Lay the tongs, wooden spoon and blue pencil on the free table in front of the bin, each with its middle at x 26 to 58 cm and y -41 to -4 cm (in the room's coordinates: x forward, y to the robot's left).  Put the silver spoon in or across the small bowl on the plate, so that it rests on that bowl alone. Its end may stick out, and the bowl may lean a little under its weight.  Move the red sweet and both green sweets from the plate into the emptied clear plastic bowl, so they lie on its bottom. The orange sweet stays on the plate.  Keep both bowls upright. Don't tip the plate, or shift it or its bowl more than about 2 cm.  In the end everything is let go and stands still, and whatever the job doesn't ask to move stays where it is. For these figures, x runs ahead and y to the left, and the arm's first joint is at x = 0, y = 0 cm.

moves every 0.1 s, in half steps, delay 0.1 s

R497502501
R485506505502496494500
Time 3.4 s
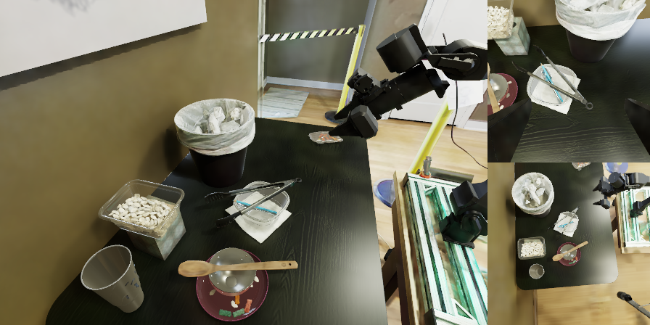C538 R553572379432566531541501591086

R470514509501490487500
R457520515502486482500
R447528516501482479500
R436540521504480476500
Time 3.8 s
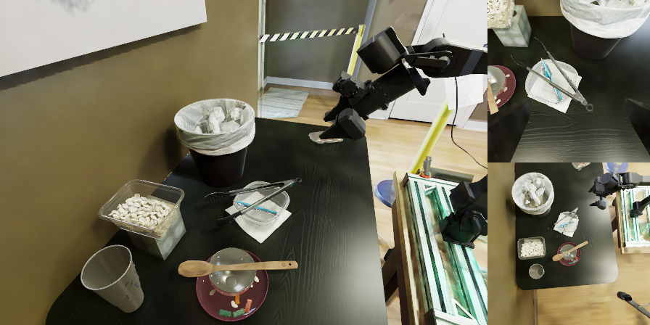C538 R547576381436572526534497594086

R430552524503476473500
R426566526502474471500
R425576523500472471500
R428588523498470470500
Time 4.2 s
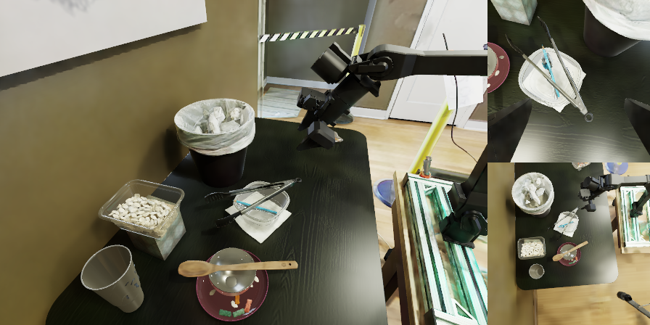C538 R533587386447583517517491598086

R432596520497470472500
R439600520497470475500
R449602517496472476500
R459598512494476480500
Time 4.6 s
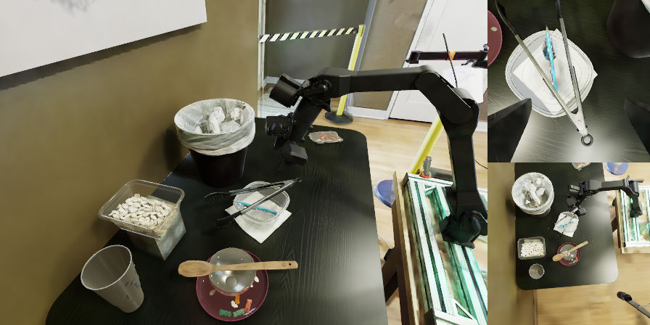C538 R520607390461592504495493600086

R468588508495478482500
R477576506494482487500
R483556504497486491500
R492534502499492494500
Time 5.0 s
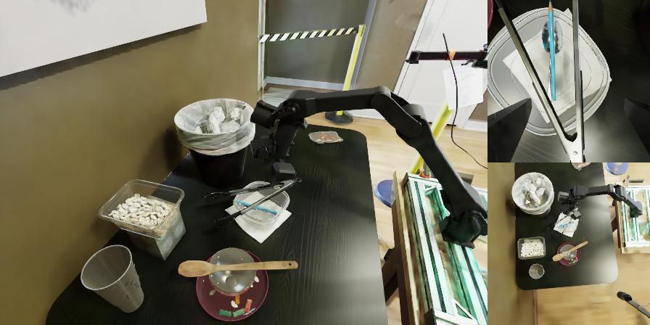C538 R515625391472596495480499598086

R497512501
hold
hold
hold
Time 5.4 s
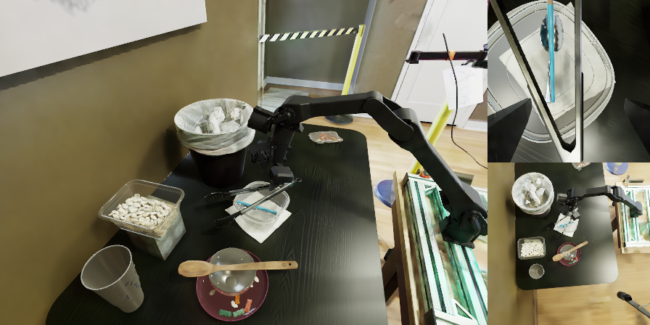C538 R514627391474596494478500597086

hold
R496512502500500500460
R492524502500500500460
R490528501500498500460
R491528499500498500476
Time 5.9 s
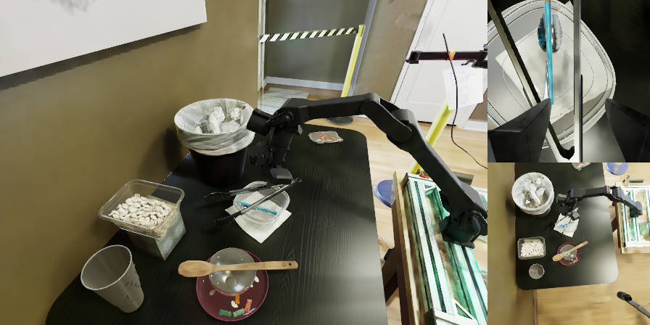C538 R513630392473596494478500597039

R491528499
R492530497
R491530499
R494522498
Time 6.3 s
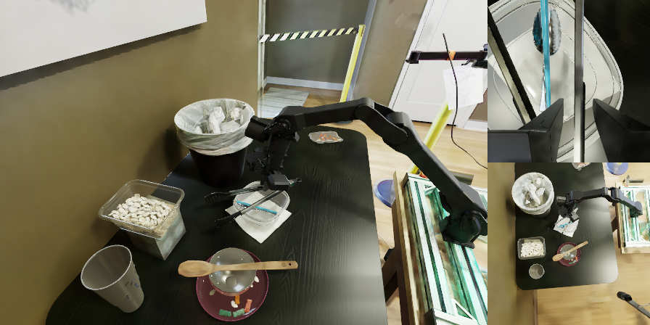C538 R511636391473596494477499597026

R496512500
R498510499
R498508499500500500474
R499506497498500499474
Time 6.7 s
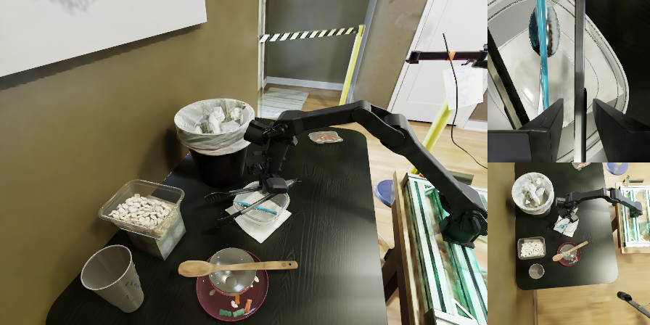C538 R511638391473596494476499597019

R500500500500500500488
hold
R499500497500500500495
R500500500498502499495
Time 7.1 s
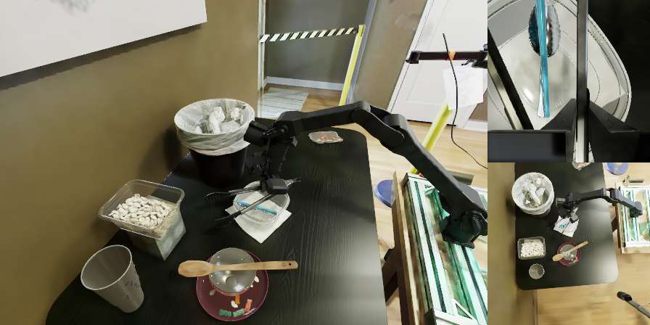C538 R511639391473596494476500597005

R503488499
R507478497
R508470495
R505478496
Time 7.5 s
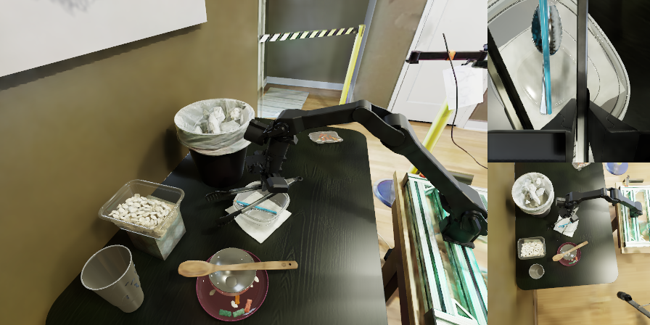C538 R512636391474596494477500597005

R512488493
R521494490
R526492489
R526492489
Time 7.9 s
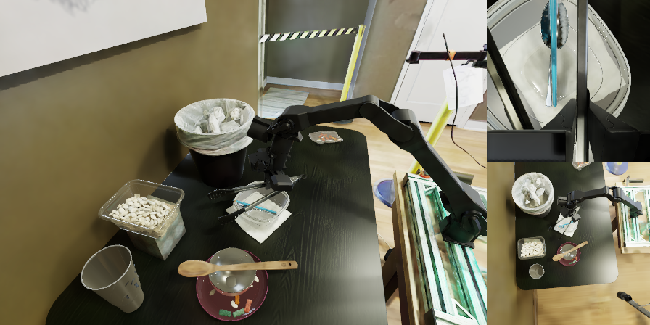C538 R515634389474596494477500597005

R525492490
R523494491
R522492493
R512496496
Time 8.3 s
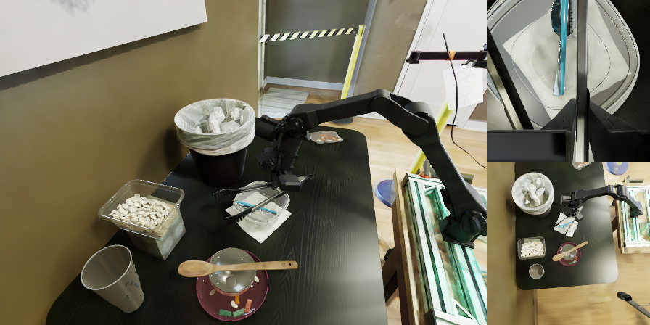C538 R520632388474596494478500597005

R510494495
R513494494
R514494493
R512496493
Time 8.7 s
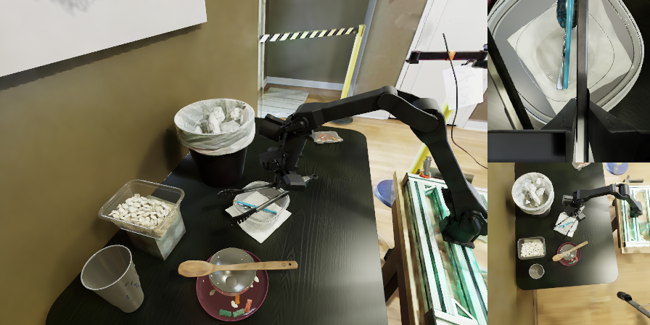C538 R523631386474596494478500597005

R512496496
R512494496
R509496497
R506496494
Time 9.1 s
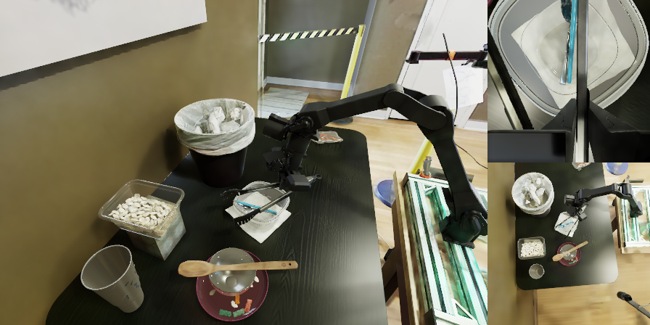C538 R525631386474596494478500597005

R508496495
R507496497
R507496497
R508496495
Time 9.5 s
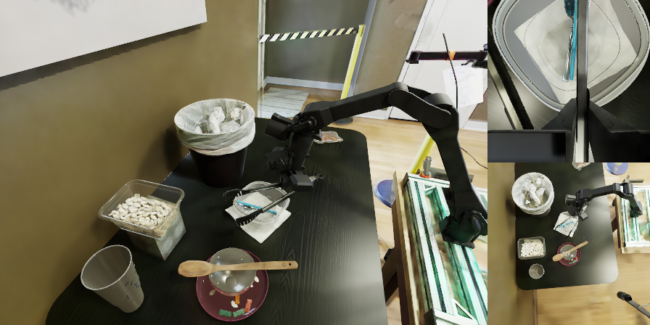C538 R527630385474596494478500597005

R508496495
R507496497
R507496497
R508498495
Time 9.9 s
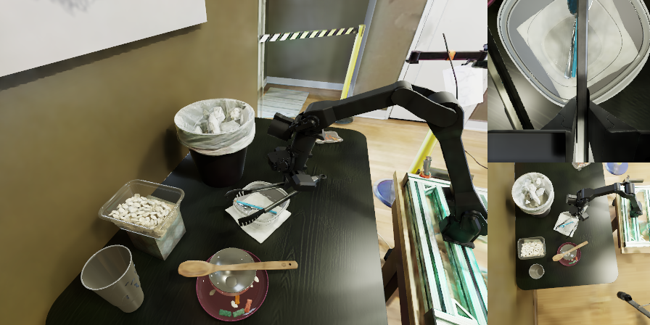C538 R528630384474596494478500597005

R508496495
R507498497
hold
hold
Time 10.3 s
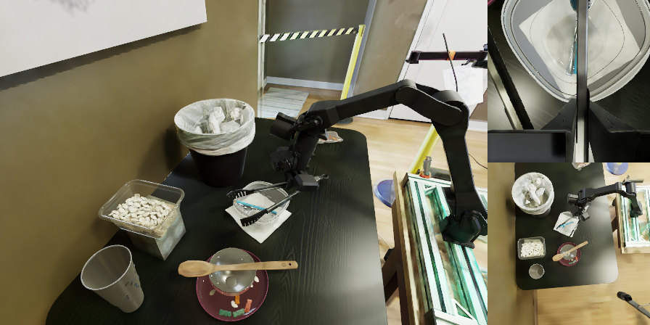C538 R530629384474596494478500597005

hold
hold
R507500514500508500496
R532506554500530500496
R567514603498560499496
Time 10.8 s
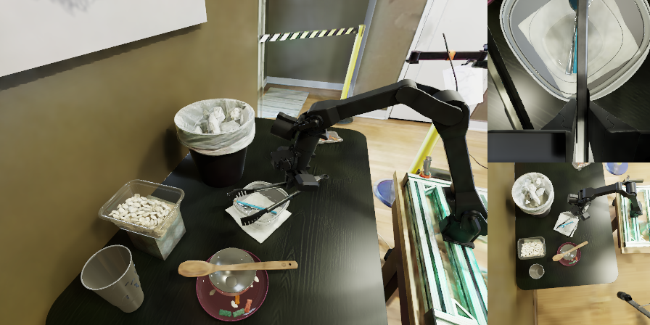C538 R531629386474596495481500598005

R606522638498586499496
R637524649499600502496
R661526642500608504496
R667524620501606506496
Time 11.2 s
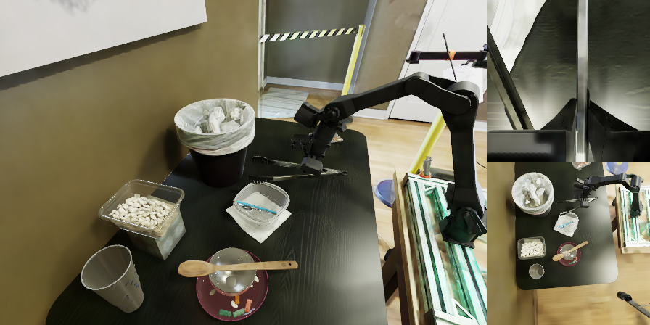C538 R553633412476596511540500592005

R657522592501596506496
R630518560501576506496
R581510533501546503496
R533504512501518503496
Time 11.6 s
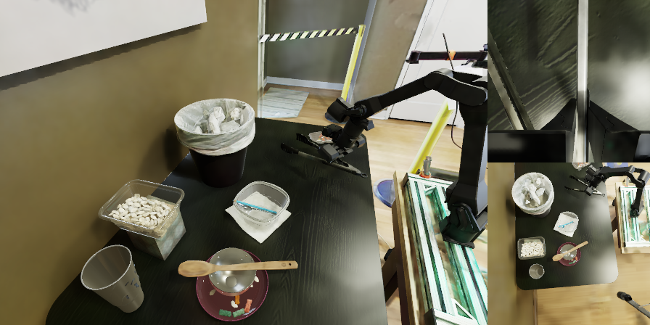C538 R582637429484596525585501552005

R506500502
hold
hold
hold
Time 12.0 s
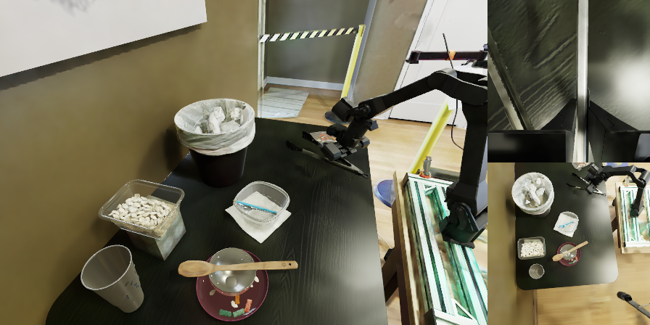C538 R584637429484595526587501549005

hold
R499522502
R497566505
R498600503
R501586498
R501540498
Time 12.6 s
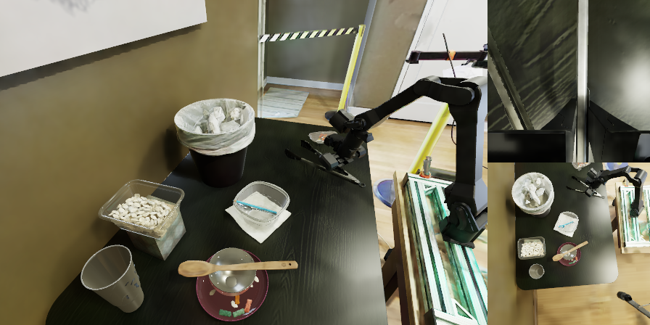C538 R584650429484595526587501549005

R499508502
hold
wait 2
R500512500
R500524500
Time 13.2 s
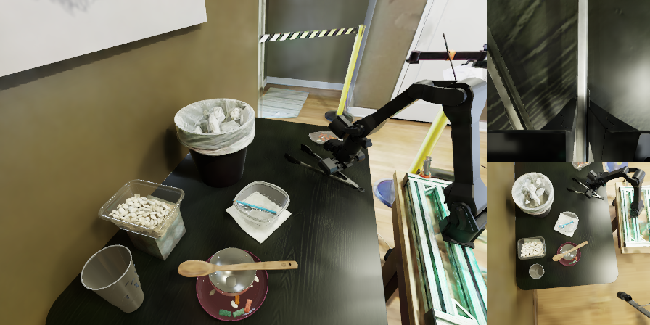C538 R584654429484595526587501549004

R501530498
R500524500
R499516502
R500508500498500499515
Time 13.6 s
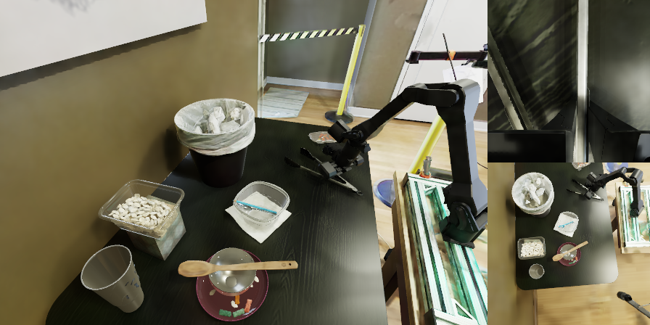C538 R584658429484595526587501549004

R500502500498500499515
R500502500500500500514
hold
R502502497
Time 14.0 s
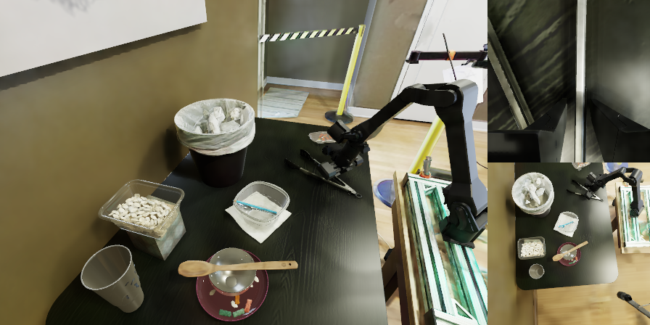C538 R584658429484595526587501549020

R501502498
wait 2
R501488498500500500505
R501476498500500500505
R500470500
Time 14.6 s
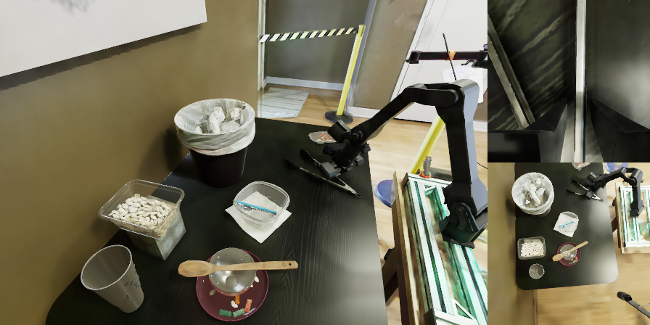C538 R585657429485595526587501549022

R499470502
R499470502
R500468500
R499468502
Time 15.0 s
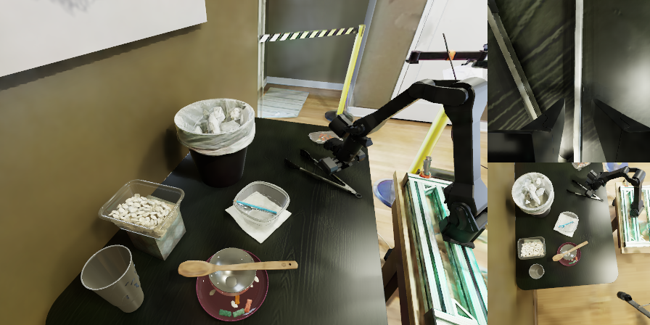C538 R584652429485595525587501549024

R499478502
R499478502500500500507
R500474500500500500507
R500468500500500500505
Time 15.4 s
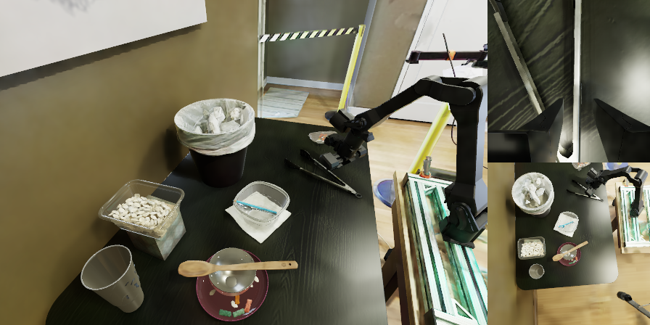C538 R584647429485596525587501549029

R500468500
R499466502
R499468502
R499468502
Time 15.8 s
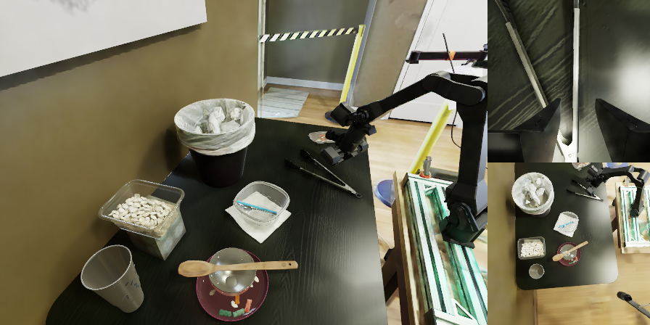C538 R584641429485596525587501549031

R499478502
R499490502
hold
hold
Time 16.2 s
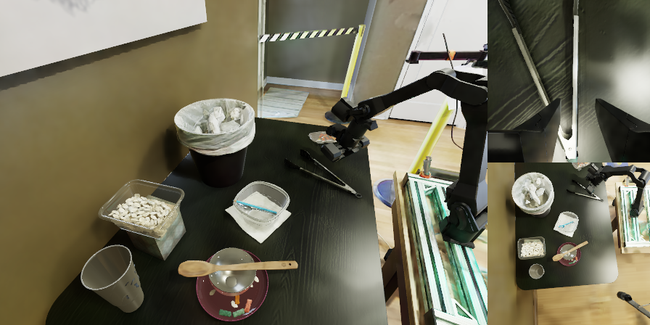C538 R584637429485596525587501549031

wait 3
R490498501502498501500
R464494496502492501500
R427490488502482501500
R391486477502472501500
R361484460503466502500
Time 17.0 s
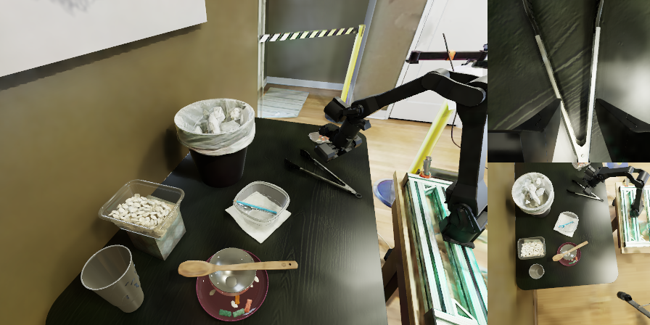C538 R574636428482595525583501556031

R338484438503460502500
R324482412503454502500
R316482383503450502500
R317484353503448502500
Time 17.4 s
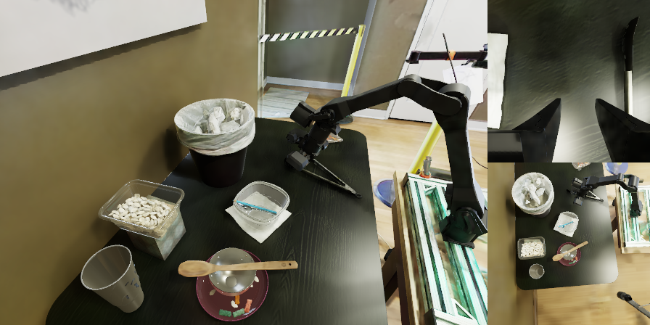C538 R541633414473594520563501578031

R327484326502448504500
R347488303502446504500
R370490289502448504500
R397492288502452504500
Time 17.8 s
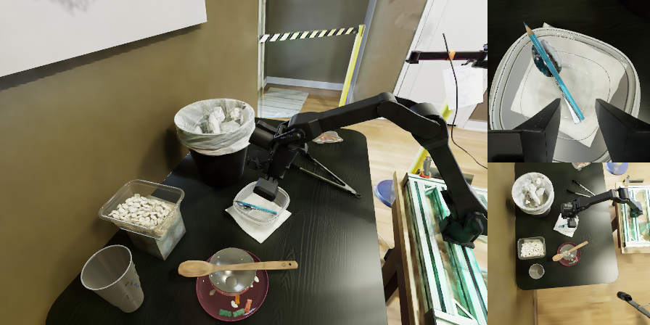C538 R508631378465593510530501595031

R425494296501456503500
R450496315501462503500
R470498345501470503500
R483498382501478503500
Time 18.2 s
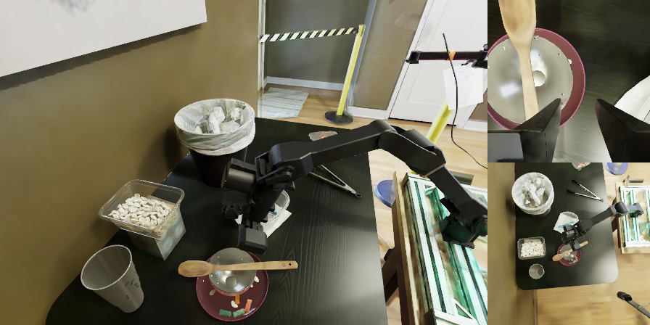C538 R494630339462592499500501600031

R493500434500488500500
R497500475
hold
hold
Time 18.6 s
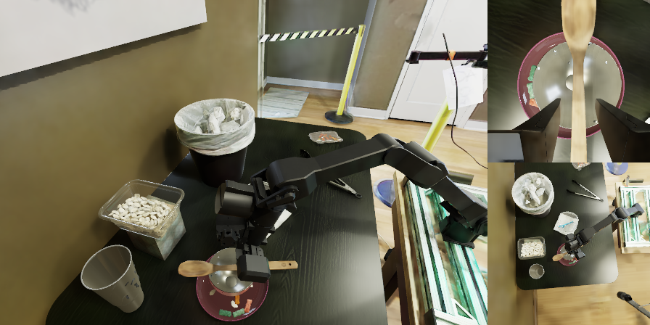C538 R492630326462592496492501600031

hold
hold
R494512501
R490524501
R487528501
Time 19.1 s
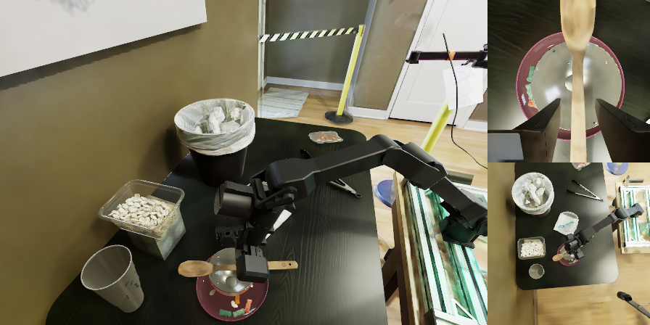C538 R491632327462592496492501600031

R488526500
R490518501
R490520501
R490524501
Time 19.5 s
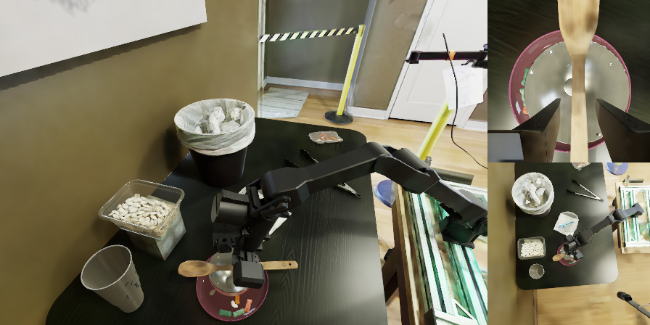C538 R489637327462592496493501600031

R488526500
R488528500
R490518501
R493512503
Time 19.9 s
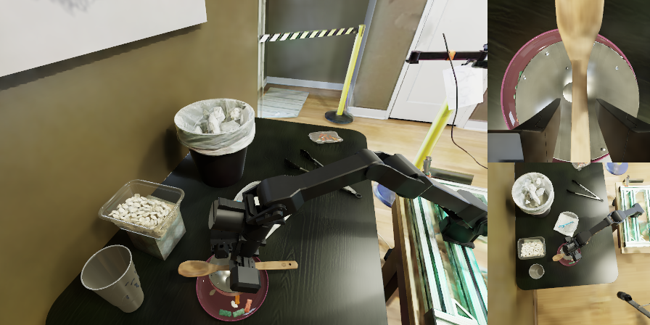C538 R488642327462592496493501600031

R494506501
R497504501500500500468
R497502501500500500468
R500500500500500500483
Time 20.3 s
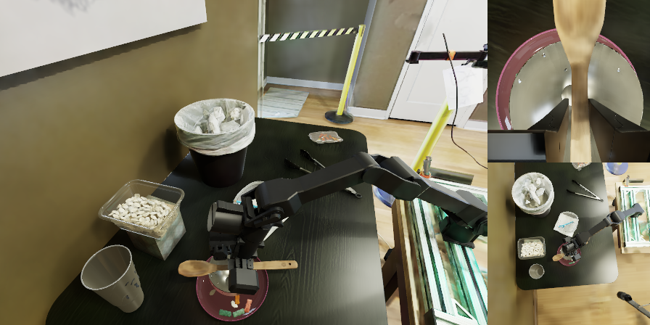C538 R487643327462592496493501600015

R500498500500500500487
R500498500500500500487
R499500502500500500487
R504490500
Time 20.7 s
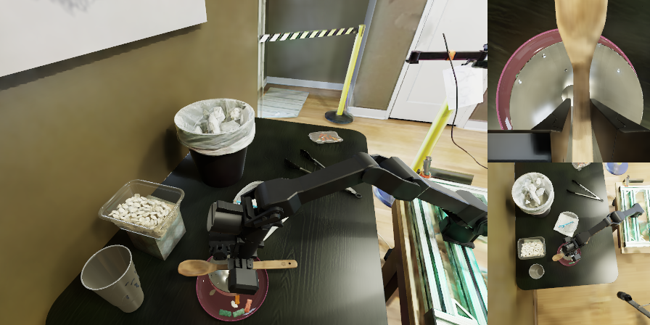C538 R487643327462592496493501600014

R508478503
R510470499
R506478499
R510484499
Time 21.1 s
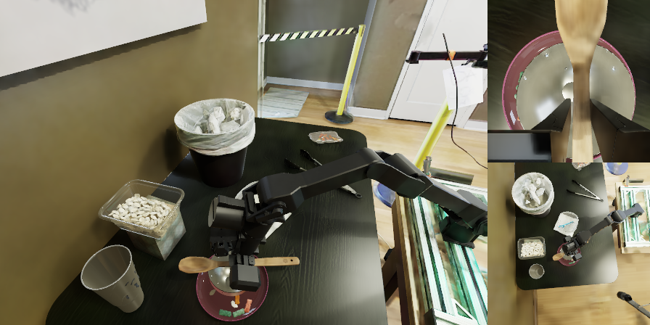C538 R488639327462593496493501600014

R515482503
R519476503
R519476503
R516482501
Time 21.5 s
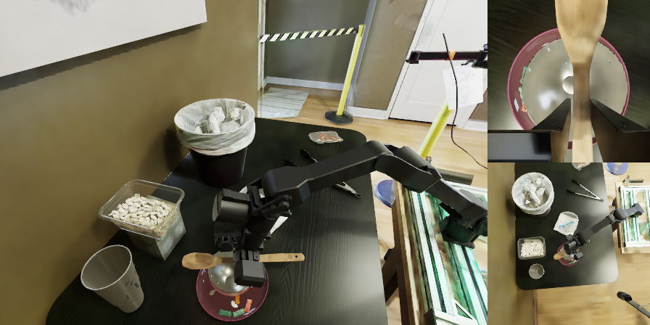C538 R491636327462593497493501600014

R516482501
R519478500
R521476501
R518476502
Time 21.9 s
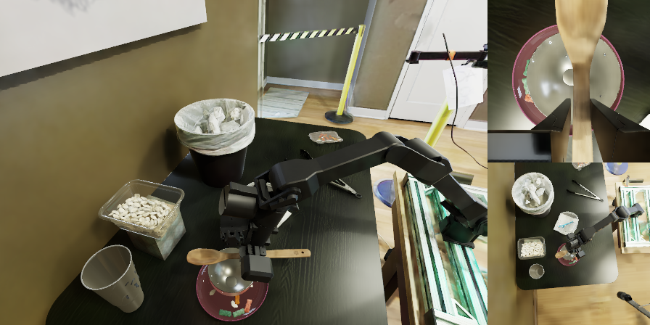C538 R494632328462593496493501600014

R515480503
R509490501
R502496501
hold
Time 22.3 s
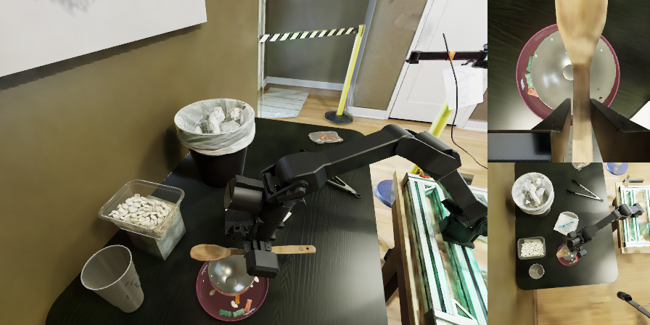C538 R497629328462592496493501600014

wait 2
R502500516
R505502563501510498490
R515506624502522497490
R531508677500532496490
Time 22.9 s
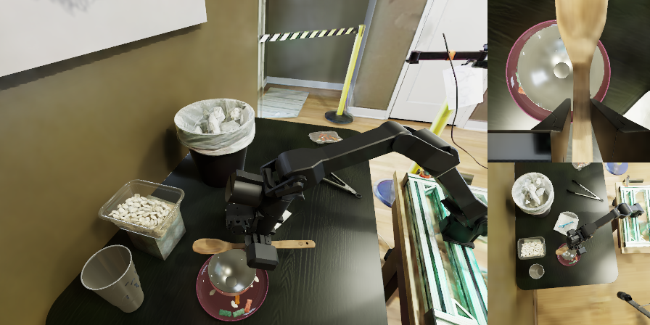C538 R498629336463593498497501600014

R554512714500538496490
R584514731500540493490
R611516734500544493490
R633516715499544494490
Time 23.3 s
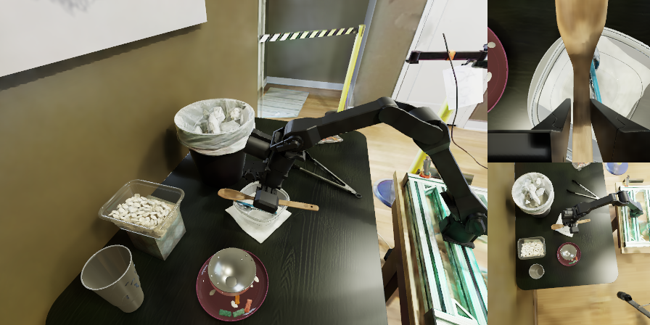C538 R511631378468594508524500597014

R647516688499544494490
R649514656498540496490
R634510620498534496490
R604508582498526496490
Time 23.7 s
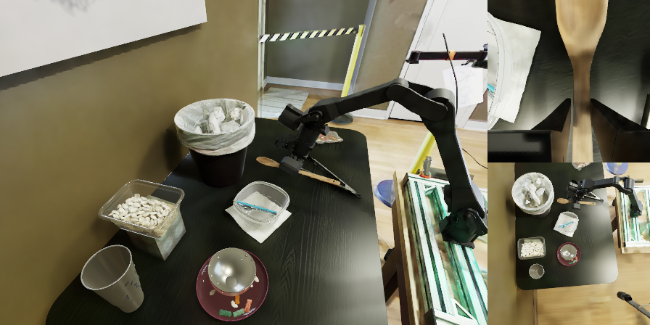C538 R540634414474595515551500586014

R564506544498516499490
R525502516
R503500502
hold
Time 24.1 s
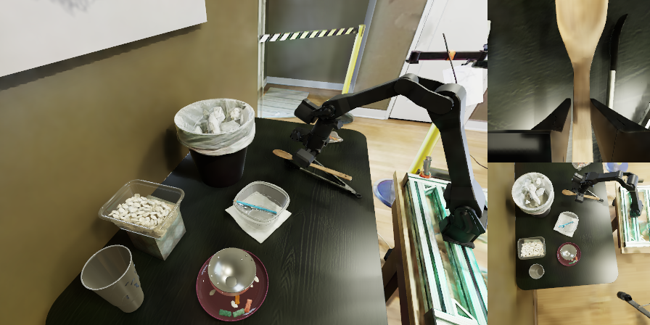C538 R551635422477596516559501580014

hold
hold
R498522503
R495574504
R499616502
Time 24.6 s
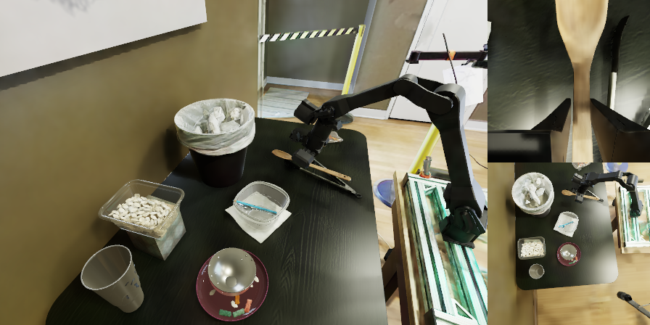C538 R551638423476596517559501581014

R502602497
R501548498
R500508500
hold
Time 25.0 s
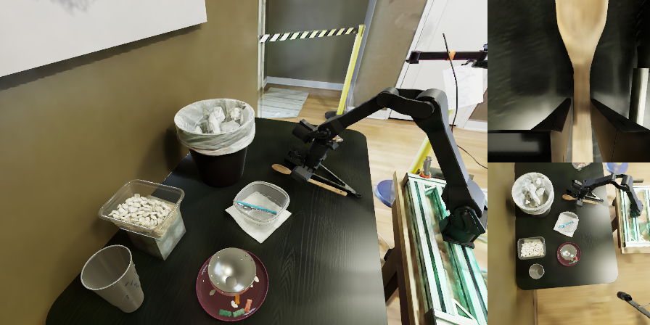C538 R551653422477596516559501581014

hold
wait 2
R499514502
R499524502
R500530500
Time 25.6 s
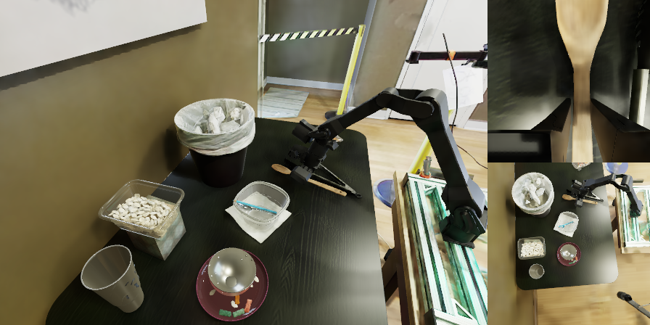C538 R551654422476596517559501581014

R500522500
R500518500
R500508500500500500515
R501504498500498500515
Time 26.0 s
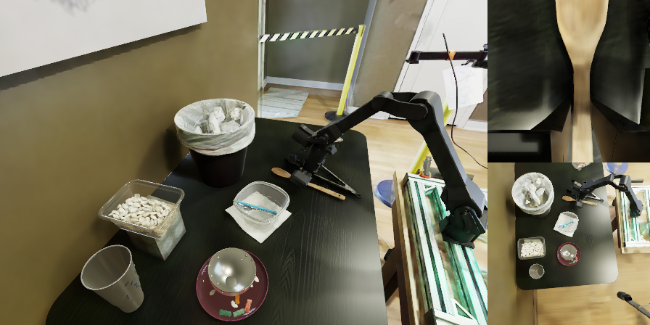C538 R551658422476596517559501581014

R500500500501500498514
hold
hold
hold
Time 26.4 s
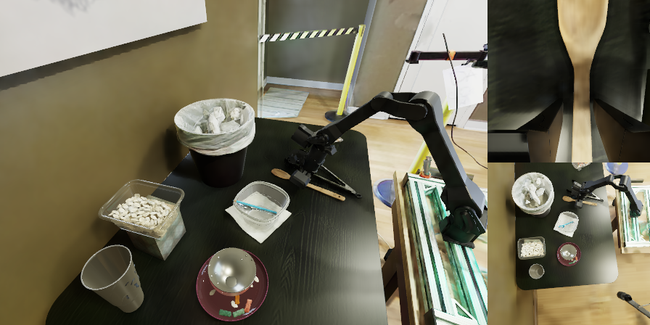C538 R551658422476596517559500581027

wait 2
R502488501
R503476499
R500468500
R500470500
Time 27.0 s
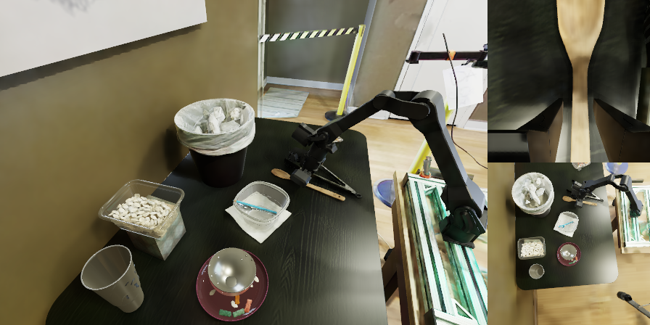C538 R551656422477596516559500581027

R500474500
R501474498
R500470500
R500468500
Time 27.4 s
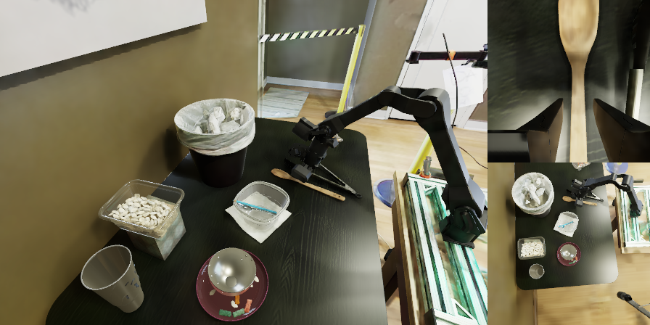C538 R551650422477596516559500581027

R500468500
R500474500
R500486500
R500496500
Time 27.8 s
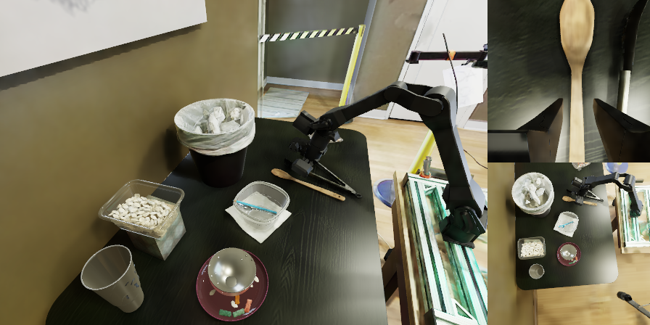C538 R551645422477596517559500581027

hold
hold
R471486482501486503500
R405452434502452508500
R337412368504416512500
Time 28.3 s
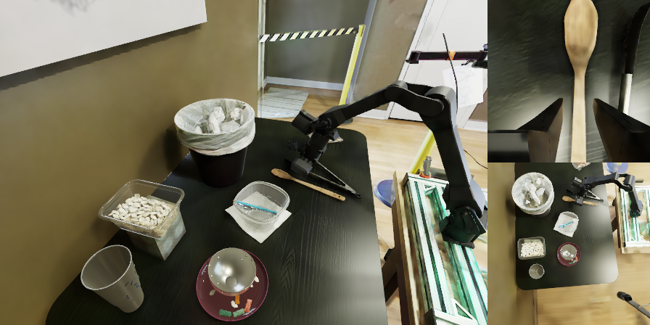C538 R547643420475596515553501585027

R314386313505396518500
R349392302505402518500
R409426353504432512500
R468470436502470504500
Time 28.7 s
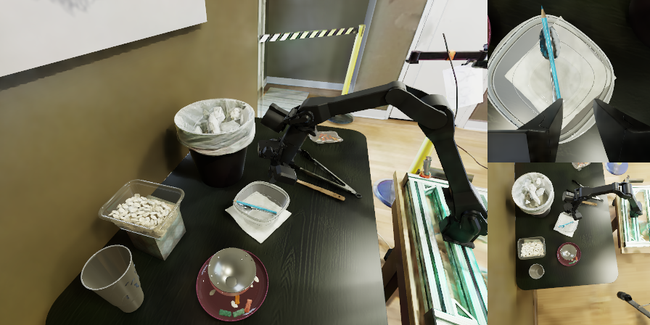C538 R515623386459591495491501600027

R495496490
R502502504
hold
hold
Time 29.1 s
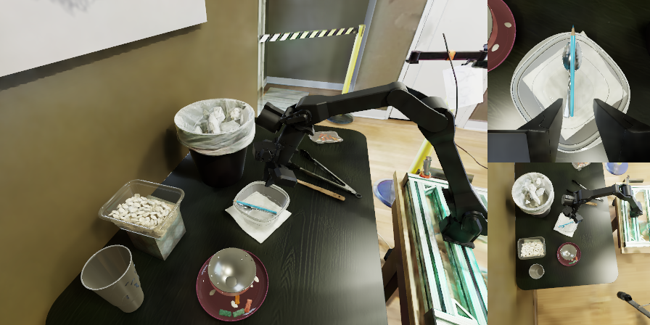C538 R512621382459591493484500599027

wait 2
R485528497
R456578495
R451594495
R474554495
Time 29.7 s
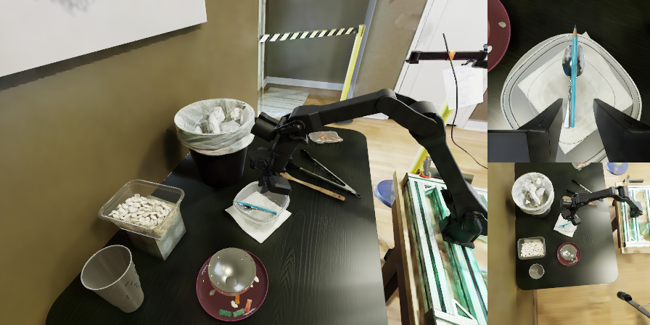C538 R507634381460591493483501599027

R493510500
R499496502
hold
hold
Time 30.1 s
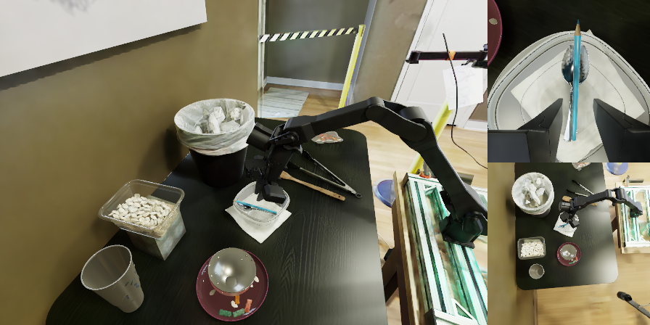C538 R506635381460591493483500599027

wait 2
R494510498499500502492
R487520499499502502492
R487524499
R488526497
R488524500
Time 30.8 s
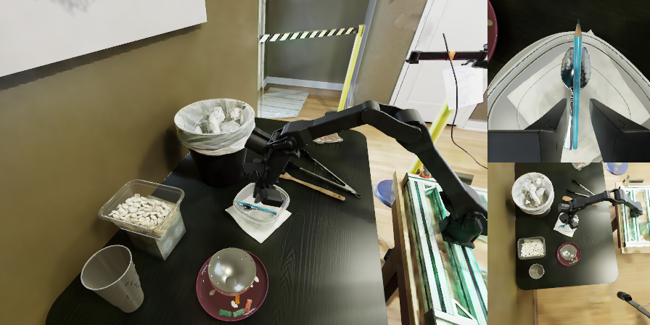C538 R504638380459591493484501599020

R487526499
R487528499
R489520498
R494512498
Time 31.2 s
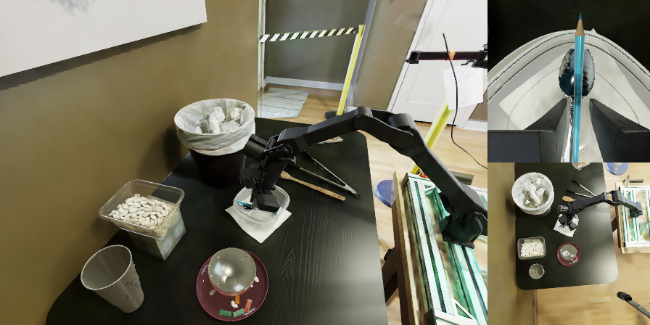C538 R502644380459591493484501599020

R496508500
R497506501500500500480
R497502501500500500480
R500500500500500500494
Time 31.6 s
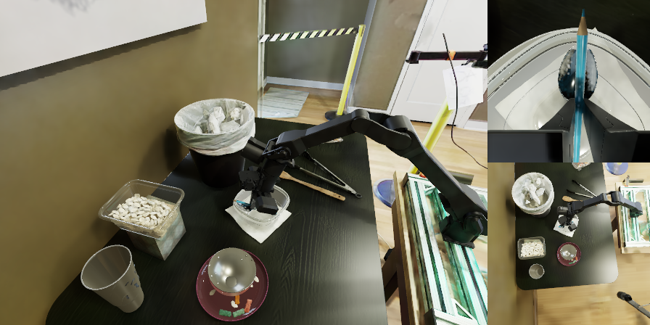C538 R501645380459591493484501599006

R500500500500500500495
R500502500501500498495
R500502500500500500495
R501490498
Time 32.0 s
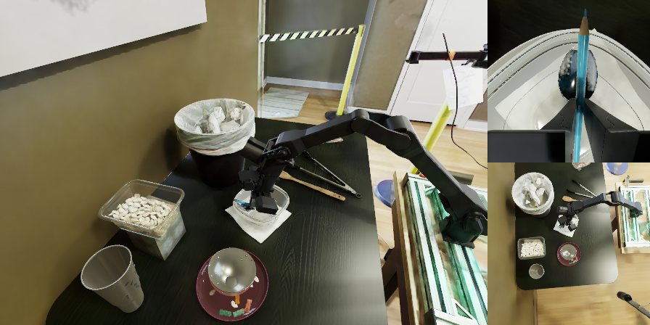C538 R501645380459591493485501599005

R506476499
R506468499
R504468498
R504470498
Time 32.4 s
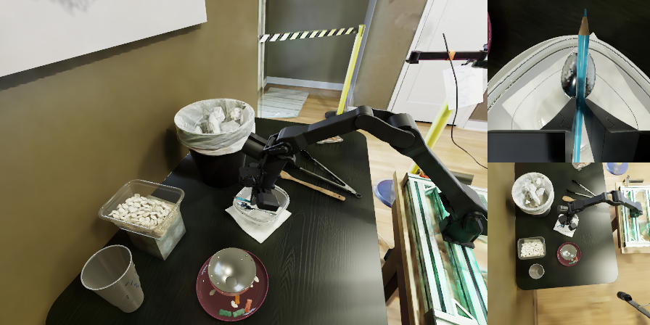C538 R502640380459591493485501599005

R504470498
R504468498
R504468498
R506470499
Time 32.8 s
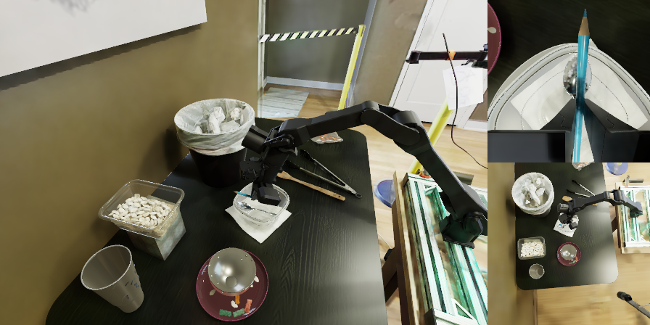C538 R503634380459591493485501599005

R506472499
R506472499
R504468498
R504470498
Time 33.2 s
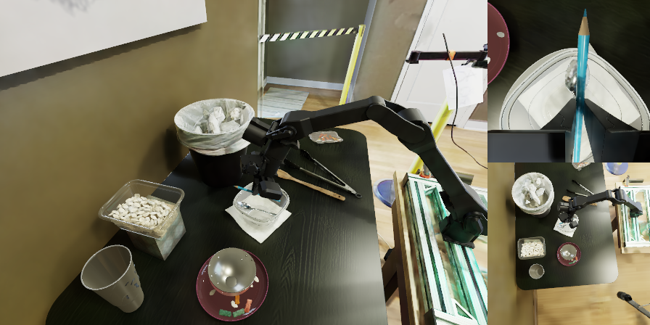C538 R503629379459591493485501599005

R504468498
R504470498
R504468498
R512476496
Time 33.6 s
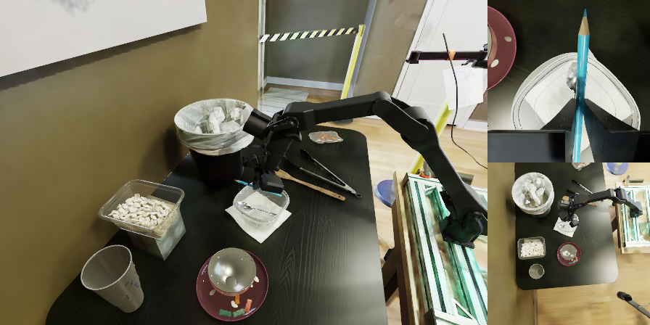C538 R504622379459591493485501599005

R520480494
R523482494
R523484494
R523482494
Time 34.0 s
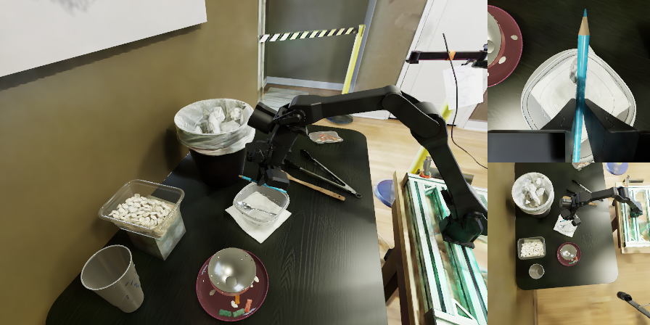C538 R508619378459591493485501599005

R524484492
R522484493
R513492494
R503498499
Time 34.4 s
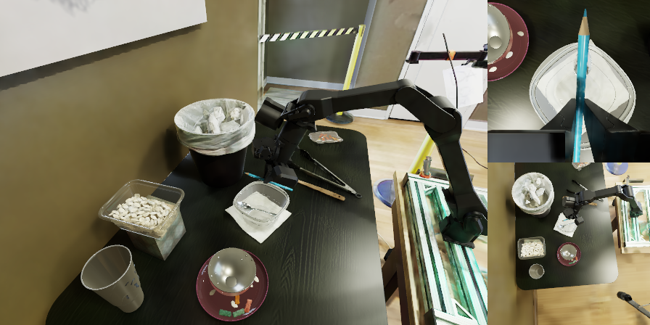C538 R512615377459591493485501599005

hold
hold
R511516517498510492495
R544556562491534473495
R587600611484564454495
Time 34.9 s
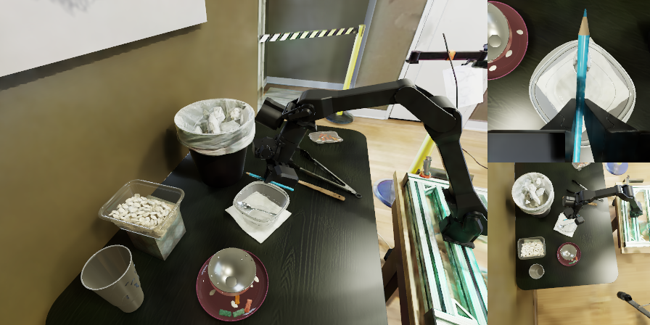C538 R513617379462592494489503599005

R627626635481584440495
R646622623484586437495
R636598595487574444495
R593560558492548464495
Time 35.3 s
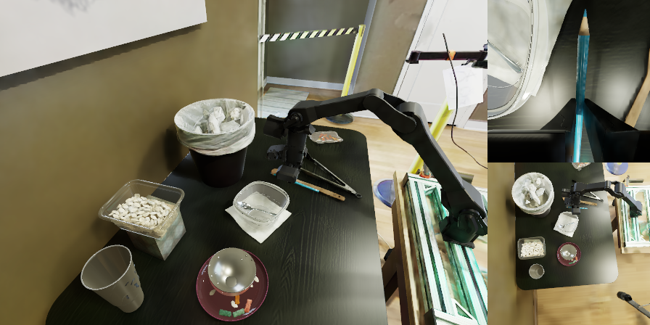C538 R539640403499600494545505589005

R539524521498520484495
R506504502
hold
hold
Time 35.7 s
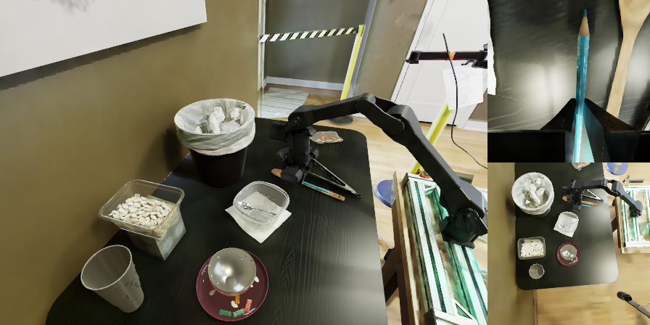C538 R547645408509599492557501582005

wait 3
R500512500
R500524500
R500532500
R499530502
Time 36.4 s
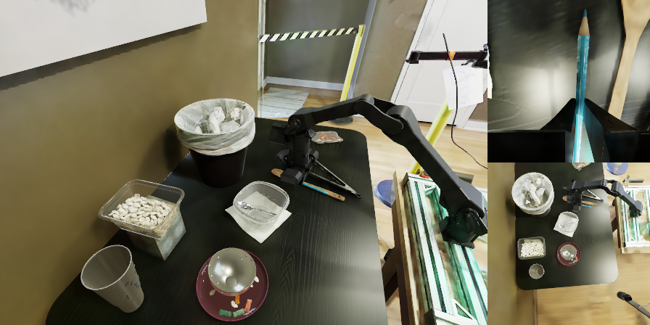C538 R547648408509599492558501582005

R500522500
R500522500
R500526500
R500530500
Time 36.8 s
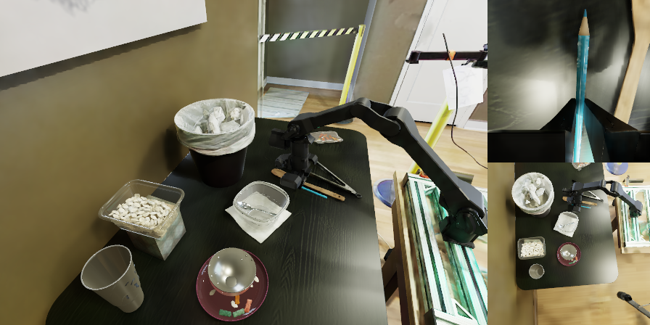C538 R547654408509599492558501582005

R500530500
R500520500
R500516500
R500512500
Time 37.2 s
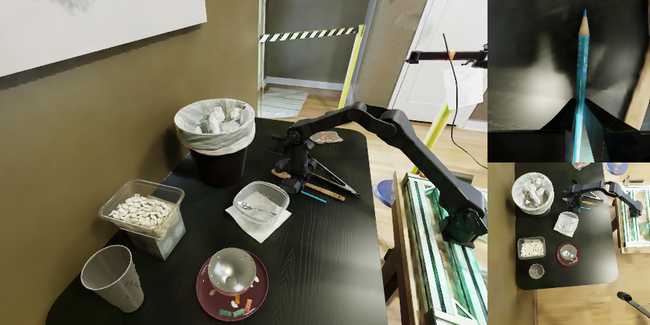C538 R547658408509599492558501582005

R500508500500500500515
R501504498498500499515
R500500500500500500514
hold
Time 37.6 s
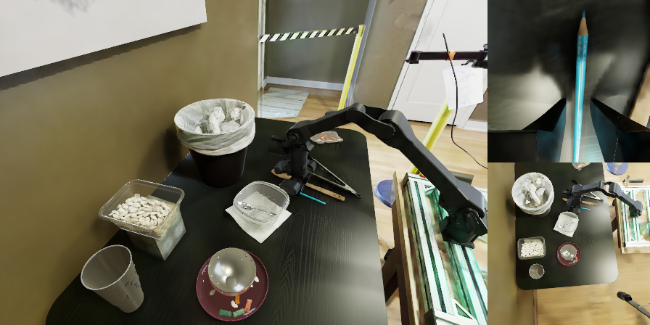C538 R547659408509599492558501582021

hold
hold
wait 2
R501490498
R501476498
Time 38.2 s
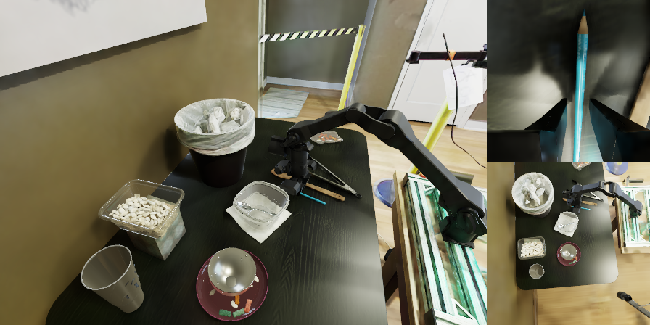C538 R547659408509599492558501582020

R501470498
R501470498
R501470498
R500476500
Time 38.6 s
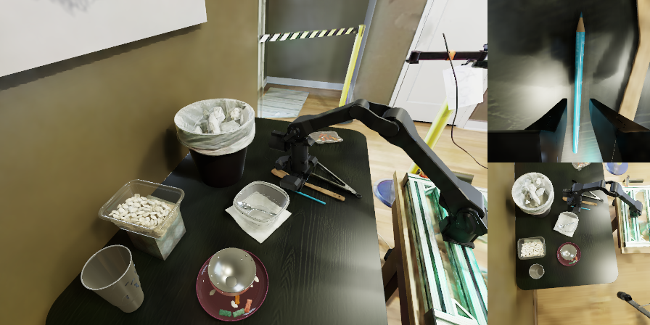C538 R547653408509599492558501582020

R500476500
R500474500
R500468500
R500468500
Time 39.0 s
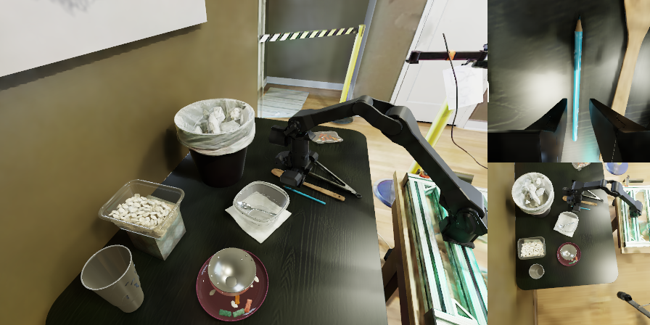C538 R547647408509599492558501582020

R500470500
R501478498
R500488500
hold
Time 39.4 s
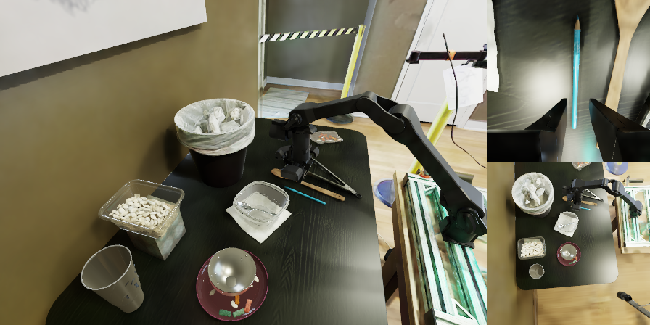C538 R547643408509599492558501582020

hold
hold
R479488489502488508500
R430458454505462525500
R379422407513430542500
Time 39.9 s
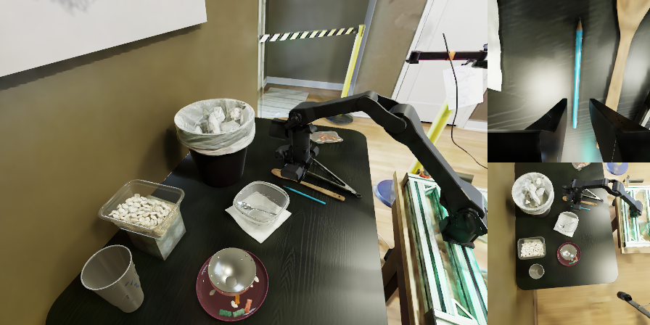C538 R545641406506600494553502585020

R357394372517412554500
R377392366518414552500
R424422403512442536500
R471466457506476516500
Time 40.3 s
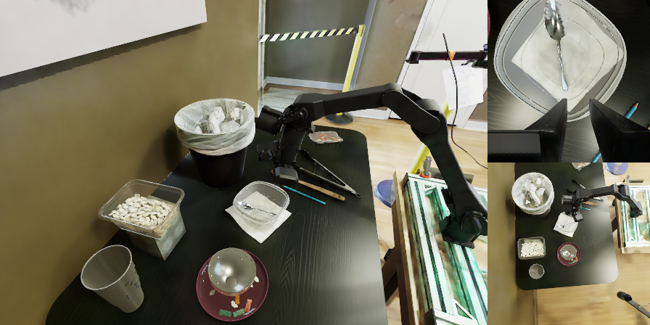C538 R519622383474596498500502600020

R497496491
hold
hold
hold
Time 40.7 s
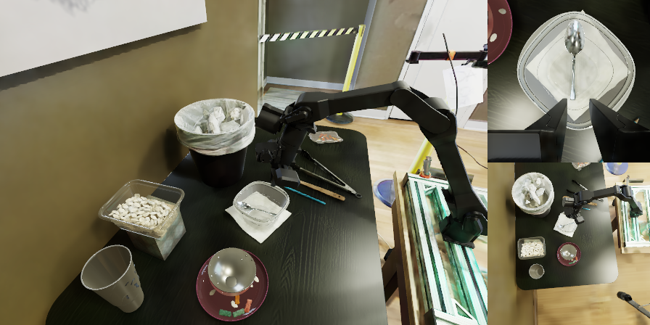C538 R517620380470595498494501600020

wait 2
R477536502
R441608500
R435632498
R465580499
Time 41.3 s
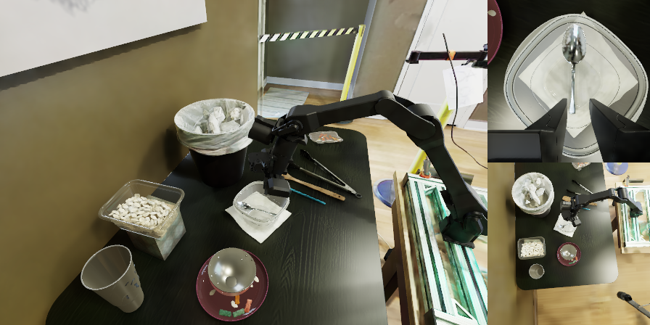C538 R511633380470595497494501600020

R491518499
R499494502
hold
hold
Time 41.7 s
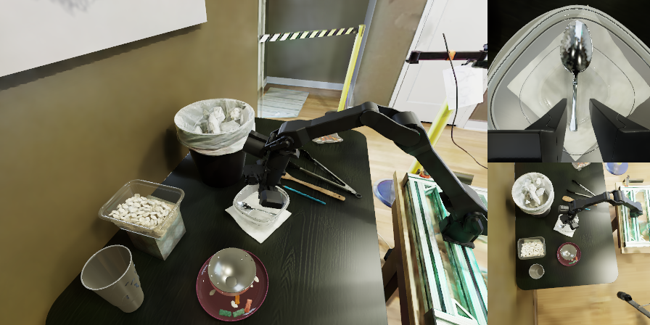C538 R509639380470595498494500600020

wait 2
R496510500
R491522499
R490528501
R491532499
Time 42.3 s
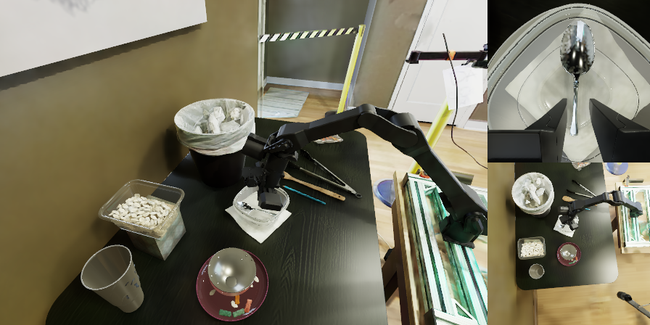C538 R508642380470595498494500600020

R490528501
R490530501
R492526502
R494518501
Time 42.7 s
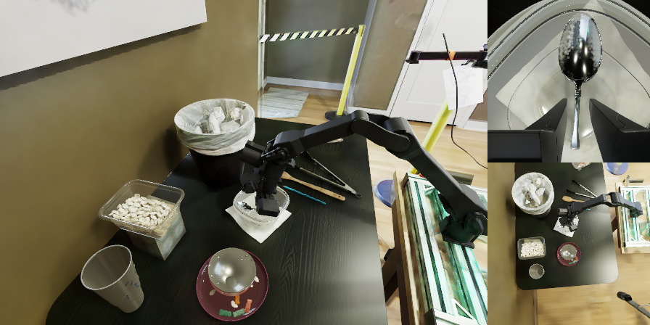C538 R506648380470595498494501600020

R496512500
R498508499500498500480
R500504500498500499480
R500502500500500500494
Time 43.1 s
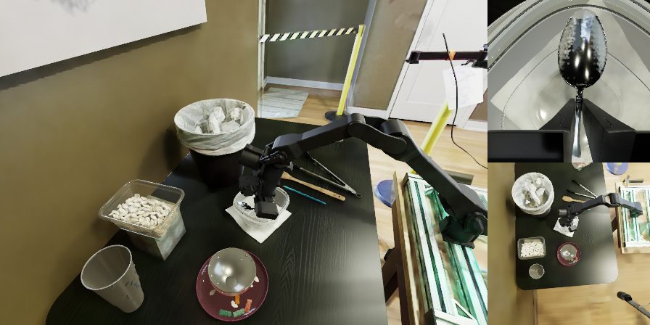C538 R505649380470595498494501600005

hold
hold
hold
R503490499
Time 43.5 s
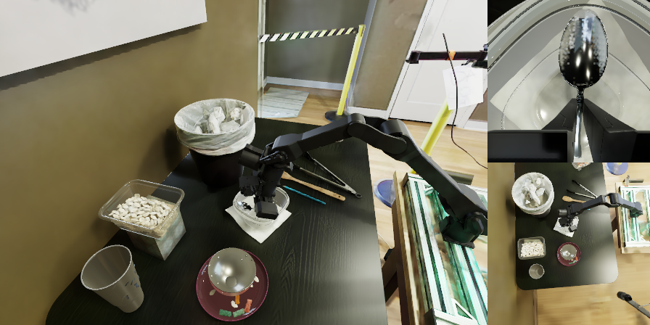C538 R505649380470595498494501600003

R504476500
R506470499
R506468499
R504468498
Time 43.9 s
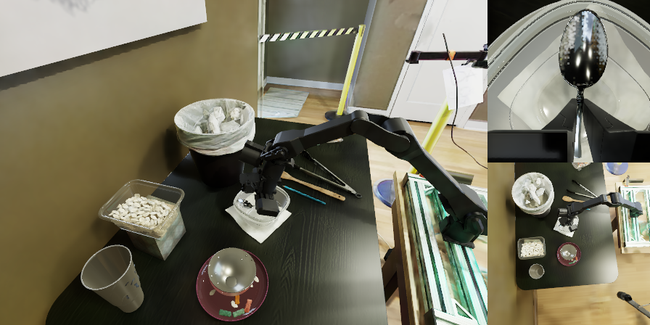C538 R506645379470595497494501600003

R504474500
R504474500
R504472498
R506470499
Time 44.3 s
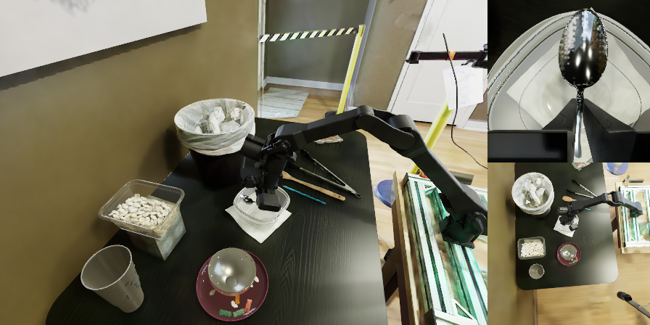C538 R507640379470595497494501600003

R504468498
R506468499
R504472498
R504472498
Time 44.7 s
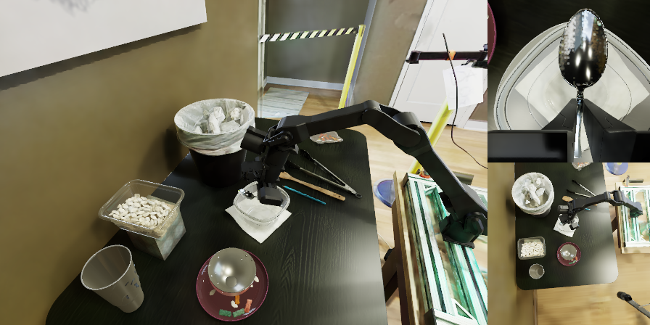C538 R508634379470595497494501600003

R506472499
R504470500
R504468498
R506468499
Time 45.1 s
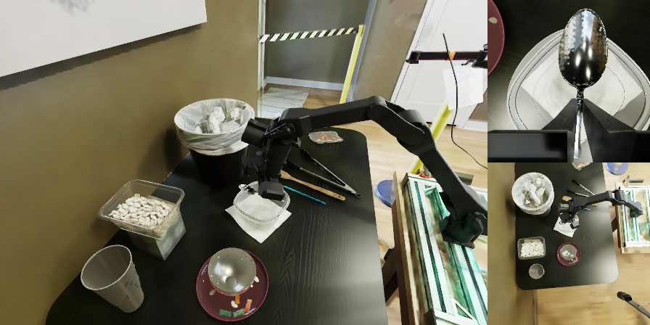C538 R508629379470595497494501600003

R504474500
R503486499486538500496
R500496500471578500496
R500500500465600499496
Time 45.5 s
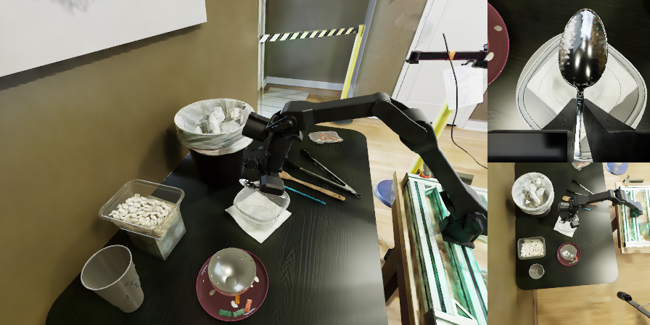C538 R509625379470595498509505599003

R500500500465598499496
R498498499467598500497
R500500500465598499497
R502500501465598499497
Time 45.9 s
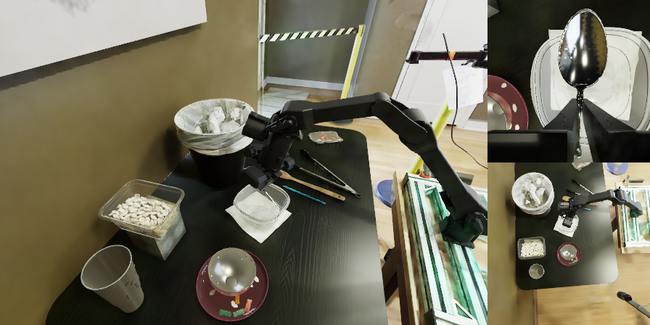C538 R509625379470595498571524566003

R498498499466596502496
R500500500467598500496
R500500500465598499496
R499496502466598502496
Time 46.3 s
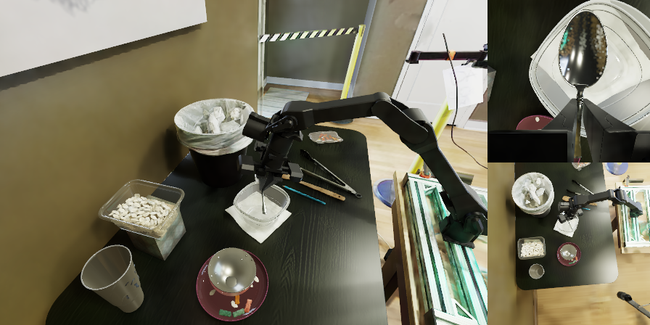C538 R510625379471596499596529500003

R498498499466598502496
R500500500465598499497
R500498500465598499497
R500500500479558499497
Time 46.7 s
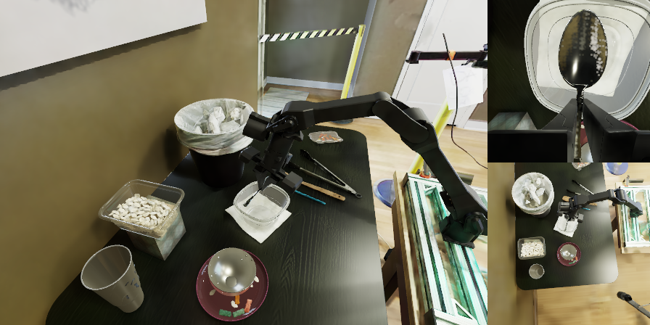C538 R510625379471596499566519427003

R500500500493518500496
hold
hold
hold
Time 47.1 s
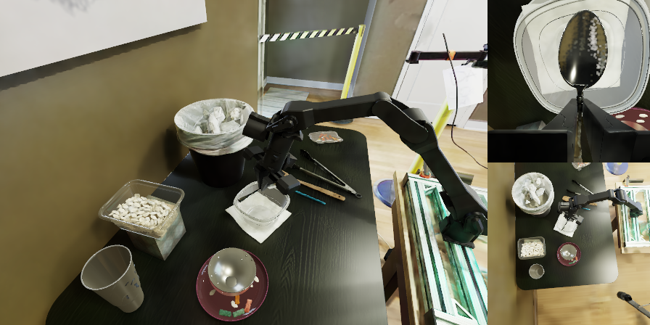C538 R510625379471596498560517422003

hold
R487502480
R453512429503500502497
R420522362506500506496
R409532310506500509497
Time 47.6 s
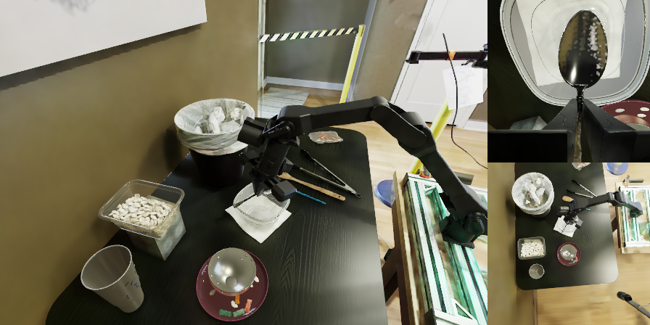C538 R504627370470595500560518422003

R419534290505500510497
R443530308502500511497
R469518371502500508497
R488508449
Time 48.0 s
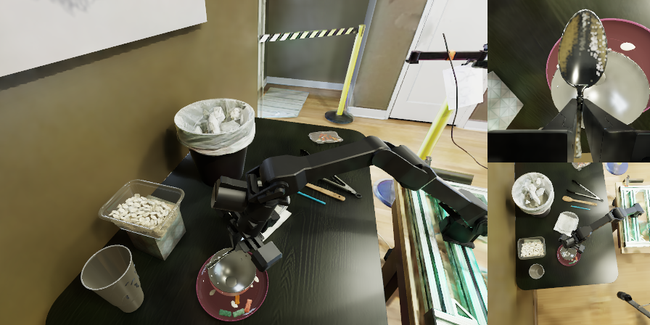C538 R491634331464593503559525423003

R496500495
R500500504
hold
hold
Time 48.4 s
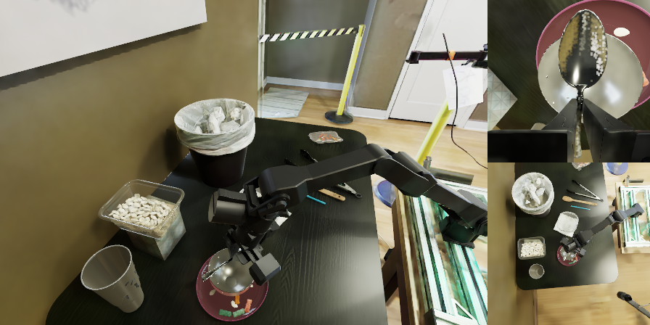C538 R490634328464593504558526423003

hold
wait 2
R500512500
R499524502499500497497
R498532503
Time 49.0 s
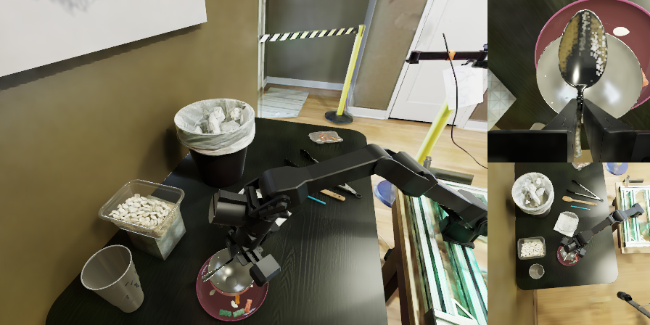C538 R490635328463593504558526423003

R499524502500502496497
R501522498
R500524500
R499520502
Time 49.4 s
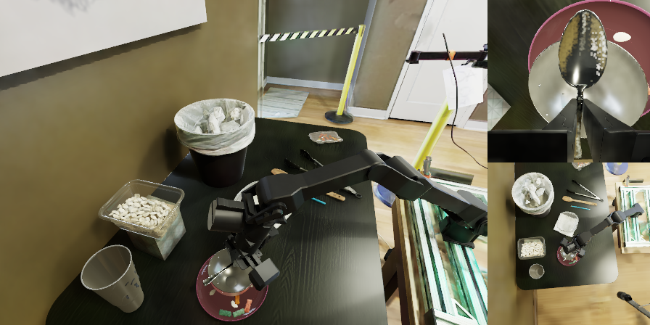C538 R490641328465594504558525423003

R499516502
R502510501501500498515
R501504498501500498515
R500500500500500500513
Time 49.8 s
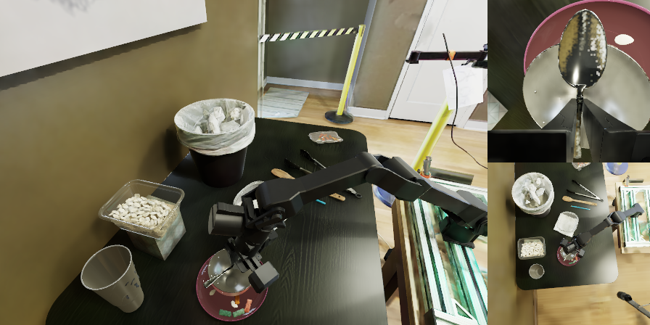C538 R490643328466594505558525423021

hold
hold
hold
hold
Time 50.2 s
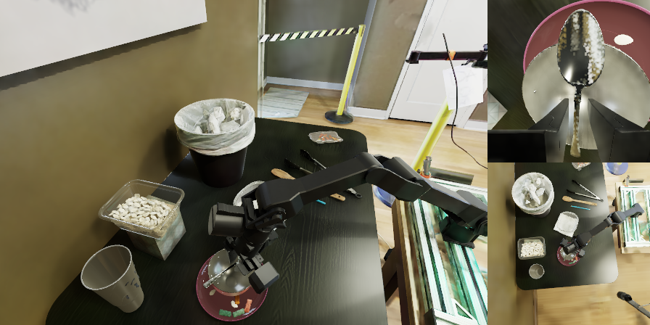C538 R490643328466594505558525423017

hold
R502490501
R506478502
R506470502
R506468502
R506470502
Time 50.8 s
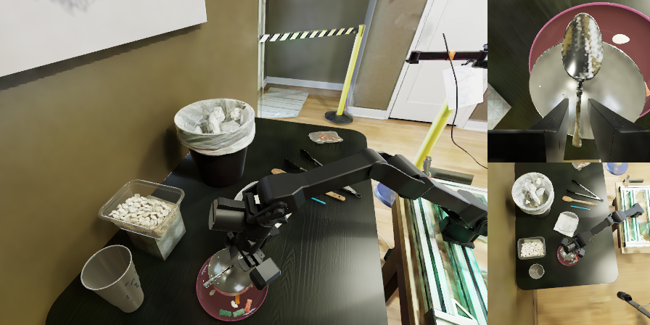C538 R491638328466594505558525423017

R507470500
R507470500
R504480500
R502494501517460499500
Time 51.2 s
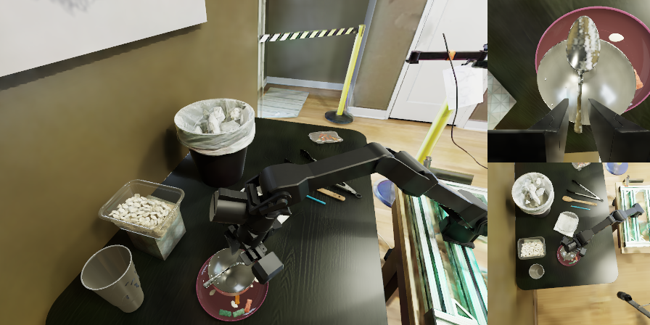C538 R492633328466594505558525423017

R499500502534422498500
R500500500543400497500
R500498500543402497500
R500498500543402497500
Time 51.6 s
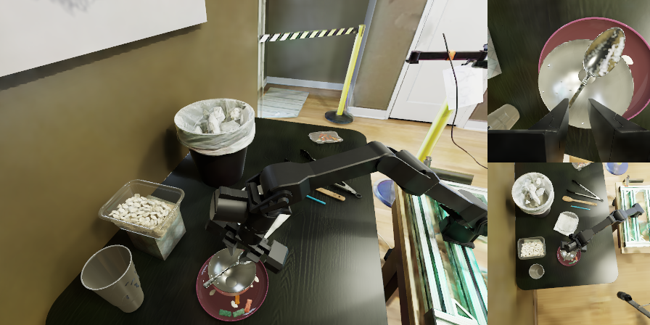C538 R491632329465593505588535468017

R500502500543402497500
R499500502543400497500
R500500500543402497500
R500498500543402497500
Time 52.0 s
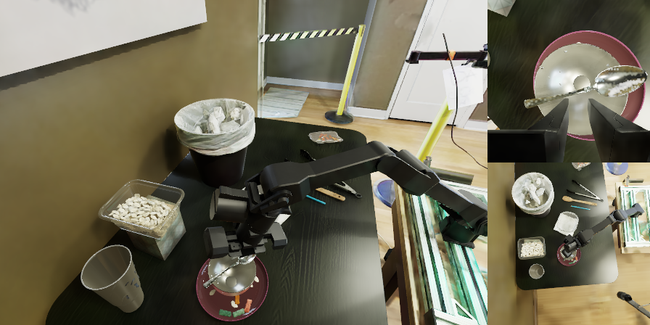C538 R491632329464593504585531542017

R502500501544402495500
R500498500543402497500
R500500500543402497500
R500502500544402495500
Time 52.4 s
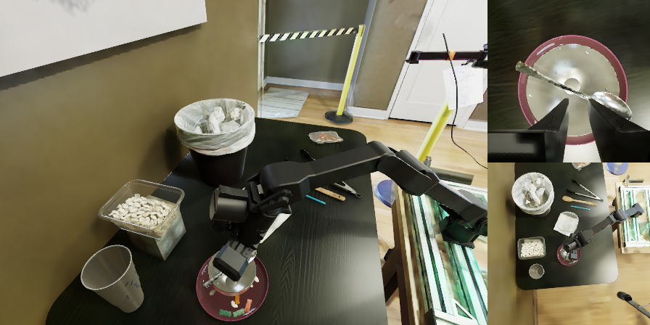C538 R491632329464593504537511592017

R500500500544402495500
R498498499543402497500
R498500499543402497500
R500500500543402497500
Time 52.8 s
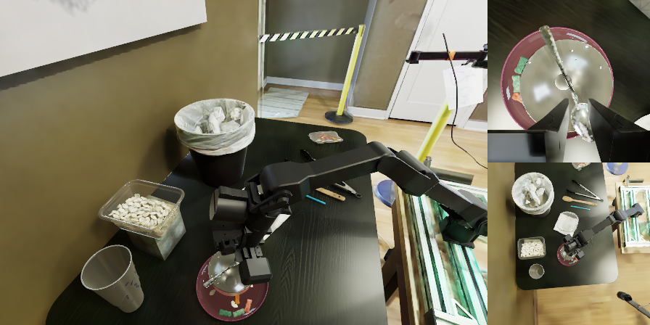C538 R490632328464593503468485594017

R500500500544400495500
R500500500527440496500
R499500502508480498500
hold
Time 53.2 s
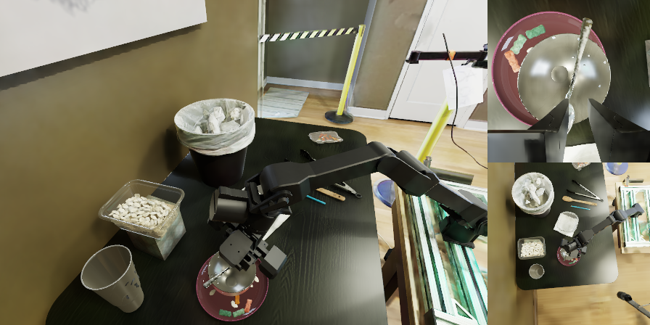C538 R490632328465593503425470559017

hold
hold
hold
R523510486504488491500
R579536456512458467500
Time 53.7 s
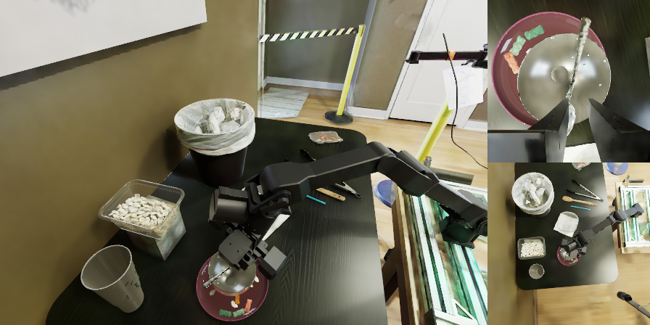C538 R491632328465594503425470560017

R623548435517434452500
R611538443513440458500
R554516475505470482500
R511502498499494497500
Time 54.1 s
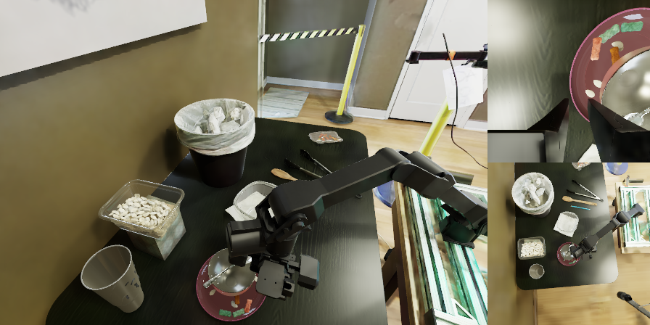C538 R510639317490599502404490526017

hold
hold
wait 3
R499512502
R496524502
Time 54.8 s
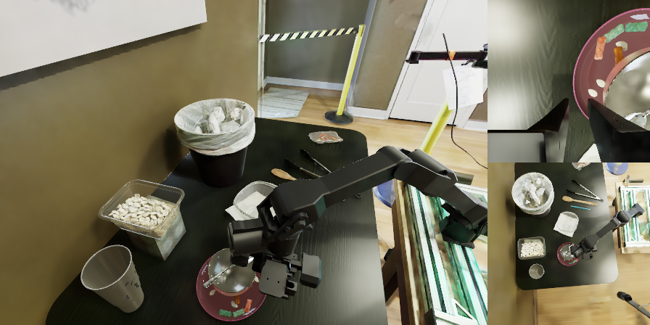C538 R511639318490599502404490525017

R496530500
R496530500
R497524501
R497522501
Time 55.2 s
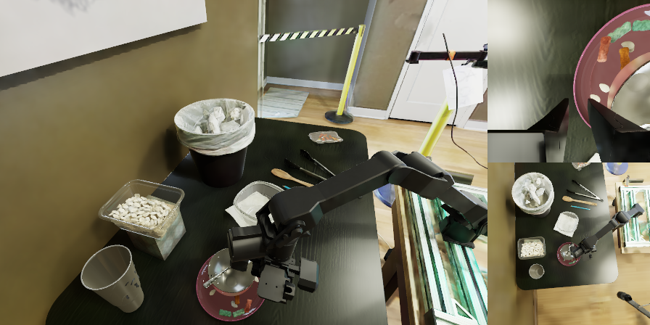C538 R510644318490599502404490526017

R497528501
R496530500
R496532500
R497524501
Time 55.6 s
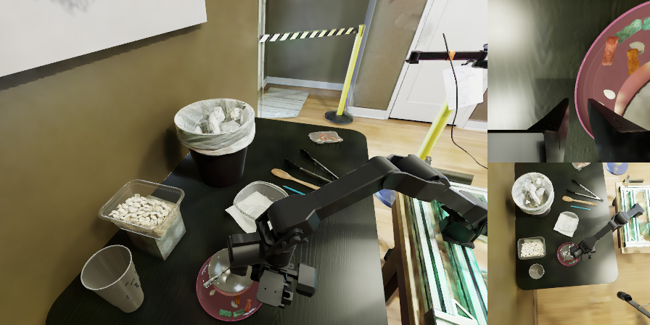C538 R510649318490599502404490526017

R496522502
R496524500
R497518501
R500508500500500500482
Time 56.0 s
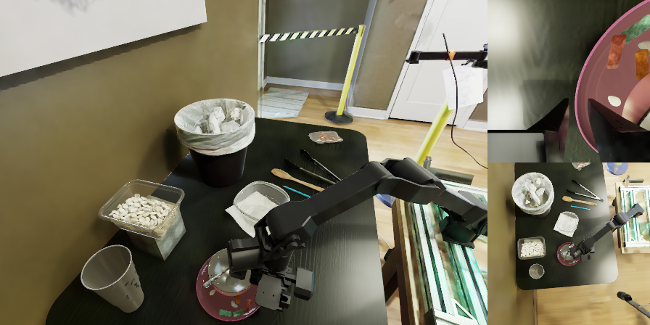C538 R509655318490599502404490526017

R500502500500500500482
hold
hold
hold
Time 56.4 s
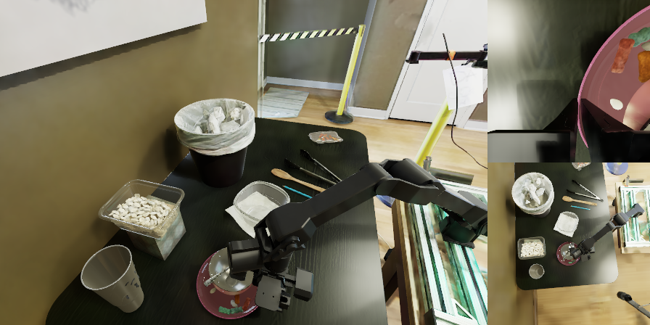C538 R509655318490599502404490526002

hold
R500500500500498500498
R501498503500496500498
R501498506501494498498
R501500506501494498498
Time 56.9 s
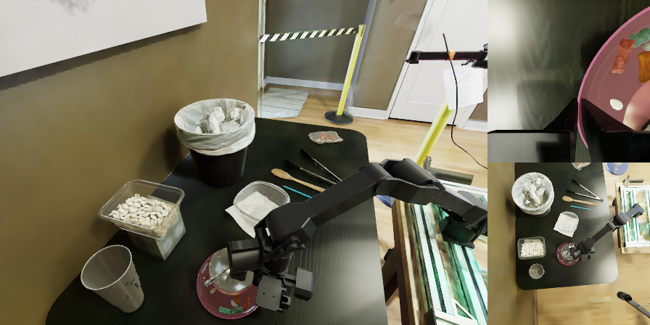C538 R509655318490599501404490524002

R501500503500494500498
R501500503500494500498
R500498504500494500498
R500498504499494502498
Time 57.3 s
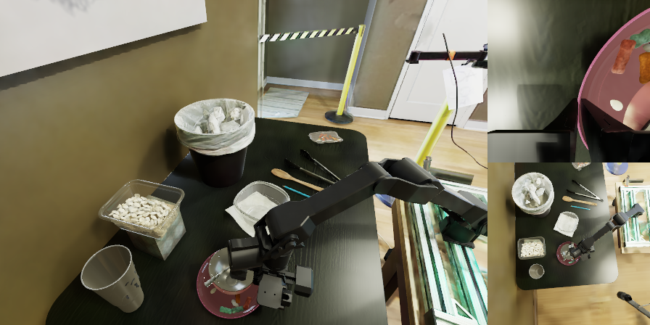C538 R510655319491600501403490520002

R500498504501494503498
R501498503502494501498
R499498502500494500498
R498498503500494500498
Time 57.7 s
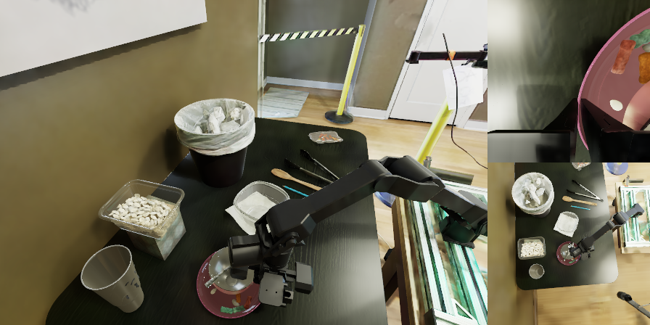C538 R510655320490599501402490517002

R500500504500494500498
R500498504500494500498
R500500504500494500498
R500498504502494501498
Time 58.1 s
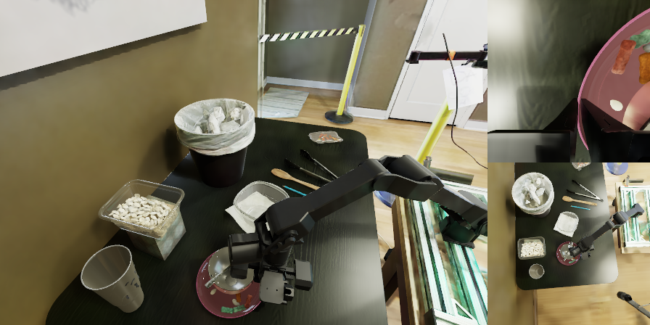C538 R510655321490600500401490513002

R501498503500494500498
R501500503500492500498
R500498504500492500498
R501500503500494500498
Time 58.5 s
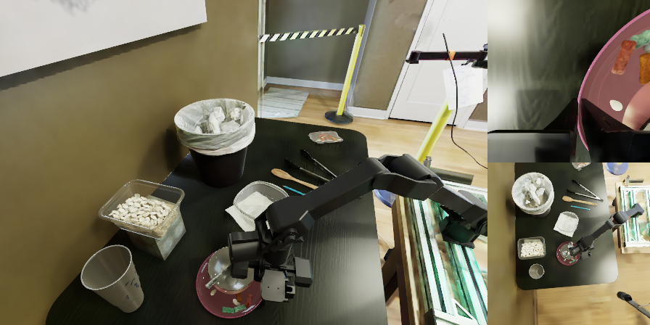C538 R510655322490600500401490509002

R498498503499494502498
R501500503500494500498
R500500504502494501498
R498498503502494501498
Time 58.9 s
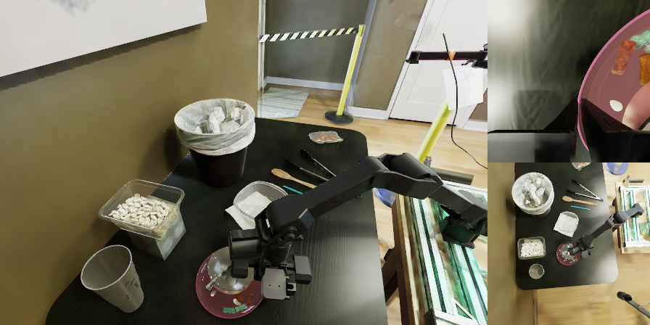C538 R510655322490600499401490505002

R500498504500494500498
R498498503500494500498
R499500502500496500515
R500498500500498500515
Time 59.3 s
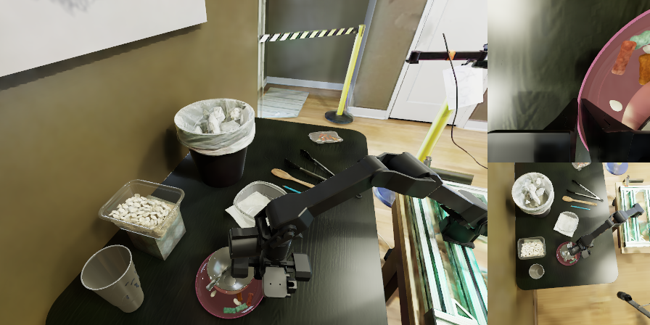C538 R509655323490600499400490501003

R501500498500500500514
hold
hold
hold
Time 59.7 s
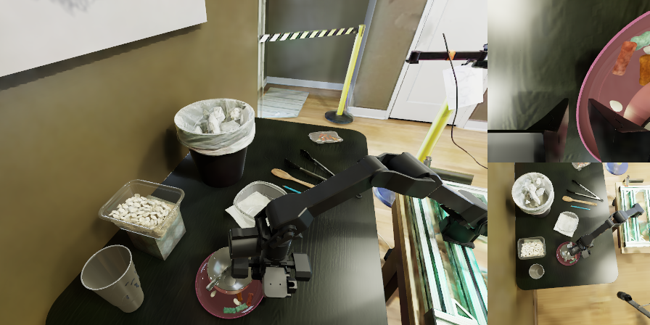C538 R510655323490600499400490500018

R500488500
R504476500
R504468500
R504470500
R503482499
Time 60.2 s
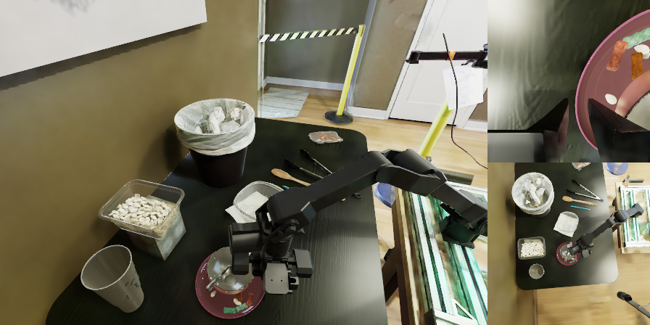C538 R510650323490599499401490500018

R500492500
hold
hold
hold
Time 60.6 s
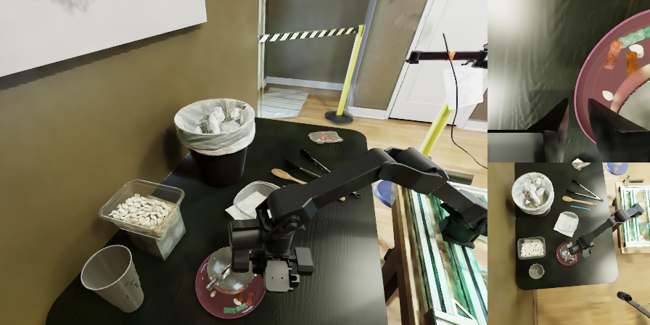C538 R510648323490599499401490500018

R500512500500506500500
R497524501500512500500
R496522502500512500500
R496524502
R494526501
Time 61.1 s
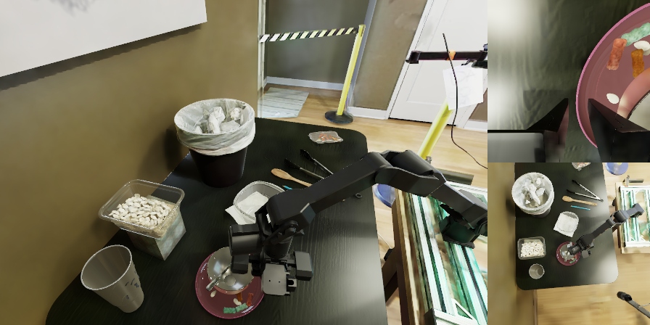C538 R510652323490599500401490507018

R497518501500500500482
R500506500500500500482
hold
hold
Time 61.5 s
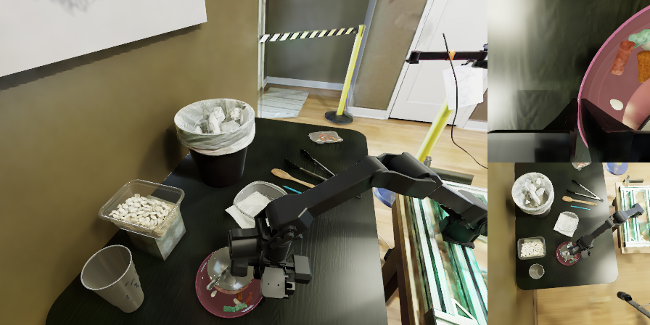C538 R509655323490599500401490507002

hold
hold
R499498502500496500498
R501498503
R500498504500494500498
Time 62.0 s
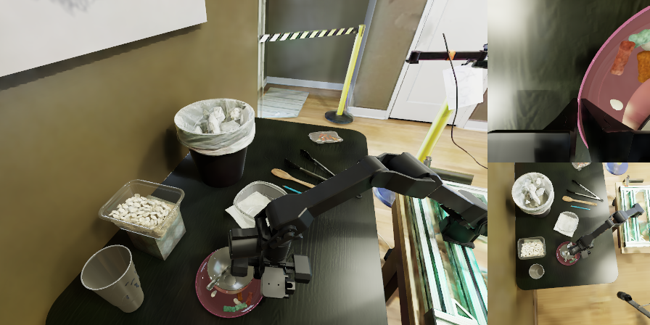C538 R509655323490599500401490506002

R501500506500492500498
R501500506500492500498
R500498504500492500498
R501500503500494500498
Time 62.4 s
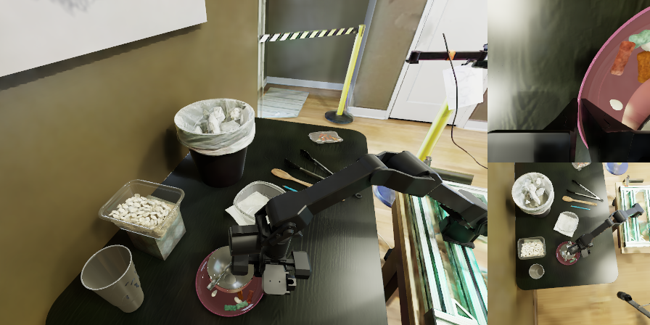C538 R509655325490599499401490501002

R501500503500494500498
R501500506500492500498
R500500504500492500498
R501500506500492500498
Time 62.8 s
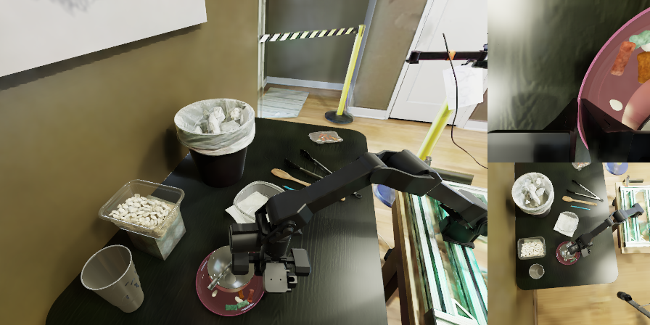C538 R510655326490599499401490498002

R501498503500492500498
R501500503500492500498
R500500504500494500498
R500500504500494500498
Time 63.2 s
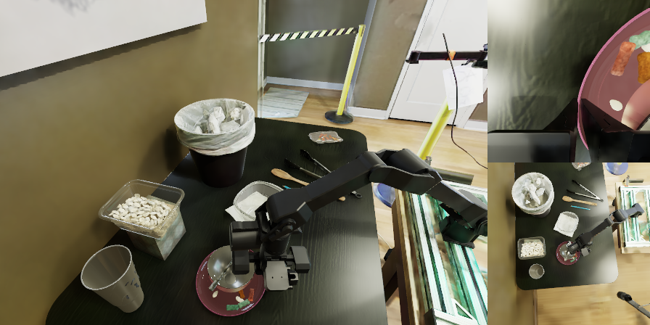C538 R510654326490599499401490493002

R500500504500492500498
R501500503500492500498
R501498503500492500498
R501500503500492500498
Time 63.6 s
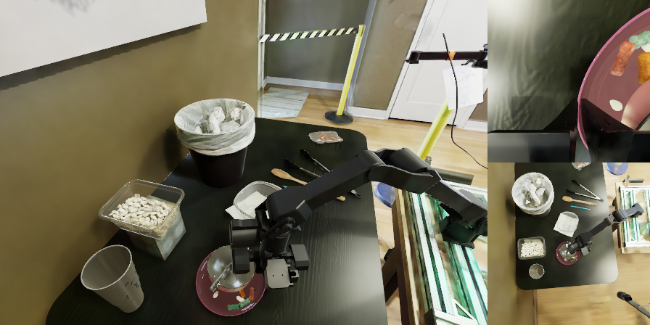C538 R510655328490599498401490489002

R500500504500492500498
R500500504500492500498
R500500504500494500498
R500500504500494500498
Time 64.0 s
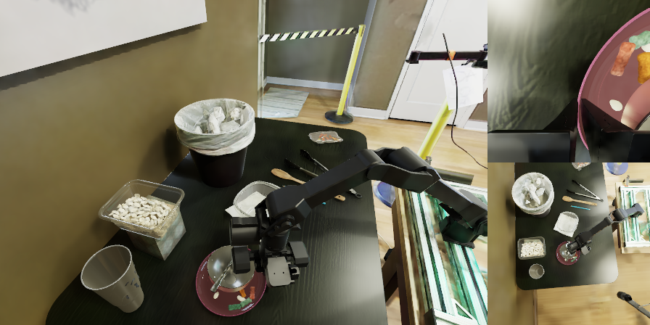C538 R510655329490599498402490484002

R501500503500492500498
R501500503500492500498
R501500503500492500498
R500500504500492500498
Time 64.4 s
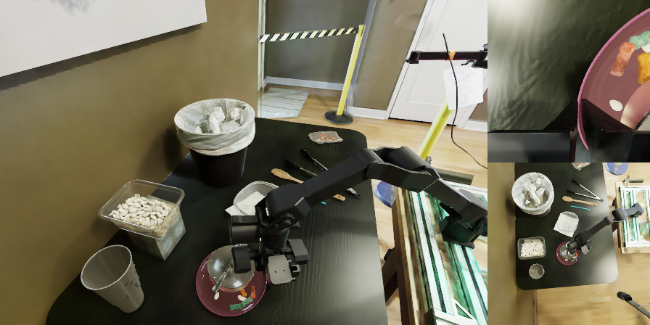C538 R510655329490599497402490481002

R500500504500492500498
R498498503500492500498
R501500503500494500498
R498500503500494500498
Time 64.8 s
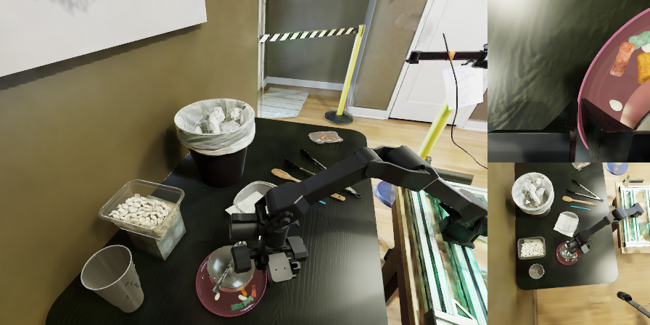C538 R509654330490599497403490476002

R500502504500492500498
R500500504500492500498
R501502503501492498498
R498500503500492500498
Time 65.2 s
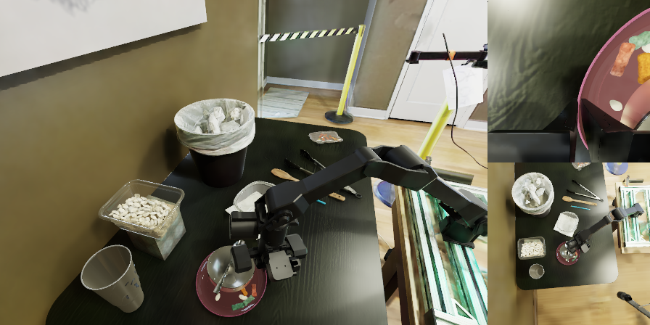C538 R509654331490599496404489472002

R500498504500494500498
R501502503500496500515
R500500500500498500515
R500500500500498500513
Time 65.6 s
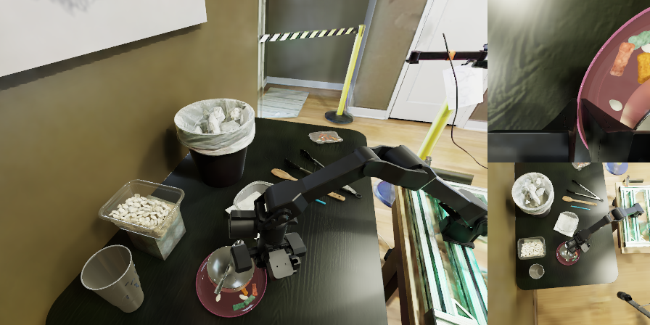C538 R509655332490599496405490470011

hold
hold
hold
hold
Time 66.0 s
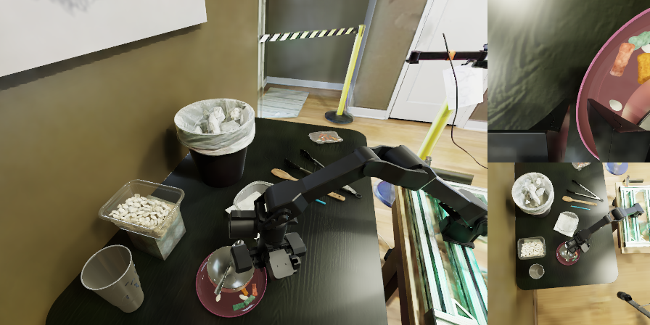C538 R509655332490599496406490469016

hold
R502488501500500500506
R504476500500500500506
R504468500
R504468500
R503482499
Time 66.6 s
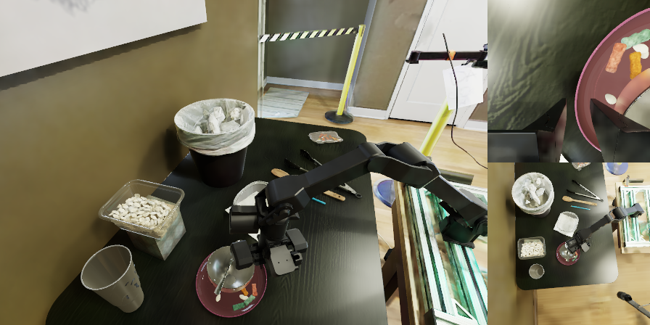C538 R510650332490599496406489469021

R502494501
hold
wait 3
R498492492508494503500
R499486480514488504500
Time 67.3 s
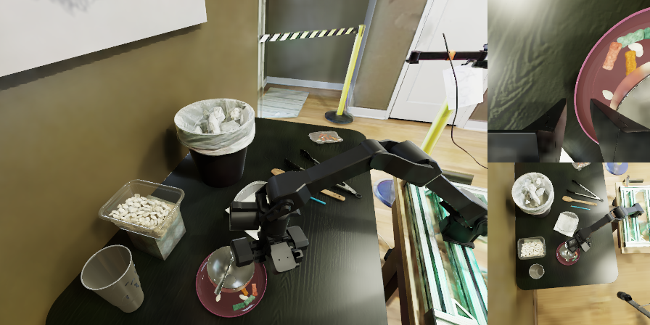C538 R510648331490599497406489468021

R499482476520484506500
R500488486512490503500
R499490487512490503500
R496486483517486506500
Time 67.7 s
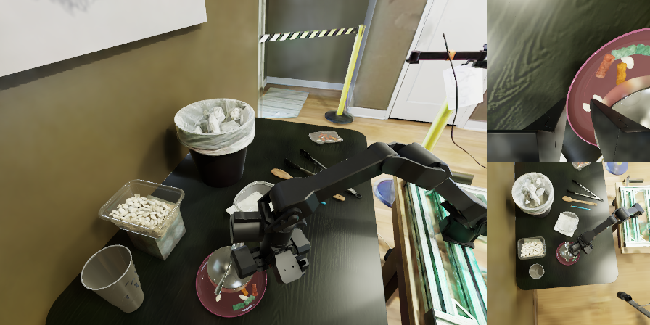C538 R509645328487599505409490459021

R497484479519484508500
R494492480519484508500
R492502483519484508500
R493504486517486506500
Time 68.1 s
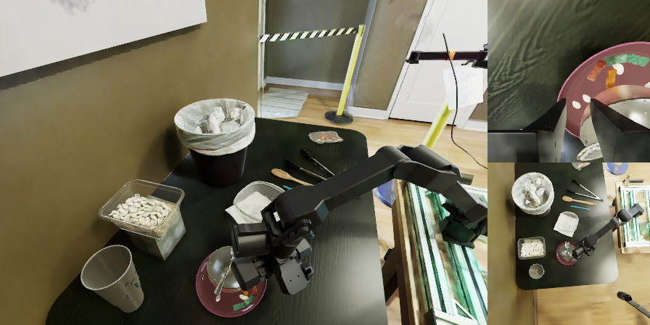C538 R508644324480597517416492447021

R494510487514488504500
R492512490512490503500
R493512493512492503500
R493510493509492504500
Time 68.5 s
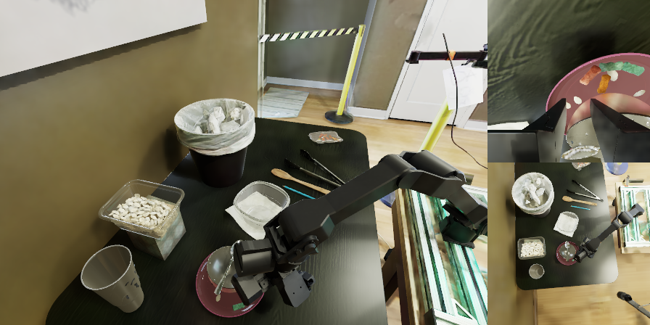C538 R507645321476594523420494440021

R495510492509492504500
R496510495508494503500
R495510497508494503500
R496508495506494502500
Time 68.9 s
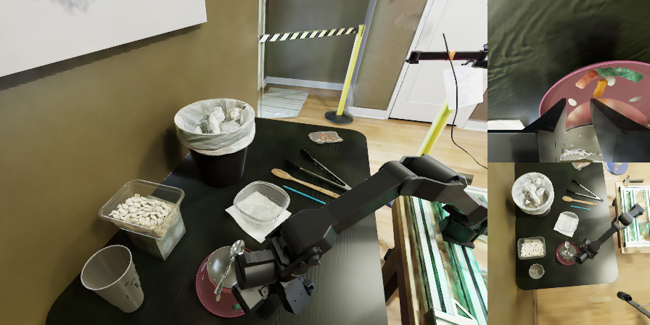C538 R506647320473592527423496436021

R498510496506496502500
R498508496504496500500
R497508498504496500500
R497508498506496502500
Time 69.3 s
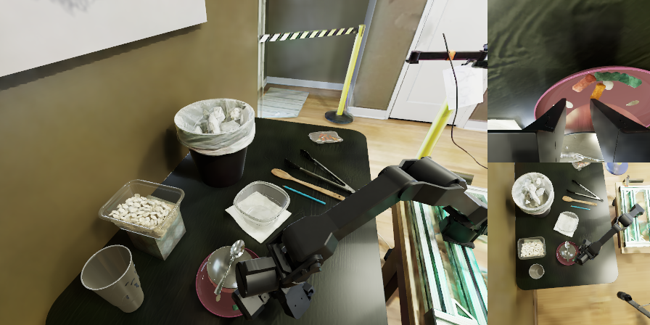C538 R505649319471591529426498433021

R495508497506496502500
R497508498506496502500
R498508496504496500500
R498508496503496502500
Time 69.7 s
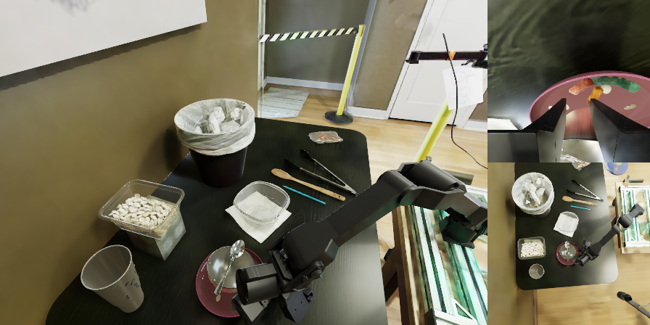C538 R505650319469590532428500431021

R495508497505496503500
R497504498
hold
hold
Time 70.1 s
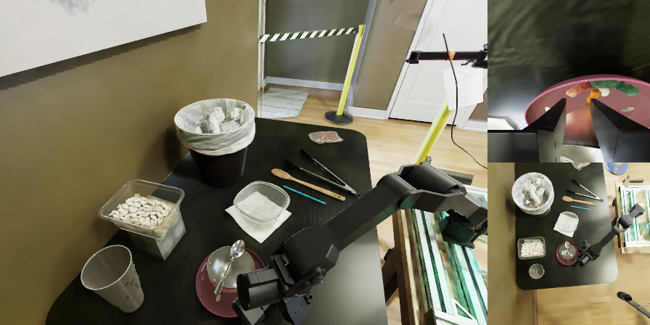C538 R504652318467588533429500429021

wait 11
R495510504500500496500
R490522505504502491500
R493522507504502491500
R493518507
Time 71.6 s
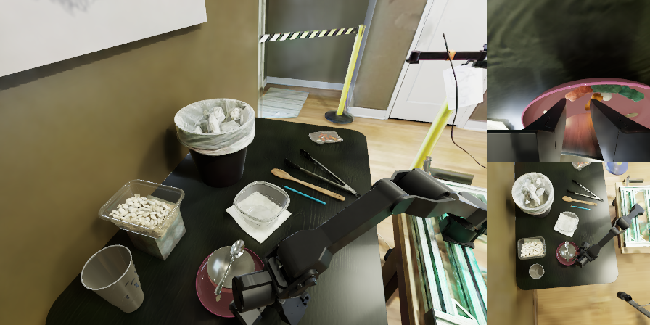C538 R503654319471589535429504430021

R490520508
R493518507
R497512505
R500508500500500500485
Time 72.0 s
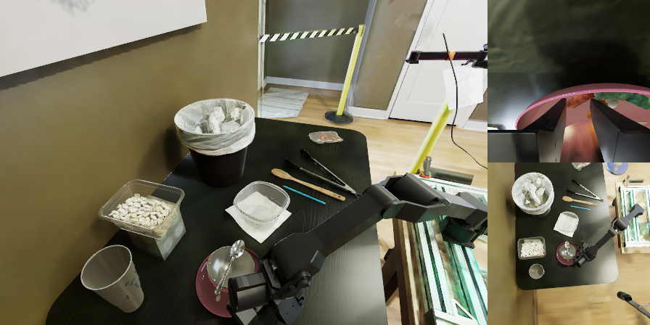C538 R502657321471589535429505430022

R500504500500500500485
R501504498500500500494
hold
hold
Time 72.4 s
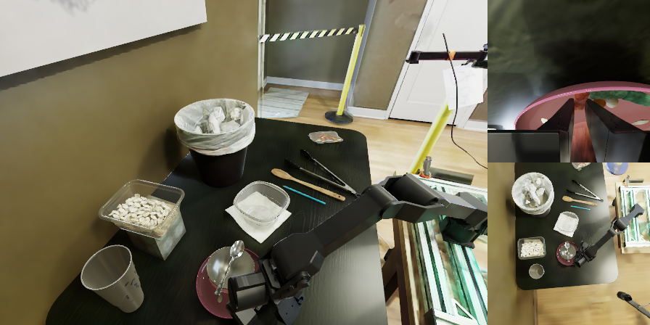C538 R501658321471589535429504430008

hold
R503490499
R505478496
R506472494
R502474497
R504478493498500499500
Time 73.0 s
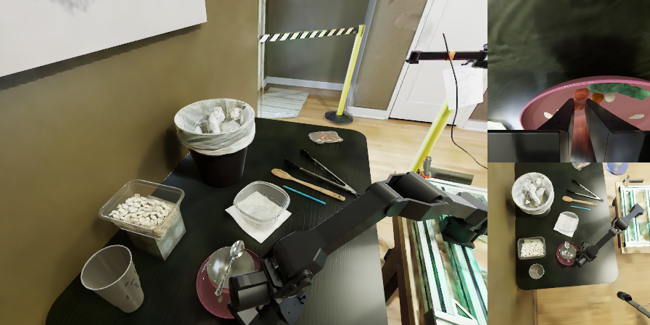C538 R502654320472589535429505430008

R509476489
R510472488
R510472488
R510474488
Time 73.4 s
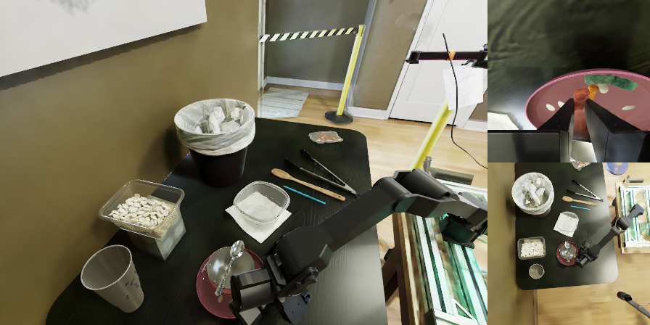C538 R504650318472590535429505430008

R510474488
R510474488
R509472489
R510472488
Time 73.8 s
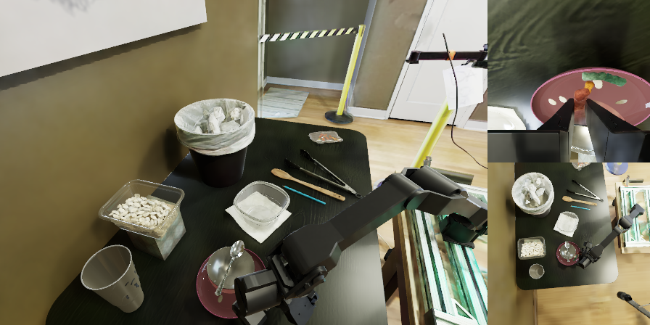C538 R506645315472590535429505430008

R510472488497500501500
R510472488
R510474488
R506484494
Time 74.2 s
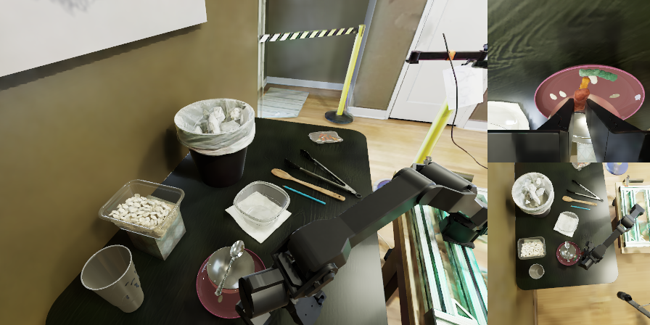C538 R508640313472590534429504430008

R501492498
hold
hold
hold
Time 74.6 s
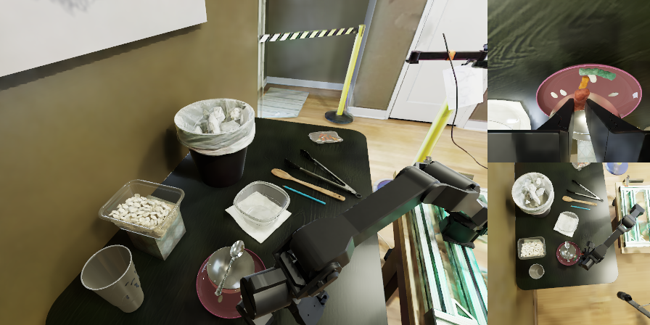C538 R508639312472590534429504430008

hold
R496498517498502499500
R491494561493510493500
R488486618483522489500
R491480665475532486500
R505476694471538486500
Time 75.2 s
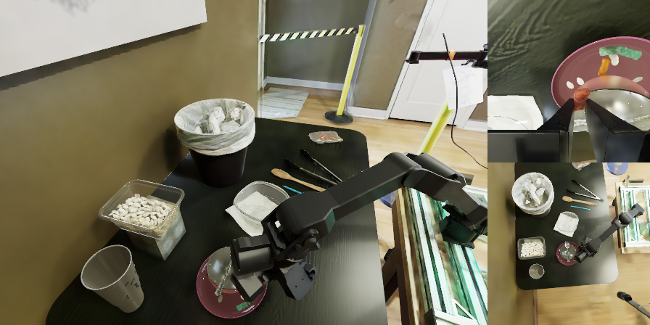C538 R507637328480594529422503438008

R520468704466540490500
R537468693466538494500
R545466670468536498500
R544470626474528500500
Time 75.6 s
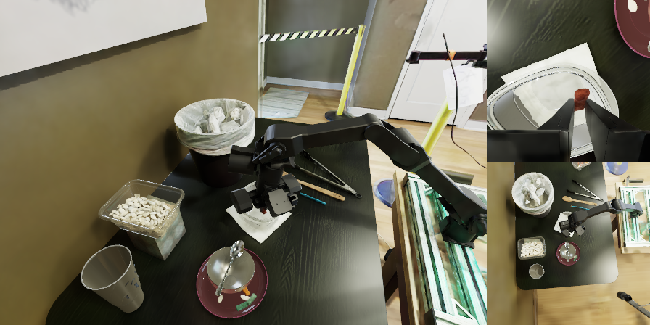C538 R511630367492599511407497462008

R530480574484516502500
R511494526493506500500
hold
hold
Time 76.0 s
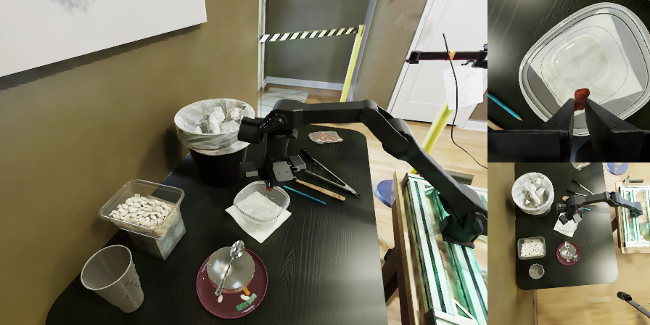C538 R516627381492600502404493473008

hold
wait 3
R498548503499500494500
R496638507494500487500
R500666504494500484500
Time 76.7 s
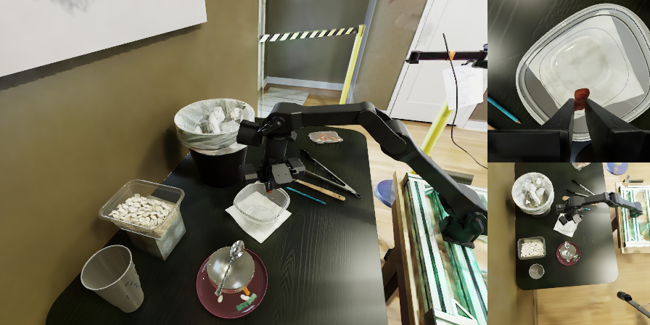C538 R516633381494600501404495473008

R503596502497500491500
R499520502
R497492501
R497498501
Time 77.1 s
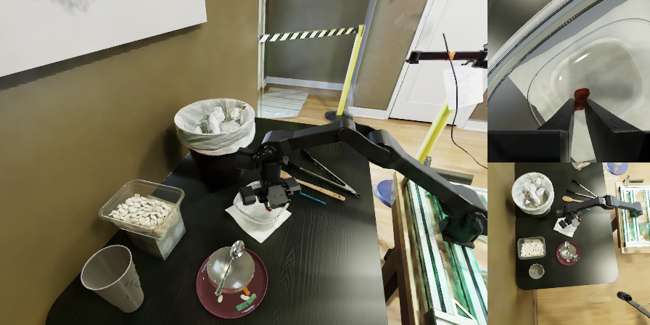C538 R517650381500600499404500474008

hold
R498506499
R498514499
R502512501501500498509
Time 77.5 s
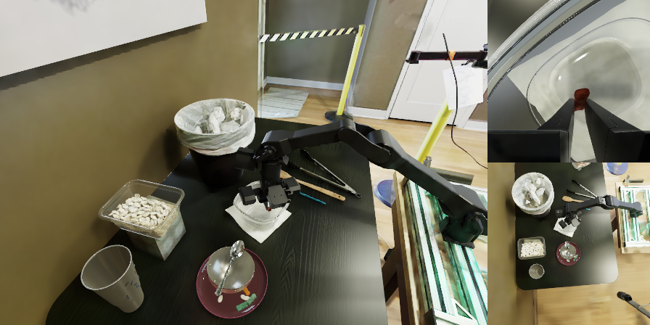C538 R516651381500600499404500473008

R502506501501500498509
R500500500500500500507
hold
hold
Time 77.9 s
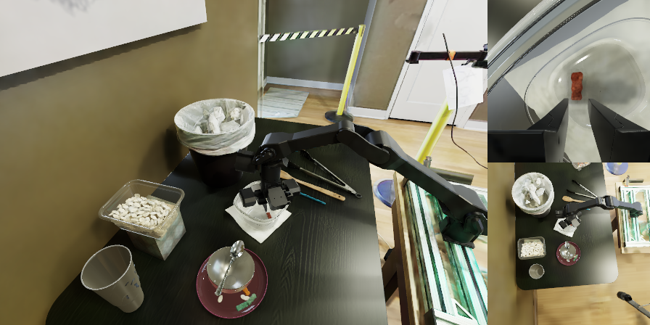C538 R516652381500600499404500473018

hold
R500488500
R500476500
R501470498
R500468500
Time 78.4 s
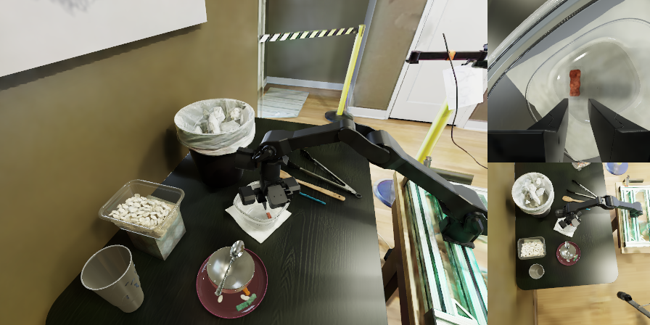C538 R516649381500600499404500473018

R502470501
R502468501
R503470499
R500474500501500503500
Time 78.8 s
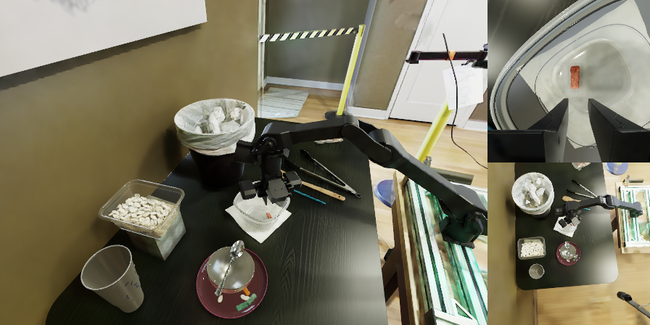C538 R516643381500600499404500473018

R500474500502500504520
R500472500502500504520
R502470501502500504510
R503470499501500506500
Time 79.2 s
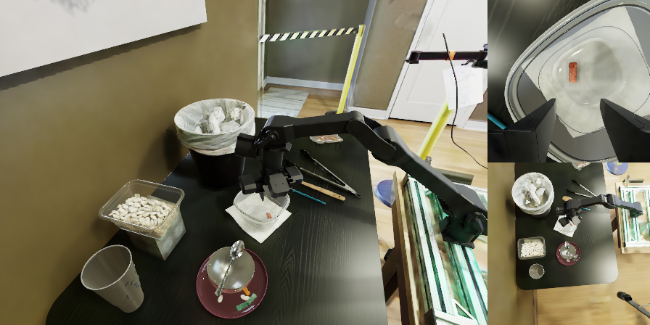C538 R516637381498600500404498473038

R501470498
R500470500500500504500
R500468500501500506500
R503476499
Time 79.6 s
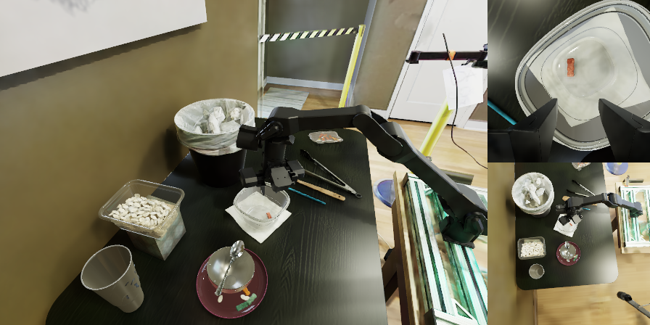C538 R516631381495600501404495473037

R500488500
hold
hold
hold
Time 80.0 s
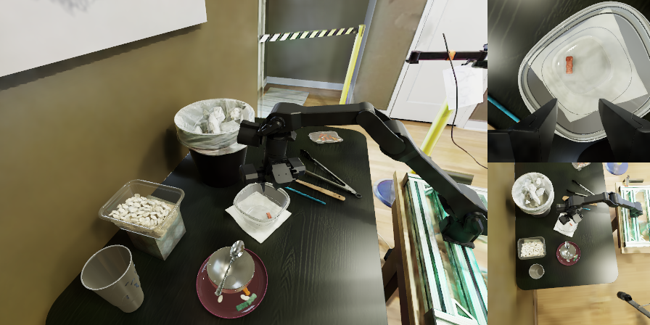C538 R516629381494600501404494473037

R493502486502496501500
R478508445506484502500
R458508392513468506500
R449510343517456511500
R455512309519450515500
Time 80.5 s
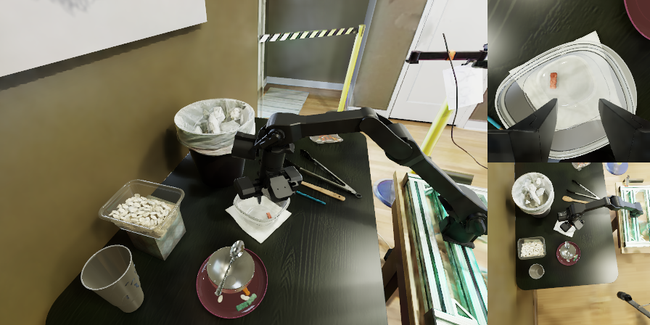C538 R511631367490599505409493459037

R470510292520448517500
R488508294518450516500
R504506314515456517500
R514506354510464514500
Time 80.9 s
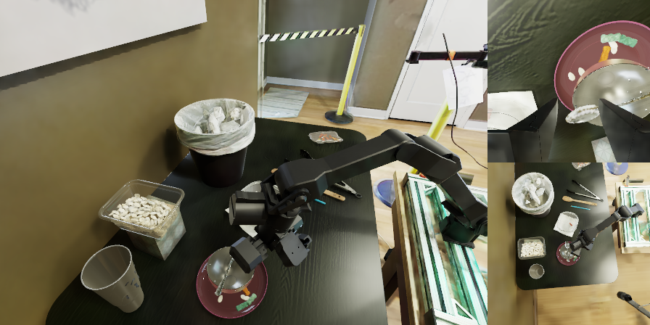C538 R506633326476596512430492429037

R512504412506478509500
R505500467502492504500
R501498498
hold
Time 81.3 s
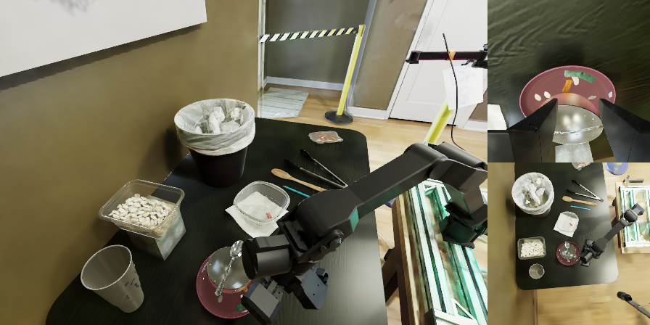C538 R508634311469594512442491419037

hold
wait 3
R484534502
R460596510500502500500
R458616513500504500500
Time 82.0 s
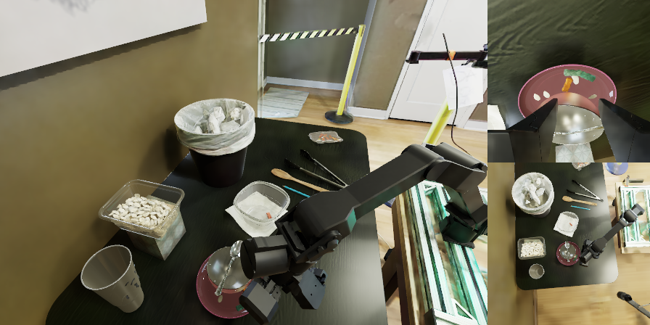C538 R506638311469594512441491420037

R479572510
R494516501
R498496496
hold
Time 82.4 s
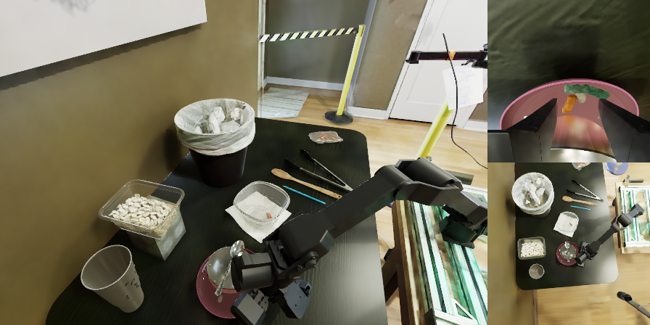C538 R502650313469594513440491421037

hold
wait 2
R498512503501496498500
R496522507502490497500
R496524507502490497500
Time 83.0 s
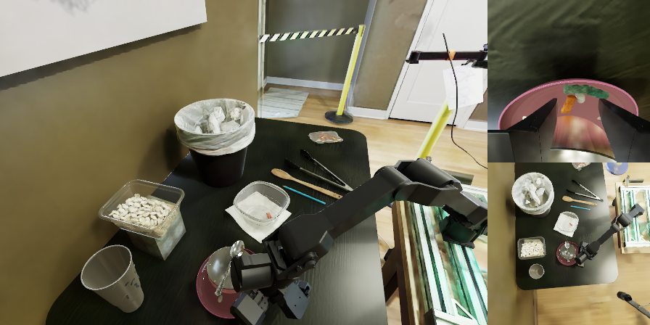C538 R502651314470594513441492420037

R494522506
R492524502
R493520503
R494512501
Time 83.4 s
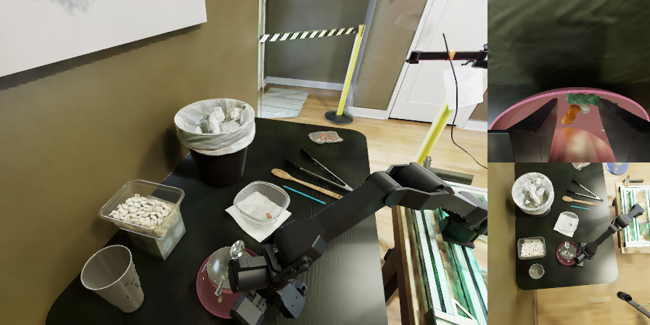C538 R501656315470595512444493418037

R496504502500500500481
R499502502500500500481
R500500500500500500493
hold
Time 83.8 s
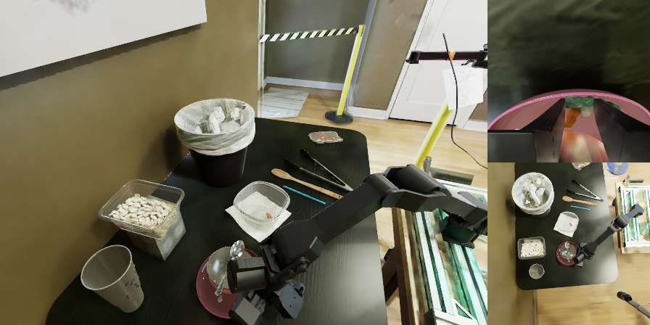C538 R501657315470595512443493418024

hold
R500502500500500500495
R502488501500500500505
R502476501
R503472499
R500476500
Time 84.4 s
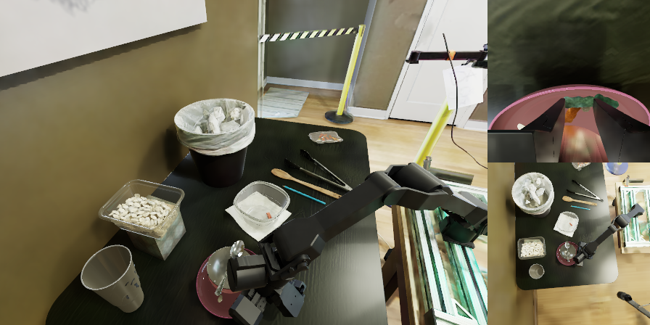C538 R501655315471595512443493418023

R504476498
R510476495
R513474494
R513474494
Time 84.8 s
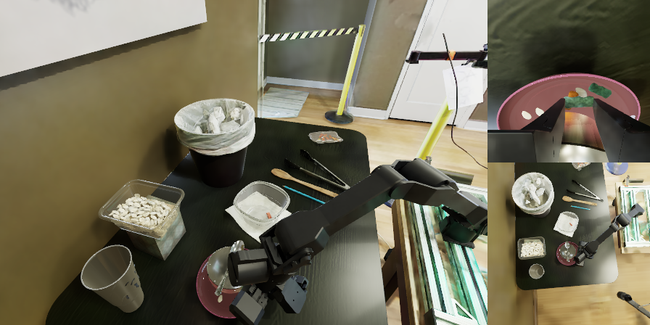C538 R502650314470595512444493418023

R514472497
R509482497
R509484497
R509478497
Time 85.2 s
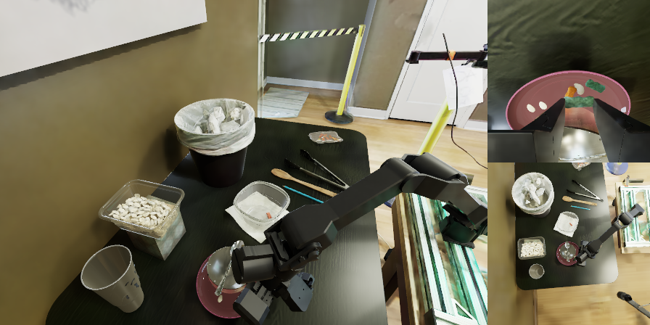C538 R504645313470595512444493418023

R513472494
R513472494
R515474495
R509484497
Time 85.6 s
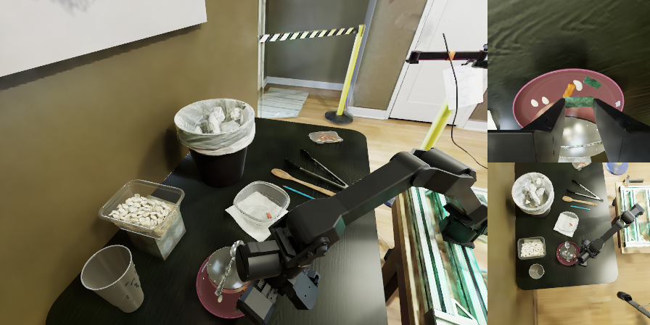C538 R506640312470595512444493418023

R503494499
hold
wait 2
R496496517499502497500
R485488560497512498500
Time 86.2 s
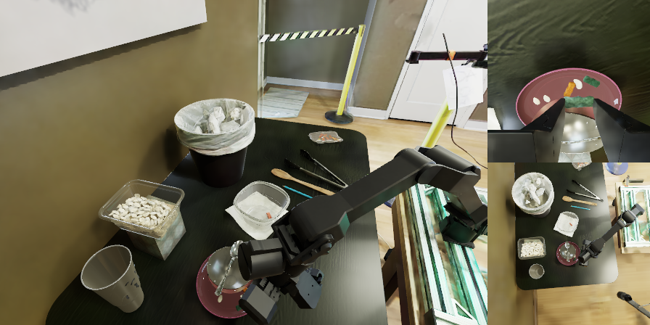C538 R507639313471595512444493418023

R475480620492524497500
R475474672489534495500
R484466704486540496500
R502464721483542496500
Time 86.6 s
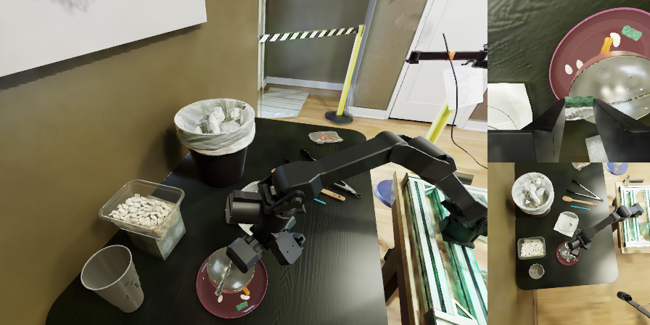C538 R502634338475596512429490430023

R521464714485540497500
R535466689486536500500
R539474647488530500500
R527486587493518500500
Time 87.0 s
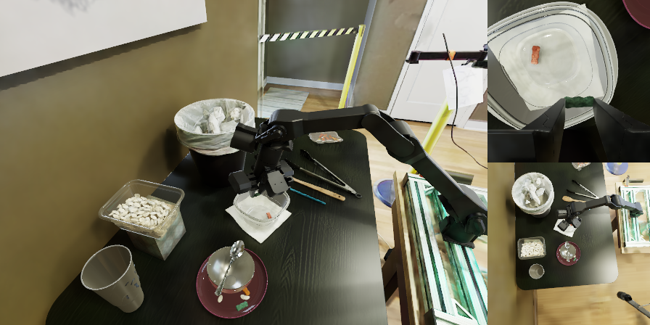C538 R506627379479597508413485454023

R511494531497506501500
hold
R499502497
hold
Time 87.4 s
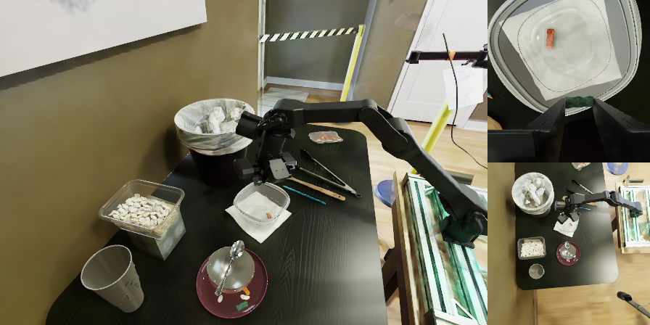C538 R509626386479598507410484458023

hold
hold
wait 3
R494548501499500494500
R492638502494500484500
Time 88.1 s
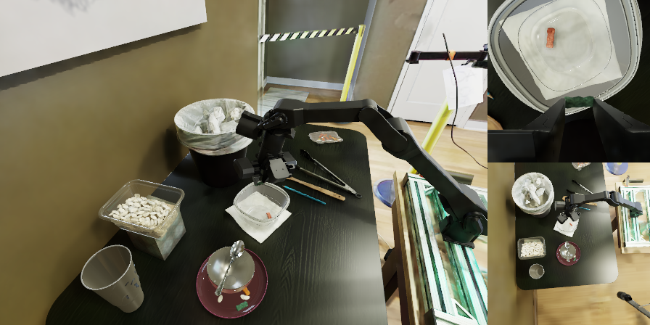C538 R508627386479598507410484459023

R497666501493500478500
R504598498494500487500
R500520500
R496492502
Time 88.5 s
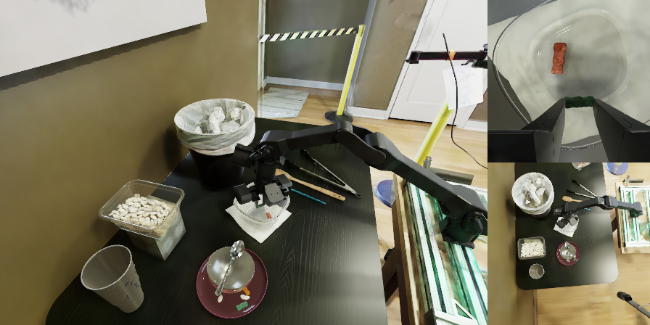C538 R509650386490599503409492459023

hold
hold
R500506500
R500514500501500498500
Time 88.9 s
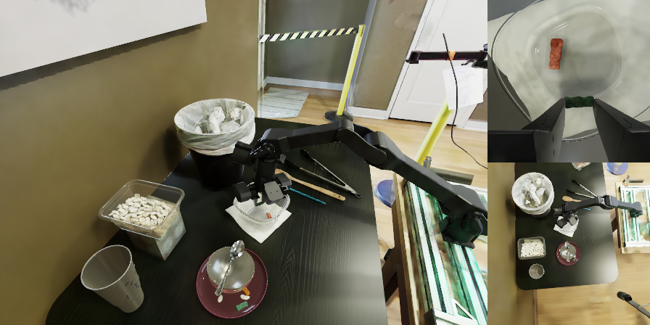C538 R509649386489599503409491459023

R500512500501502498514
R500504500501500498509
R498498499500500500505
R500500500500500500495
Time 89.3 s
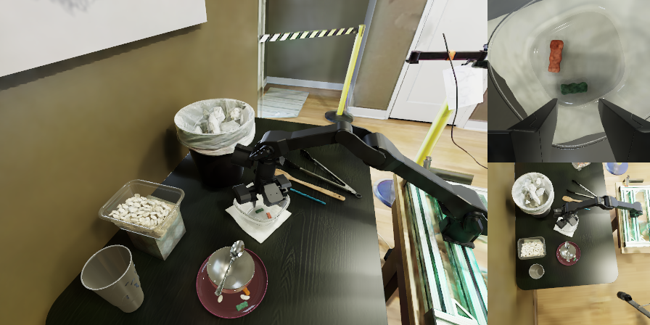C538 R509651386489599503409492459033

hold
hold
hold
hold
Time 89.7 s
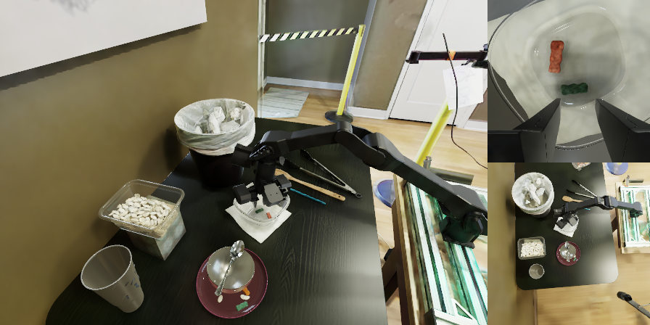C538 R509651386490599503409492459031

R500486500499500502468
R500476500501500503468
R500468500501500503483
R501468498
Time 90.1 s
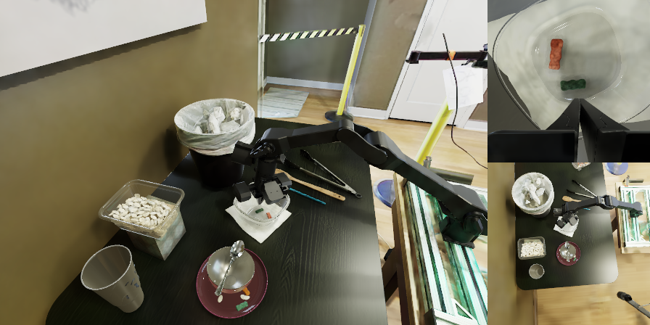C538 R509648386488599503409491459000

R501470498501500503500
R500470500
R500474500502500504500
R501474498
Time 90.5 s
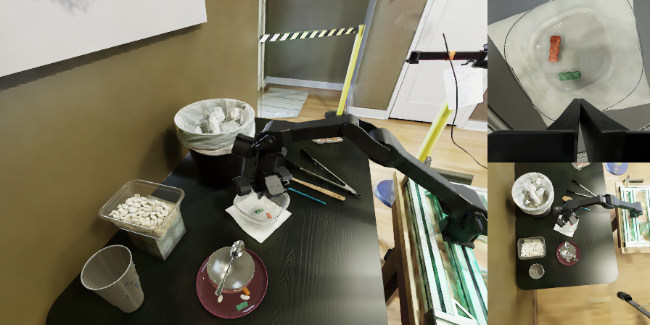C538 R509642386487599504409490459000

R501474498502500504500
R500470500
R500468500501500506500
R501470498
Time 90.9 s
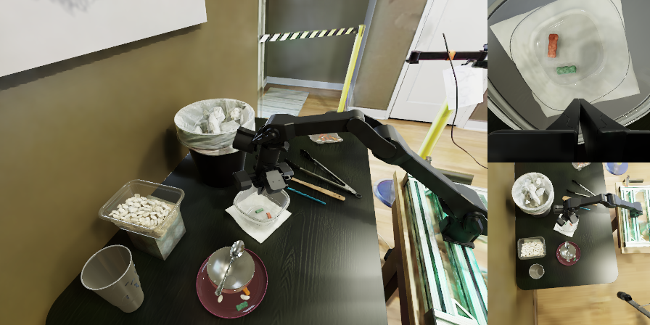C538 R509636386484599505410488459000

R501470498501500506500
R502474501
R500486500
hold
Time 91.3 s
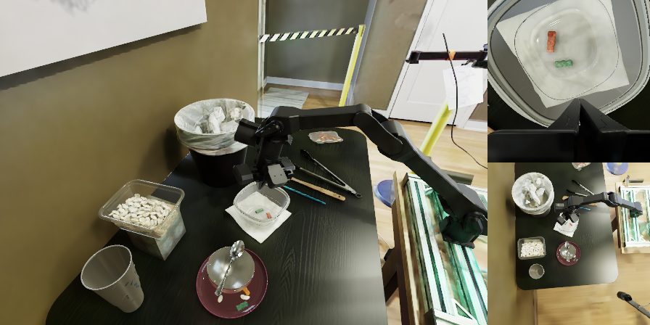C538 R509631386482598506410486459000

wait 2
R497500493
R490500475502504501500
R477502447502508504500
R470506418502512504500
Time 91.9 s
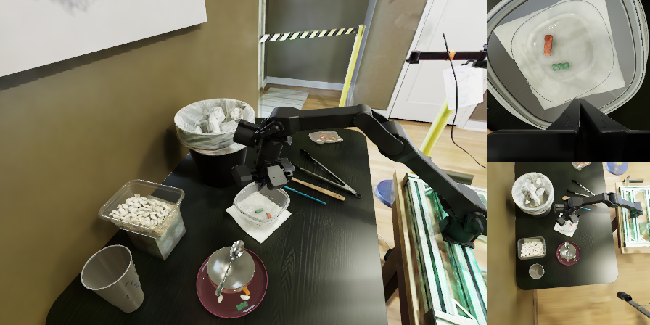C538 R507631381481598507409485461000

R465504396503514507500
R465502377505516508500
R469504361503516509500
R474502349501518513500
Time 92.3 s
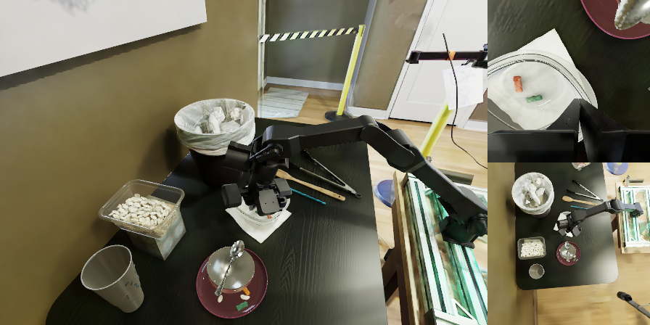C538 R500632361478597512407483468000

R481504345499520516500
R491502344498518518500
R500500350496518517500
R507498361496516517500
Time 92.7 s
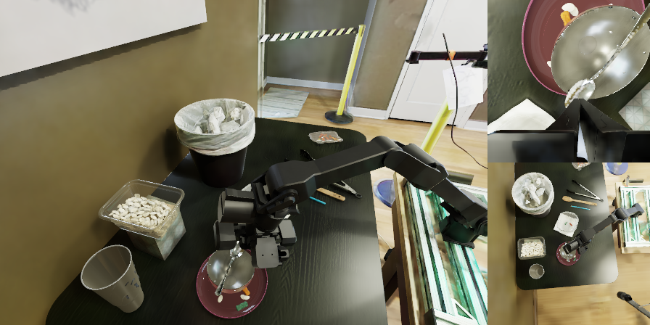C538 R497632330470594517406473480000

R513498377495514516500
R516500398494512513500
R514498423495508511500
R507498457497506508500
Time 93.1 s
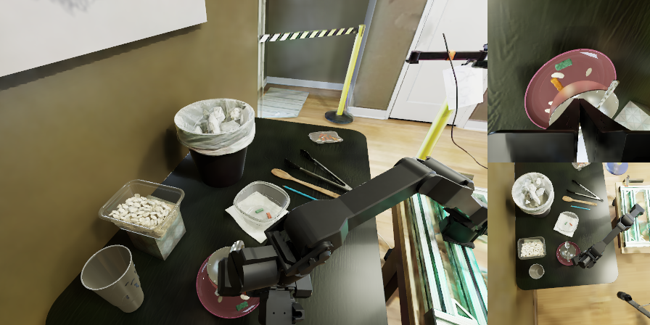C538 R500632307462591518408463489000

R503500485
hold
hold
hold
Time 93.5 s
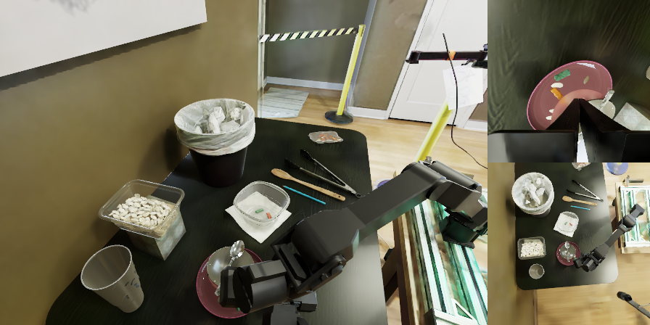C538 R500632304460590518408461491000

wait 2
R486522503
R461570513
R444610523502500501500
R454598523
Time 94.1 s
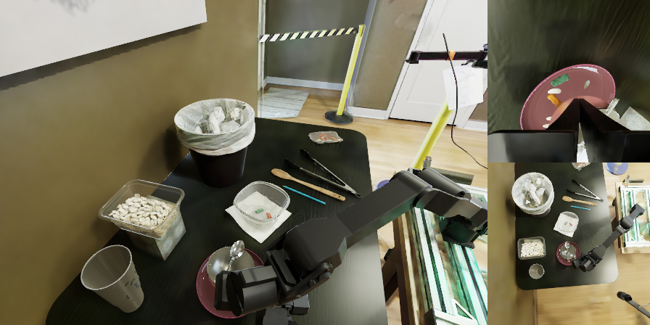C538 R496641305460590518408461491000

R479546510
R493506500
R497496498
hold
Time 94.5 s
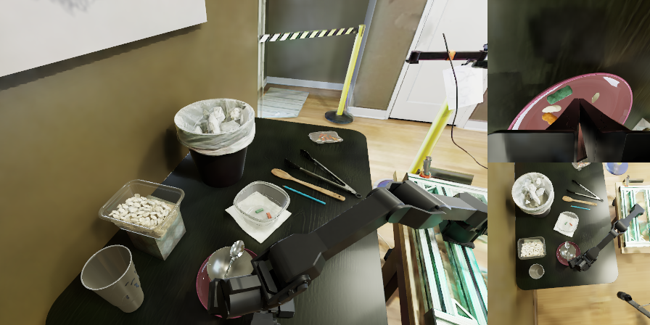C538 R492650308460590519408461491000

hold
hold
R494510501
R489520502
R491518503
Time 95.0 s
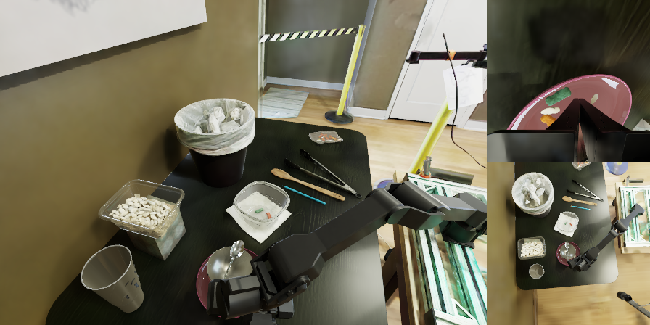C538 R491651307460590519409461491000

R490516505
R488518504
R491516503
R493512503
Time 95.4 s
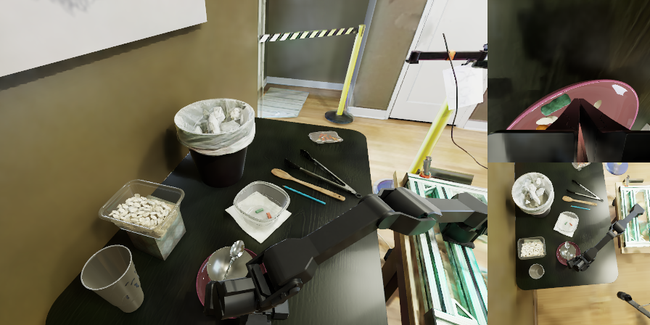C538 R489655309460590519408461491000

R502506504502492497500
R512502503505482492500
R517502504508478488500
R515502503506478487500
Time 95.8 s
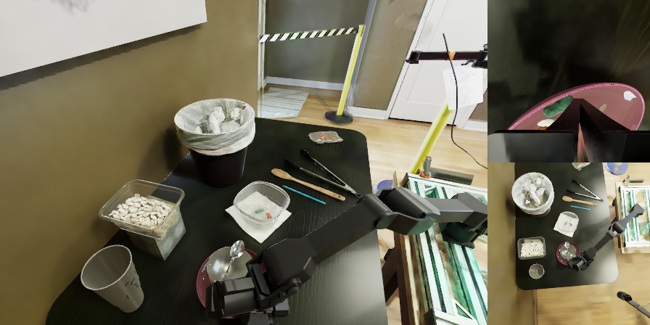C538 R490657309461591518408464483000

R516500505506478487500
R516502505508478488500
R516504505509480489500
R515504507509480489500
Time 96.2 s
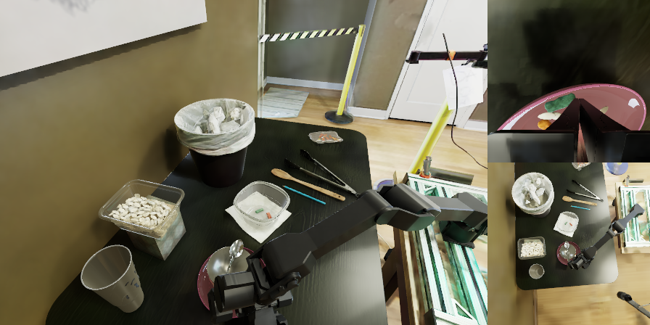C538 R493656310466593515409472468000

R515506510509480489500
R515504510509480489500
R514494504507488493500
R510486499
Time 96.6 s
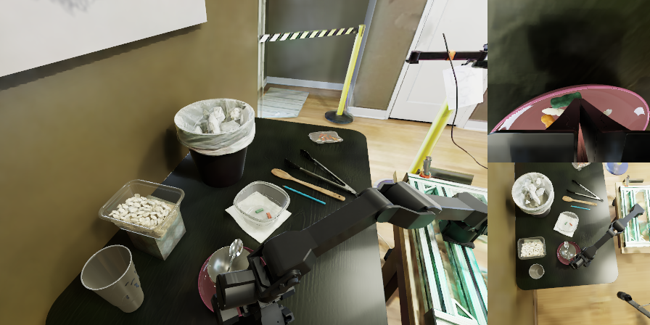C538 R496656311470594517413480455000

R512478496504494498500
R512472496507488497500
R513476499508488495500
R511486502510486492518
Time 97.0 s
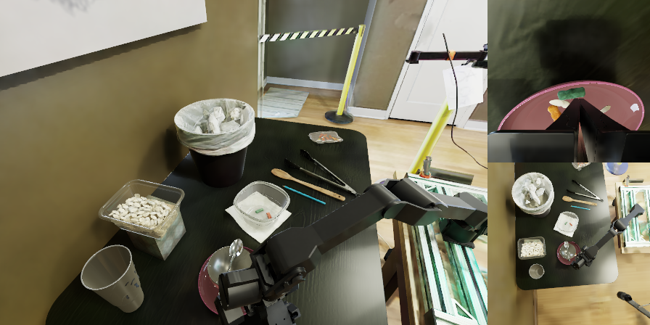C538 R498652311472594518415484449000

R509492504513482492518
R505496503509486497515
R505498503508486495515
R508498503510484492516
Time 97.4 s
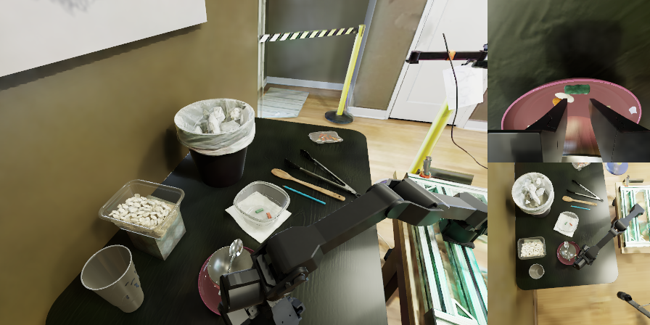C538 R500651311474594521421491440023

R504496500509486494509
R501500503504494498500
R500500500
hold
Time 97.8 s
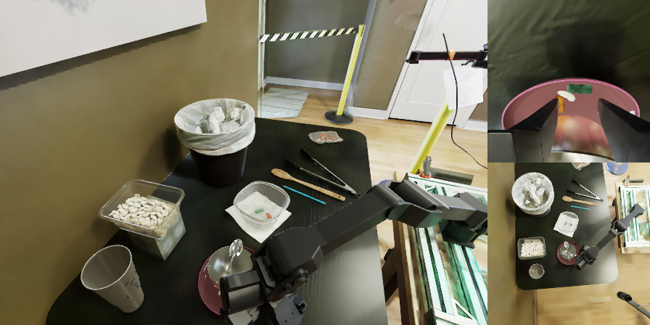C538 R501650311476594523425496434036

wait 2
R494512501497502501500
R490522501493504503500
R488524500492502502500
R492524502
R492524505
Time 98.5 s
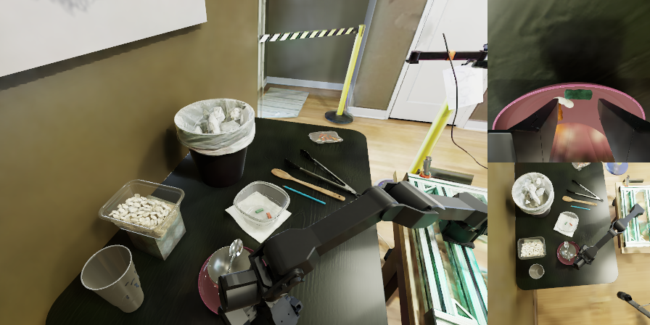C538 R499654312475595520424493436036

R492520505
R496514502
R497504501500500500483
R500502500500500500483
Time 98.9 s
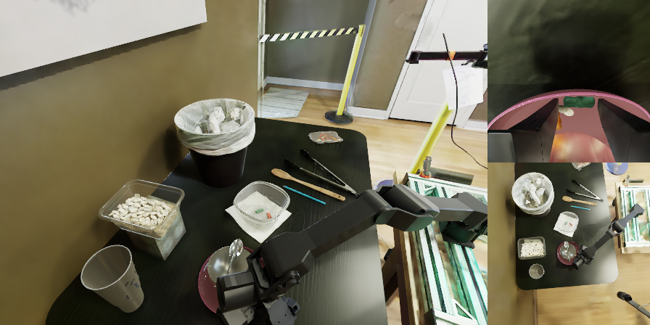C538 R498657312475595519424493436031

R500500500500500500493
R500500500500500500495
R500500500500500500495
R500500500500500500495
R502488501500500500505
R502476501
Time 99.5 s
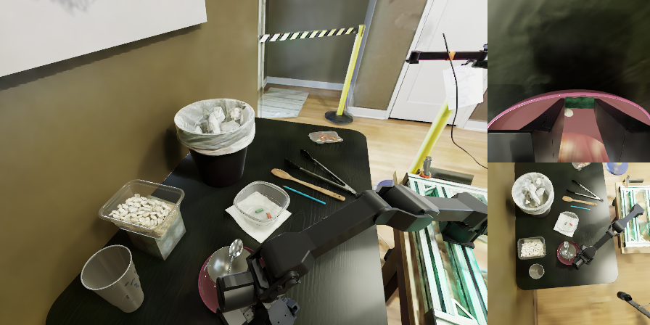C538 R498657312475595519424493436024

R502470501499500502500
R498476499
R505480496
R509476494
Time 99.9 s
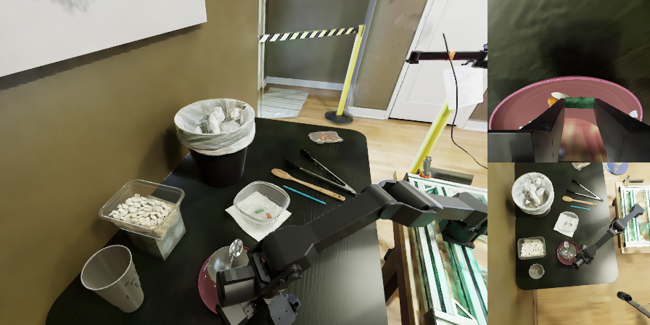C538 R498652312474595519424492436024

R513474492
R511474490
R511474490
R508484495
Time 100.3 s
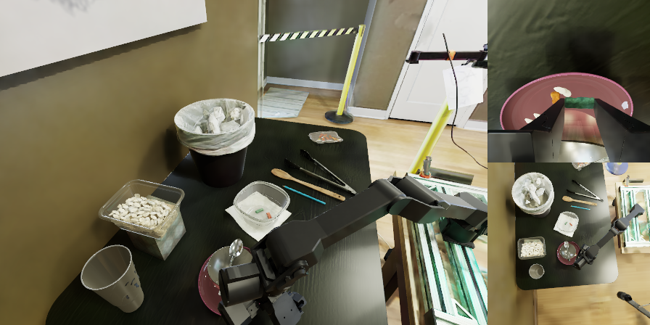C538 R500647311474595519424492435024

R508482495
R510480492
R512472493
R513472492
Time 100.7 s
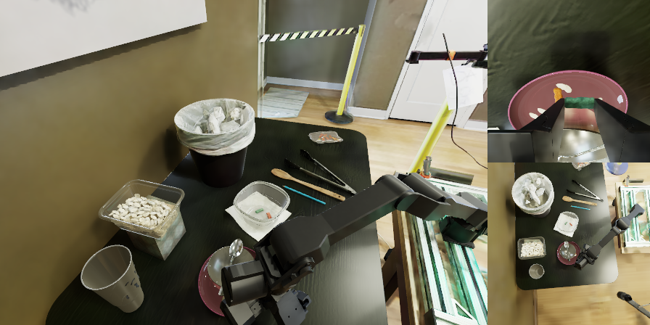C538 R502643309474595519424492435024

R512474493501500498500
R508484495
R502492497
hold
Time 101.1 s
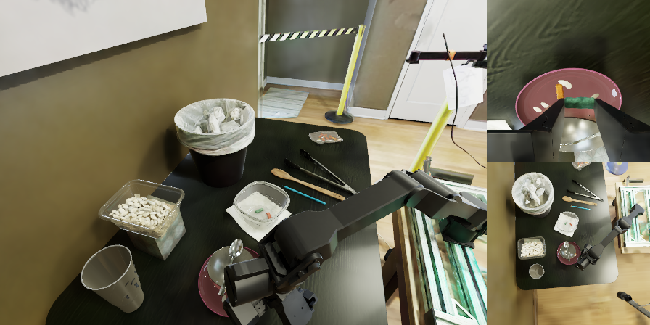C538 R503639308475595519424493435024

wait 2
R497498515498504499500
R490492560494514498500
R484482616488524497500
R488476666482534495500
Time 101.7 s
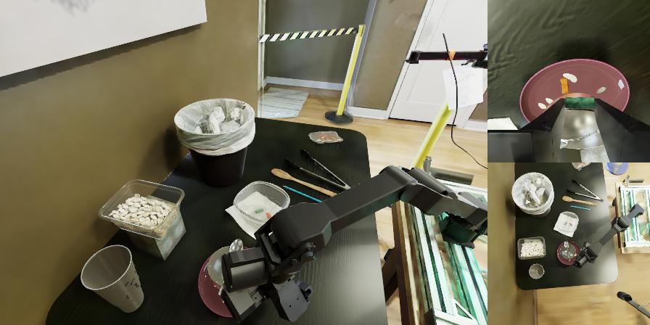C538 R502638315477596518420492440024

R499470693479540496500
R514468700478544498500
R529466695479544499500
R537466671480538501500
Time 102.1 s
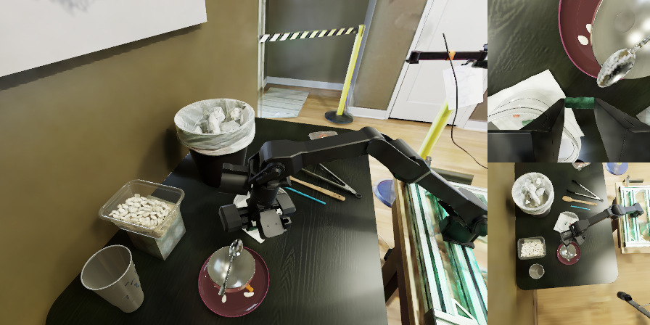C538 R503632354484598510406488468024

R537474631484528502500
R525482578489518502500
R510494528494506501500
hold
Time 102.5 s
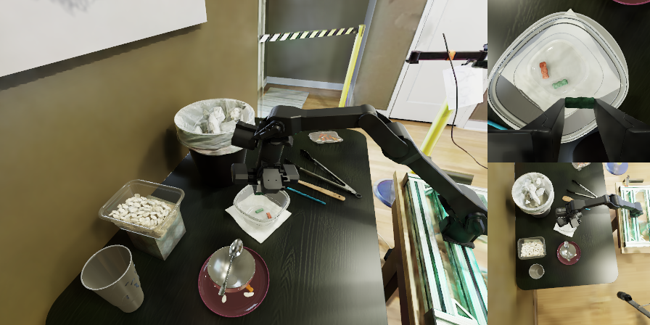C538 R508627377484599504402485487024

R498500496
R501500498
hold
hold
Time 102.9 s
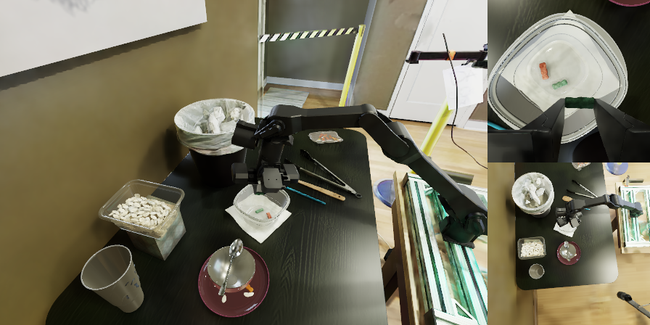C538 R509627376484599503402484487024

hold
hold
R494548501499500494500
R492636502496502483500
R497664501495500478500
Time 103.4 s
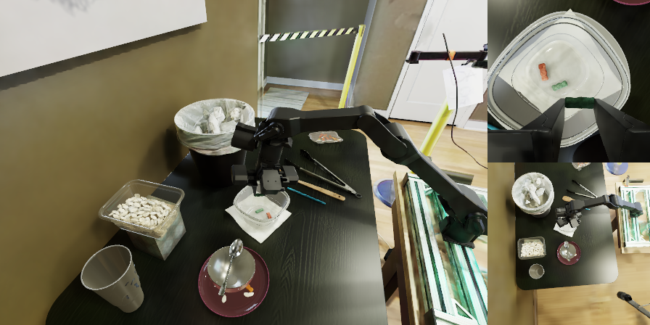C538 R508633377486599503402486487024

R504598500497500486500
R500522500
R497494501
hold
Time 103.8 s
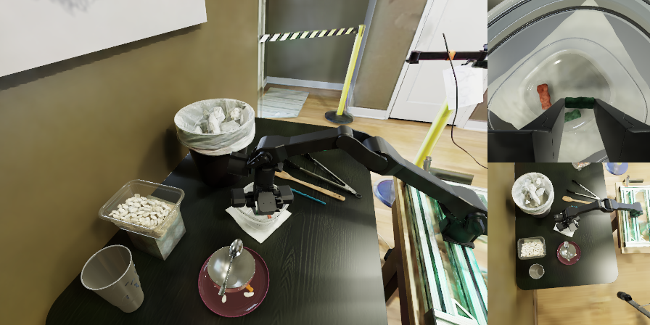C538 R508650376493600501401494487024

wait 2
R498506499
R500514500
R500510500500500500514
R500506500500500500509
hold
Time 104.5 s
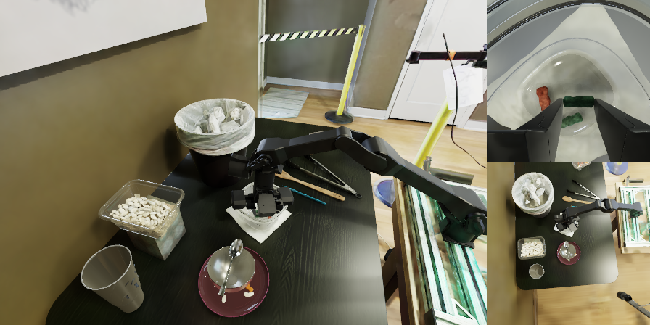C538 R509652376494600501401494487033

R500500500500500500495
hold
hold
hold
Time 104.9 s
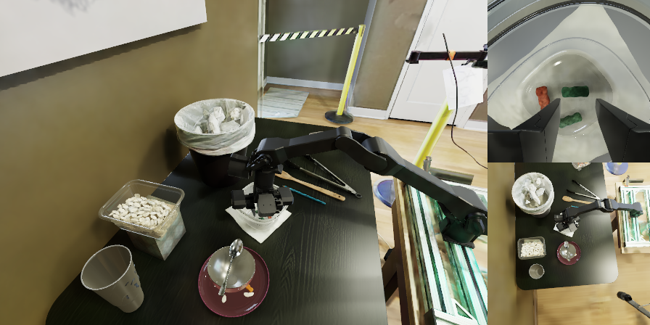C538 R508652376493600501401494487032

hold
R500488500500500500484
R500476500501500503484
R500470500501500503494
R502468501501500503506
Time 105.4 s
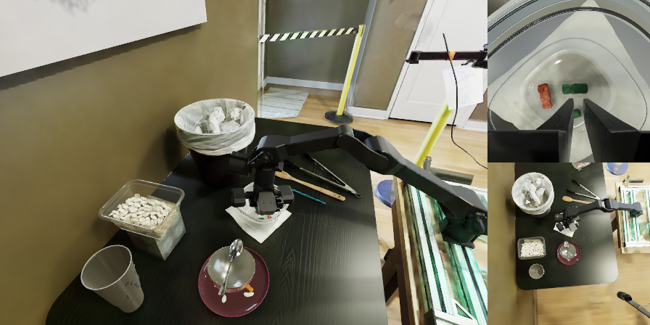C538 R508649376493600501401493487013

R503468499
R501470498501500503500
R502470501
R500472500501500503500
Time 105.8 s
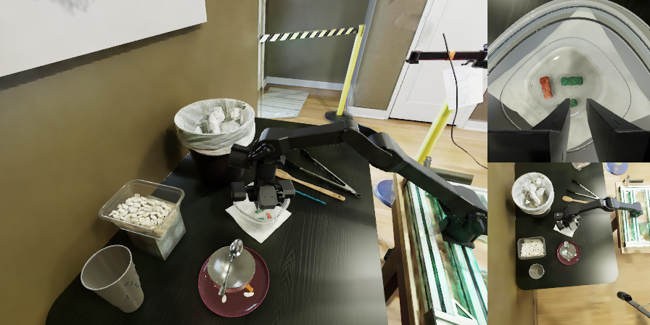C538 R508643376491600501401492487014

R500472500502500504500
R500470500501500506500
R500470500501500506500
R501470498
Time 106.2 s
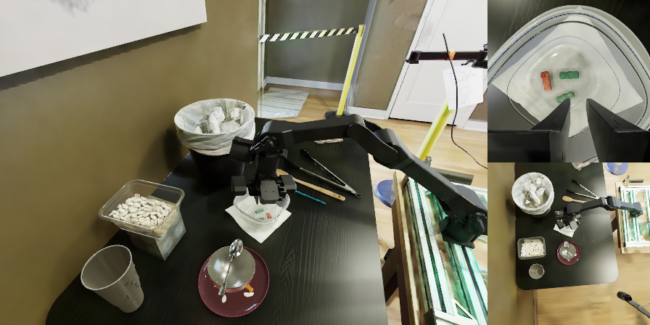C538 R508638376489599502401489487014

R501468498502500504500
R500470500501500506500
R501468498
R501474498501500503500
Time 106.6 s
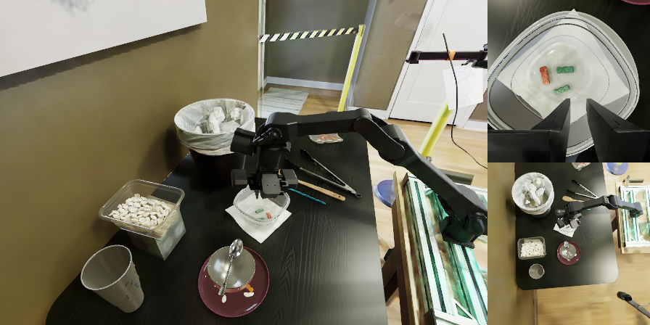C538 R508632376486599503402486487014

R502486501
R500494500
hold
hold
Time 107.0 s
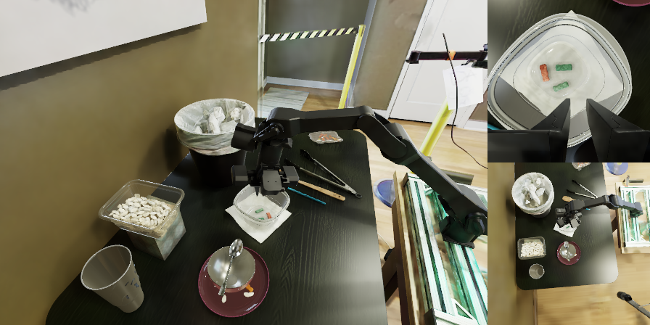C538 R508629376485599503402485487014

R496504473499498502500
R493514405497492498500
R498528330492486495500
R513536289491482492500
R528534306491484492500
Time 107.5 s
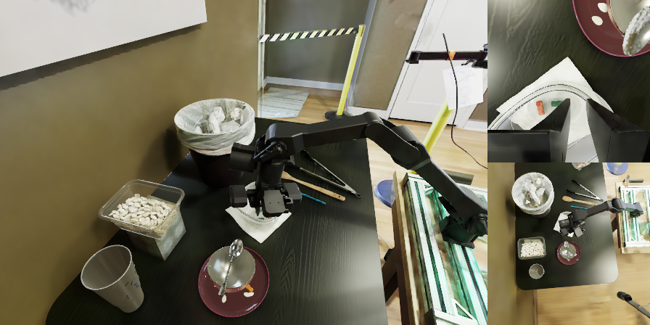C538 R508632354487599500403487480014

R528522368496488495500
R516508446
R503502492
R500498504
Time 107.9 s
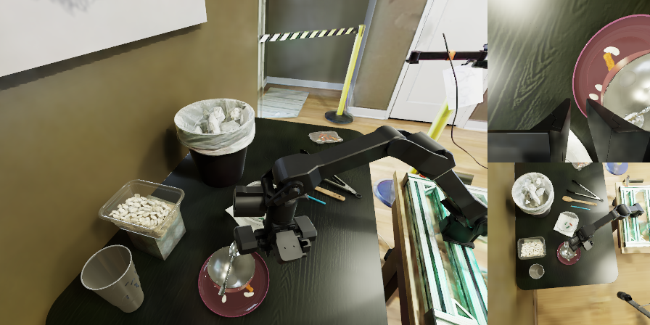C538 R513636331490599496404489474014

hold
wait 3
R498512499
R497524498
R496530500
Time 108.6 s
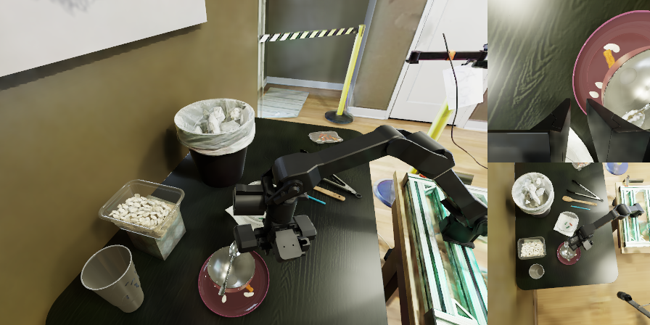C538 R512637332490599496404489475014

R496532500
R494530501
R497522501
R497522501
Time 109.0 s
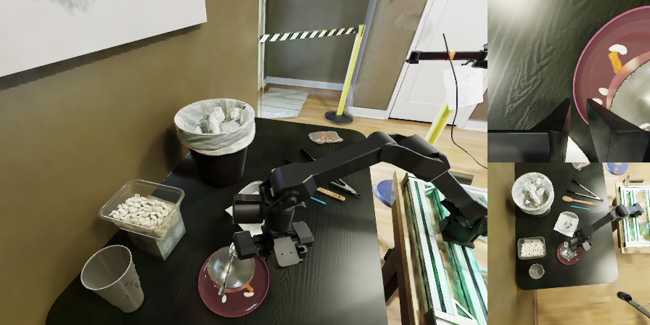C538 R512643332490599496404489475014

R497526501
R496530500
R496530500
R496530500
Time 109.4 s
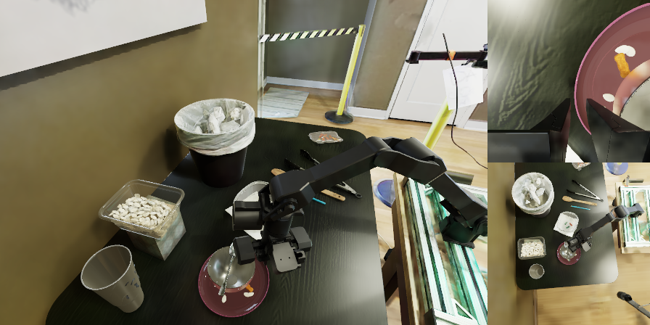C538 R511649332490599496404489474014

R497522501
R497522501
R496524500
R497516501
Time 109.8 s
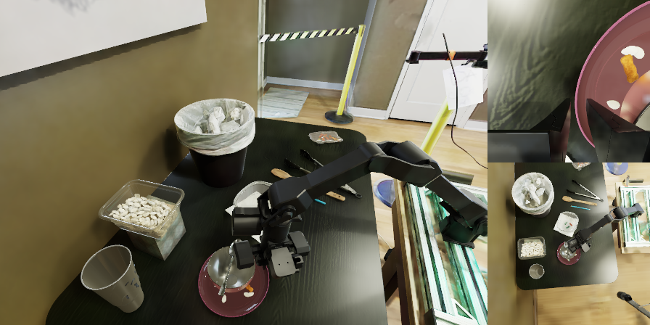C538 R511653331490599496404489474014

R500508500499500497485
R500500500500500500485
hold
hold
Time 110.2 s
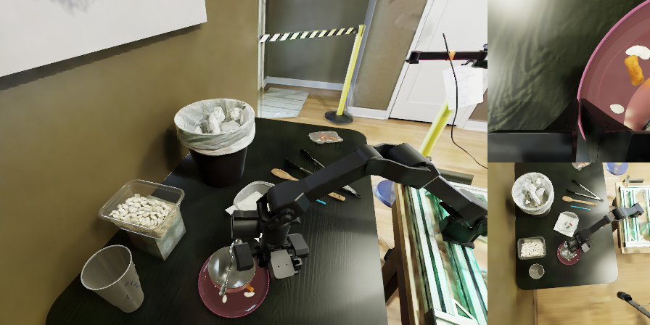C538 R511654332490599496404490475001

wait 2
R498500499500502500499
R500498496498504499499
R502498494500506500499
R502500494500508500499
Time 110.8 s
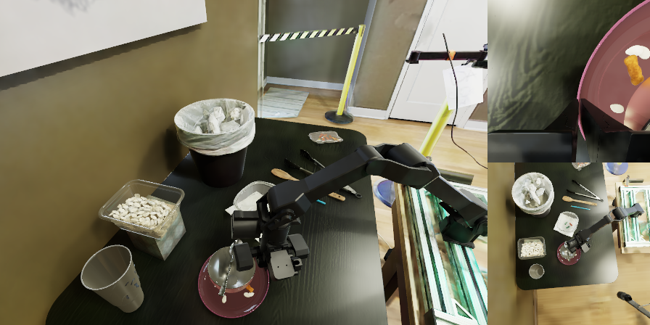C538 R511654331490599496403490476001

R502500494500510500499
R501498491500510500499
R502500494498512499499
R500500493500512500499
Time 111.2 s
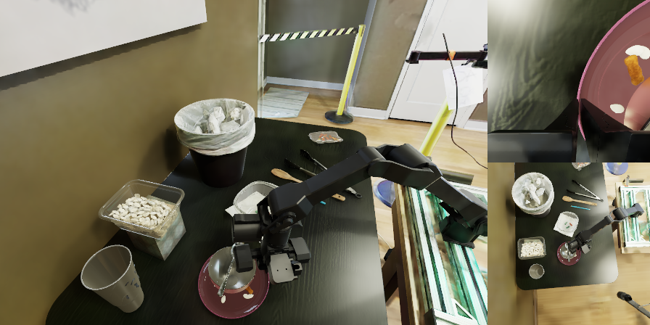C538 R511654329490599497402490482001

R500498493500510500499
R503500492500510500499
R500500493499512502499
R500500493500512500499
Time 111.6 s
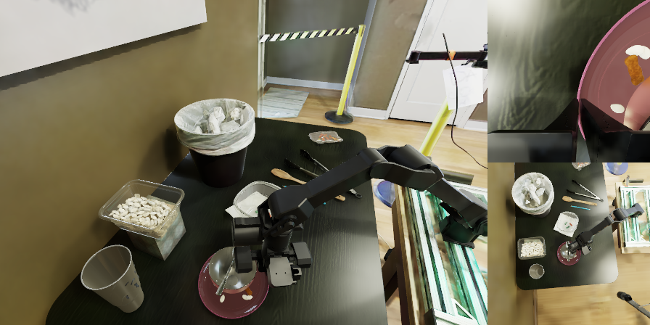C538 R511654328490599498401490489001

R501500491498510499499
R501498491498510499499
R500500493500512500499
R500500493500512500499
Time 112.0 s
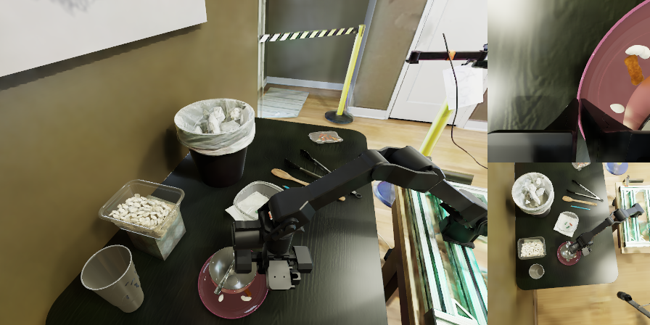C538 R511654326490599498401490496001

R500500493500510500499
R500500493500510500499
R500500493500510500499
R498500492499510502499
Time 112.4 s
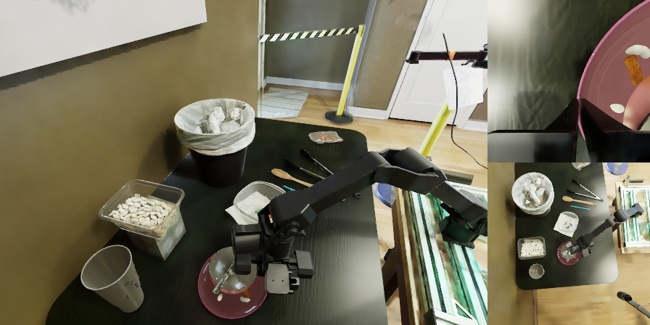C538 R511654324490600499401490504001

R498498492499512502499
R500500493500512500499
R498500492498510499499
R498498492498510499499
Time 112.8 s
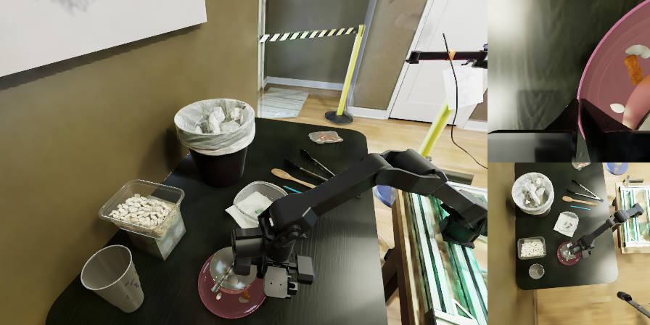C538 R511654323490599500401490511001

R498500492500510500499
R497498493500512500499
R498500492500512500499
R498500492500510500499
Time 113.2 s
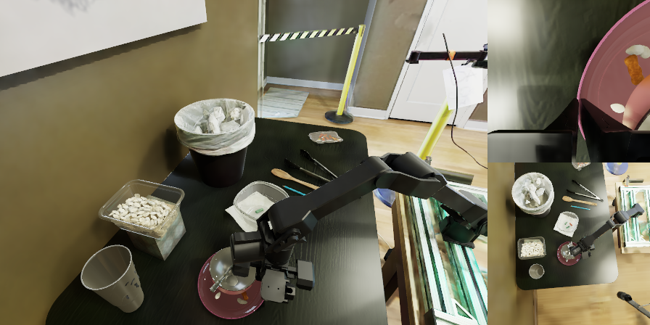C538 R511654321490600501402490517001

R498500492500510500499
R497500493500510500499
R497500493500512500499
R497500493499510502499
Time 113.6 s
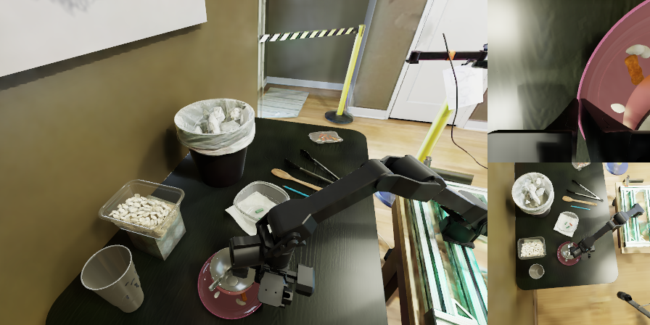C538 R510654320490600501403490524001

R497498493499510502499
R497500493498510499499
R497500491498512499499
R498500492500512500499
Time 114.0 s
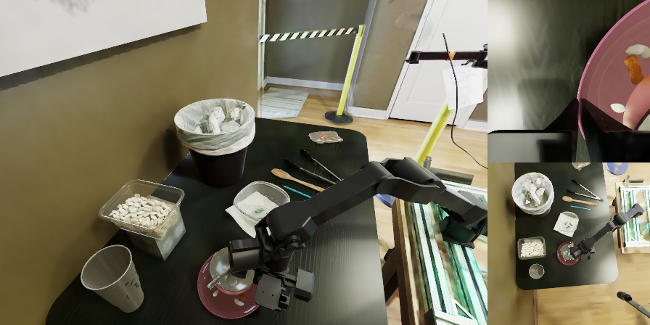C538 R510654318490600502405490531001

R498498492500510500499
R495498492500510500499
R495498492500510500499
R497500493500512500499
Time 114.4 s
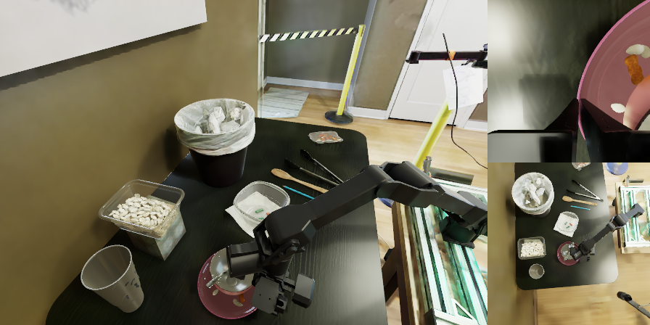C538 R509654317491600503408490537001

R497500493500512500499
R497500493498512499499
R495498492497510501499
R495498492499510502499
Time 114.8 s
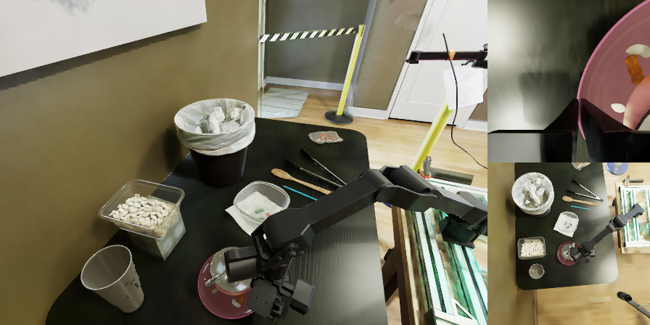C538 R509654315491600503411490544001

R497500493500510500499
R496500495500510500499
R498500496500508500499
R498500496
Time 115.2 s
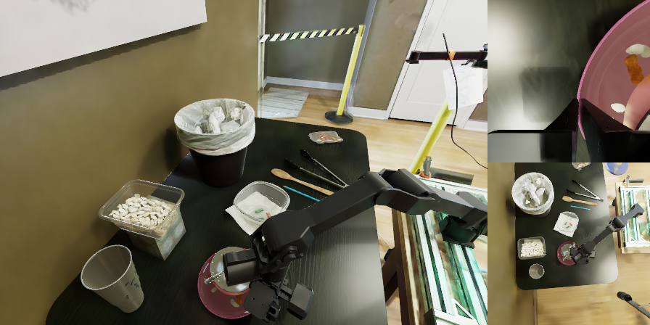C538 R508654314491600504414490550001

R498500499500504500516
R497498501500502500516
R499500502500500500514
hold
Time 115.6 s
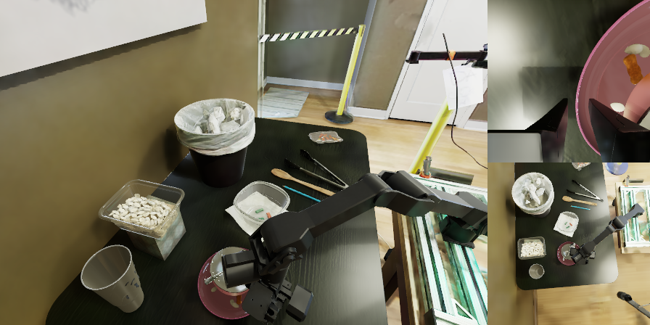C538 R508654314491600504415490552018

hold
hold
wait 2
R501488498500500500505
R504478498500500500505
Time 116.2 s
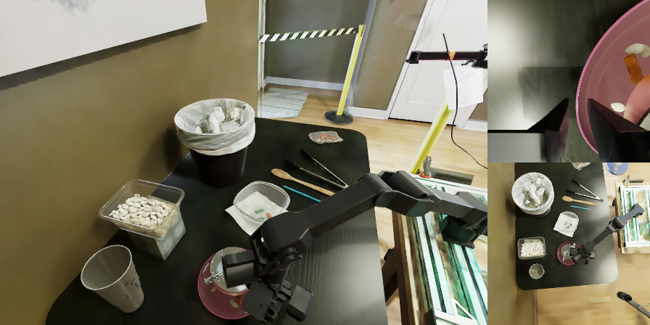C538 R508654314491600504415490552017

R506470499
R504470500
R503482499
R500492500
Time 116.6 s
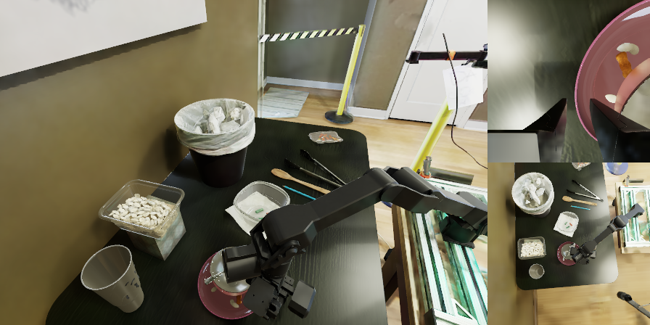C538 R508649313491600504415490551021

hold
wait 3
R504492500
R517474504
R534450506499500502500
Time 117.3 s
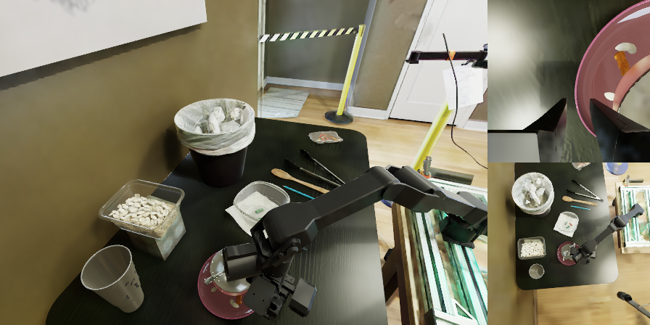C538 R509646314491600504415490551021

R552434512498500503500
R567428515500500504500
R576432516500500504500
R576444516
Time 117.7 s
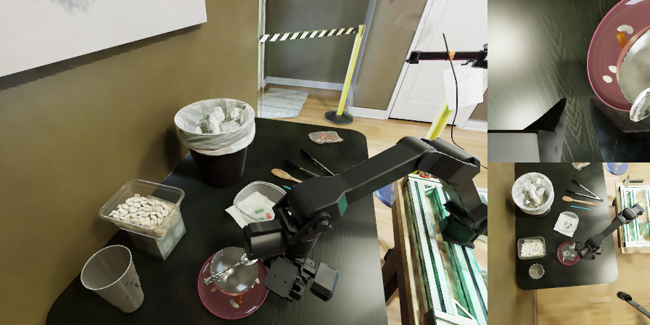C538 R519633316489599503415488551021

R564460515498500503500
R541476510
R517492504
hold
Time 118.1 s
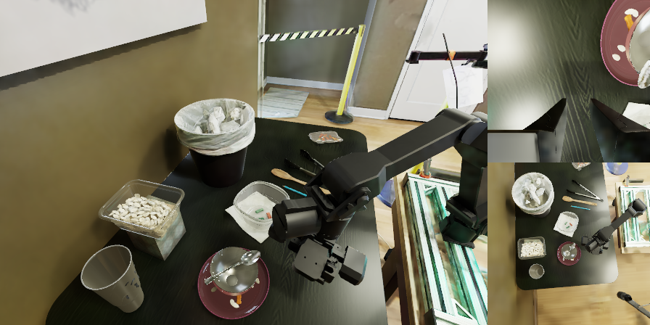C538 R530626318486599503415487551021

hold
hold
hold
hold
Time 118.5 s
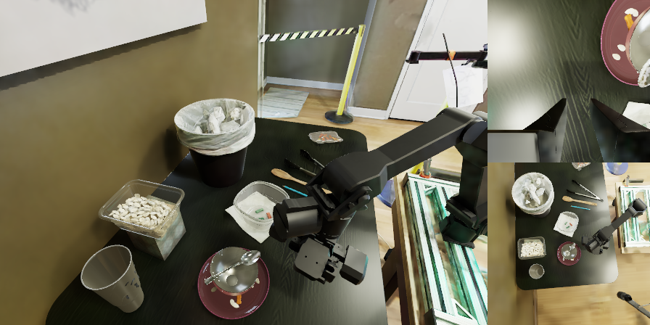C538 R530625318486599503415487551021

hold
hold
hold
hold
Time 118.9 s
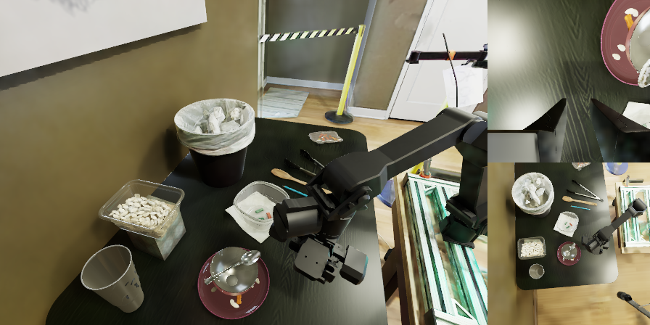C538 R530625318486599503415487552021

hold
hold
hold
hold
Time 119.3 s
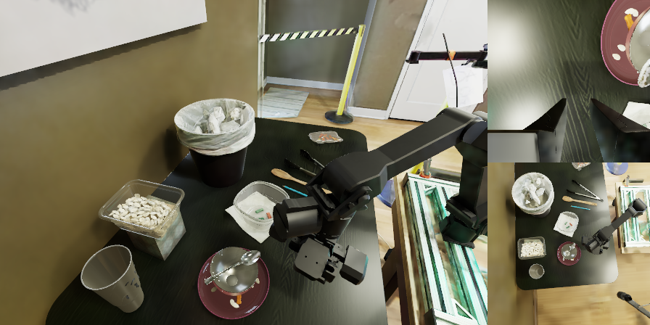C538 R530625318486599503415487552021

done
